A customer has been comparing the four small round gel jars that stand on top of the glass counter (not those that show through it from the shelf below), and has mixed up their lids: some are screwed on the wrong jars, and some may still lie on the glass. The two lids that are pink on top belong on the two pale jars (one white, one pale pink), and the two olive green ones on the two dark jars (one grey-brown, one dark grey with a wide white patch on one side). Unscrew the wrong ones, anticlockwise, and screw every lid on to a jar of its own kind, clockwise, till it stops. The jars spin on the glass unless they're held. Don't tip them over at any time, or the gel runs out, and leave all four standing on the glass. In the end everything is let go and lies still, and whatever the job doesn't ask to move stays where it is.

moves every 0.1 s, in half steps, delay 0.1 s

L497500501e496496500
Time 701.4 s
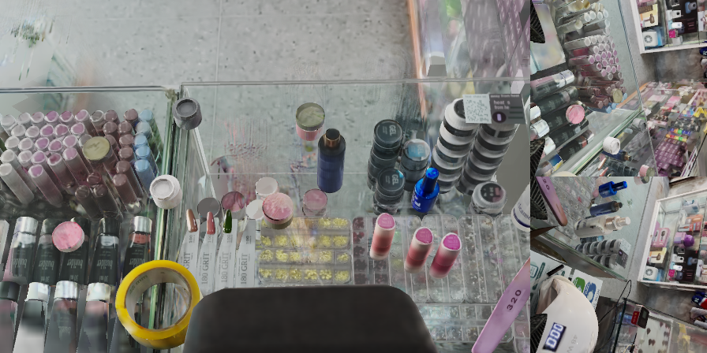C561 R611674316473557578594498534095e594688221 L391679321536558573591496458095e399689224

L491502500496506503500e485488499
L481504501492512507500e470474497
L473506503490516510500e455460496
L468506505487522511500e445448497
L460502506484524512500e436434504
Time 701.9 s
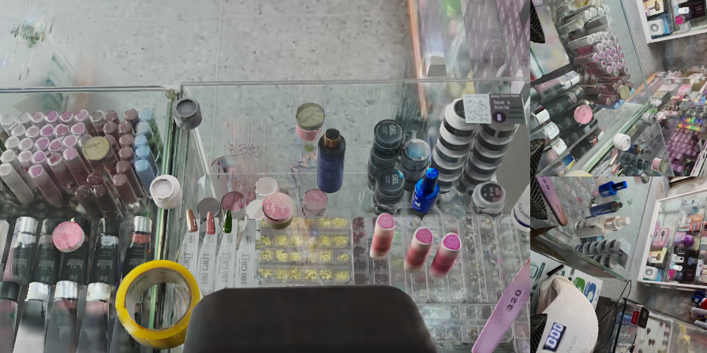C561 R611674316473557578594498534095e594688221 L388680322540564566586498449095e393682224

L458498509483528511500e431422510
L459492516483532511500e429412521
L462486523484534512500e430404532
L469478531485536510500e437398545
L475474541486538508500e442396560
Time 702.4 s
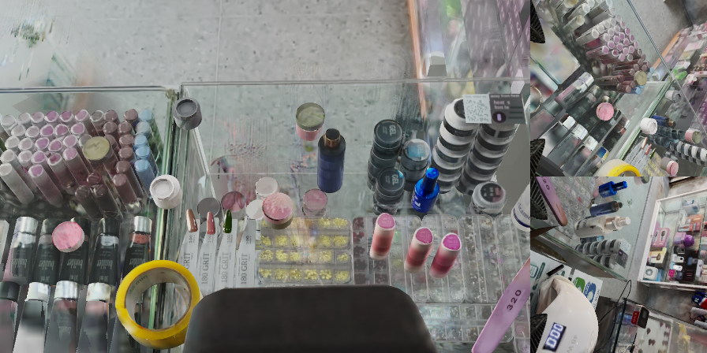C561 R611674316473557578594498534095e594688221 L380677326549576543567498426095e376662230

L487470552490538506500e453398573
L499468561491538504500e466402584
L510470569494538503500e478410595
L525472575496536500500e490420602
L535476578499534497500e502432604
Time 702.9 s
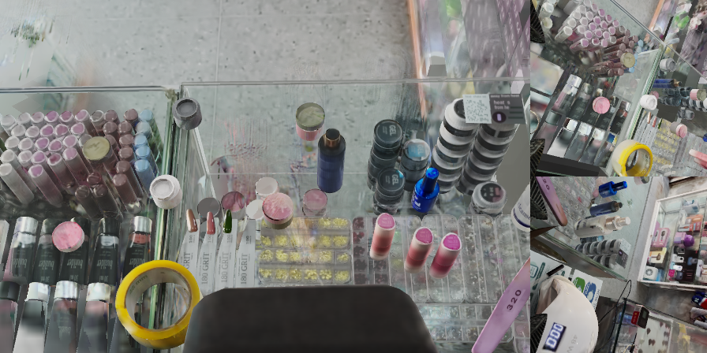C561 R611674316473557578594498534095e594688221 L380668342558580518536495407095e366637250

L544480579501532498500e513446605
L550486575502530496500e521458603
L556490572503528495500e528468595
L554498564503524495500e531480585
L551502553503520495500e529488573
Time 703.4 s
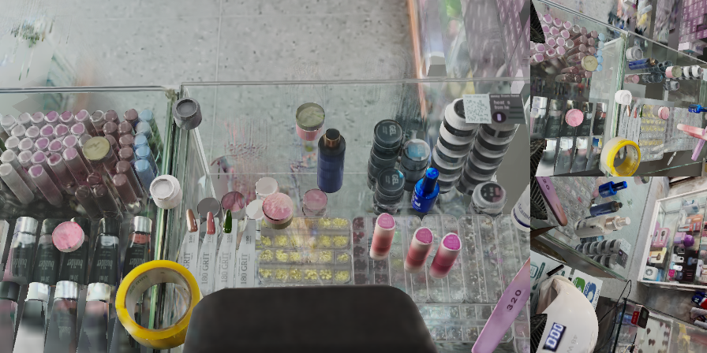C561 R611674316473557578594498534095e594688221 L393663361564577503508498400095e370625275

L543502542503514495500e526494557
L531502531502510496500e521496541
L519502519502506496500e513498526
L508502507e506500510
L500504500
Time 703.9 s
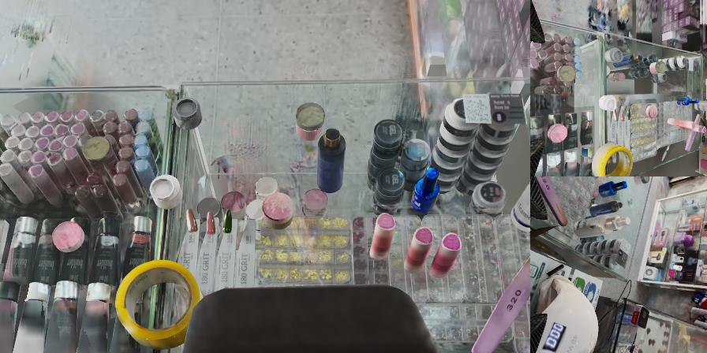C561 R611674316473557578594498534095e594688221 L402662370567574498497500400095e375623287

hold
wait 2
R497500505e501500503
R486500517502494501500e505502512
R468498537504484502500e509504525
R452496554505478503500e516504538
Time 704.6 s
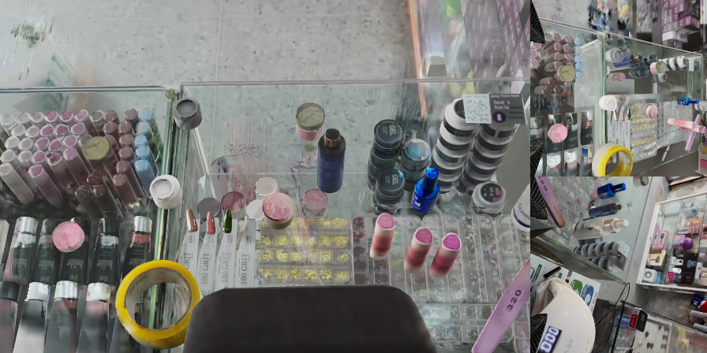C561 R609674318470556577593499537095e595688223 L402663370567574498498500400095e375624287

R438494568507472504500e519504549
R422492576509468505500e520504559
R408488582510464503500e523500567
R394484581508460502500e528494574
R385484576508458502500e529488580
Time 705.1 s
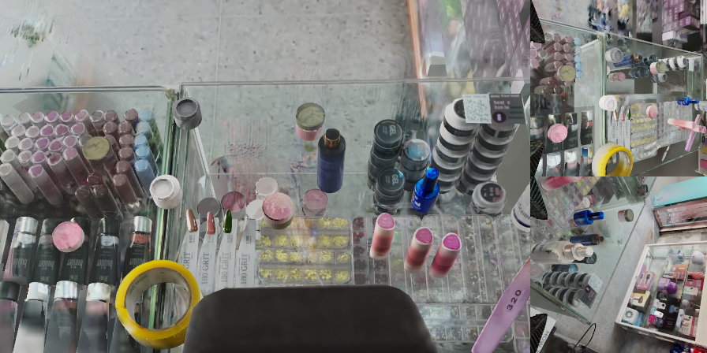C561 R589673336448550569579499561095e599689236 L402663370567574498498500400095e375624287

R379484571507458499500e528484579
R375486562506458497500e527478581
R373488549505458496500e526472578
R379496539503462495500e526466573
R388502530501466494500e524462568
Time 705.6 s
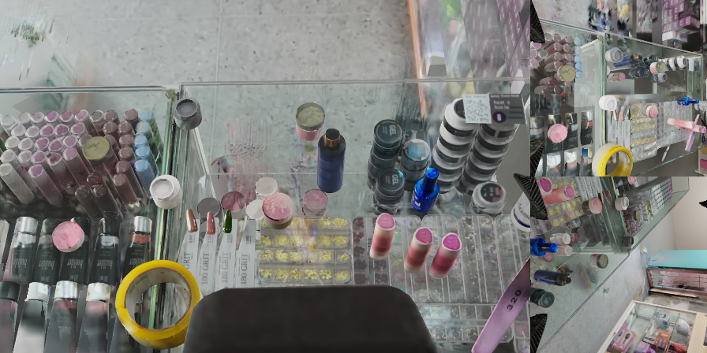C561 R557671352426548547552495586095e606684255 L402663370567574498498500400095e375624287

R398510520498468495500e522460564
R412518511498472492500e521458557
R425524507496476491500e519456549
R441526504493482492500e517456544
R455528503493486492500e517460536
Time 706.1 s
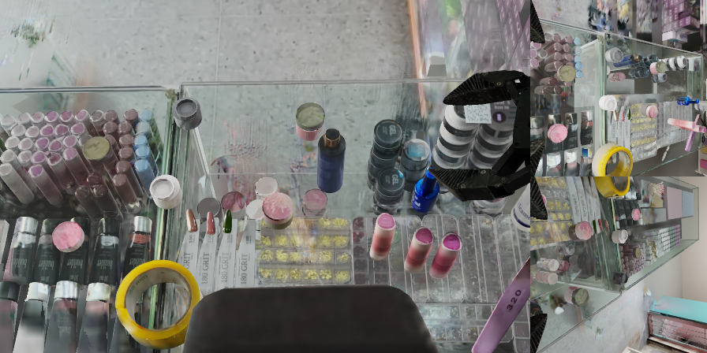C561 R533676355419553526528496596095e611674269 L402663370567574498498500400095e375624287

R468528501495488493500e514462528
R478526502495492493500e512468520
R487524502495496493500e509474516
R492516502496498495500e508480511
R496508503e504488505
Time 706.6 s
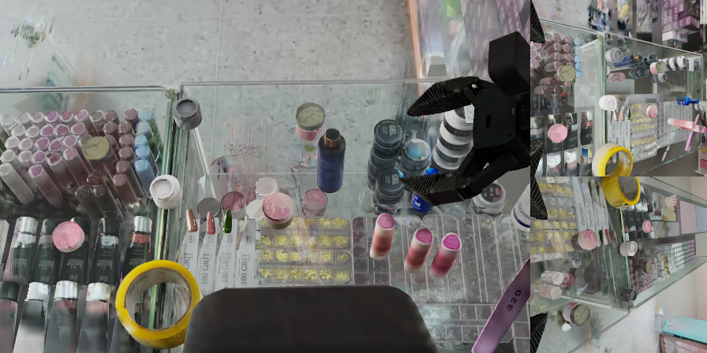C561 R526682355420558517520500598095e614666275 L402663370567574498498500400095e375624287

Re502494501
hold
hold
hold
hold
R500500500500500500466 L500500500500500500466
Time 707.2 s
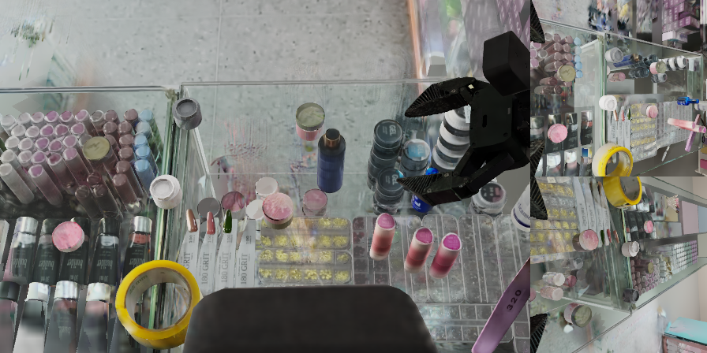C561 R526683355421559516520500598095e615665276 L402663370567574498498500400095e375624287

R500500500500500500466 L500500500500500500466
R500500500500500500471 L500500500500500500471
R500500500500500500486 L500500500500500500485
hold
hold
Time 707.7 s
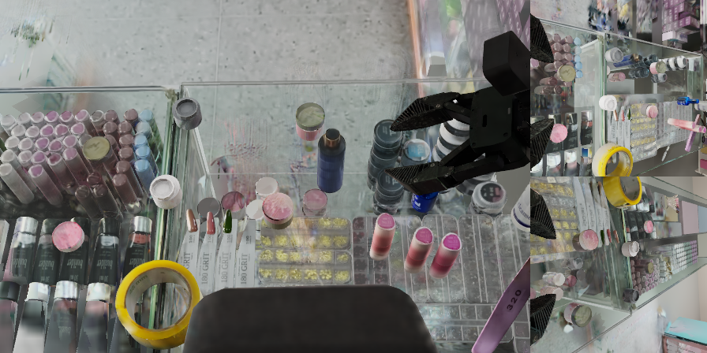C561 R526683355421559516520500598062e615665276 L402663370567574498498500400062e375624287

hold
R497500501e500500500
R487502502504498500500e499498502
R476502503507498499500e499498506
R462504502509496500500e497498510
R448502503512494502500e495496513
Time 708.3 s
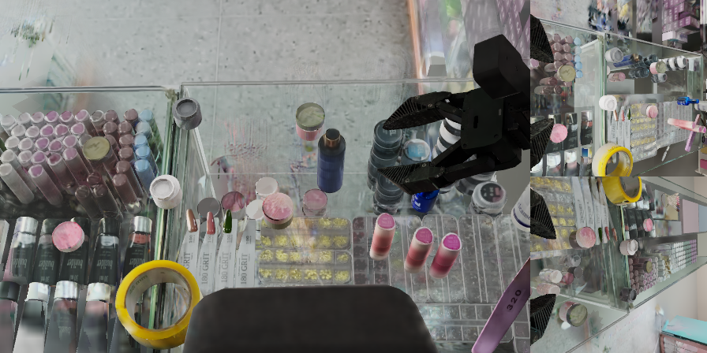C561 R524683356421558518520498598061e615665276 L402663370567574498498500400062e375624287

R437502502512494502500e493496517
R428500499514494503500e493494521
R419496494517494507500e493494521
R413496489518494510500e493494521
R408494484518494510500e491492525
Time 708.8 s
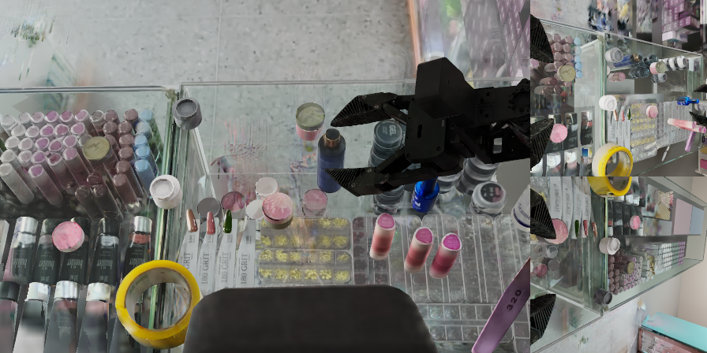C561 R505683358417552523517484597061e613663281 L402663370567574498498500400062e375624287

R406494476515496510500e490488526
R406490472513498514500e490486526
R412488465512498516500e490486526
R418490462509500516500e491484525
R425492459505504516500e491482525
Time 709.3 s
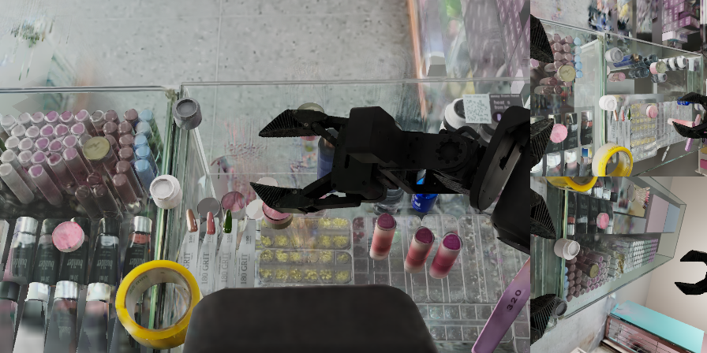C561 R482681353412537529520473594061e611660287 L402663370567574498498500400062e375624287

R436494458502506517500e491482525
R450494459499508518500e493480521
R463504464496512516500e494478519
R476510469492516514500e494478519
R490516472490520510500e495478518
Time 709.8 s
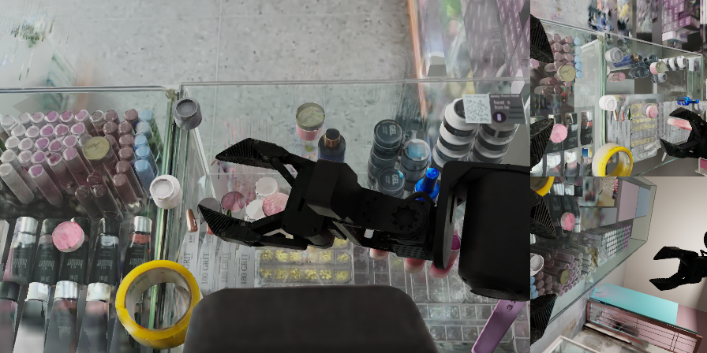C561 R470679345411522540535478591061e609656292 L402663370567574498498500400062e375624287

R503520479488522509500e496476516
R514526483487522507500e497476514
R528534490485524503500e498476512
R537538495484526500500e499476511
R546540500485528499500e499476511
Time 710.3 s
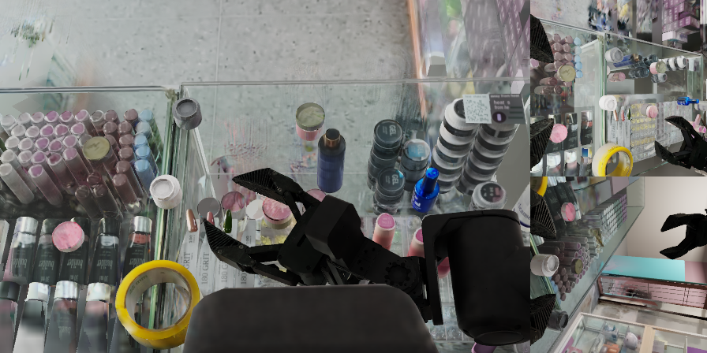C561 R474686343421522558558493581061e609650295 L402663370567574498498500400062e375624287

R551542498486528497500e500478509
R556542498487526495500e501480507
R554540497487524495500e501482507
R553536499489522494500e500484504
R547530498491518495500e500486504
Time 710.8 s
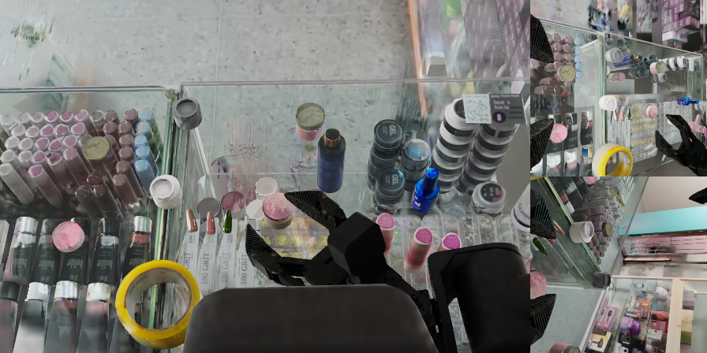C561 R489697344440532573577500564061e609645297 L402663370567574498498500400062e375624287

R539524499493514496500e500488504
R529518497496510495500e498492504
R515510497497506496500e499496502
R502502496e499500502
R497500496
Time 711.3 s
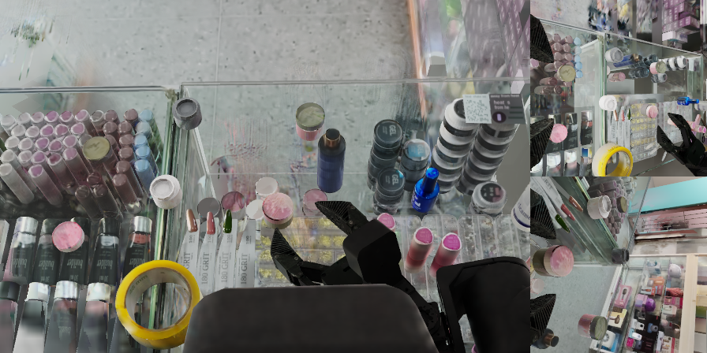C561 R497701344449537578583500555061e609643298 L402663370567574498498500400062e375624287

R497500496
R497500496
R497498496
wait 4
R491524516e484512512
R471566541e458538532
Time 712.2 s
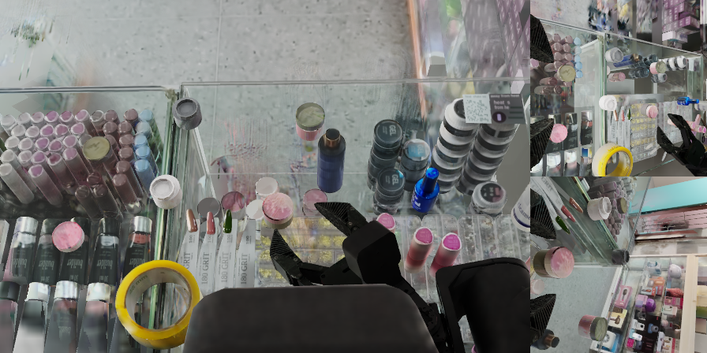C561 R497701344449537577583500555061e609643298 L402663370567574498498500400062e375624287

R464576544e450546534
R478544520e470528518
R494512503
R500502500
hold
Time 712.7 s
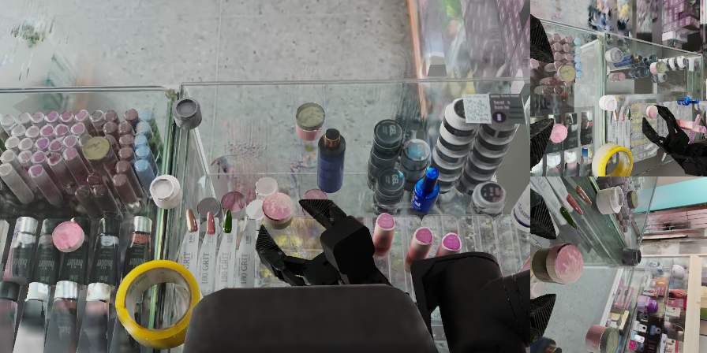C561 R492712351449537577583500555061e602649303 L402663370567574498498500400062e376623288

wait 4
L522504505503510506500e508496511
L581518515511536522500e523490538
L660534517520572538500e548482570
L727548501530604546500e573478592
L763562468537626545500e592478598
L769570426538638539500e606482594
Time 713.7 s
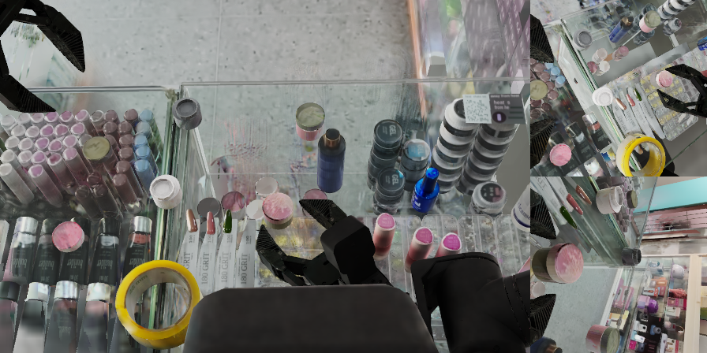C561 R492712351449537577583500555061e602650303 L437671371537592484442509419062e387620301

L743570389536638531500e612486582
L698566371527626522500e606490565
L640552381519600515500e589496546
L579532418510562508500e555498525
L531512464504524502500e522500510
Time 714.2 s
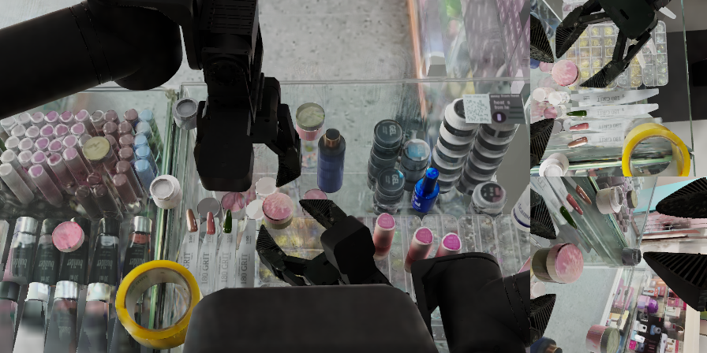C561 R492712351449537577583500555061e602650303 L487687346500600492401501514062e411617318

L505504496
hold
hold
hold
L510536515e513518509
L523608538e538554523
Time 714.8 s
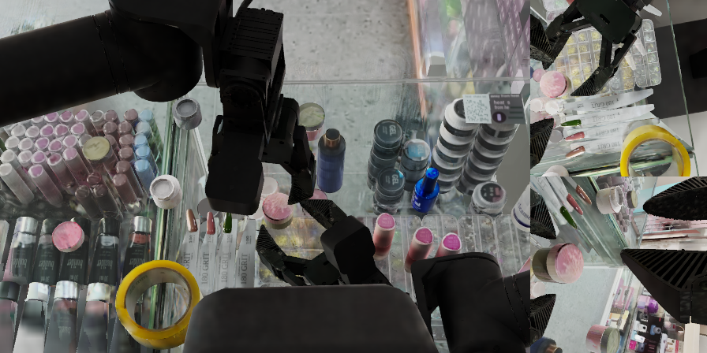C561 R492712351449537577583500555061e602650303 L489689344499600494402500520062e414618320

L520632534e546566525
L504578509494500503500e526540512
L500520500
hold
hold
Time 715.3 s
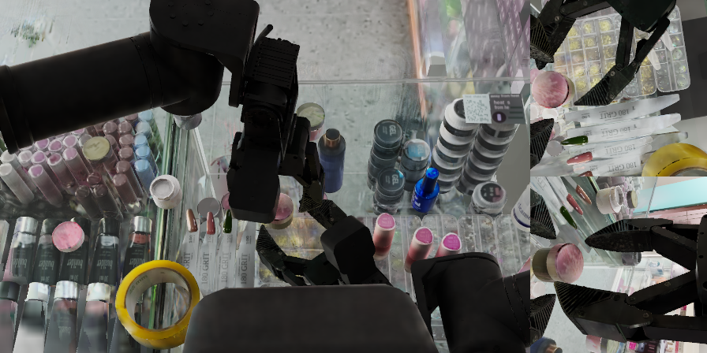C561 R492712351449537577583500555061e602650303 L492707349499600493402500520062e419627323

hold
R500500500500500500465 L501500498500500500467
R500500500500500500465 L501498498500500500467
R500500500500500500473 L501500498500500500474
R500500500500500500486 L500500500500500500488
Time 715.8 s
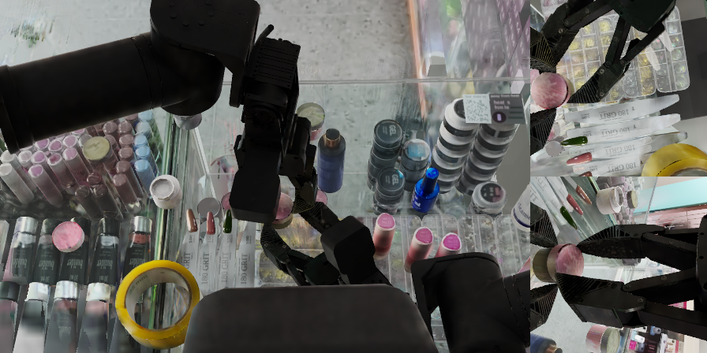C561 R492712350449537577583500555040e602650303 L492707349499600493402500520041e419627323

R500500500500500500486 L500500500500500500488
R500500500500500500486 L500500500500500500488
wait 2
L500500500500474500490
L502500501500448500490
L501500498500440500490
L501500498500438500490
L500500500502440501490
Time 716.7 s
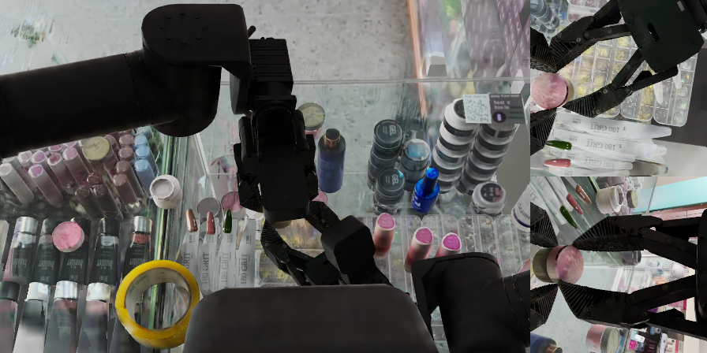C561 R492712351449537577583500555041e602650303 L493707349501600493402500483041e415626322

L500500500502440501490
L500500500500440500490
L500500500500440500490
L500498500500440500490
L502498501502440501490
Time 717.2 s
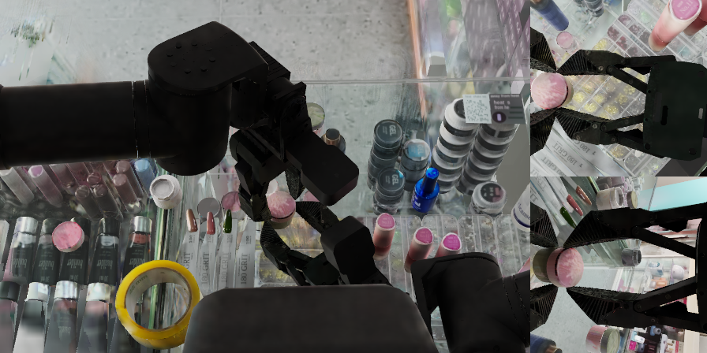C561 R492712350449537577583500555041e602650303 L493707349504600494423499436041e413625321

L502500501502440501490
L502500501501440498490
L502494501501466498490
L501490498500492500490
L500482500
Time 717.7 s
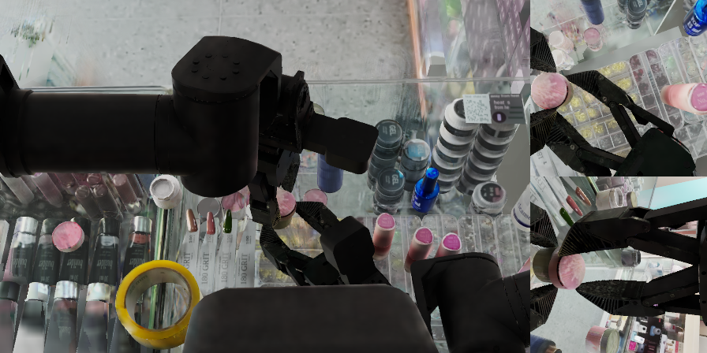C561 R492712350448537577583500556041e602650303 L493706350506600498463500407041e418627322

L500472500
L500468500
L501466503
L501470503
L500482504
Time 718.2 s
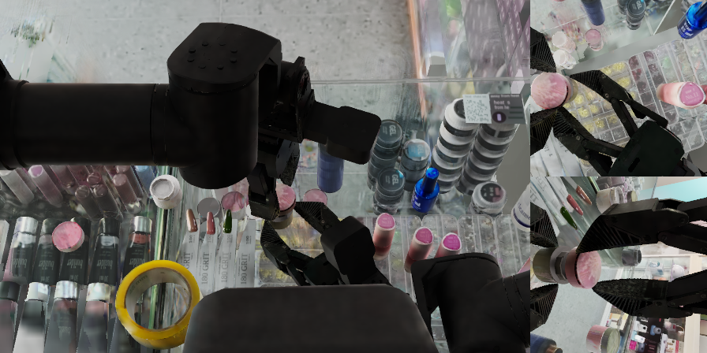C561 R492712350449537577583500555041e602650303 L493700349506600497463500407041e418624322

L501492503
hold
hold
hold
hold
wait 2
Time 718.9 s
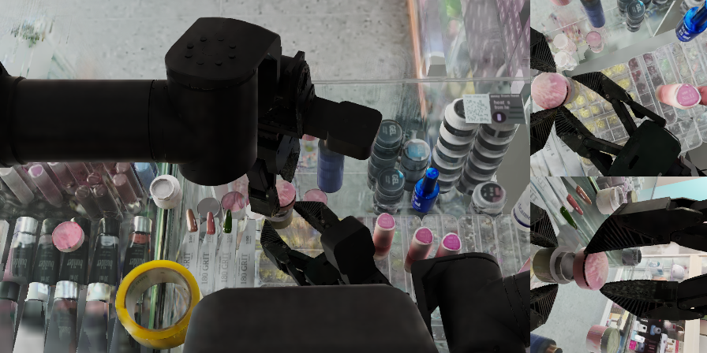C561 R492712350449537577583500555041e602650303 L493698350506600498463500407041e418623322

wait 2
R500498500500500500521
R500498500500500500521
R501486498500500500517 L499492502
R502476496500500500507 L499486502
R502468496 L501482503
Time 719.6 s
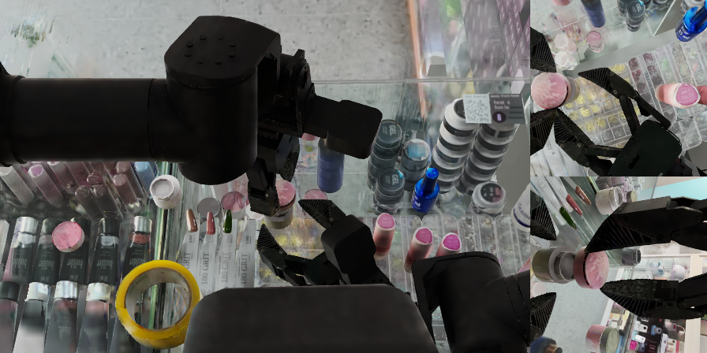C561 R492711350449538577583500555059e602649303 L493697350506600497463500407041e418623322

R502468496 L502482501
R502466496 L501482503
R502466496 L499482502
R503466499 L499480502
R504468497 L502480501
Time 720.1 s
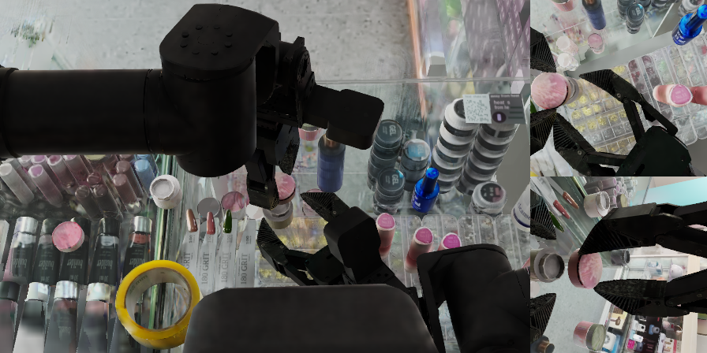C561 R493704349449538577583500555060e604645302 L493693350506600497463500407041e418620322

R501476498 L501488503
R500488500 L501496503
R500496500
hold
hold
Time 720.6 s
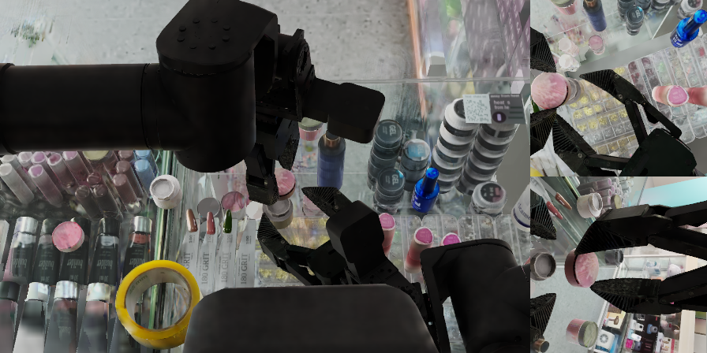C561 R493700349449537577583500555060e605642301 L493691350506600498463500407041e416619321

L480498512500492500490e487504495
L425490537500474500490e452512483
L359484562500450500490e412524465
L315486563500436500490e392530448
L305490544498434499490e393530437
L326494521499442497490e409526437
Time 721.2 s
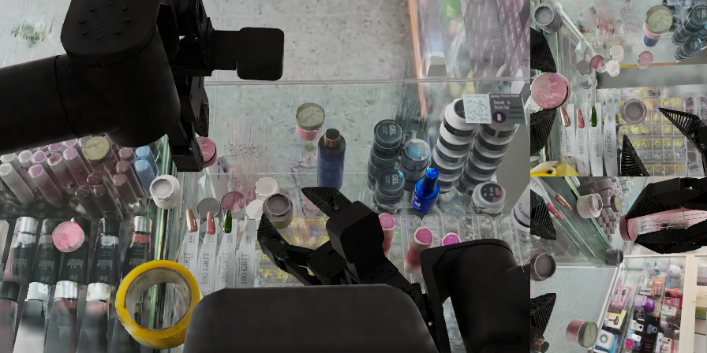C561 R493700349449537577583500555060e605642301 L463687361506600500499501400041e402623314

L387498507499462497490e443518455
L455502498498484499490e478508481
L492504498
hold
hold
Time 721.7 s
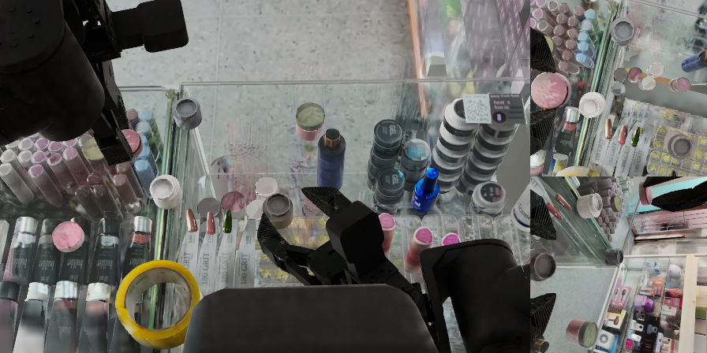C561 R493700349449537577583500555060e605642301 L444686363507600501522500402041e390626306

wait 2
R490502501500498500500e496502503
R466506504500488496500e488508509
R435510506499478490500e477516517
R416508509496474491500e467526523
R406504506495470493500e460530524
R410502501491472495500e461532522
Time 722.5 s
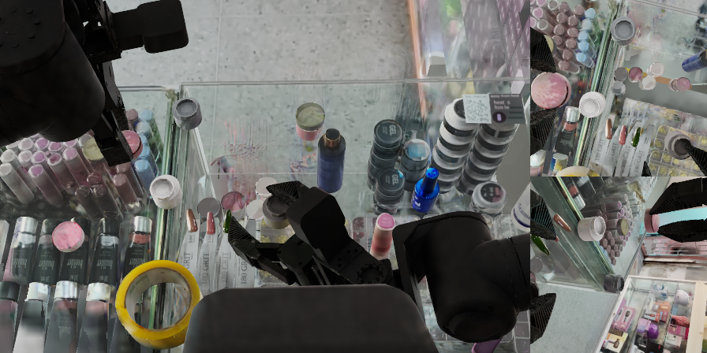C561 R482702350441542569575496566060e601645304 L444686363507600501522500402041e390626306

R421496498489476496500e463532518
R438492493488480498500e468528512
R462492495493488501500e480518507
R484496500e492508502
R496502500
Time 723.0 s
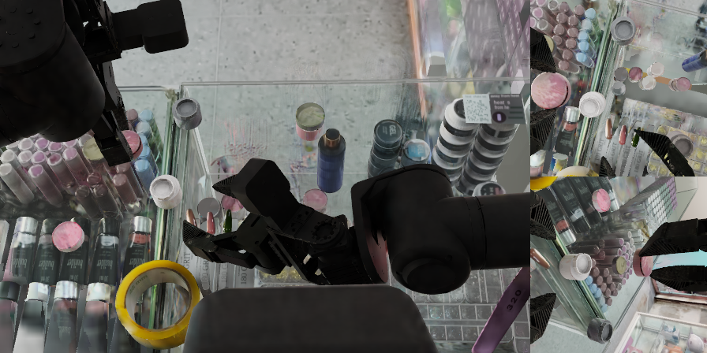C561 R465702349431550552559499580060e593651308 L444686363507600501522500402041e390626306

hold
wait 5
R484514512e483510507
R448544540e445528522
R420566554e414542528
R430558537e422536521
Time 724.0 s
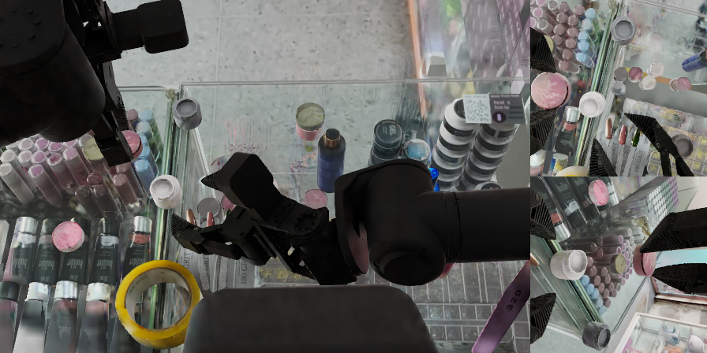C561 R458707355430550552559499580060e588654311 L444686363507600501522500402041e390626306

R465530510e461518508
R490508501
hold
hold
hold
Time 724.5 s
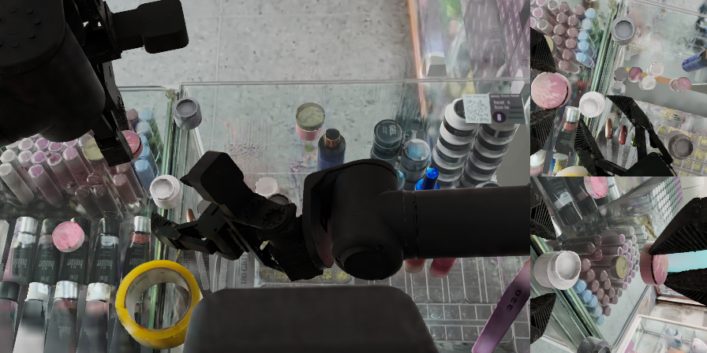C561 R452713358430550552559499581060e579658313 L444686363507600501522500402041e390626306

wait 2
L504504500e502500501
L513518500501500498490e504504505
L524534497502498496490e509510509
L532546492499496497490e514514512
L535552485498496499490e516514516
L531552481498496499490e517516514
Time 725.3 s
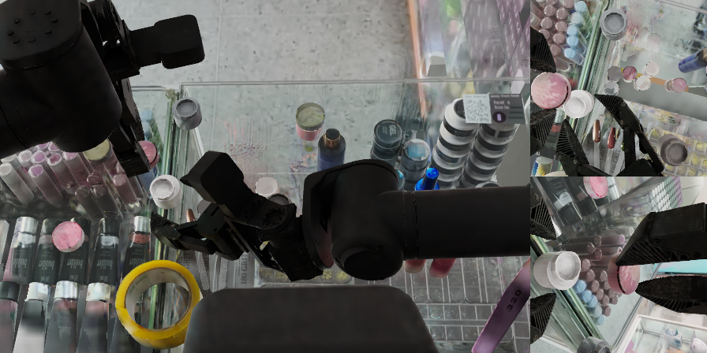C561 R452713358430550552559499581060e579658313 L449694363508600503524501403041e392628308

L524546477499496502490e514516512
L518536480e513512509
L512522486e508508507
L505508496e504504502
hold
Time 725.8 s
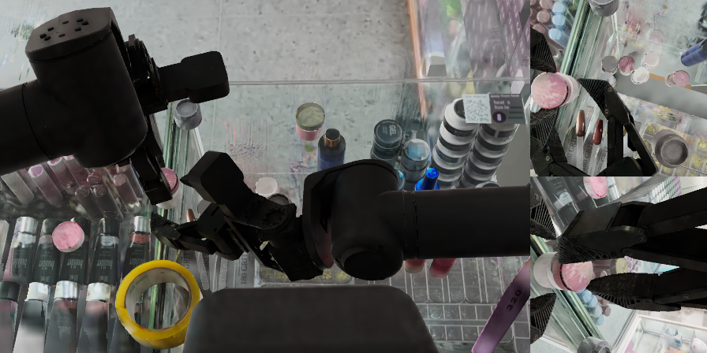C561 R452713358430550552559499581060e579658313 L453704359507600502527500404041e395631311

hold
hold
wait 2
R500500500500500500466 L500502500
R500500500500500500466 L500504500
R500500500500500500474 L500506500
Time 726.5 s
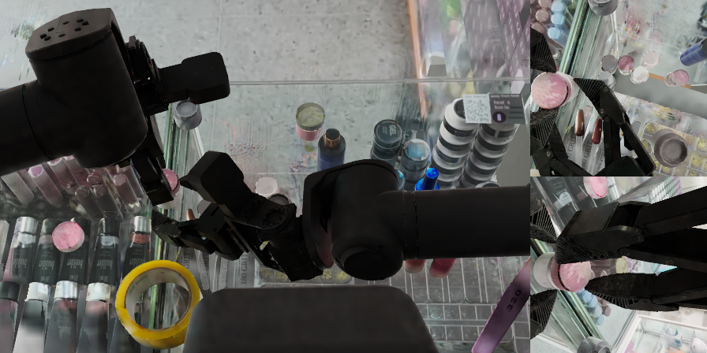C561 R451713358430550552559499581046e579658313 L453704358507600502527500404041e395631311

R500500500498500499487 L500508500
R500500500500502500487 L500506500
R500500500500500500487 L500504500e504486502
L500504500e504484502
L500500500
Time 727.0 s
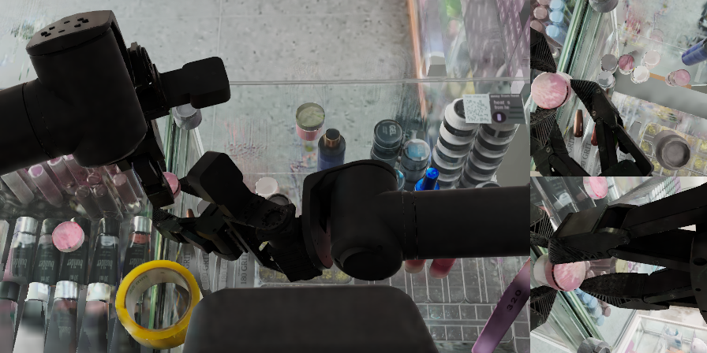C561 R451713358430550552559500580040e579658313 L453706358507600502527500404041e395631311

L500502500
L500504500
L500506500
L500504500e504486502
L500502500499526502490e493454492
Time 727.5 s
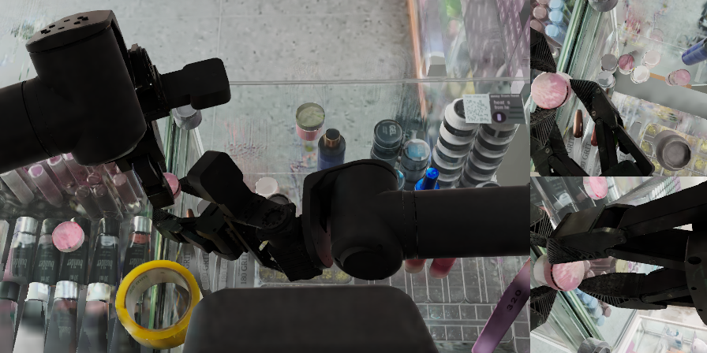C561 R451713358430550551559500581040e579658313 L453706358507600502527500404041e395630311

L500500500499552502490
R500500500 L500500500500500500490
R500500500500500500490 L500500500500500500490
R503500504 L507500504499512497490
L500500500500508500490
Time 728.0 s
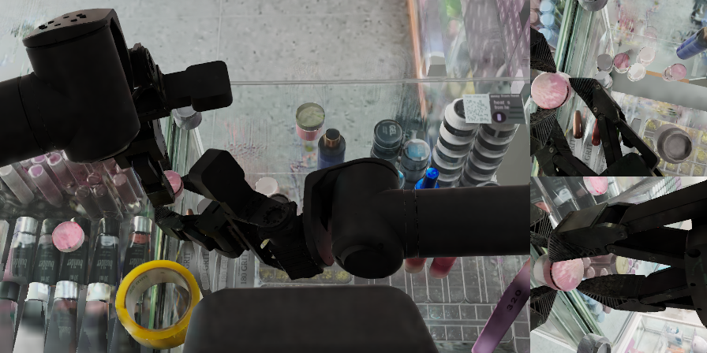C561 R452713359431550552560499580040e579658313 L454707359508600502518500402041e394626310

hold
hold
hold
L501500498499512502490
L501500498498524504490
L501500498499542502490
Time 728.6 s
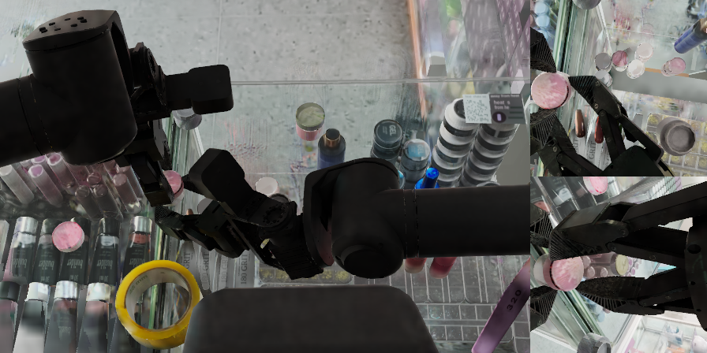C561 R452713359431550552560499580040e579658313 L454707359508600501510500401041e394624309

L501500498500556500490
L500500496500560500490
L500500496500560500490
L500500496500560500490
L500500496500560500490
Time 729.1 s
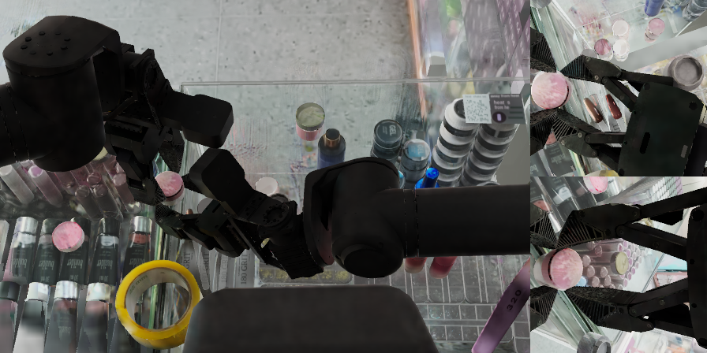C561 R452713359431550552560499580040e579658313 L454707359506600497460500408041e390620306

L500500496500560500490
L500500496500558500490
L499500497498558499490
L501500498498560499490
L503500499500558500490
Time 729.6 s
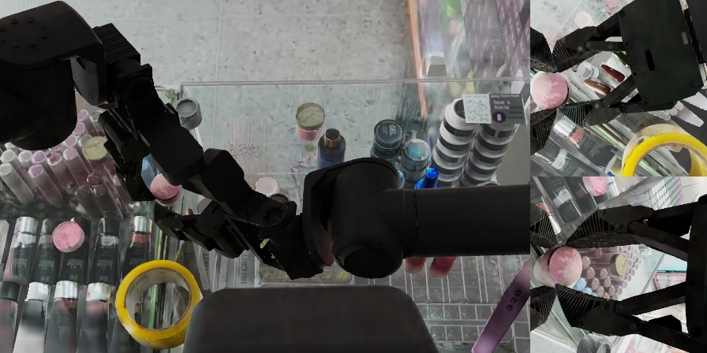C561 R452713359431550552560499580040e579658313 L453706358503600494417500444041e390621305

L502500501500558500490
L502500501500534500490
L504500502501508498490
hold
hold
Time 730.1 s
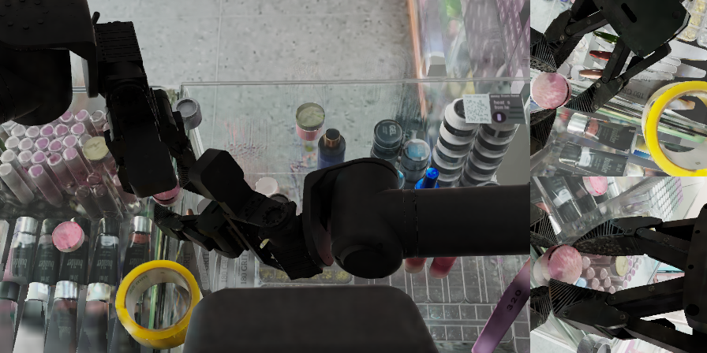C561 R452713359431550552560499580040e579658313 L453706358501600494404500472041e393621308

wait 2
R500500500500500500522 L502500501498500499521
R500500500500500500522 L502498501498500499521
R503488499500500500518 L502486501500500500517
R505476498500500500507 L497476501500500500507
R506468501 L496468503
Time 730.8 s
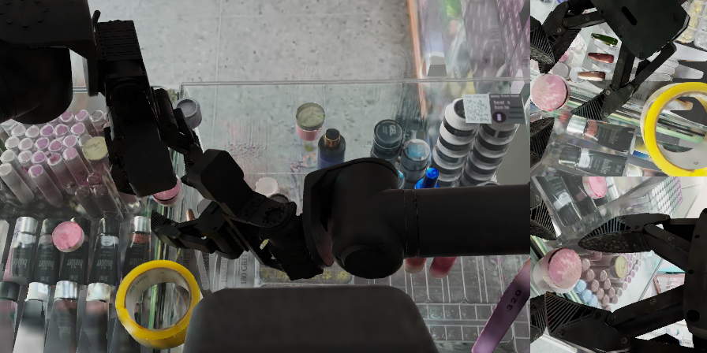C561 R452712358431550551559500580060e579658313 L454705357502600493404500473060e393621308

R507468504 L496466503
R505470503 L498466504
R507470504 L498466504
R506468501 L498468504
R508468502 L497468505
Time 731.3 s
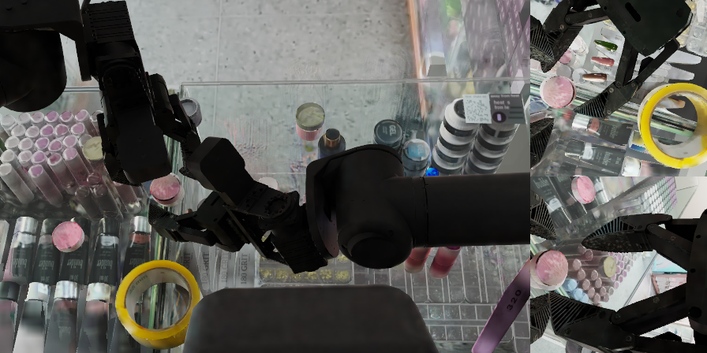C561 R453704357431550551560500580060e581654314 L454698357502600493404500473061e392618307

R505478503 L495476504
R504492505 L495488504
R503500504 L496494503
R504500502 L496496503
R504500502 L496496503
R503500504 L496496503
R503500504 L496496503
hold
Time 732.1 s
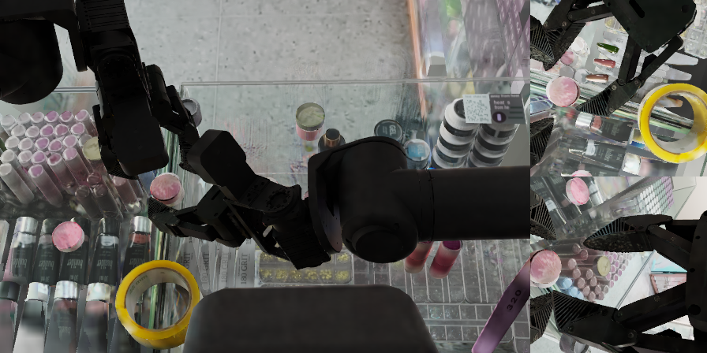C561 R453701357431550552560500580060e582652314 L454694358502600493404500473061e392617306

hold
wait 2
L495460502e498486495
L481372501499498502500e495458484
L472300501e495438472
L478324502506500497500e494448474
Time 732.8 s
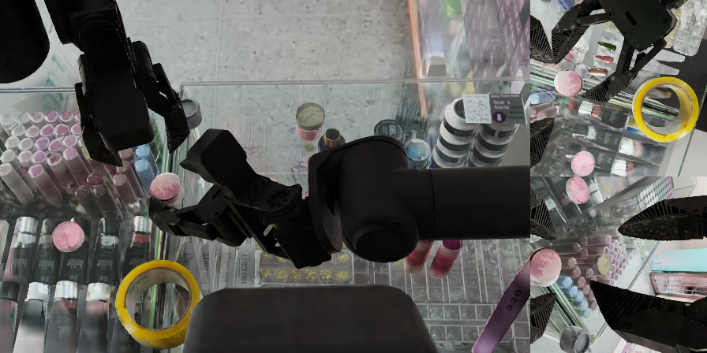C561 R454701357431550552560500580060e582652314 L451678356501600490404498472061e392613305

L491418504506502497500e495476484
L496484503
hold
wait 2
L510508499497496496500e501504503
L538524498486490483500e507512513
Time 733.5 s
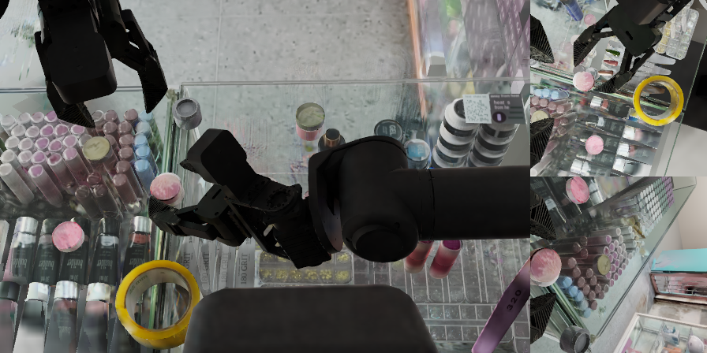C561 R454701357431550552560500580060e582652314 L449662357503600493404501472061e392608303

L574542497472480469500e518524526
L602560506461468458500e527538538
L619568520453458452500e534550546
L623574538449446452500e540562547
L616582559450438454500e541572545
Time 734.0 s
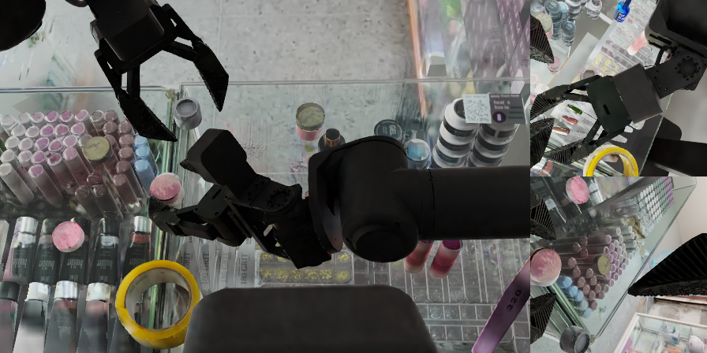C561 R454701358431550552560500580060e582652314 L471670358538589473416520449061e396614309

L600592575451434460500e542578539
L578604586453434470500e544580533
L555608583458438477500e543576526
L536604572466446484500e534568516
L517590553473460492500e526554510
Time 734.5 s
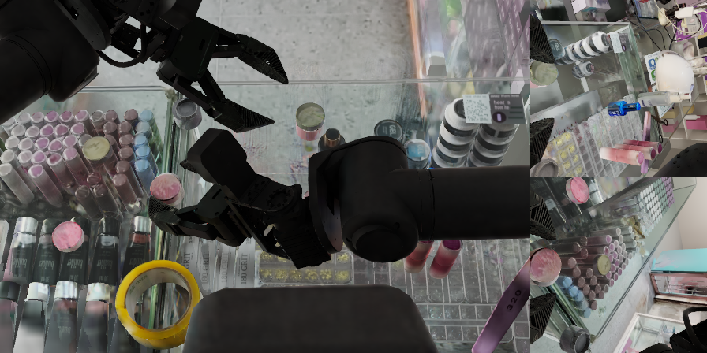C561 R454701358431550552560500580060e582652314 L497692381582554483473510404061e407632318

L509560530481476497500e518534505
L504528509494490499500e506514501
L502510501
L502504496
hold
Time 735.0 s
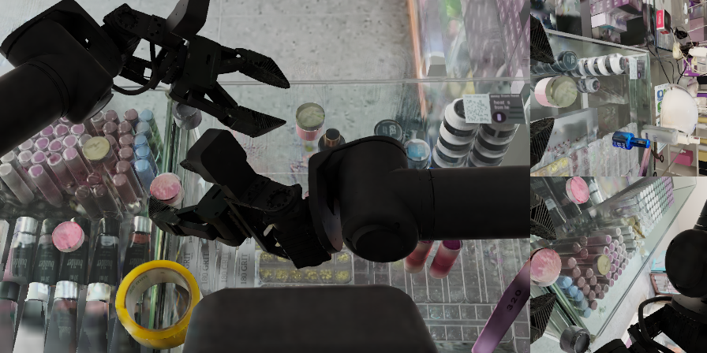C561 R454701358431550552560500580060e582652314 L498702387586550490489501401061e410639319

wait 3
L517524498e516516504
L548566496e542544511
L559578489e549552511
L534546489e529530505
L507510499
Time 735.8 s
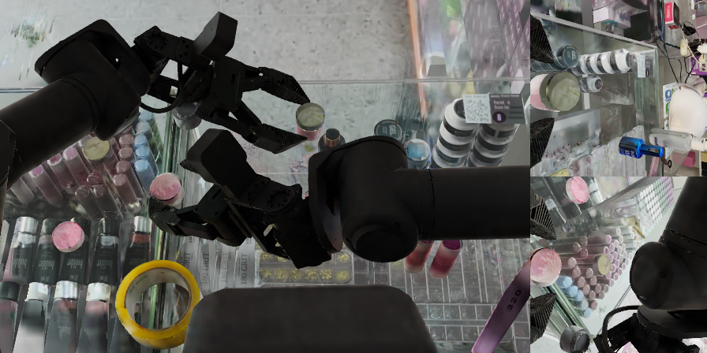C561 R454701358431550552560500580060e582652314 L506712386586550490489500401061e417645321

L500498504
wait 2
R500498500e500500500
R501494503503494499500e504496500
R502488505507488499500e509488500
R507482513510486499500e514482499
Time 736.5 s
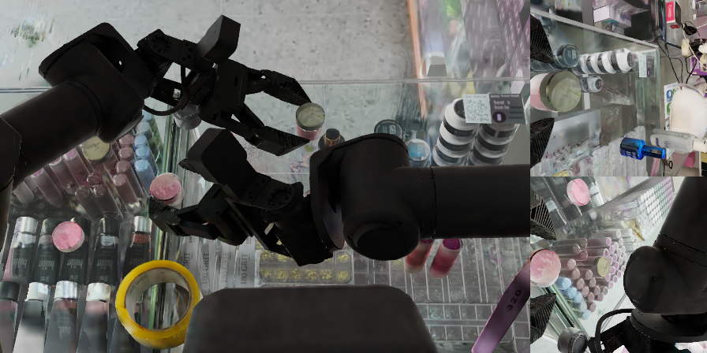C561 R453700357429550550557498582060e583651314 L507713386586550490489500401061e417646321

R511480513512482495500e517478498
R516478516514478492500e520474497
R523476520513476489500e523470496
R534478521514476487500e526468494
R542478523513476484500e529466493
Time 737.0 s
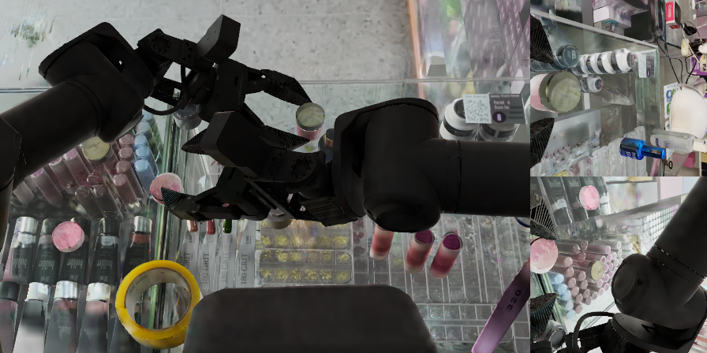C561 R457695360423550540538486591060e588645313 L507713386586550490489500401061e417646321

R554484523511476481500e528464490
R563482527511478481500e529464489
R573486529508482477500e530464487
R582486529506486476500e528466486
R583482527504488475500e527466485
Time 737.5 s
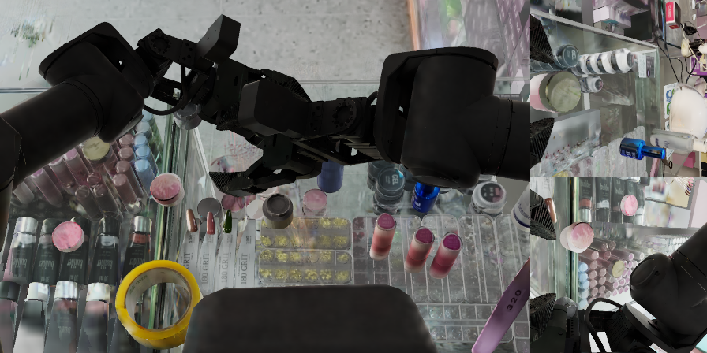C561 R473693364426562528514474596060e595637311 L507713386586550490489500401061e417646321

R588484527502490476500e524468486
R582480524501492478500e522472485
R581482524500496479500e520476484
R568480517500498484500e517480486
R559482514500500487500e516484488
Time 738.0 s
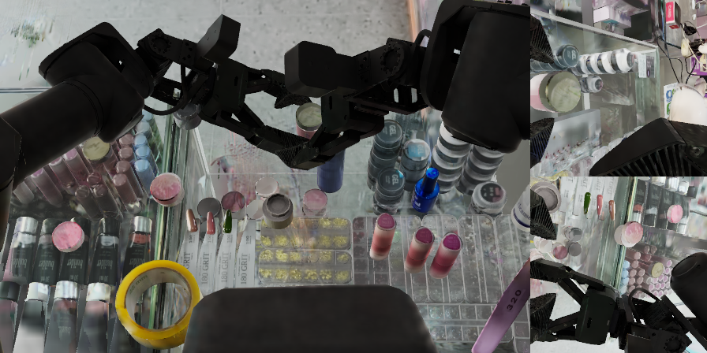C561 R494689369439576522500473596060e600630307 L507713386586550490489500401061e417646321

R543486510499500490500e511488492
R523492504e505492496
R510496503e504496497
hold
hold
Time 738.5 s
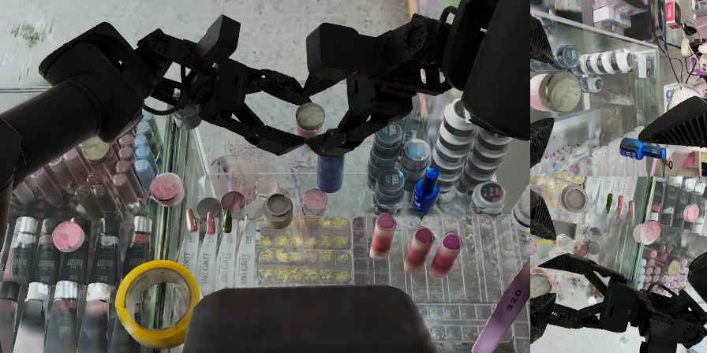C561 R501687371443580521499473596060e602628306 L507713386586550490489500401061e417646321

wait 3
R502504505500500496500e494500506
R507514517497500489500e480500516
R511526534494502481500e458502532
R514536549491504475500e438506543
R513540551485506469500e418508551
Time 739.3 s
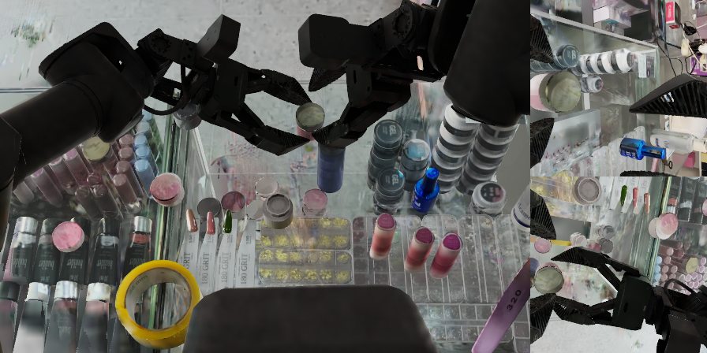C561 R504690375450584520497475597060e598628309 L507713386586550490489500401061e417646321

R513538548482512465500e403510552
R504530539483516468500e394512547
R493522526481518472500e392512539
R486514513481522476500e391512529
R477508501484522480500e398512520
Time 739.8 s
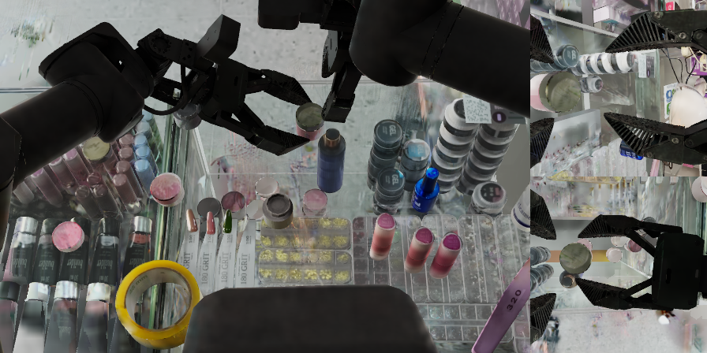C561 R510698387482598509507492599060e573630321 L507713386586550490489500401061e417646321

R473504492485520485500e412510511
R472502489489516492500e431508506
R480502491494508494500e460506503
R489502496e484502500
R495502497
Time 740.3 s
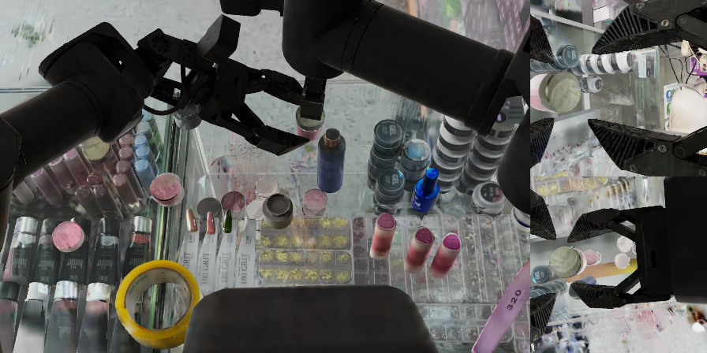C561 R506698386494600501520500598060e556632323 L507713386586550490489500401061e417646321

hold
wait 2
R496516498e500512500
R495546497e498528499
R493556492e499534497
R494534490e501522498
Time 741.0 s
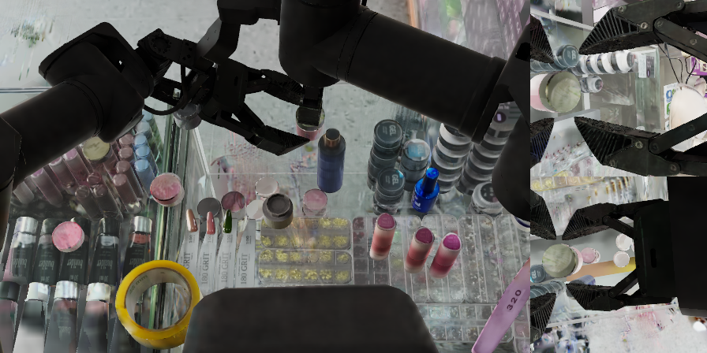C561 R505702387494600502520499598060e555634323 L507713386586550490489500401061e417646321

R496510495
hold
hold
hold
R498500499499500502468 L500500500500500500465
R498500499499500502468 L500500500500500500465
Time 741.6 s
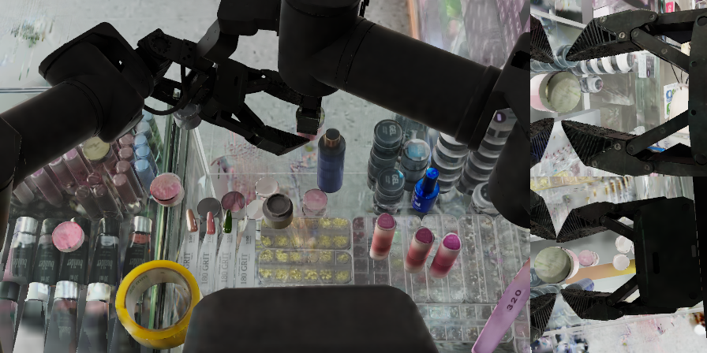C561 R505706386494600501520500598057e554637323 L507713386586550490489500401057e417646321

R500500500500500500475 L500500500500500500473
R502502501500500500487 L499500497500500500487
R502502501500500500487 L498500499500500500487
R502500501500500500487 L500500500499502502487
L501500498
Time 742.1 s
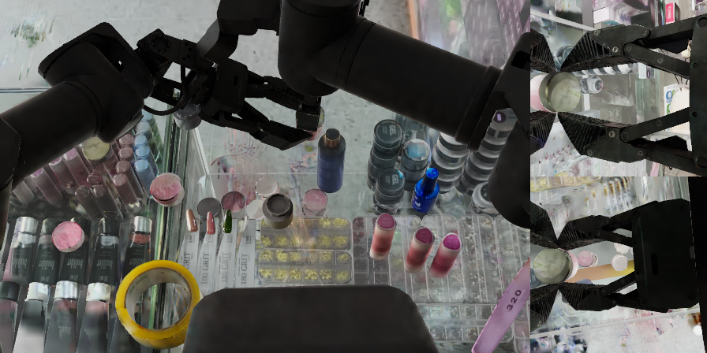C561 R504706386493600501520500598041e554637323 L507713386586550491489500401040e417646321

hold
hold
R500500500500474500490
R501500498500448500490
R504500497500440500490
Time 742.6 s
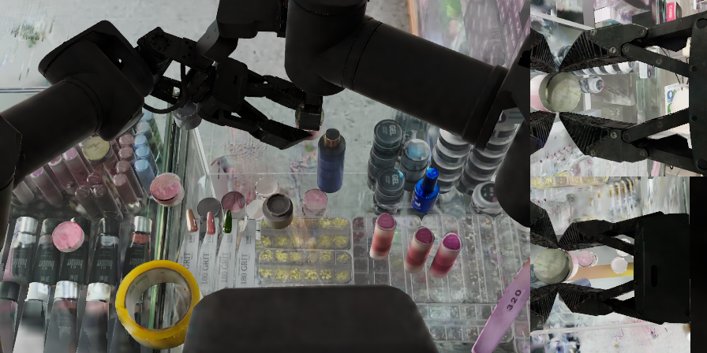C561 R504706386493600500506500600041e557636323 L506713386586551490489500401040e418646321

R504500497500438500490
R505500498501438498490
R504500500501440498490
R504500500500440500490
R504500500500440500490
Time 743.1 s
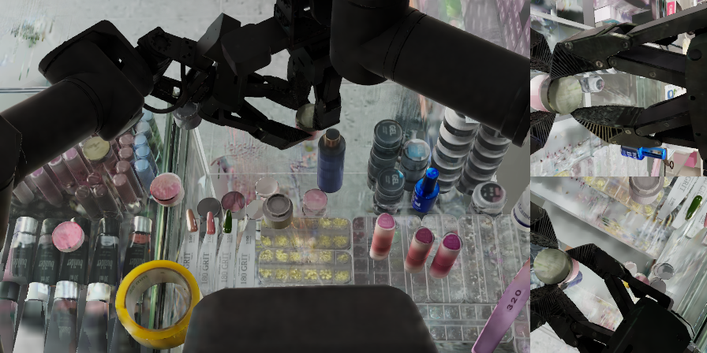C561 R505706385494600496450500586041e563635322 L506713386586551490489500401040e418646321

R504500502500442500490
R502500501500442500490
R501500503500440500490e459488505
R501500503500440500490e438490505
R500494504501468498490
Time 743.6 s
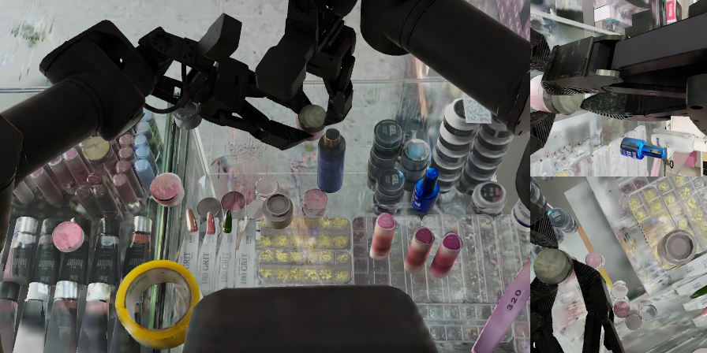C561 R505706385496600493413500550041e560634323 L507713386586551490488500401040e418646321

R498490504
R498478504
R498468504
R498464504
R496464503
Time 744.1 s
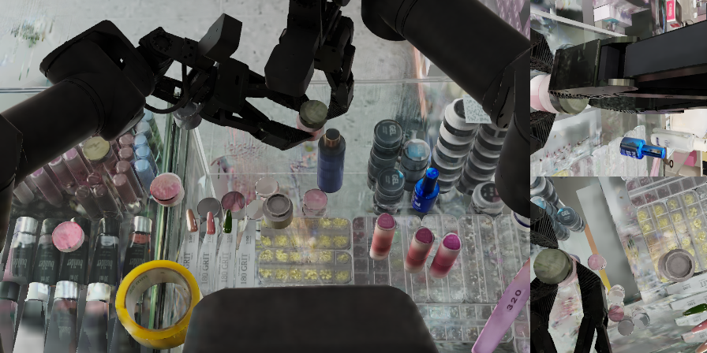C561 R506702385498600493407501537041e554632323 L507713386586551490488500401040e418646321

R497468501
R497480501e504480500
R497490501e503484499
R503496504
R497496501
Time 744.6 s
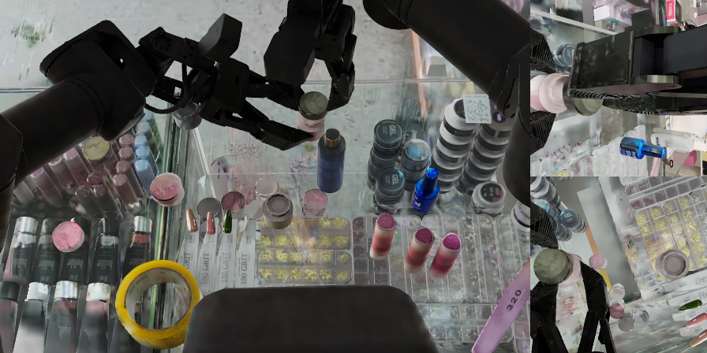C561 R506698385497600493407500537041e555629323 L507713386586551490488500401040e418646321

R497496501
R497496501
hold
hold
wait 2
L499500502500498500522
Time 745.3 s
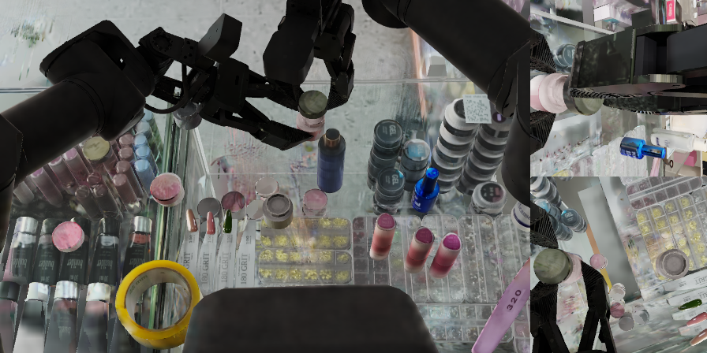C561 R505698385497600493407500537041e554629323 L507713386586551490488500401040e418646321

L499500502500498500522
R500492500 L498488499498500499518
R500484500 L496476498500500500508
R500480500 L495466502
R500482500 L496464503
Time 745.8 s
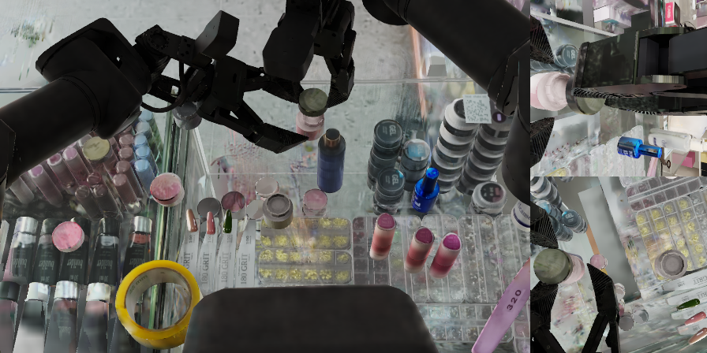C561 R505696385498600493407500537041e554628323 L506711386586550490489499401060e416645321

R500482500 L496468503
R499482502 L496468503
R501482503e501478498 L496466503
R500482500e501476498 L496466503
R507486504 L497476501
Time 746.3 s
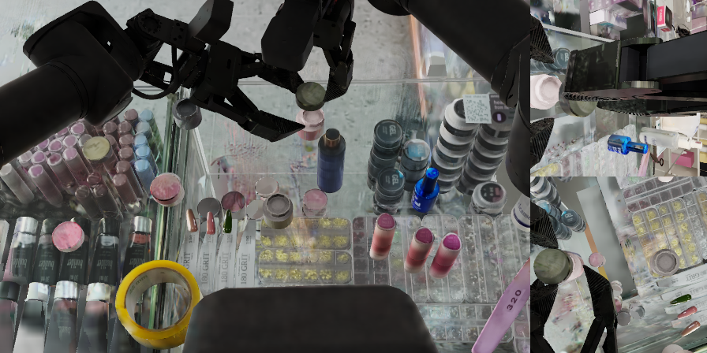C561 R504692384496600492407499537041e554626323 L505704386586551490489500401061e413640321

R504494502 L500488500
L501496498
hold
hold
hold
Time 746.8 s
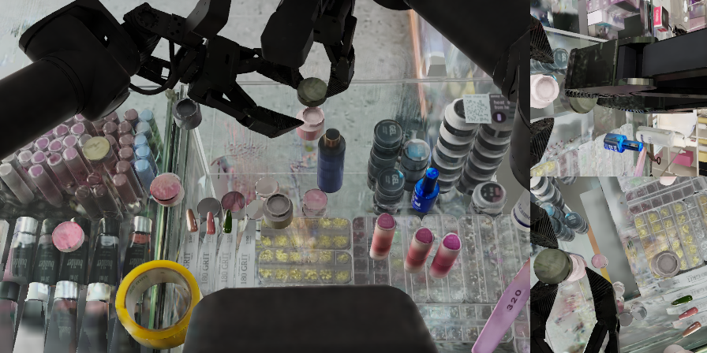C561 R505690385497600493407500537041e554624323 L505701386586551490489500401061e411638319

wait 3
L485502490500502500500e489502496
L451508457500508500500e452498479
L412512415499516502500e415496456
L392512384497518501500e394492435
L400502370498518499500e395492422
L420498379501518498500e413494425
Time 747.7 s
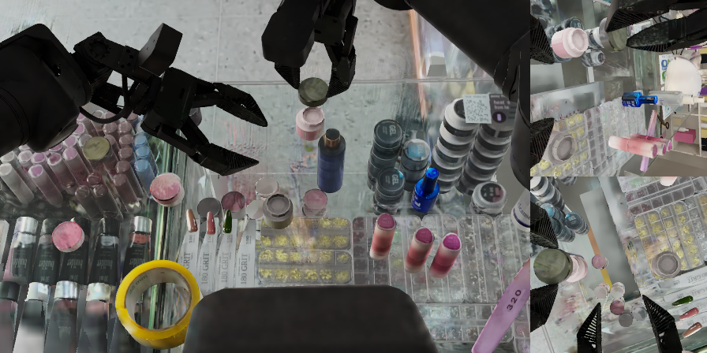C561 R505690385497600493407500537041e554624323 L487703368584551481478499402061e396637311

L456492419502512496500e448496449
L484496466e479498480
L499500490
hold
hold
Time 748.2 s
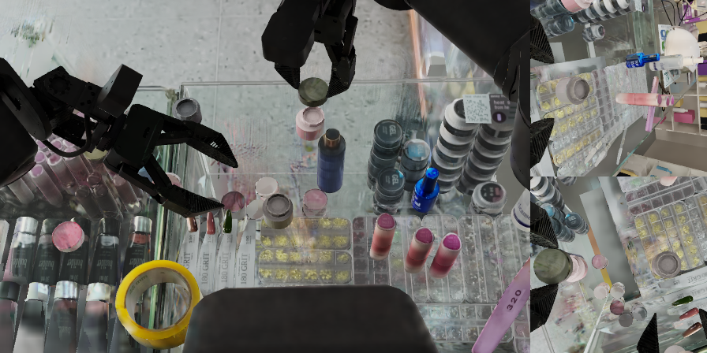C561 R505690385497600493407500537041e554624323 L478702354583550476472500404061e386637302

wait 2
L529524493e514510512
L588566477e536530534
L604576464e543536537
L558544468496504500500e525524521
L511512492
hold
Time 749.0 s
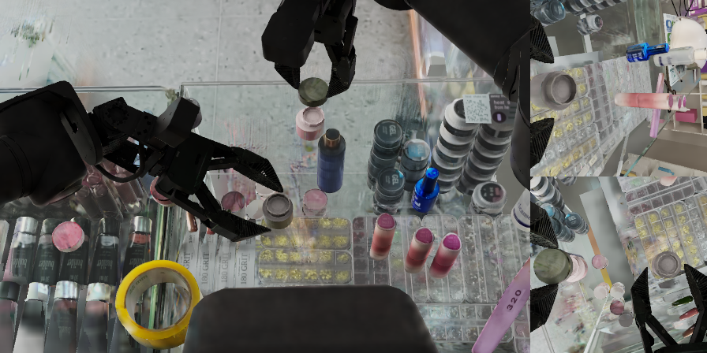C561 R505690385497600493407500537041e555624323 L493712350583550475471500404061e391641307

hold
hold
R494500494500494500490e502498501
R483496477502478501490e503494499
R470490454502458501490e504490500
R467486436502442501490e503486499
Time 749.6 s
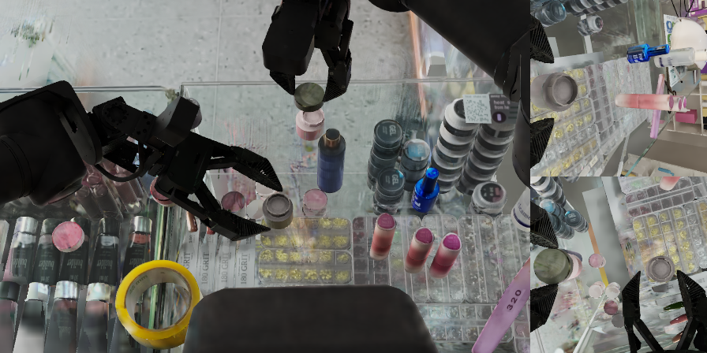C561 R503690381498600493403500526041e555623323 L493713350583550476472500404061e391641307

R467486427500436500490e501486498
R473486424500436500490e501484498
R480488428500440500490e504486497
R489490441500452500490e504488497
R496494466500472500490e503492499
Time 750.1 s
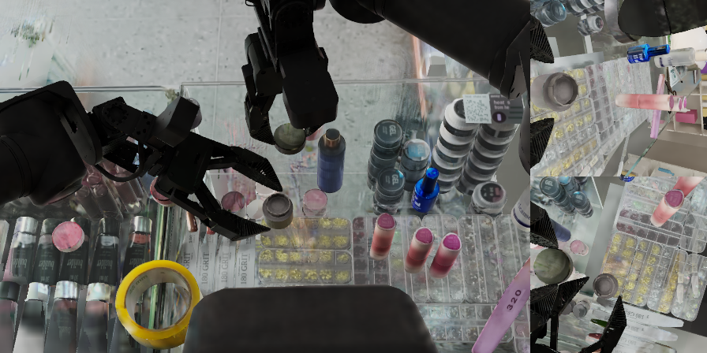C561 R497687364501600493403500476041e555620323 L493713350583550476472500404061e391641307

R499496486500488500490e503496499
hold
hold
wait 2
R496522486e506508501
R488570459499496497490e521526503
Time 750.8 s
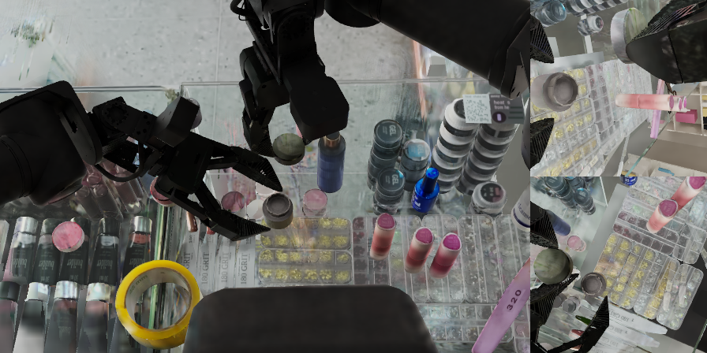C561 R496687360503600494407500463041e556620323 L493713350583550476472500404061e391641307

R481606435498494499490e530544503
R480590437499494502490e527540501
R491540466e515520501
R499506490
hold
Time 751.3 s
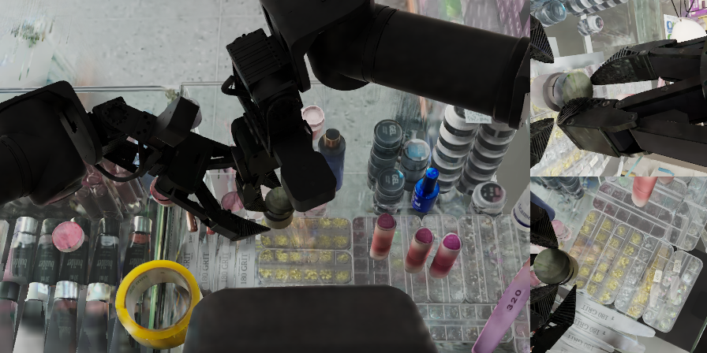C561 R493703349503600494408501460041e561626323 L493713350583550476472500404061e391641307

hold
hold
hold
R498504499 L500500500500500500465
R498508499 L500500500500500500465
R500508500 L500500500500500500473
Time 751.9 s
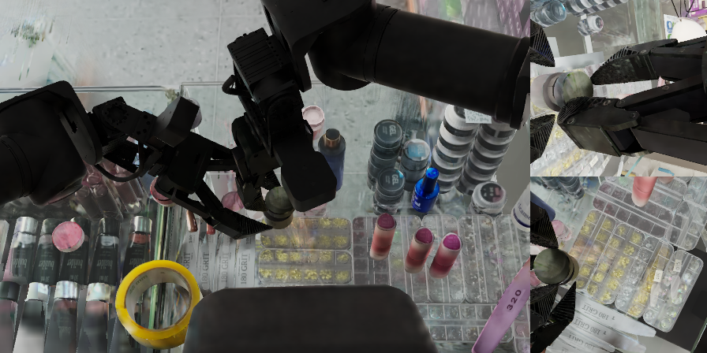C561 R493703349503600494408500461041e561626323 L493713350583550476472500404047e391641307

R500508500 L500500500500500500488
R500506500 L500500500500500500488
R500506500 L501500498500500500488
R500506500
R500508500
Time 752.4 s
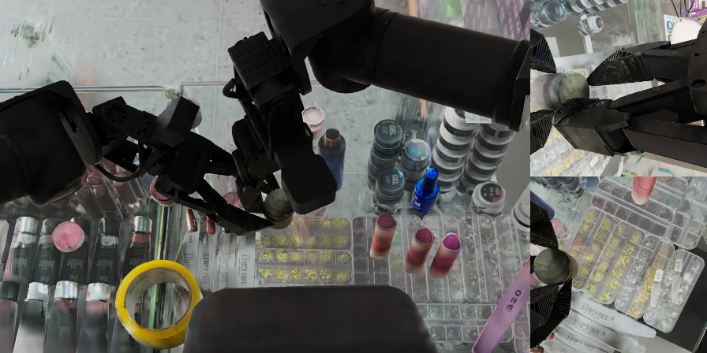C561 R493705349503600494408500461041e561627323 L493713350583550476472500404040e391641307

R500508500
R500506500
R499506502e497516501
R499504502e497516501
R498504499499526502490
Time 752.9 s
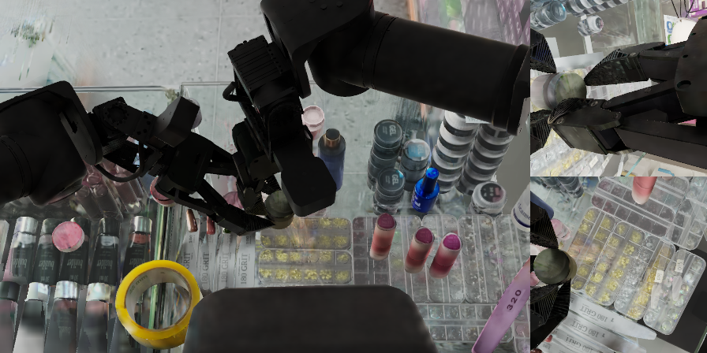C561 R493706349503600494408501460041e562628323 L493713350583550476472500404040e391641307

R498500499499550502490
R501500498500558500490
R501500498500558500490
R501500498500558500490
R501500498500558500490
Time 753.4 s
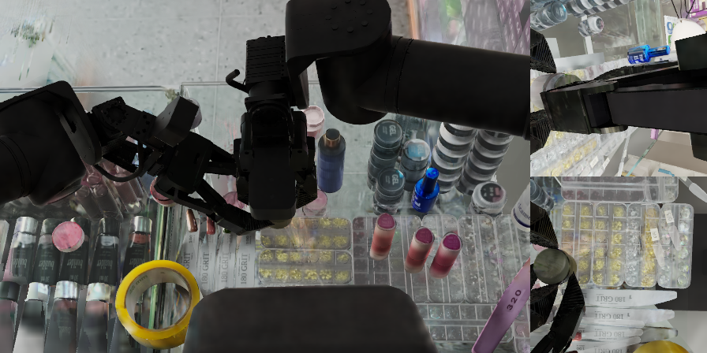C561 R492706349500600493400500507041e569628322 L493713350583550476472500404040e391641307

R498500499500558500490
R498500499500558500490
R498500499502558501490
R498500499502558501490
R497500501500558500490
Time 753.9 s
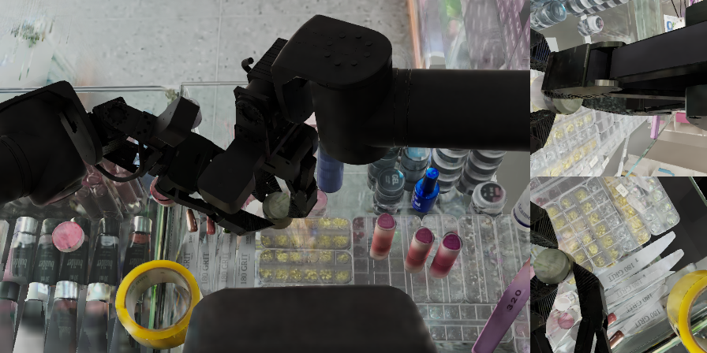C561 R492706349496600494419500559041e573628321 L493713350583550476472500404040e391641307

R497500501500558500490
R496500503502558501490
R496500503502558501490
R496500503500534500490
R496500503500508500490 L498500504
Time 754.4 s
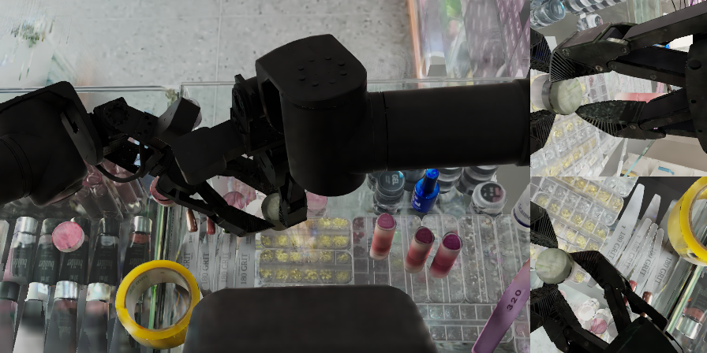C561 R492706349494600497459500591042e569630322 L493713350583550475471500404040e391641307

R496500503 L500500504
R498500504
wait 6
R498500499500500500520 L500500500500500500522
R498498499500500500520 L500500500500500500522
R501488498500500500516 L498486499500500500518
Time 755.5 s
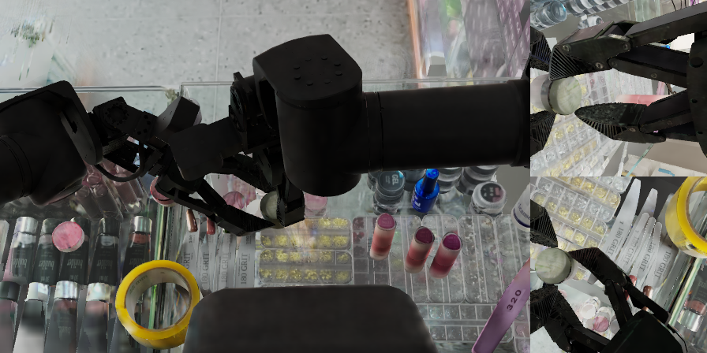C561 R492706349493600497461500592049e568630322 L493713350583550476472500404048e391641307

R503476499500500500506 L496476500500500500508
R503468499 L495466502
R503468499 L495466502
R503470499 L495464502
R503470499 L496466500
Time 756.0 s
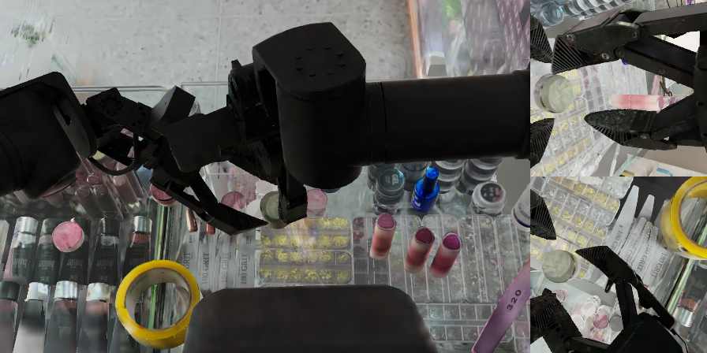C561 R491700349493600497460500592060e568627322 L492707350583550476472500404061e390638306

R503468499 L495464502
R502468501 L495466502
R502478501 L497476501
R502490501 L498488499
L498494499
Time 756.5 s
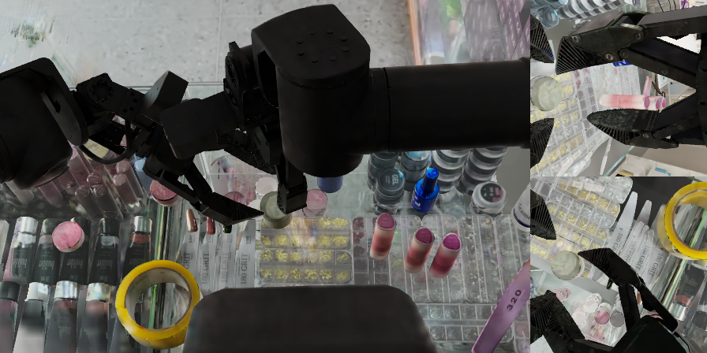C561 R491694349493600498460499592060e568624322 L492701351583550476472500404061e388635304

L498494499
L498496499
L498496499
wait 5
L485498506503506506500e502494501
L443494521514516524500e498478499
L390482551529520543500e494460494
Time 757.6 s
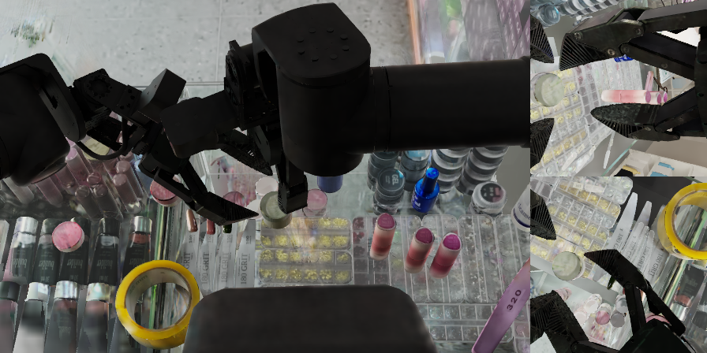C561 R492694349493600497461500592060e568623322 L488701350579555473467501405061e388634304

L357460574533518552500e490452490
L359448578529510548500e492456489
L405454557519502531500e495470493
L459478525507498513500e497486496
L492496507
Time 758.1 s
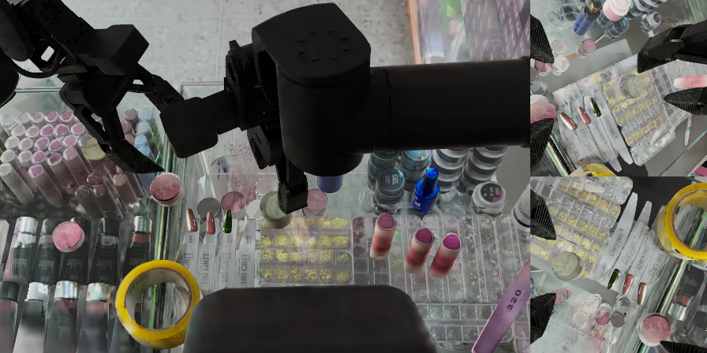C561 R492694349493600497461500592060e568623322 L459693364550584480455505411061e386625302

hold
hold
hold
L485510506503500506500e502500501
L450530521508500523500e502502501
L409548537513500539500e501502503
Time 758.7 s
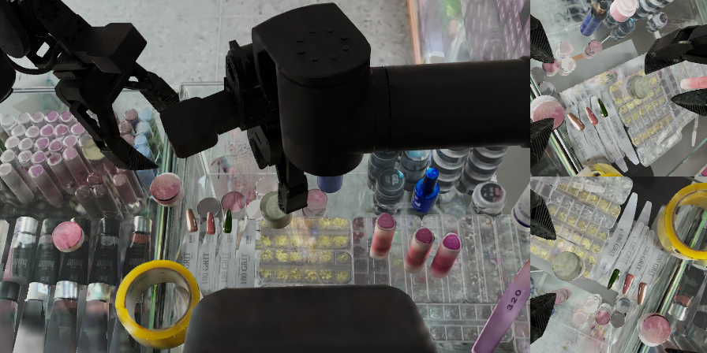C561 R492694349493600497461500592060e568623322 L455695366546587482455505411061e386625302

L384552550518498546500e503504504
L375544553519498549500e501506503
L389530544514496542500e501506503
L431514531509496525500e501504503
L473504512504500509500e502502501
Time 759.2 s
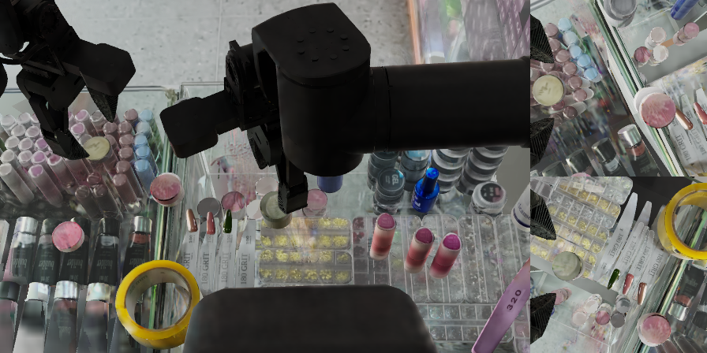C561 R492694349493600497461500592060e568623322 L427705378509600496455500411061e386626303

L497502501
hold
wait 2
L499520502e501506503
L500552500e505516507
L499562497e507518508
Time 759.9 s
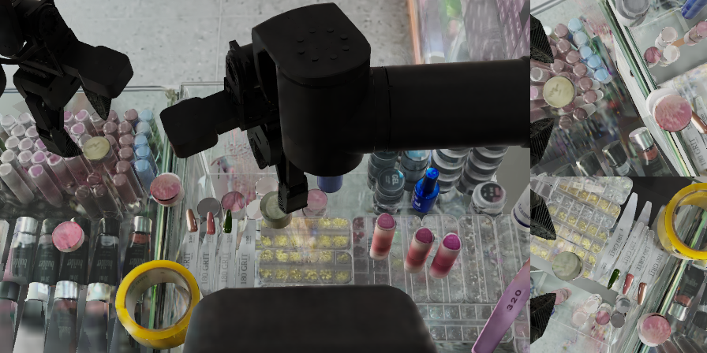C561 R492694349493600497461500592060e568623322 L425707379507600498455501411061e387626303

L498538495e504512505
L499512497
hold
hold
hold
L502500501500500500467
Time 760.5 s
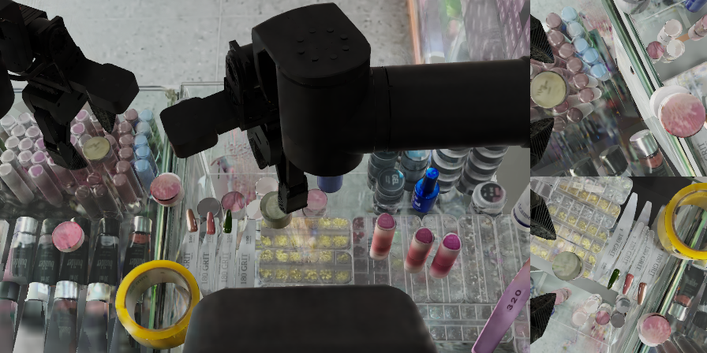C561 R492694349493600497461500592060e568623322 L425713378507600497455500411061e387628304

L502500501500500500467
L502500501500500500475
L500500500500500500488
L500500500500500500488
L500498500500500500488
L500486500
L500476500
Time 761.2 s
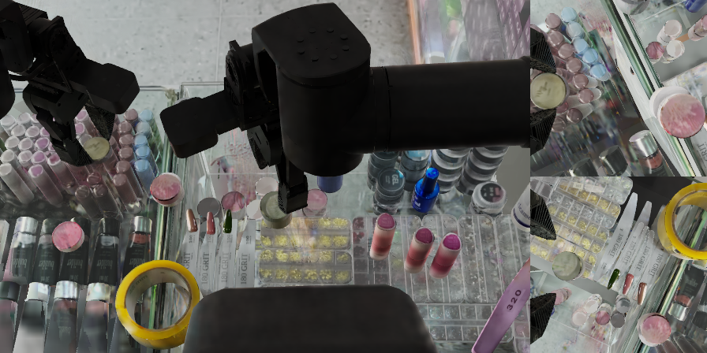C561 R492694349493600497461500592060e568623322 L425713378507600497455500411041e387628304

L501468503
L501466503
L499466502
L499466502
L500466500
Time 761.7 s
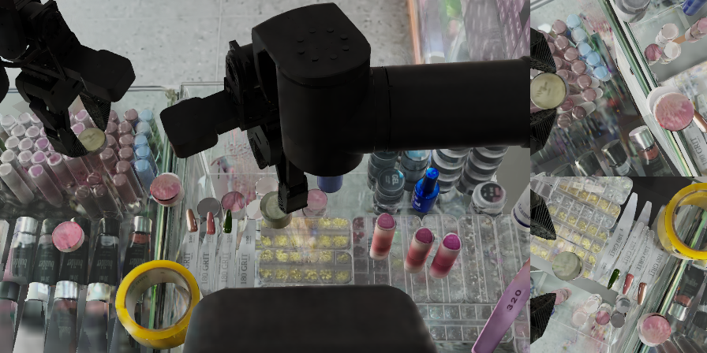C561 R492694349493600497461500592060e568623322 L425706378506600497455500411041e387626303

L502466501
L502476501
L501488503
L500494500
L498496499
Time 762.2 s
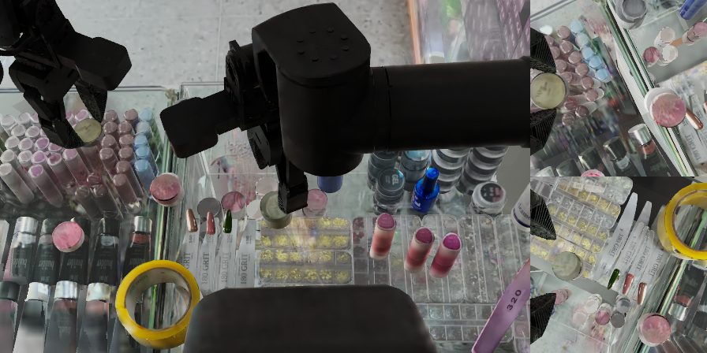C561 R492694349493600497461500592060e568623322 L425702379506600497455500411041e387625303

hold
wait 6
R498502499e500500500
R493510501498498504500e502504501
R486520504498498508500e505508498
R481530506498500512500e510514499
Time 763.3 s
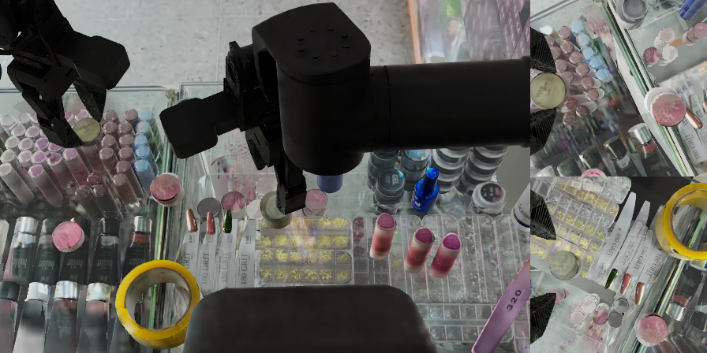C561 R490695349491600497460499592060e569624322 L425701379507600497455500411041e386624302

R472536505497500519500e513518498
R463538505494500524500e515520497
R457536508494504528500e518524496
R449534511493510533500e518526496
R443528512493514537500e519528494
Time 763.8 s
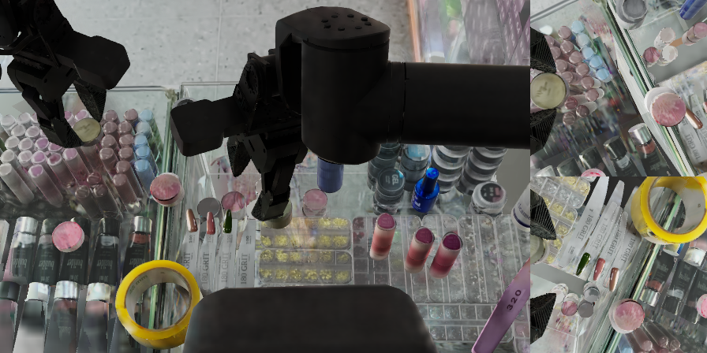C561 R480703351470595494462494592060e572628321 L425701379507600497455500411041e386624302

R441518520494520540500e522528494
R440508531493526542500e520528493
R445498543493532542500e520528493
R456490556494538540500e521528491
R470484568495542538500e521526491
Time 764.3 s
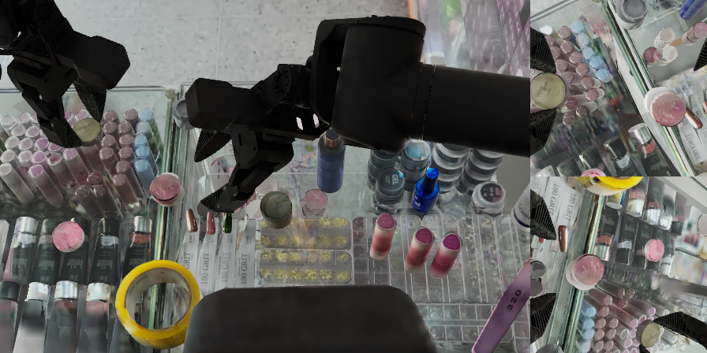C561 R464704359435576501488488599060e577635319 L425701379507600497455500411041e386624302

R483484577494544536500e521526491
R499486581493544533500e518524492
R510488581495544527500e516520491
R522494576494540519500e514518492
R523494563495532518500e510514494
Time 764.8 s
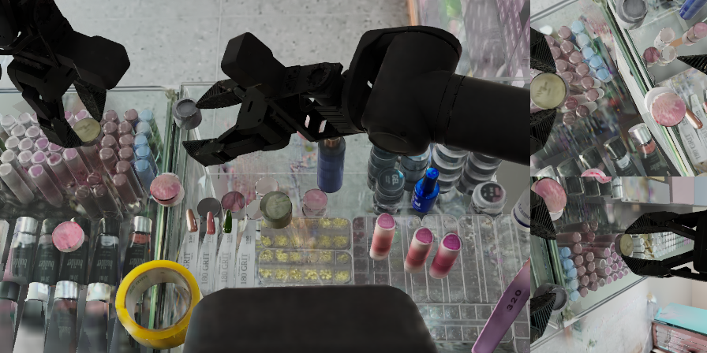C561 R461699380421555528530495595060e582640317 L425701379507600497455500411041e386624302

R522498548496526511500e507512495
R516504529497516505500e504508497
R504500509498504504500e501504498
hold
hold
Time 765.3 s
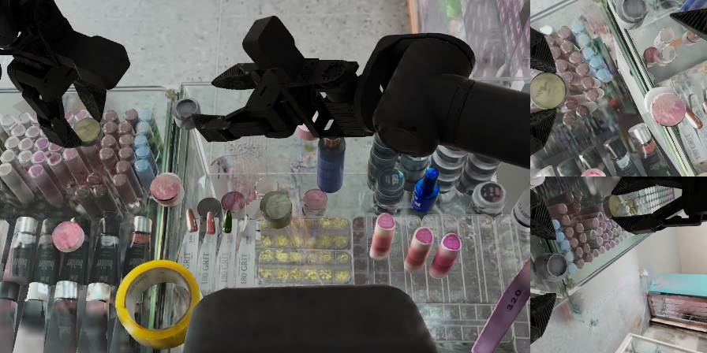C561 R465698388422550538544500590060e582643316 L425701379507600497455500411041e386624302

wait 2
R487530511e479518505
R461588522e444552510
R451610510e433562509
R468572492e462538502
R488518493
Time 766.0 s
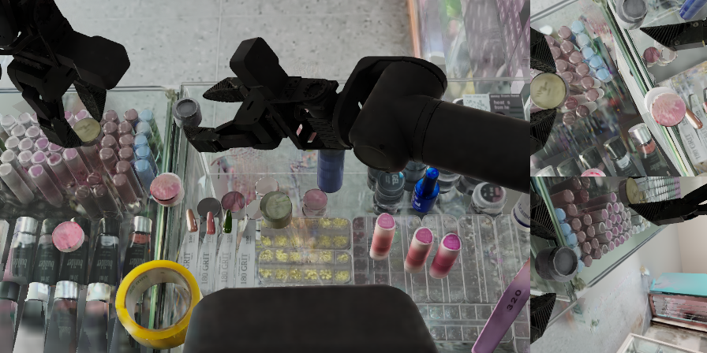C561 R459712392423550539545500590060e575650318 L425701379507600497455500411041e386624303

R497496501
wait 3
L503498504499498502490e503500504
L501496514501492503490e509500509
L504492530504482505490e516500516
L506490540504474505490e524502522
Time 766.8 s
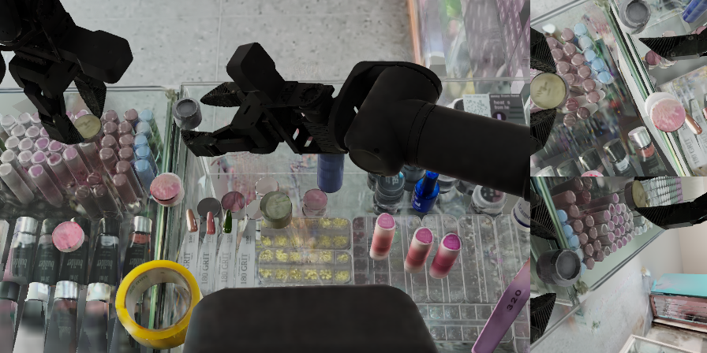C561 R458713391422550538544500590060e574651318 L425700380505600498460500409041e388624304

L514486546504470505490e533502532
L517484548504466505490e538504535
L524482547504462502490e544506536
L529484543504458502490e548508538
L534486534503458499490e550510534
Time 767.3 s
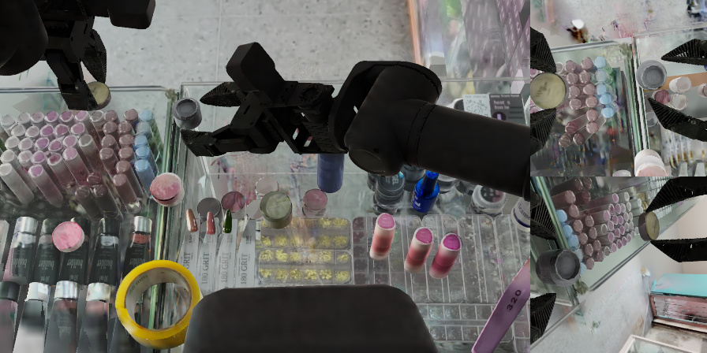C561 R458713391422550538544500590060e574651318 L429695392501600502491502400041e397625311

L540488527500458496490e551512532
L541492520500460496490e550512530
L543496512498462495490e547512526
L541498504497466494490e541512520
L536500501498472495490e534510516
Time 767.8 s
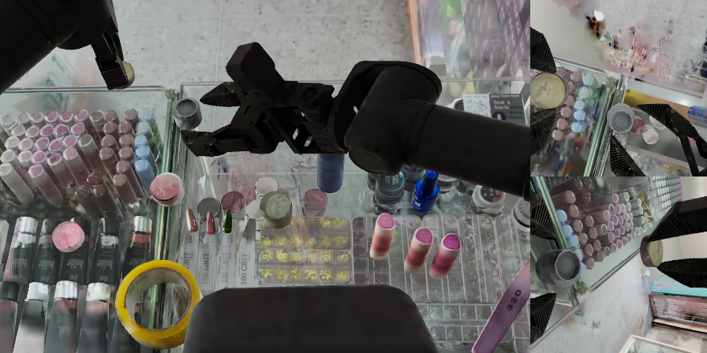C561 R458713391422550538544500590060e574651318 L438692397504600503528502404041e408627319

L528504499498480495490e524508511
L516504500497488496490e515506506
L506504501e507504504
L502504501
hold
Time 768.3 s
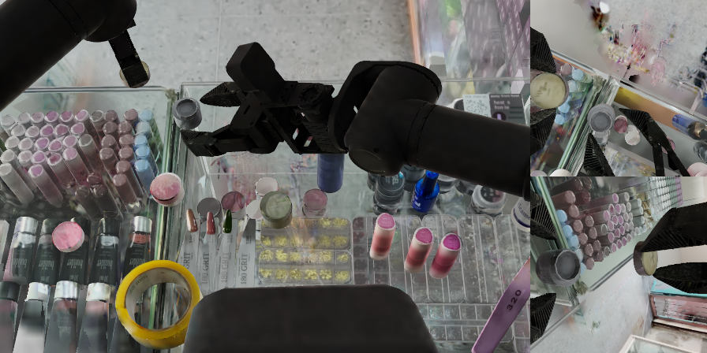C561 R458713391422550538544500590060e574651318 L443692397506600502540500408041e414628321

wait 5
L521514495e505508503
L567544482502496501490e523528508
L603570463500496500490e538544514
L590562460e534540509
L542530477e514520503
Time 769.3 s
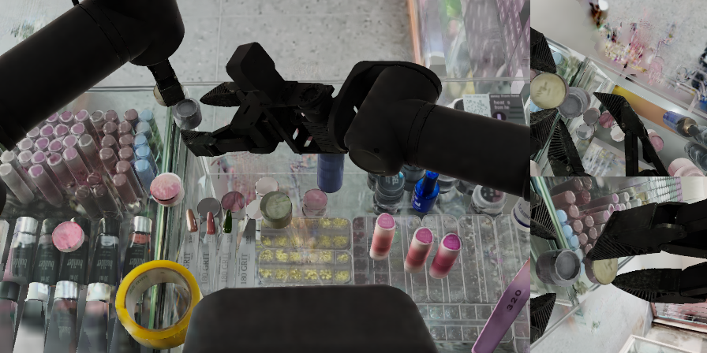C561 R458713391422550538544500590060e574651318 L456701393506600503543501410041e418633323

L510506494
hold
hold
hold
R498500499500500500466 L500502500
R498500499500500500466 L498506499
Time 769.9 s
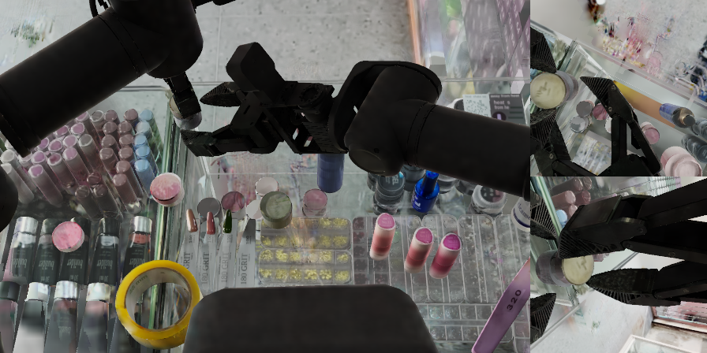C561 R458713391422550538544500590056e574651318 L459704391506600503543500410041e420636323

R500500500500502500474 L498506499
R500502500500502500486 L500504500
R500502500500500500486 L500504500
R502502501500500500486 L500506500
L500506500
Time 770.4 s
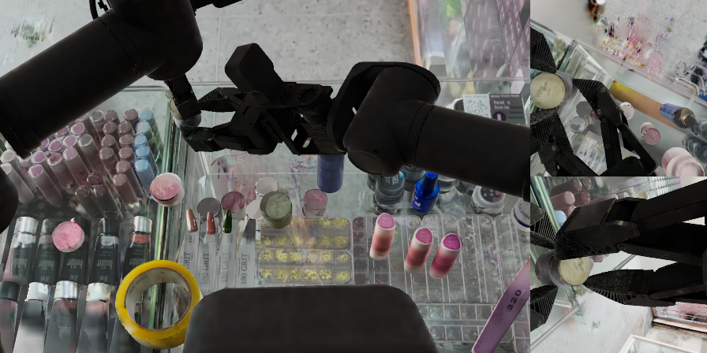C561 R458713391422550539545500589041e573651318 L459705391506600503543500410041e420636323

L500504500
L499504502
L499504502
L500504500
L500504500
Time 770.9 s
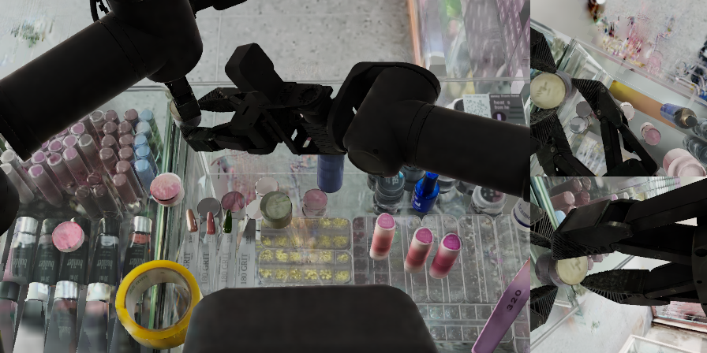C561 R458713391422550539545500590041e573651318 L459706391506600503543500410041e420637323

L500506500
L500504500
L500502500500524500490
L501500503500550500490
L498500499500558500490
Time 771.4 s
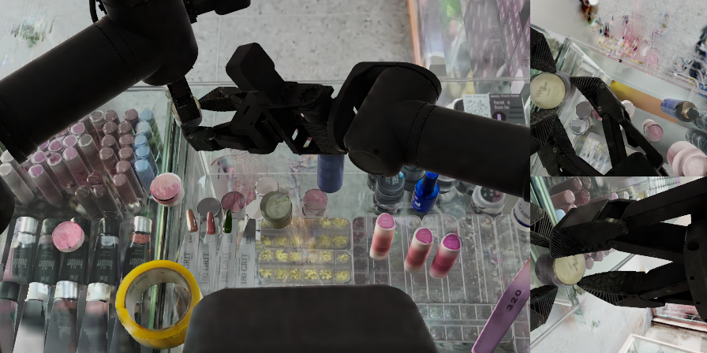C561 R458713392423550539545500589041e574651318 L459707392507600502531500405041e418637322

L496500498502558501490
L496500498499558502490
L498500499499558502490
L498498499500558500490
L498498499500558500490
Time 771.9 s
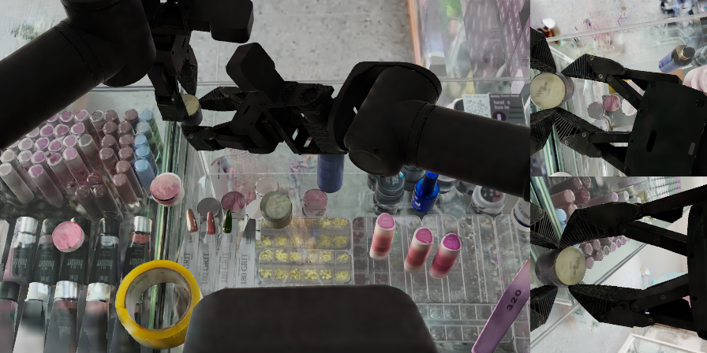C561 R458713392423550539545500589041e574651318 L459707392507600499477500403041e412636320

L498498499499558502490e505486503
L498498499499558502490e512486507
L499498502500558500490
L499498502500558500490
L501498503500558500490
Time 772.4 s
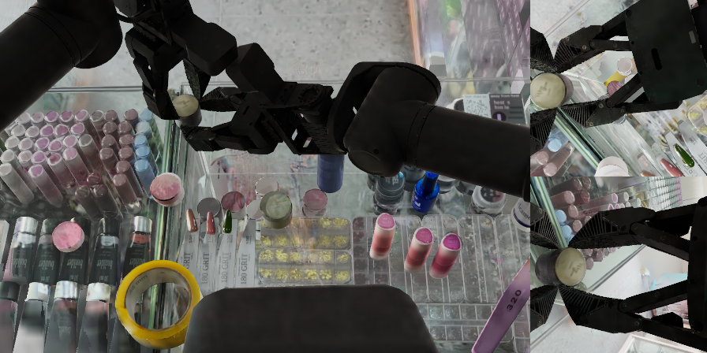C561 R458713391422550539545500589041e574651318 L459707391505600495433500426041e413634321

L502500501500558500490
L501500503500532500490
hold
hold
hold
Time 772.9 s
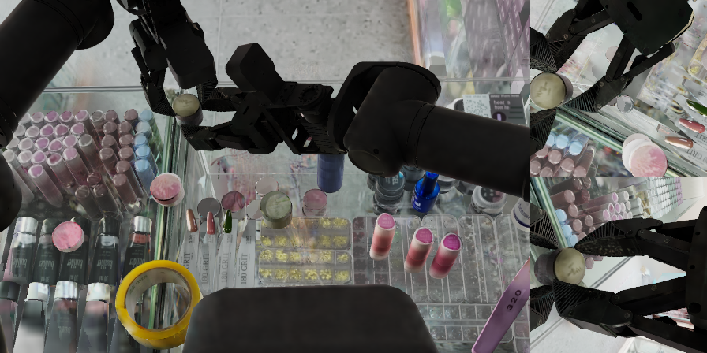C561 R458713392423550539545500589040e573651318 L459707391504600494411500455041e422635324

hold
R498500499500500500522 L499498502500498500521
R498498499500500500522 L499498502500498500521
R503486499500500500518 L500486500500500500517
R506474501500500500507 L500474500500500500507
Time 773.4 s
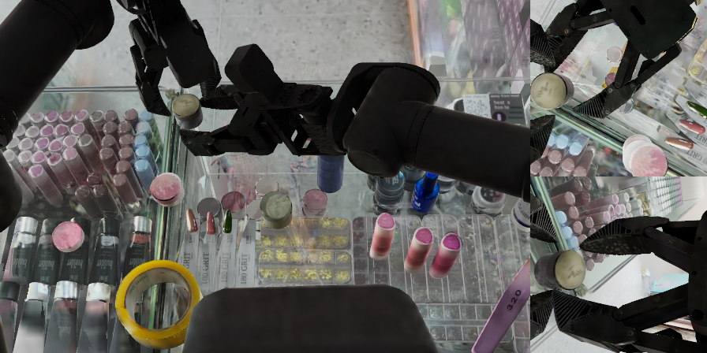C561 R458713391422550538544500590056e574651318 L459706392503600493411500454057e422635324

R506464506 L502468501
R505462507 L502468501
R506464506 L500468500e498472499
R508464507 L502468501e500470500
R507464504 L494470503
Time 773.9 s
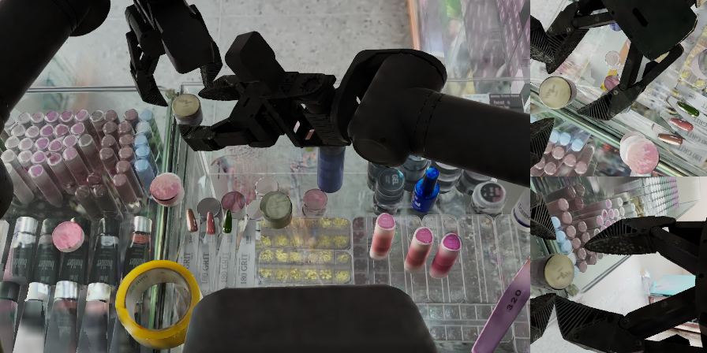C561 R459706390422550538544501590060e576647318 L460699391505600493411501454061e421631324

R506464506 L498470499
R506474506 L500480500
R505486507 L500490500
R503494506
R502494505
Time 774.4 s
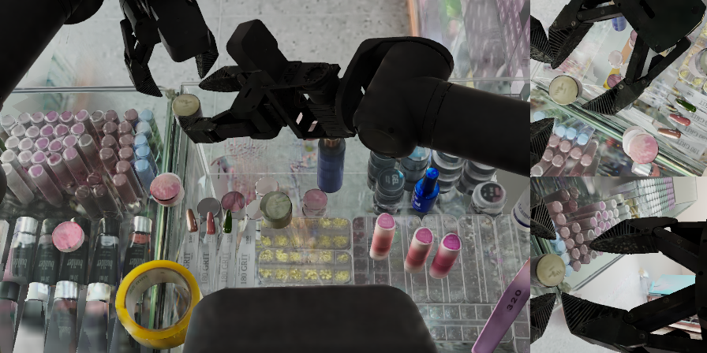C561 R460701390422550538544501590060e578645318 L459694392504600494411500454061e421628324

R502494505
R502494505
R503496504
R501498503
hold
hold
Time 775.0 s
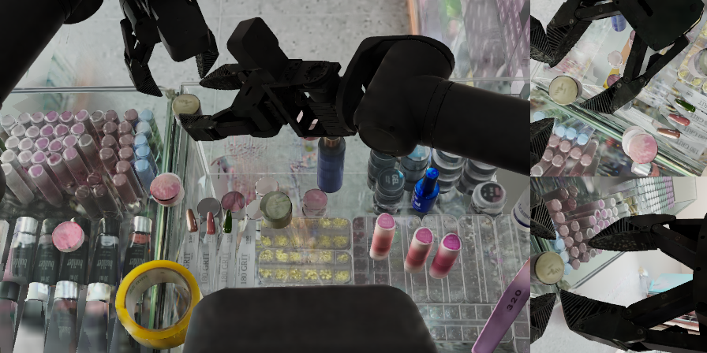C561 R460701390422550538544500590060e578644318 L459694392504600494411500454061e421628323

hold
L496500500e498498499
L484498500501496503500e487494495
L466494500503492506500e471488491
L449490497505490507500e456482485
L436490492505486507500e444478476
L425492484504482509500e437476470
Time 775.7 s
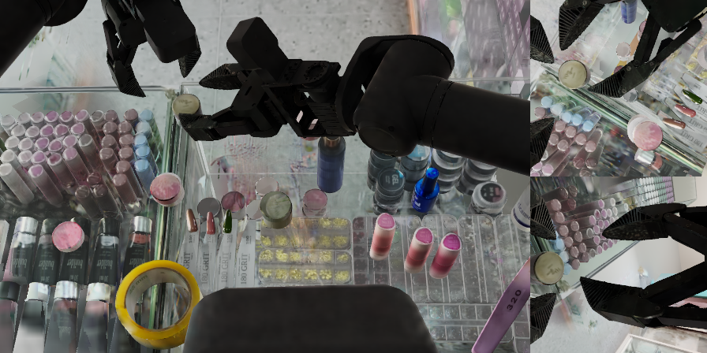C561 R460700390422550538544500590060e578644318 L451693391500600496415498448061e414625321

L416494475504480509500e430476462
L414498465502478508500e425476454
L414504453501478507500e423478444
L418510442502476505500e421484436
L426516432504476502500e421488427
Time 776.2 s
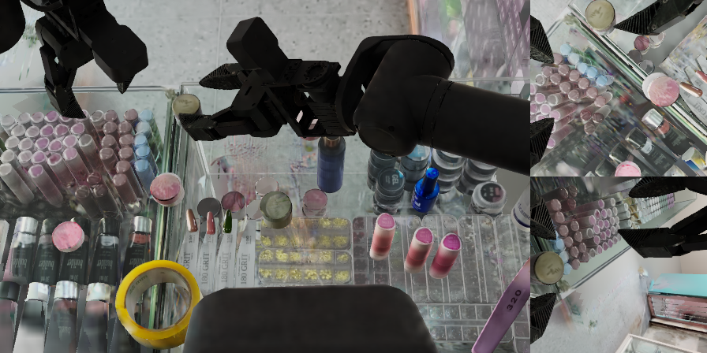C561 R460700390422550538544500590060e578644318 L430693382494600497427494432061e395620309

L437522423503476499500e426496423
L450526416499478497500e433502422
L466528416498480495500e442510423
L480528416499480493500e450516425
L494528419502482492500e457520429
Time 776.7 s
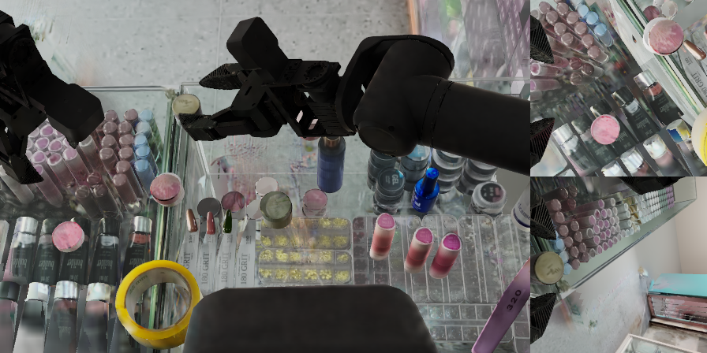C561 R460700390422550538544500590060e578644318 L416699362497600496444495417061e378620290

L506526426500486491500e465522435
L512520436500488491500e474522447
L514516449502490492500e481520455
L514512462501494494500e488516468
L509506480e493510483
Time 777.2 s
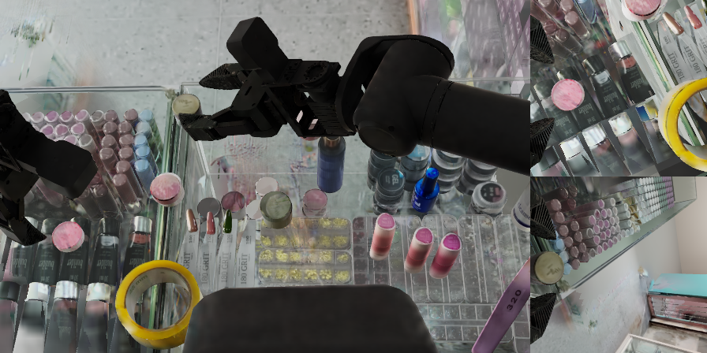C561 R460700390422550538545500590060e578644318 L418704345505600497455499411061e370625275

L503502495e498504495
hold
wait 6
L502518501e501502503
L502552501e503506511
L502560496e503506511
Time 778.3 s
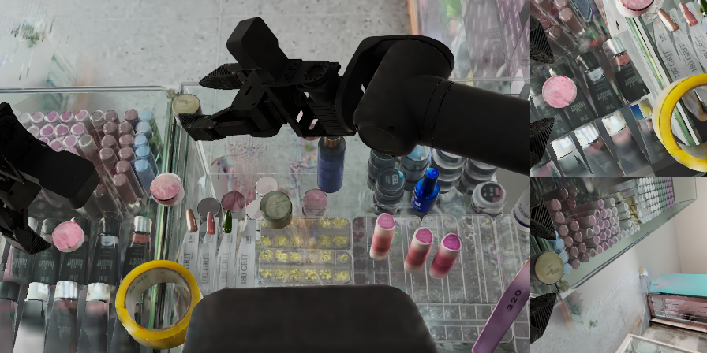C561 R460700390422550538545500590060e578644318 L419707344506600498455501411061e369626274

L499536490e503504506
L497510496
hold
hold
hold
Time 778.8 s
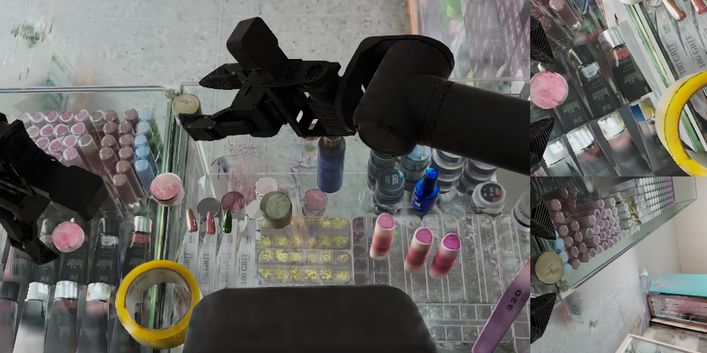C561 R460700390422550538545500590060e578644318 L419713343506600497455500411061e370627275

hold
L500500500500500500468
L500500500500500500468
L500500500500500500475
L500500500500500500488
L500500500500500500488
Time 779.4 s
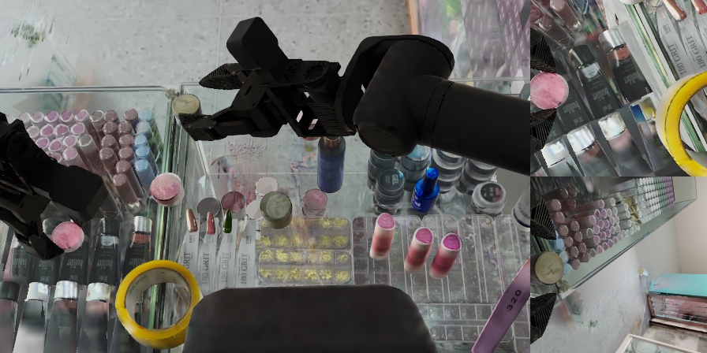C561 R460700390422550538545500590060e578644318 L419713343506600497455500411041e370627275

L500500500500500500488
L500488500
L500476500
L502468501
L502468501
L502468501
L502468501
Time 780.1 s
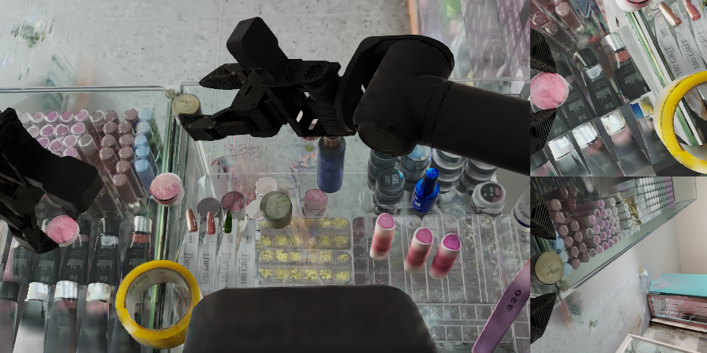C561 R460700390422550538545500590060e578644318 L419708343506600497455499411041e369626274

L502468501
L502468501
L502478501
L502490501
hold
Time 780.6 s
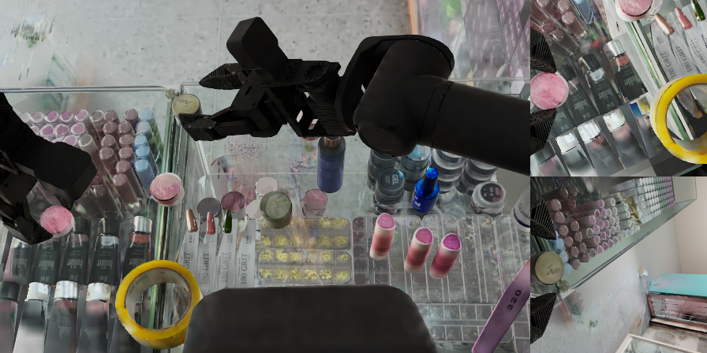C561 R460700390422550538545500590060e578644318 L419701344506600497455500411041e369625274

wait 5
R496496500e500500500
R487486500503502504500e496496503
R471472498507506508500e494492503
R456462492508506511500e487486507
R446450486508508514500e482480508
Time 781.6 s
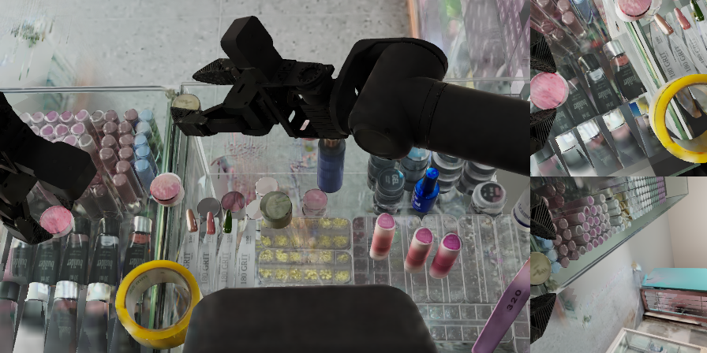C561 R457697391422547542547499588060e577644318 L419701343506600497455500411041e369625273

R446442486507512515500e479476509
R448442483507516517500e476474510
R456444485505520516500e474470511
R468452483501524514500e472466510
R484460487500528513500e472464510
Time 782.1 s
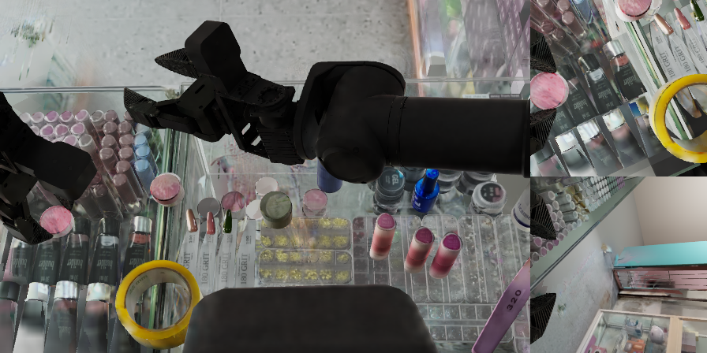C561 R445682390425531559563504578060e571637321 L419701343506600497455500411041e369625273

R500476488496532511500e470462509
R521492491491538509500e469460506
R541508493488542505500e468458505
R561520492487544500500e469458503
R580532491485546494500e472460501
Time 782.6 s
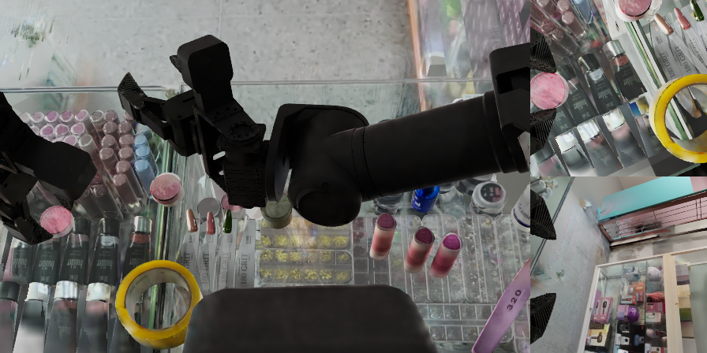C561 R452679389450531581586516548060e563627323 L419701343506600497455500411041e369625273

R597536489487548491500e473460499
R609540484486548488500e471462498
R614540478486548488500e474464497
R615532476489546487500e477468496
R610526474490540485500e480472496
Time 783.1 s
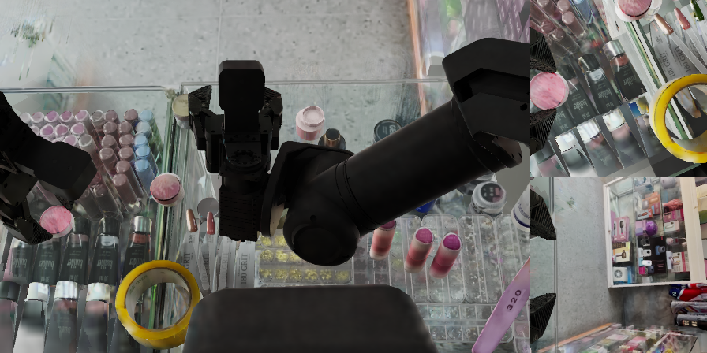C561 R481689386494546589599511501060e556618322 L419701343506600497455500411041e369625273

R599518472493536487500e484474496
R584512475495530488500e486480497
R560510478496520491500e490486497
R534502487498512495500e495490497
R514502496e496496498
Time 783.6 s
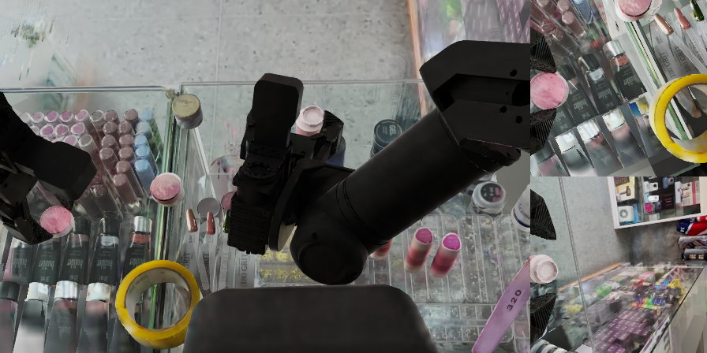C561 R503693380523550583596501473060e553614322 L419701343506600497455500411041e369625273

hold
hold
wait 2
R501524510e498520504
R507578529e494562511
R514626537e489598512
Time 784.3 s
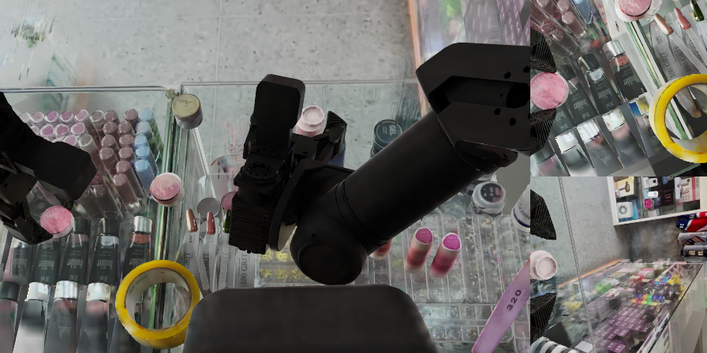C561 R504696382524549584596500472060e552616322 L419701343506600497455500411041e369625273

R517616523e492588507
R510560503e496544503
R501518498
hold
hold
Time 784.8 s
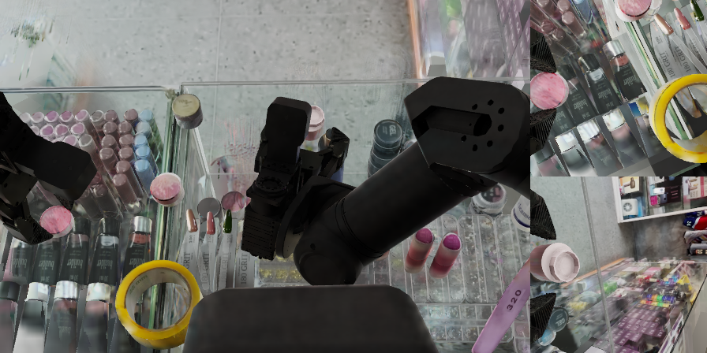C561 R506712387525550583596500471060e551629323 L419701343506600497455500411041e369625274

hold
L497498505e501498503
L493494521500498504490e507490517
L489486544501494510490e517478539
L493480567502492513490e527470558
L502476583504492514490e539466574
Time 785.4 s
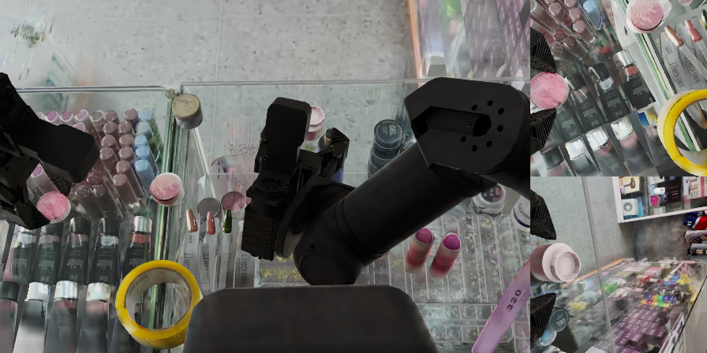C561 R506713387525550583596500471060e551629323 L418699350502600498458499409041e372622279

L520472597506492515490e552468588
L543470605505492512490e568472596
L571472607505494507490e583480602
L596478603505494503490e596490600
L624486590504494500490e606502594
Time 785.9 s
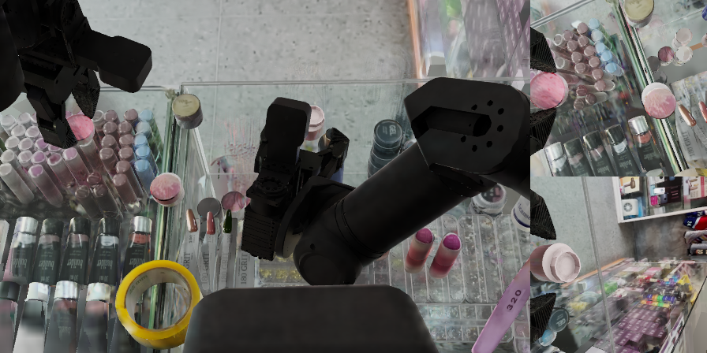C561 R506713387525550583596500471060e551629323 L428690376492600503465500406041e388616302

L643494576502496496490e614514587
L659504555499496490490e616522575
L661512535496496486490e613528560
L654518518493496487490e608530545
L640520503492496486490e598530533
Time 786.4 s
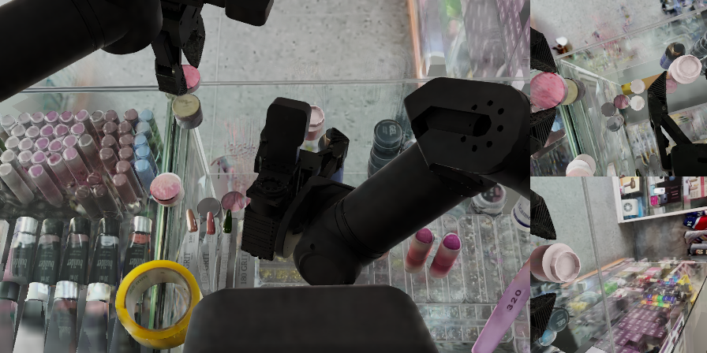C561 R506713387525550583596500471060e551629323 L466689391499600503470503405041e416619320

L617520494492498489490e579528523
L585518490493498492490e559522514
L552514492496498495490e535514508
L520508497e512508502
L504504500
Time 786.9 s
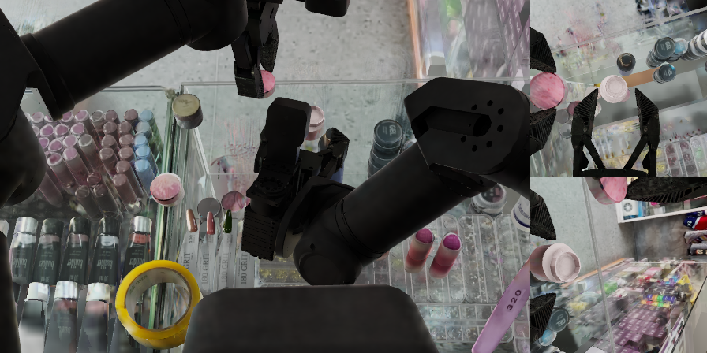C561 R506713387525550583596500471060e551629323 L489692390506600498472500404041e432623325

hold
L500504500
L500504500
L500504500
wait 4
L535524494e523512504
L598566479500504500490e572536505
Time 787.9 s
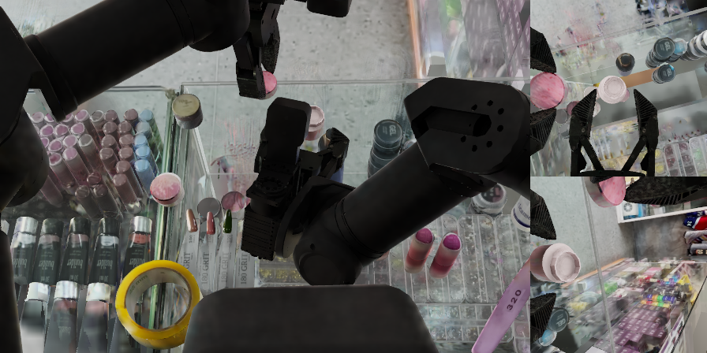C561 R506713387525550583596500471060e551629323 L489692390506600498472500404041e433624325

L616578468498506499490e585542503
L565546476e547524501
L511512497
L495500504
hold
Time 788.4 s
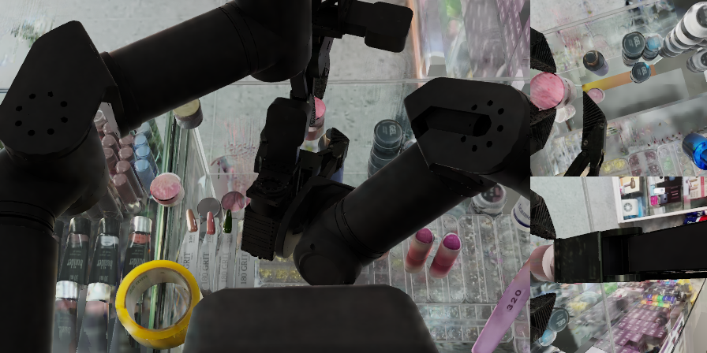C561 R506713387525550583596500471060e551629323 L506703386507600498470500405041e445630326

hold
R500500500500500500466 L497504501
R500500500500500500466 L497506501
R500500500500500500474 L498506499
R500500500500500500486 L500506500
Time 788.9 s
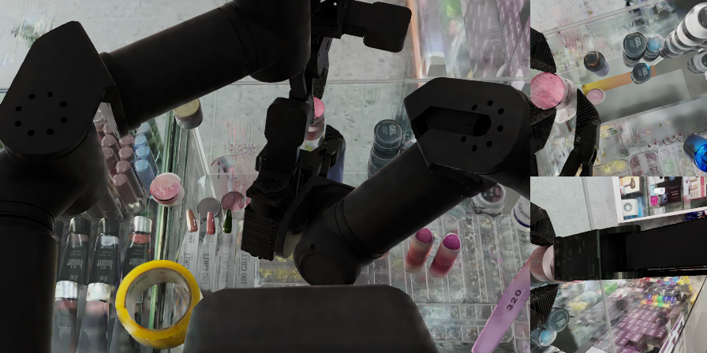C561 R506713387525550583596500471041e551629323 L505704386507600498470500405041e445630326

R500500500500500500486 L500506500
R500500500500500500486e513510500 L501506498
Re513512500 L501508498
L500508500
L500508500
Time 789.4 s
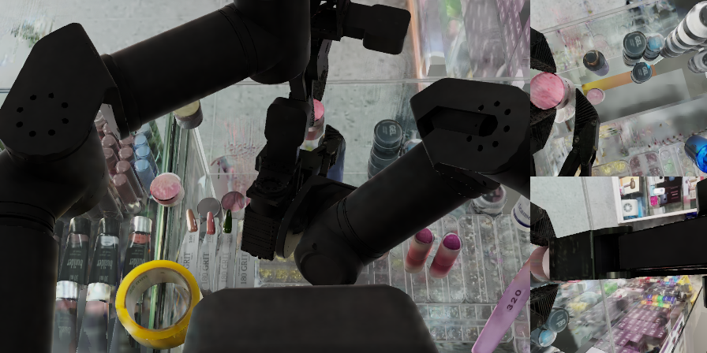C561 R506713387525550583596500471041e552630323 L505705386507600498470500405041e445631326

L500504500
L500504500
L500506500
L500508500
L500504500
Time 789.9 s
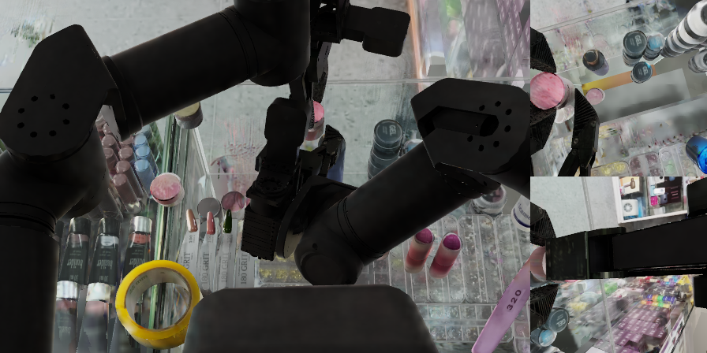C561 R506713387525550583596500472041e552630323 L505706386507600497470500405041e445631326

Re512510500 L500502500500526500490
Re512510500 L502500501500552500490e488510500
L499500502500560500490
L500502500500560500490
L500498500500558500490
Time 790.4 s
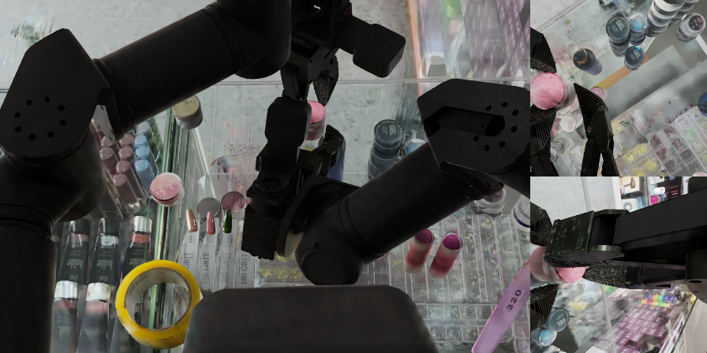C561 R506713387525550583596500471041e553632323 L506706386505600496438500422041e444633326

L502500501500558500490
L502500501500534500490
L502500501500506500490
hold
hold
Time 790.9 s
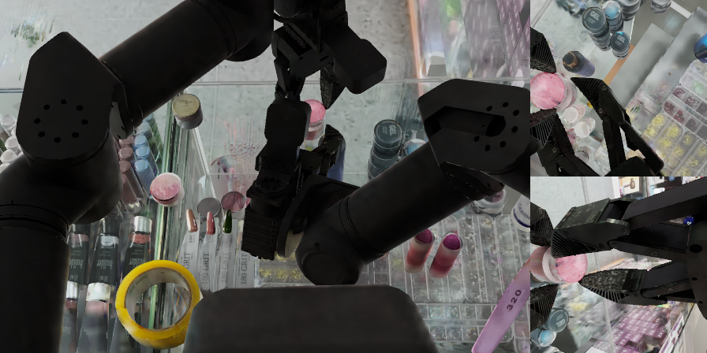C561 R506713387525550583596500472041e554632323 L505706387504600494417500445041e448634326

hold
hold
L500498500500500500521
L500496500500500500521
L500496500500500500517
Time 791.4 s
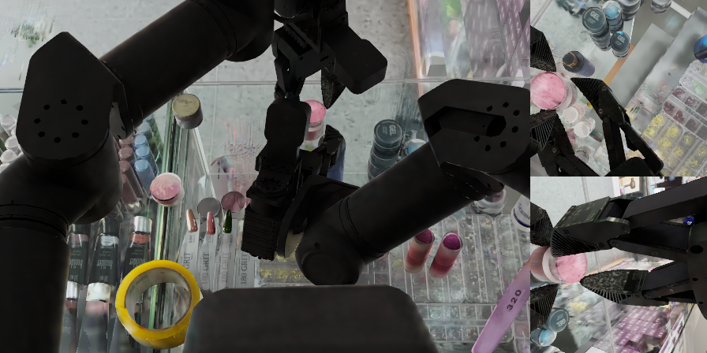C561 R506713387525550583596500472041e554632323 L506706387504600494417500444049e448634326

L499494502500502500507
L498496504
L499498502500474500500
L500498500500450500500
L502498496501446498500
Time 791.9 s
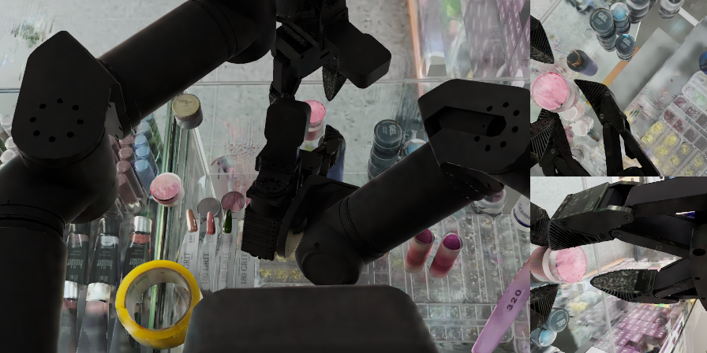C561 R506713387525550583596500472041e554632323 L505706387504600495425499434061e447633326

L504498497501444498500
L502498496500444500500
L504500497500444500500
L505500498500446500500
L506500497498446499500
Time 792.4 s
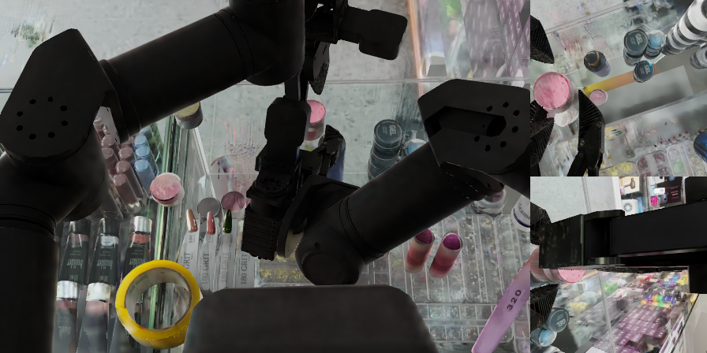C561 R506713387525550583596500472041e554632323 L505706387506600498470500405061e445633326

L506502497498468499500
L505502498500492500500
hold
hold
hold
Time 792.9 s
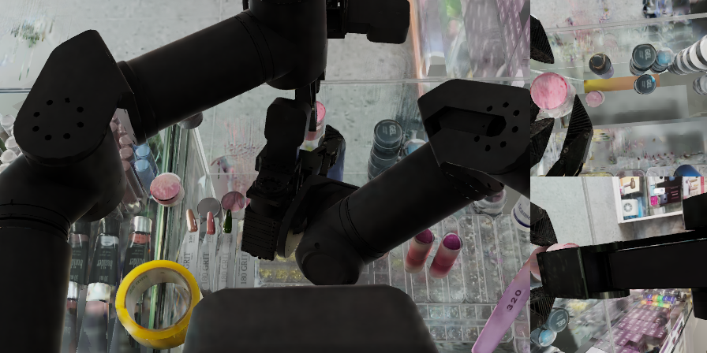C561 R506713387525550583596500472041e554632323 L505706387506600499489500401061e449633326

L502502496500500500468
L502500496500500500468
L502500496498500499475
L501500498500500500486
L501500498500526500486
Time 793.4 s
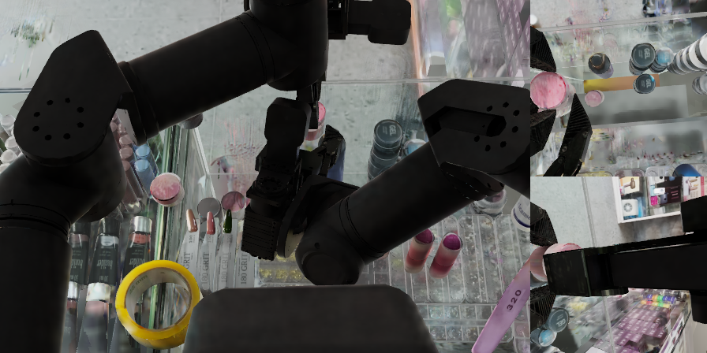C561 R506713387525550583596500472041e554632323 L506706387506600499489500401043e449633326

L501500498500550500486
L498500499500558500490
L498500499500558500490
L498500499498558499490
L498500499499556502490
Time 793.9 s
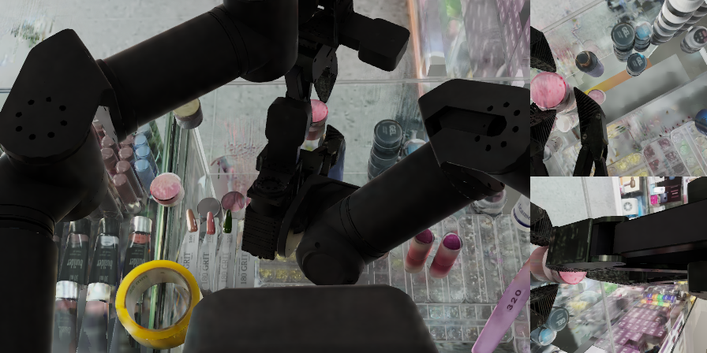C561 R506713387525550583596500471041e554632323 L506706387506600497450501413043e444633326

L498500499499556502490
L501500498500558500490
L500500500500532500490
L500502500500506500490
hold
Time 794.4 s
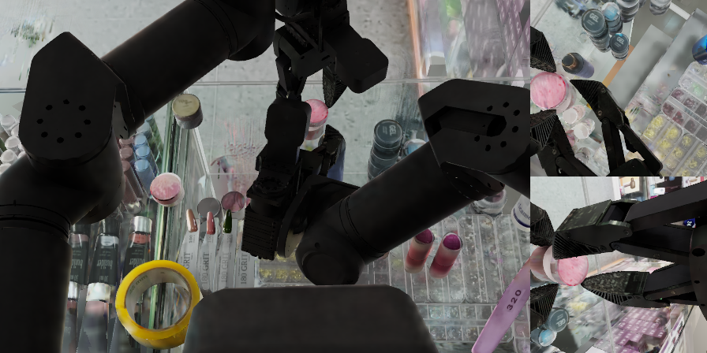C561 R506713387525550583596500471040e554632323 L506706387504600494417500445043e449634326

hold
hold
hold
R500498500500500500522 L500500500500500500519
R500498500500500500522 L500500500500500500519
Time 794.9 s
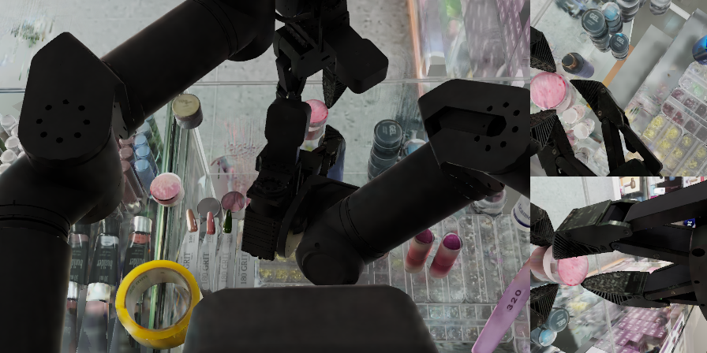C561 R506713387525550583596500471040e554632323 L506706387504600494417500445043e448634326

R501486498500500500518 L500488500500500500516
R500476496500500500507 L500476500500500500507
R502470496 L499464502
R502470496 L498462504
R502468496 L498464504
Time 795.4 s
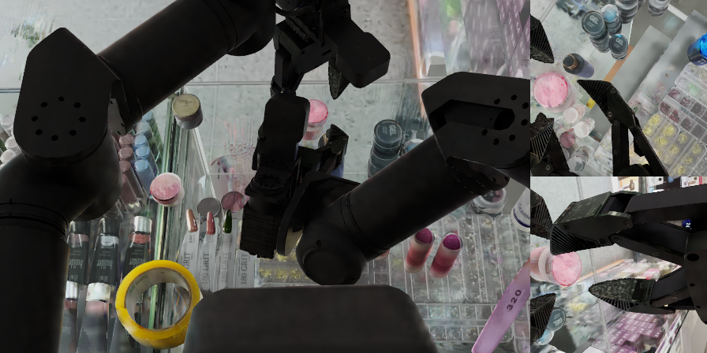C561 R505708386524550583596500472061e554628323 L506702386504600494417500445061e448632326

R502468496 L499466502
R502468496 L501464503
R502470496 L501464503
R501478498 L501474503
R502490501 L499486502
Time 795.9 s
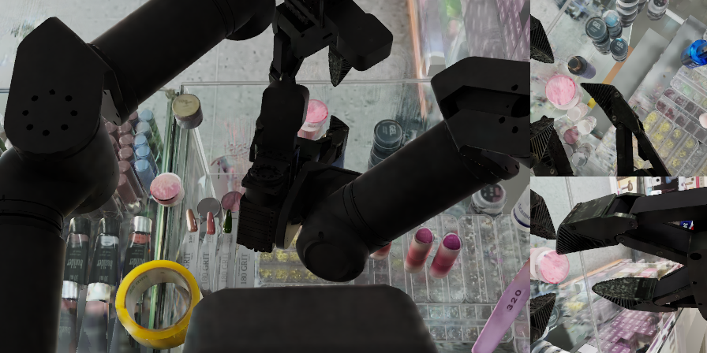C561 R505702385524550583596500472061e556624323 L506696386504600494417500445061e448629326

L499494502e505488498
L500494500e505488498
L495494504
L499496502
hold
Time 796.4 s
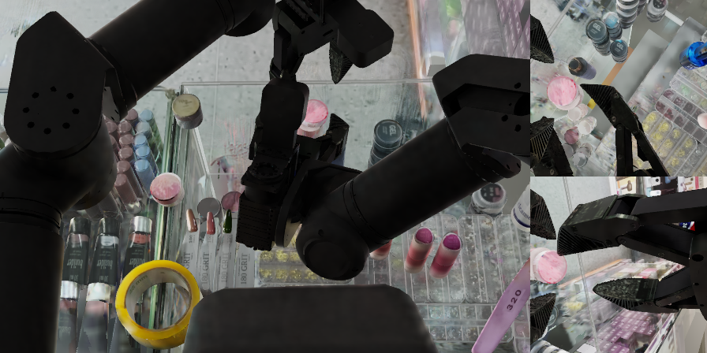C561 R505700385524550583596500472061e556623323 L506694387504600494417500445061e448627326

hold
hold
hold
hold
hold
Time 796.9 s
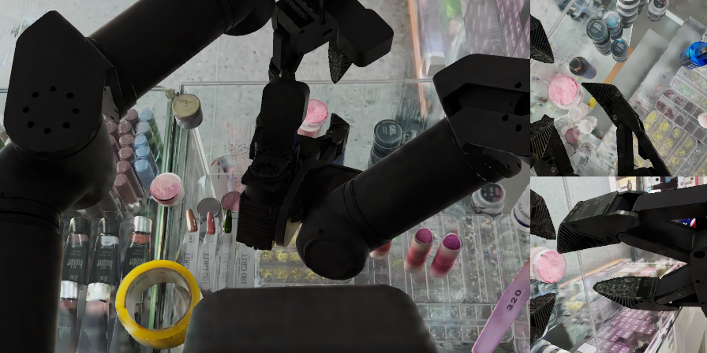C561 R505700385525550583596500472061e556623323 L506694387504600494417500445061e448627326

L494492499e493496501
L477472492e468484501
L454446484e438468500
L443428476e419460494
L440426467e417458489
L448436465e428464486
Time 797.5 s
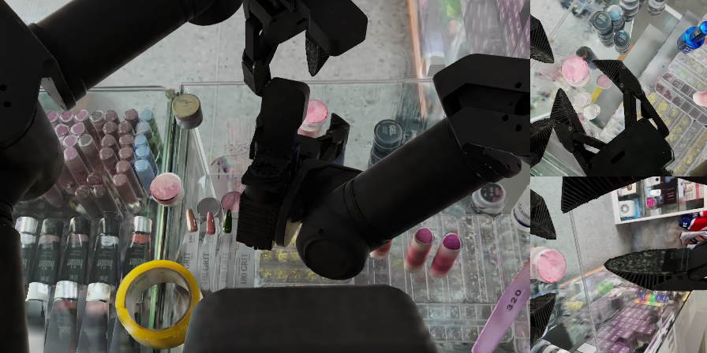C561 R505700385525550583596500472061e556623323 L497684382504600494417500444061e436621325

L466458475e454478488
L486482488e482492495
L497496496
hold
hold
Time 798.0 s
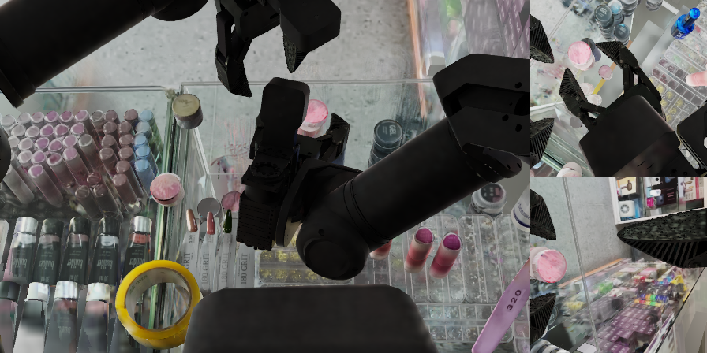C561 R505700385525550583596500472061e557622323 L491677378504600495417500445061e426617323

hold
R529480502e527480497
R577442501e579444484
R589428501e590436476
R551454503e552464485
R512486502
hold
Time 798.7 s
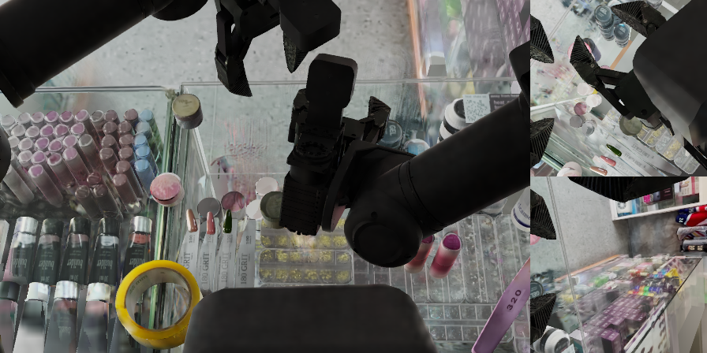C561 R518690384525550583596500471061e569613320 L491677378504600494417500445061e426617323

hold
hold
hold
hold
hold
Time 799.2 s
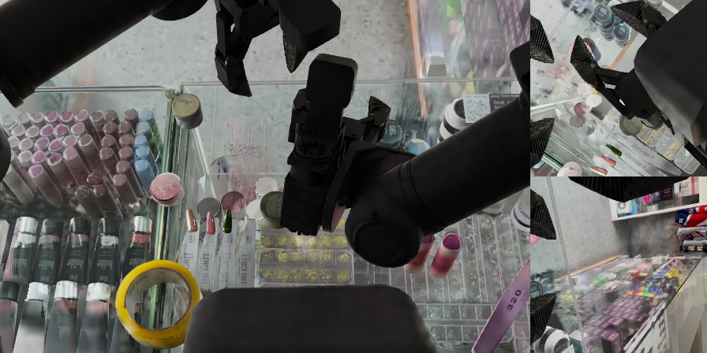C561 R518690384525550583596500472061e569613320 L491677378504600494417500445061e426617323

hold
hold
hold
hold
hold
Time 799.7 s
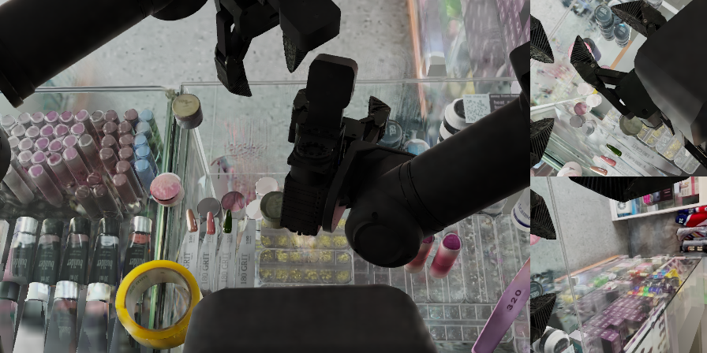C561 R518690384525550583596500472061e569613320 L491677378504600494417500445061e426617323

hold
hold
hold
hold
hold
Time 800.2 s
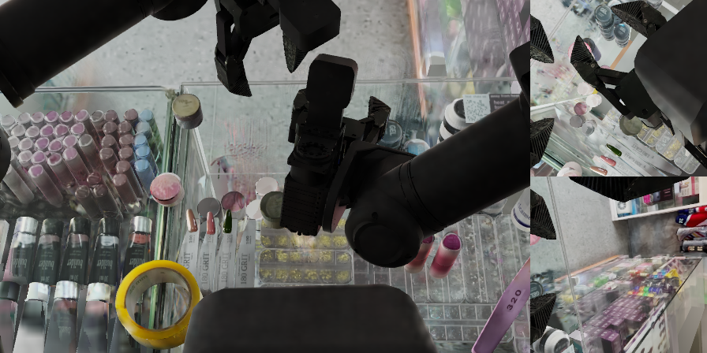C561 R518690384525550583596500472061e569613320 L491677378504600494417500445061e426617323

done
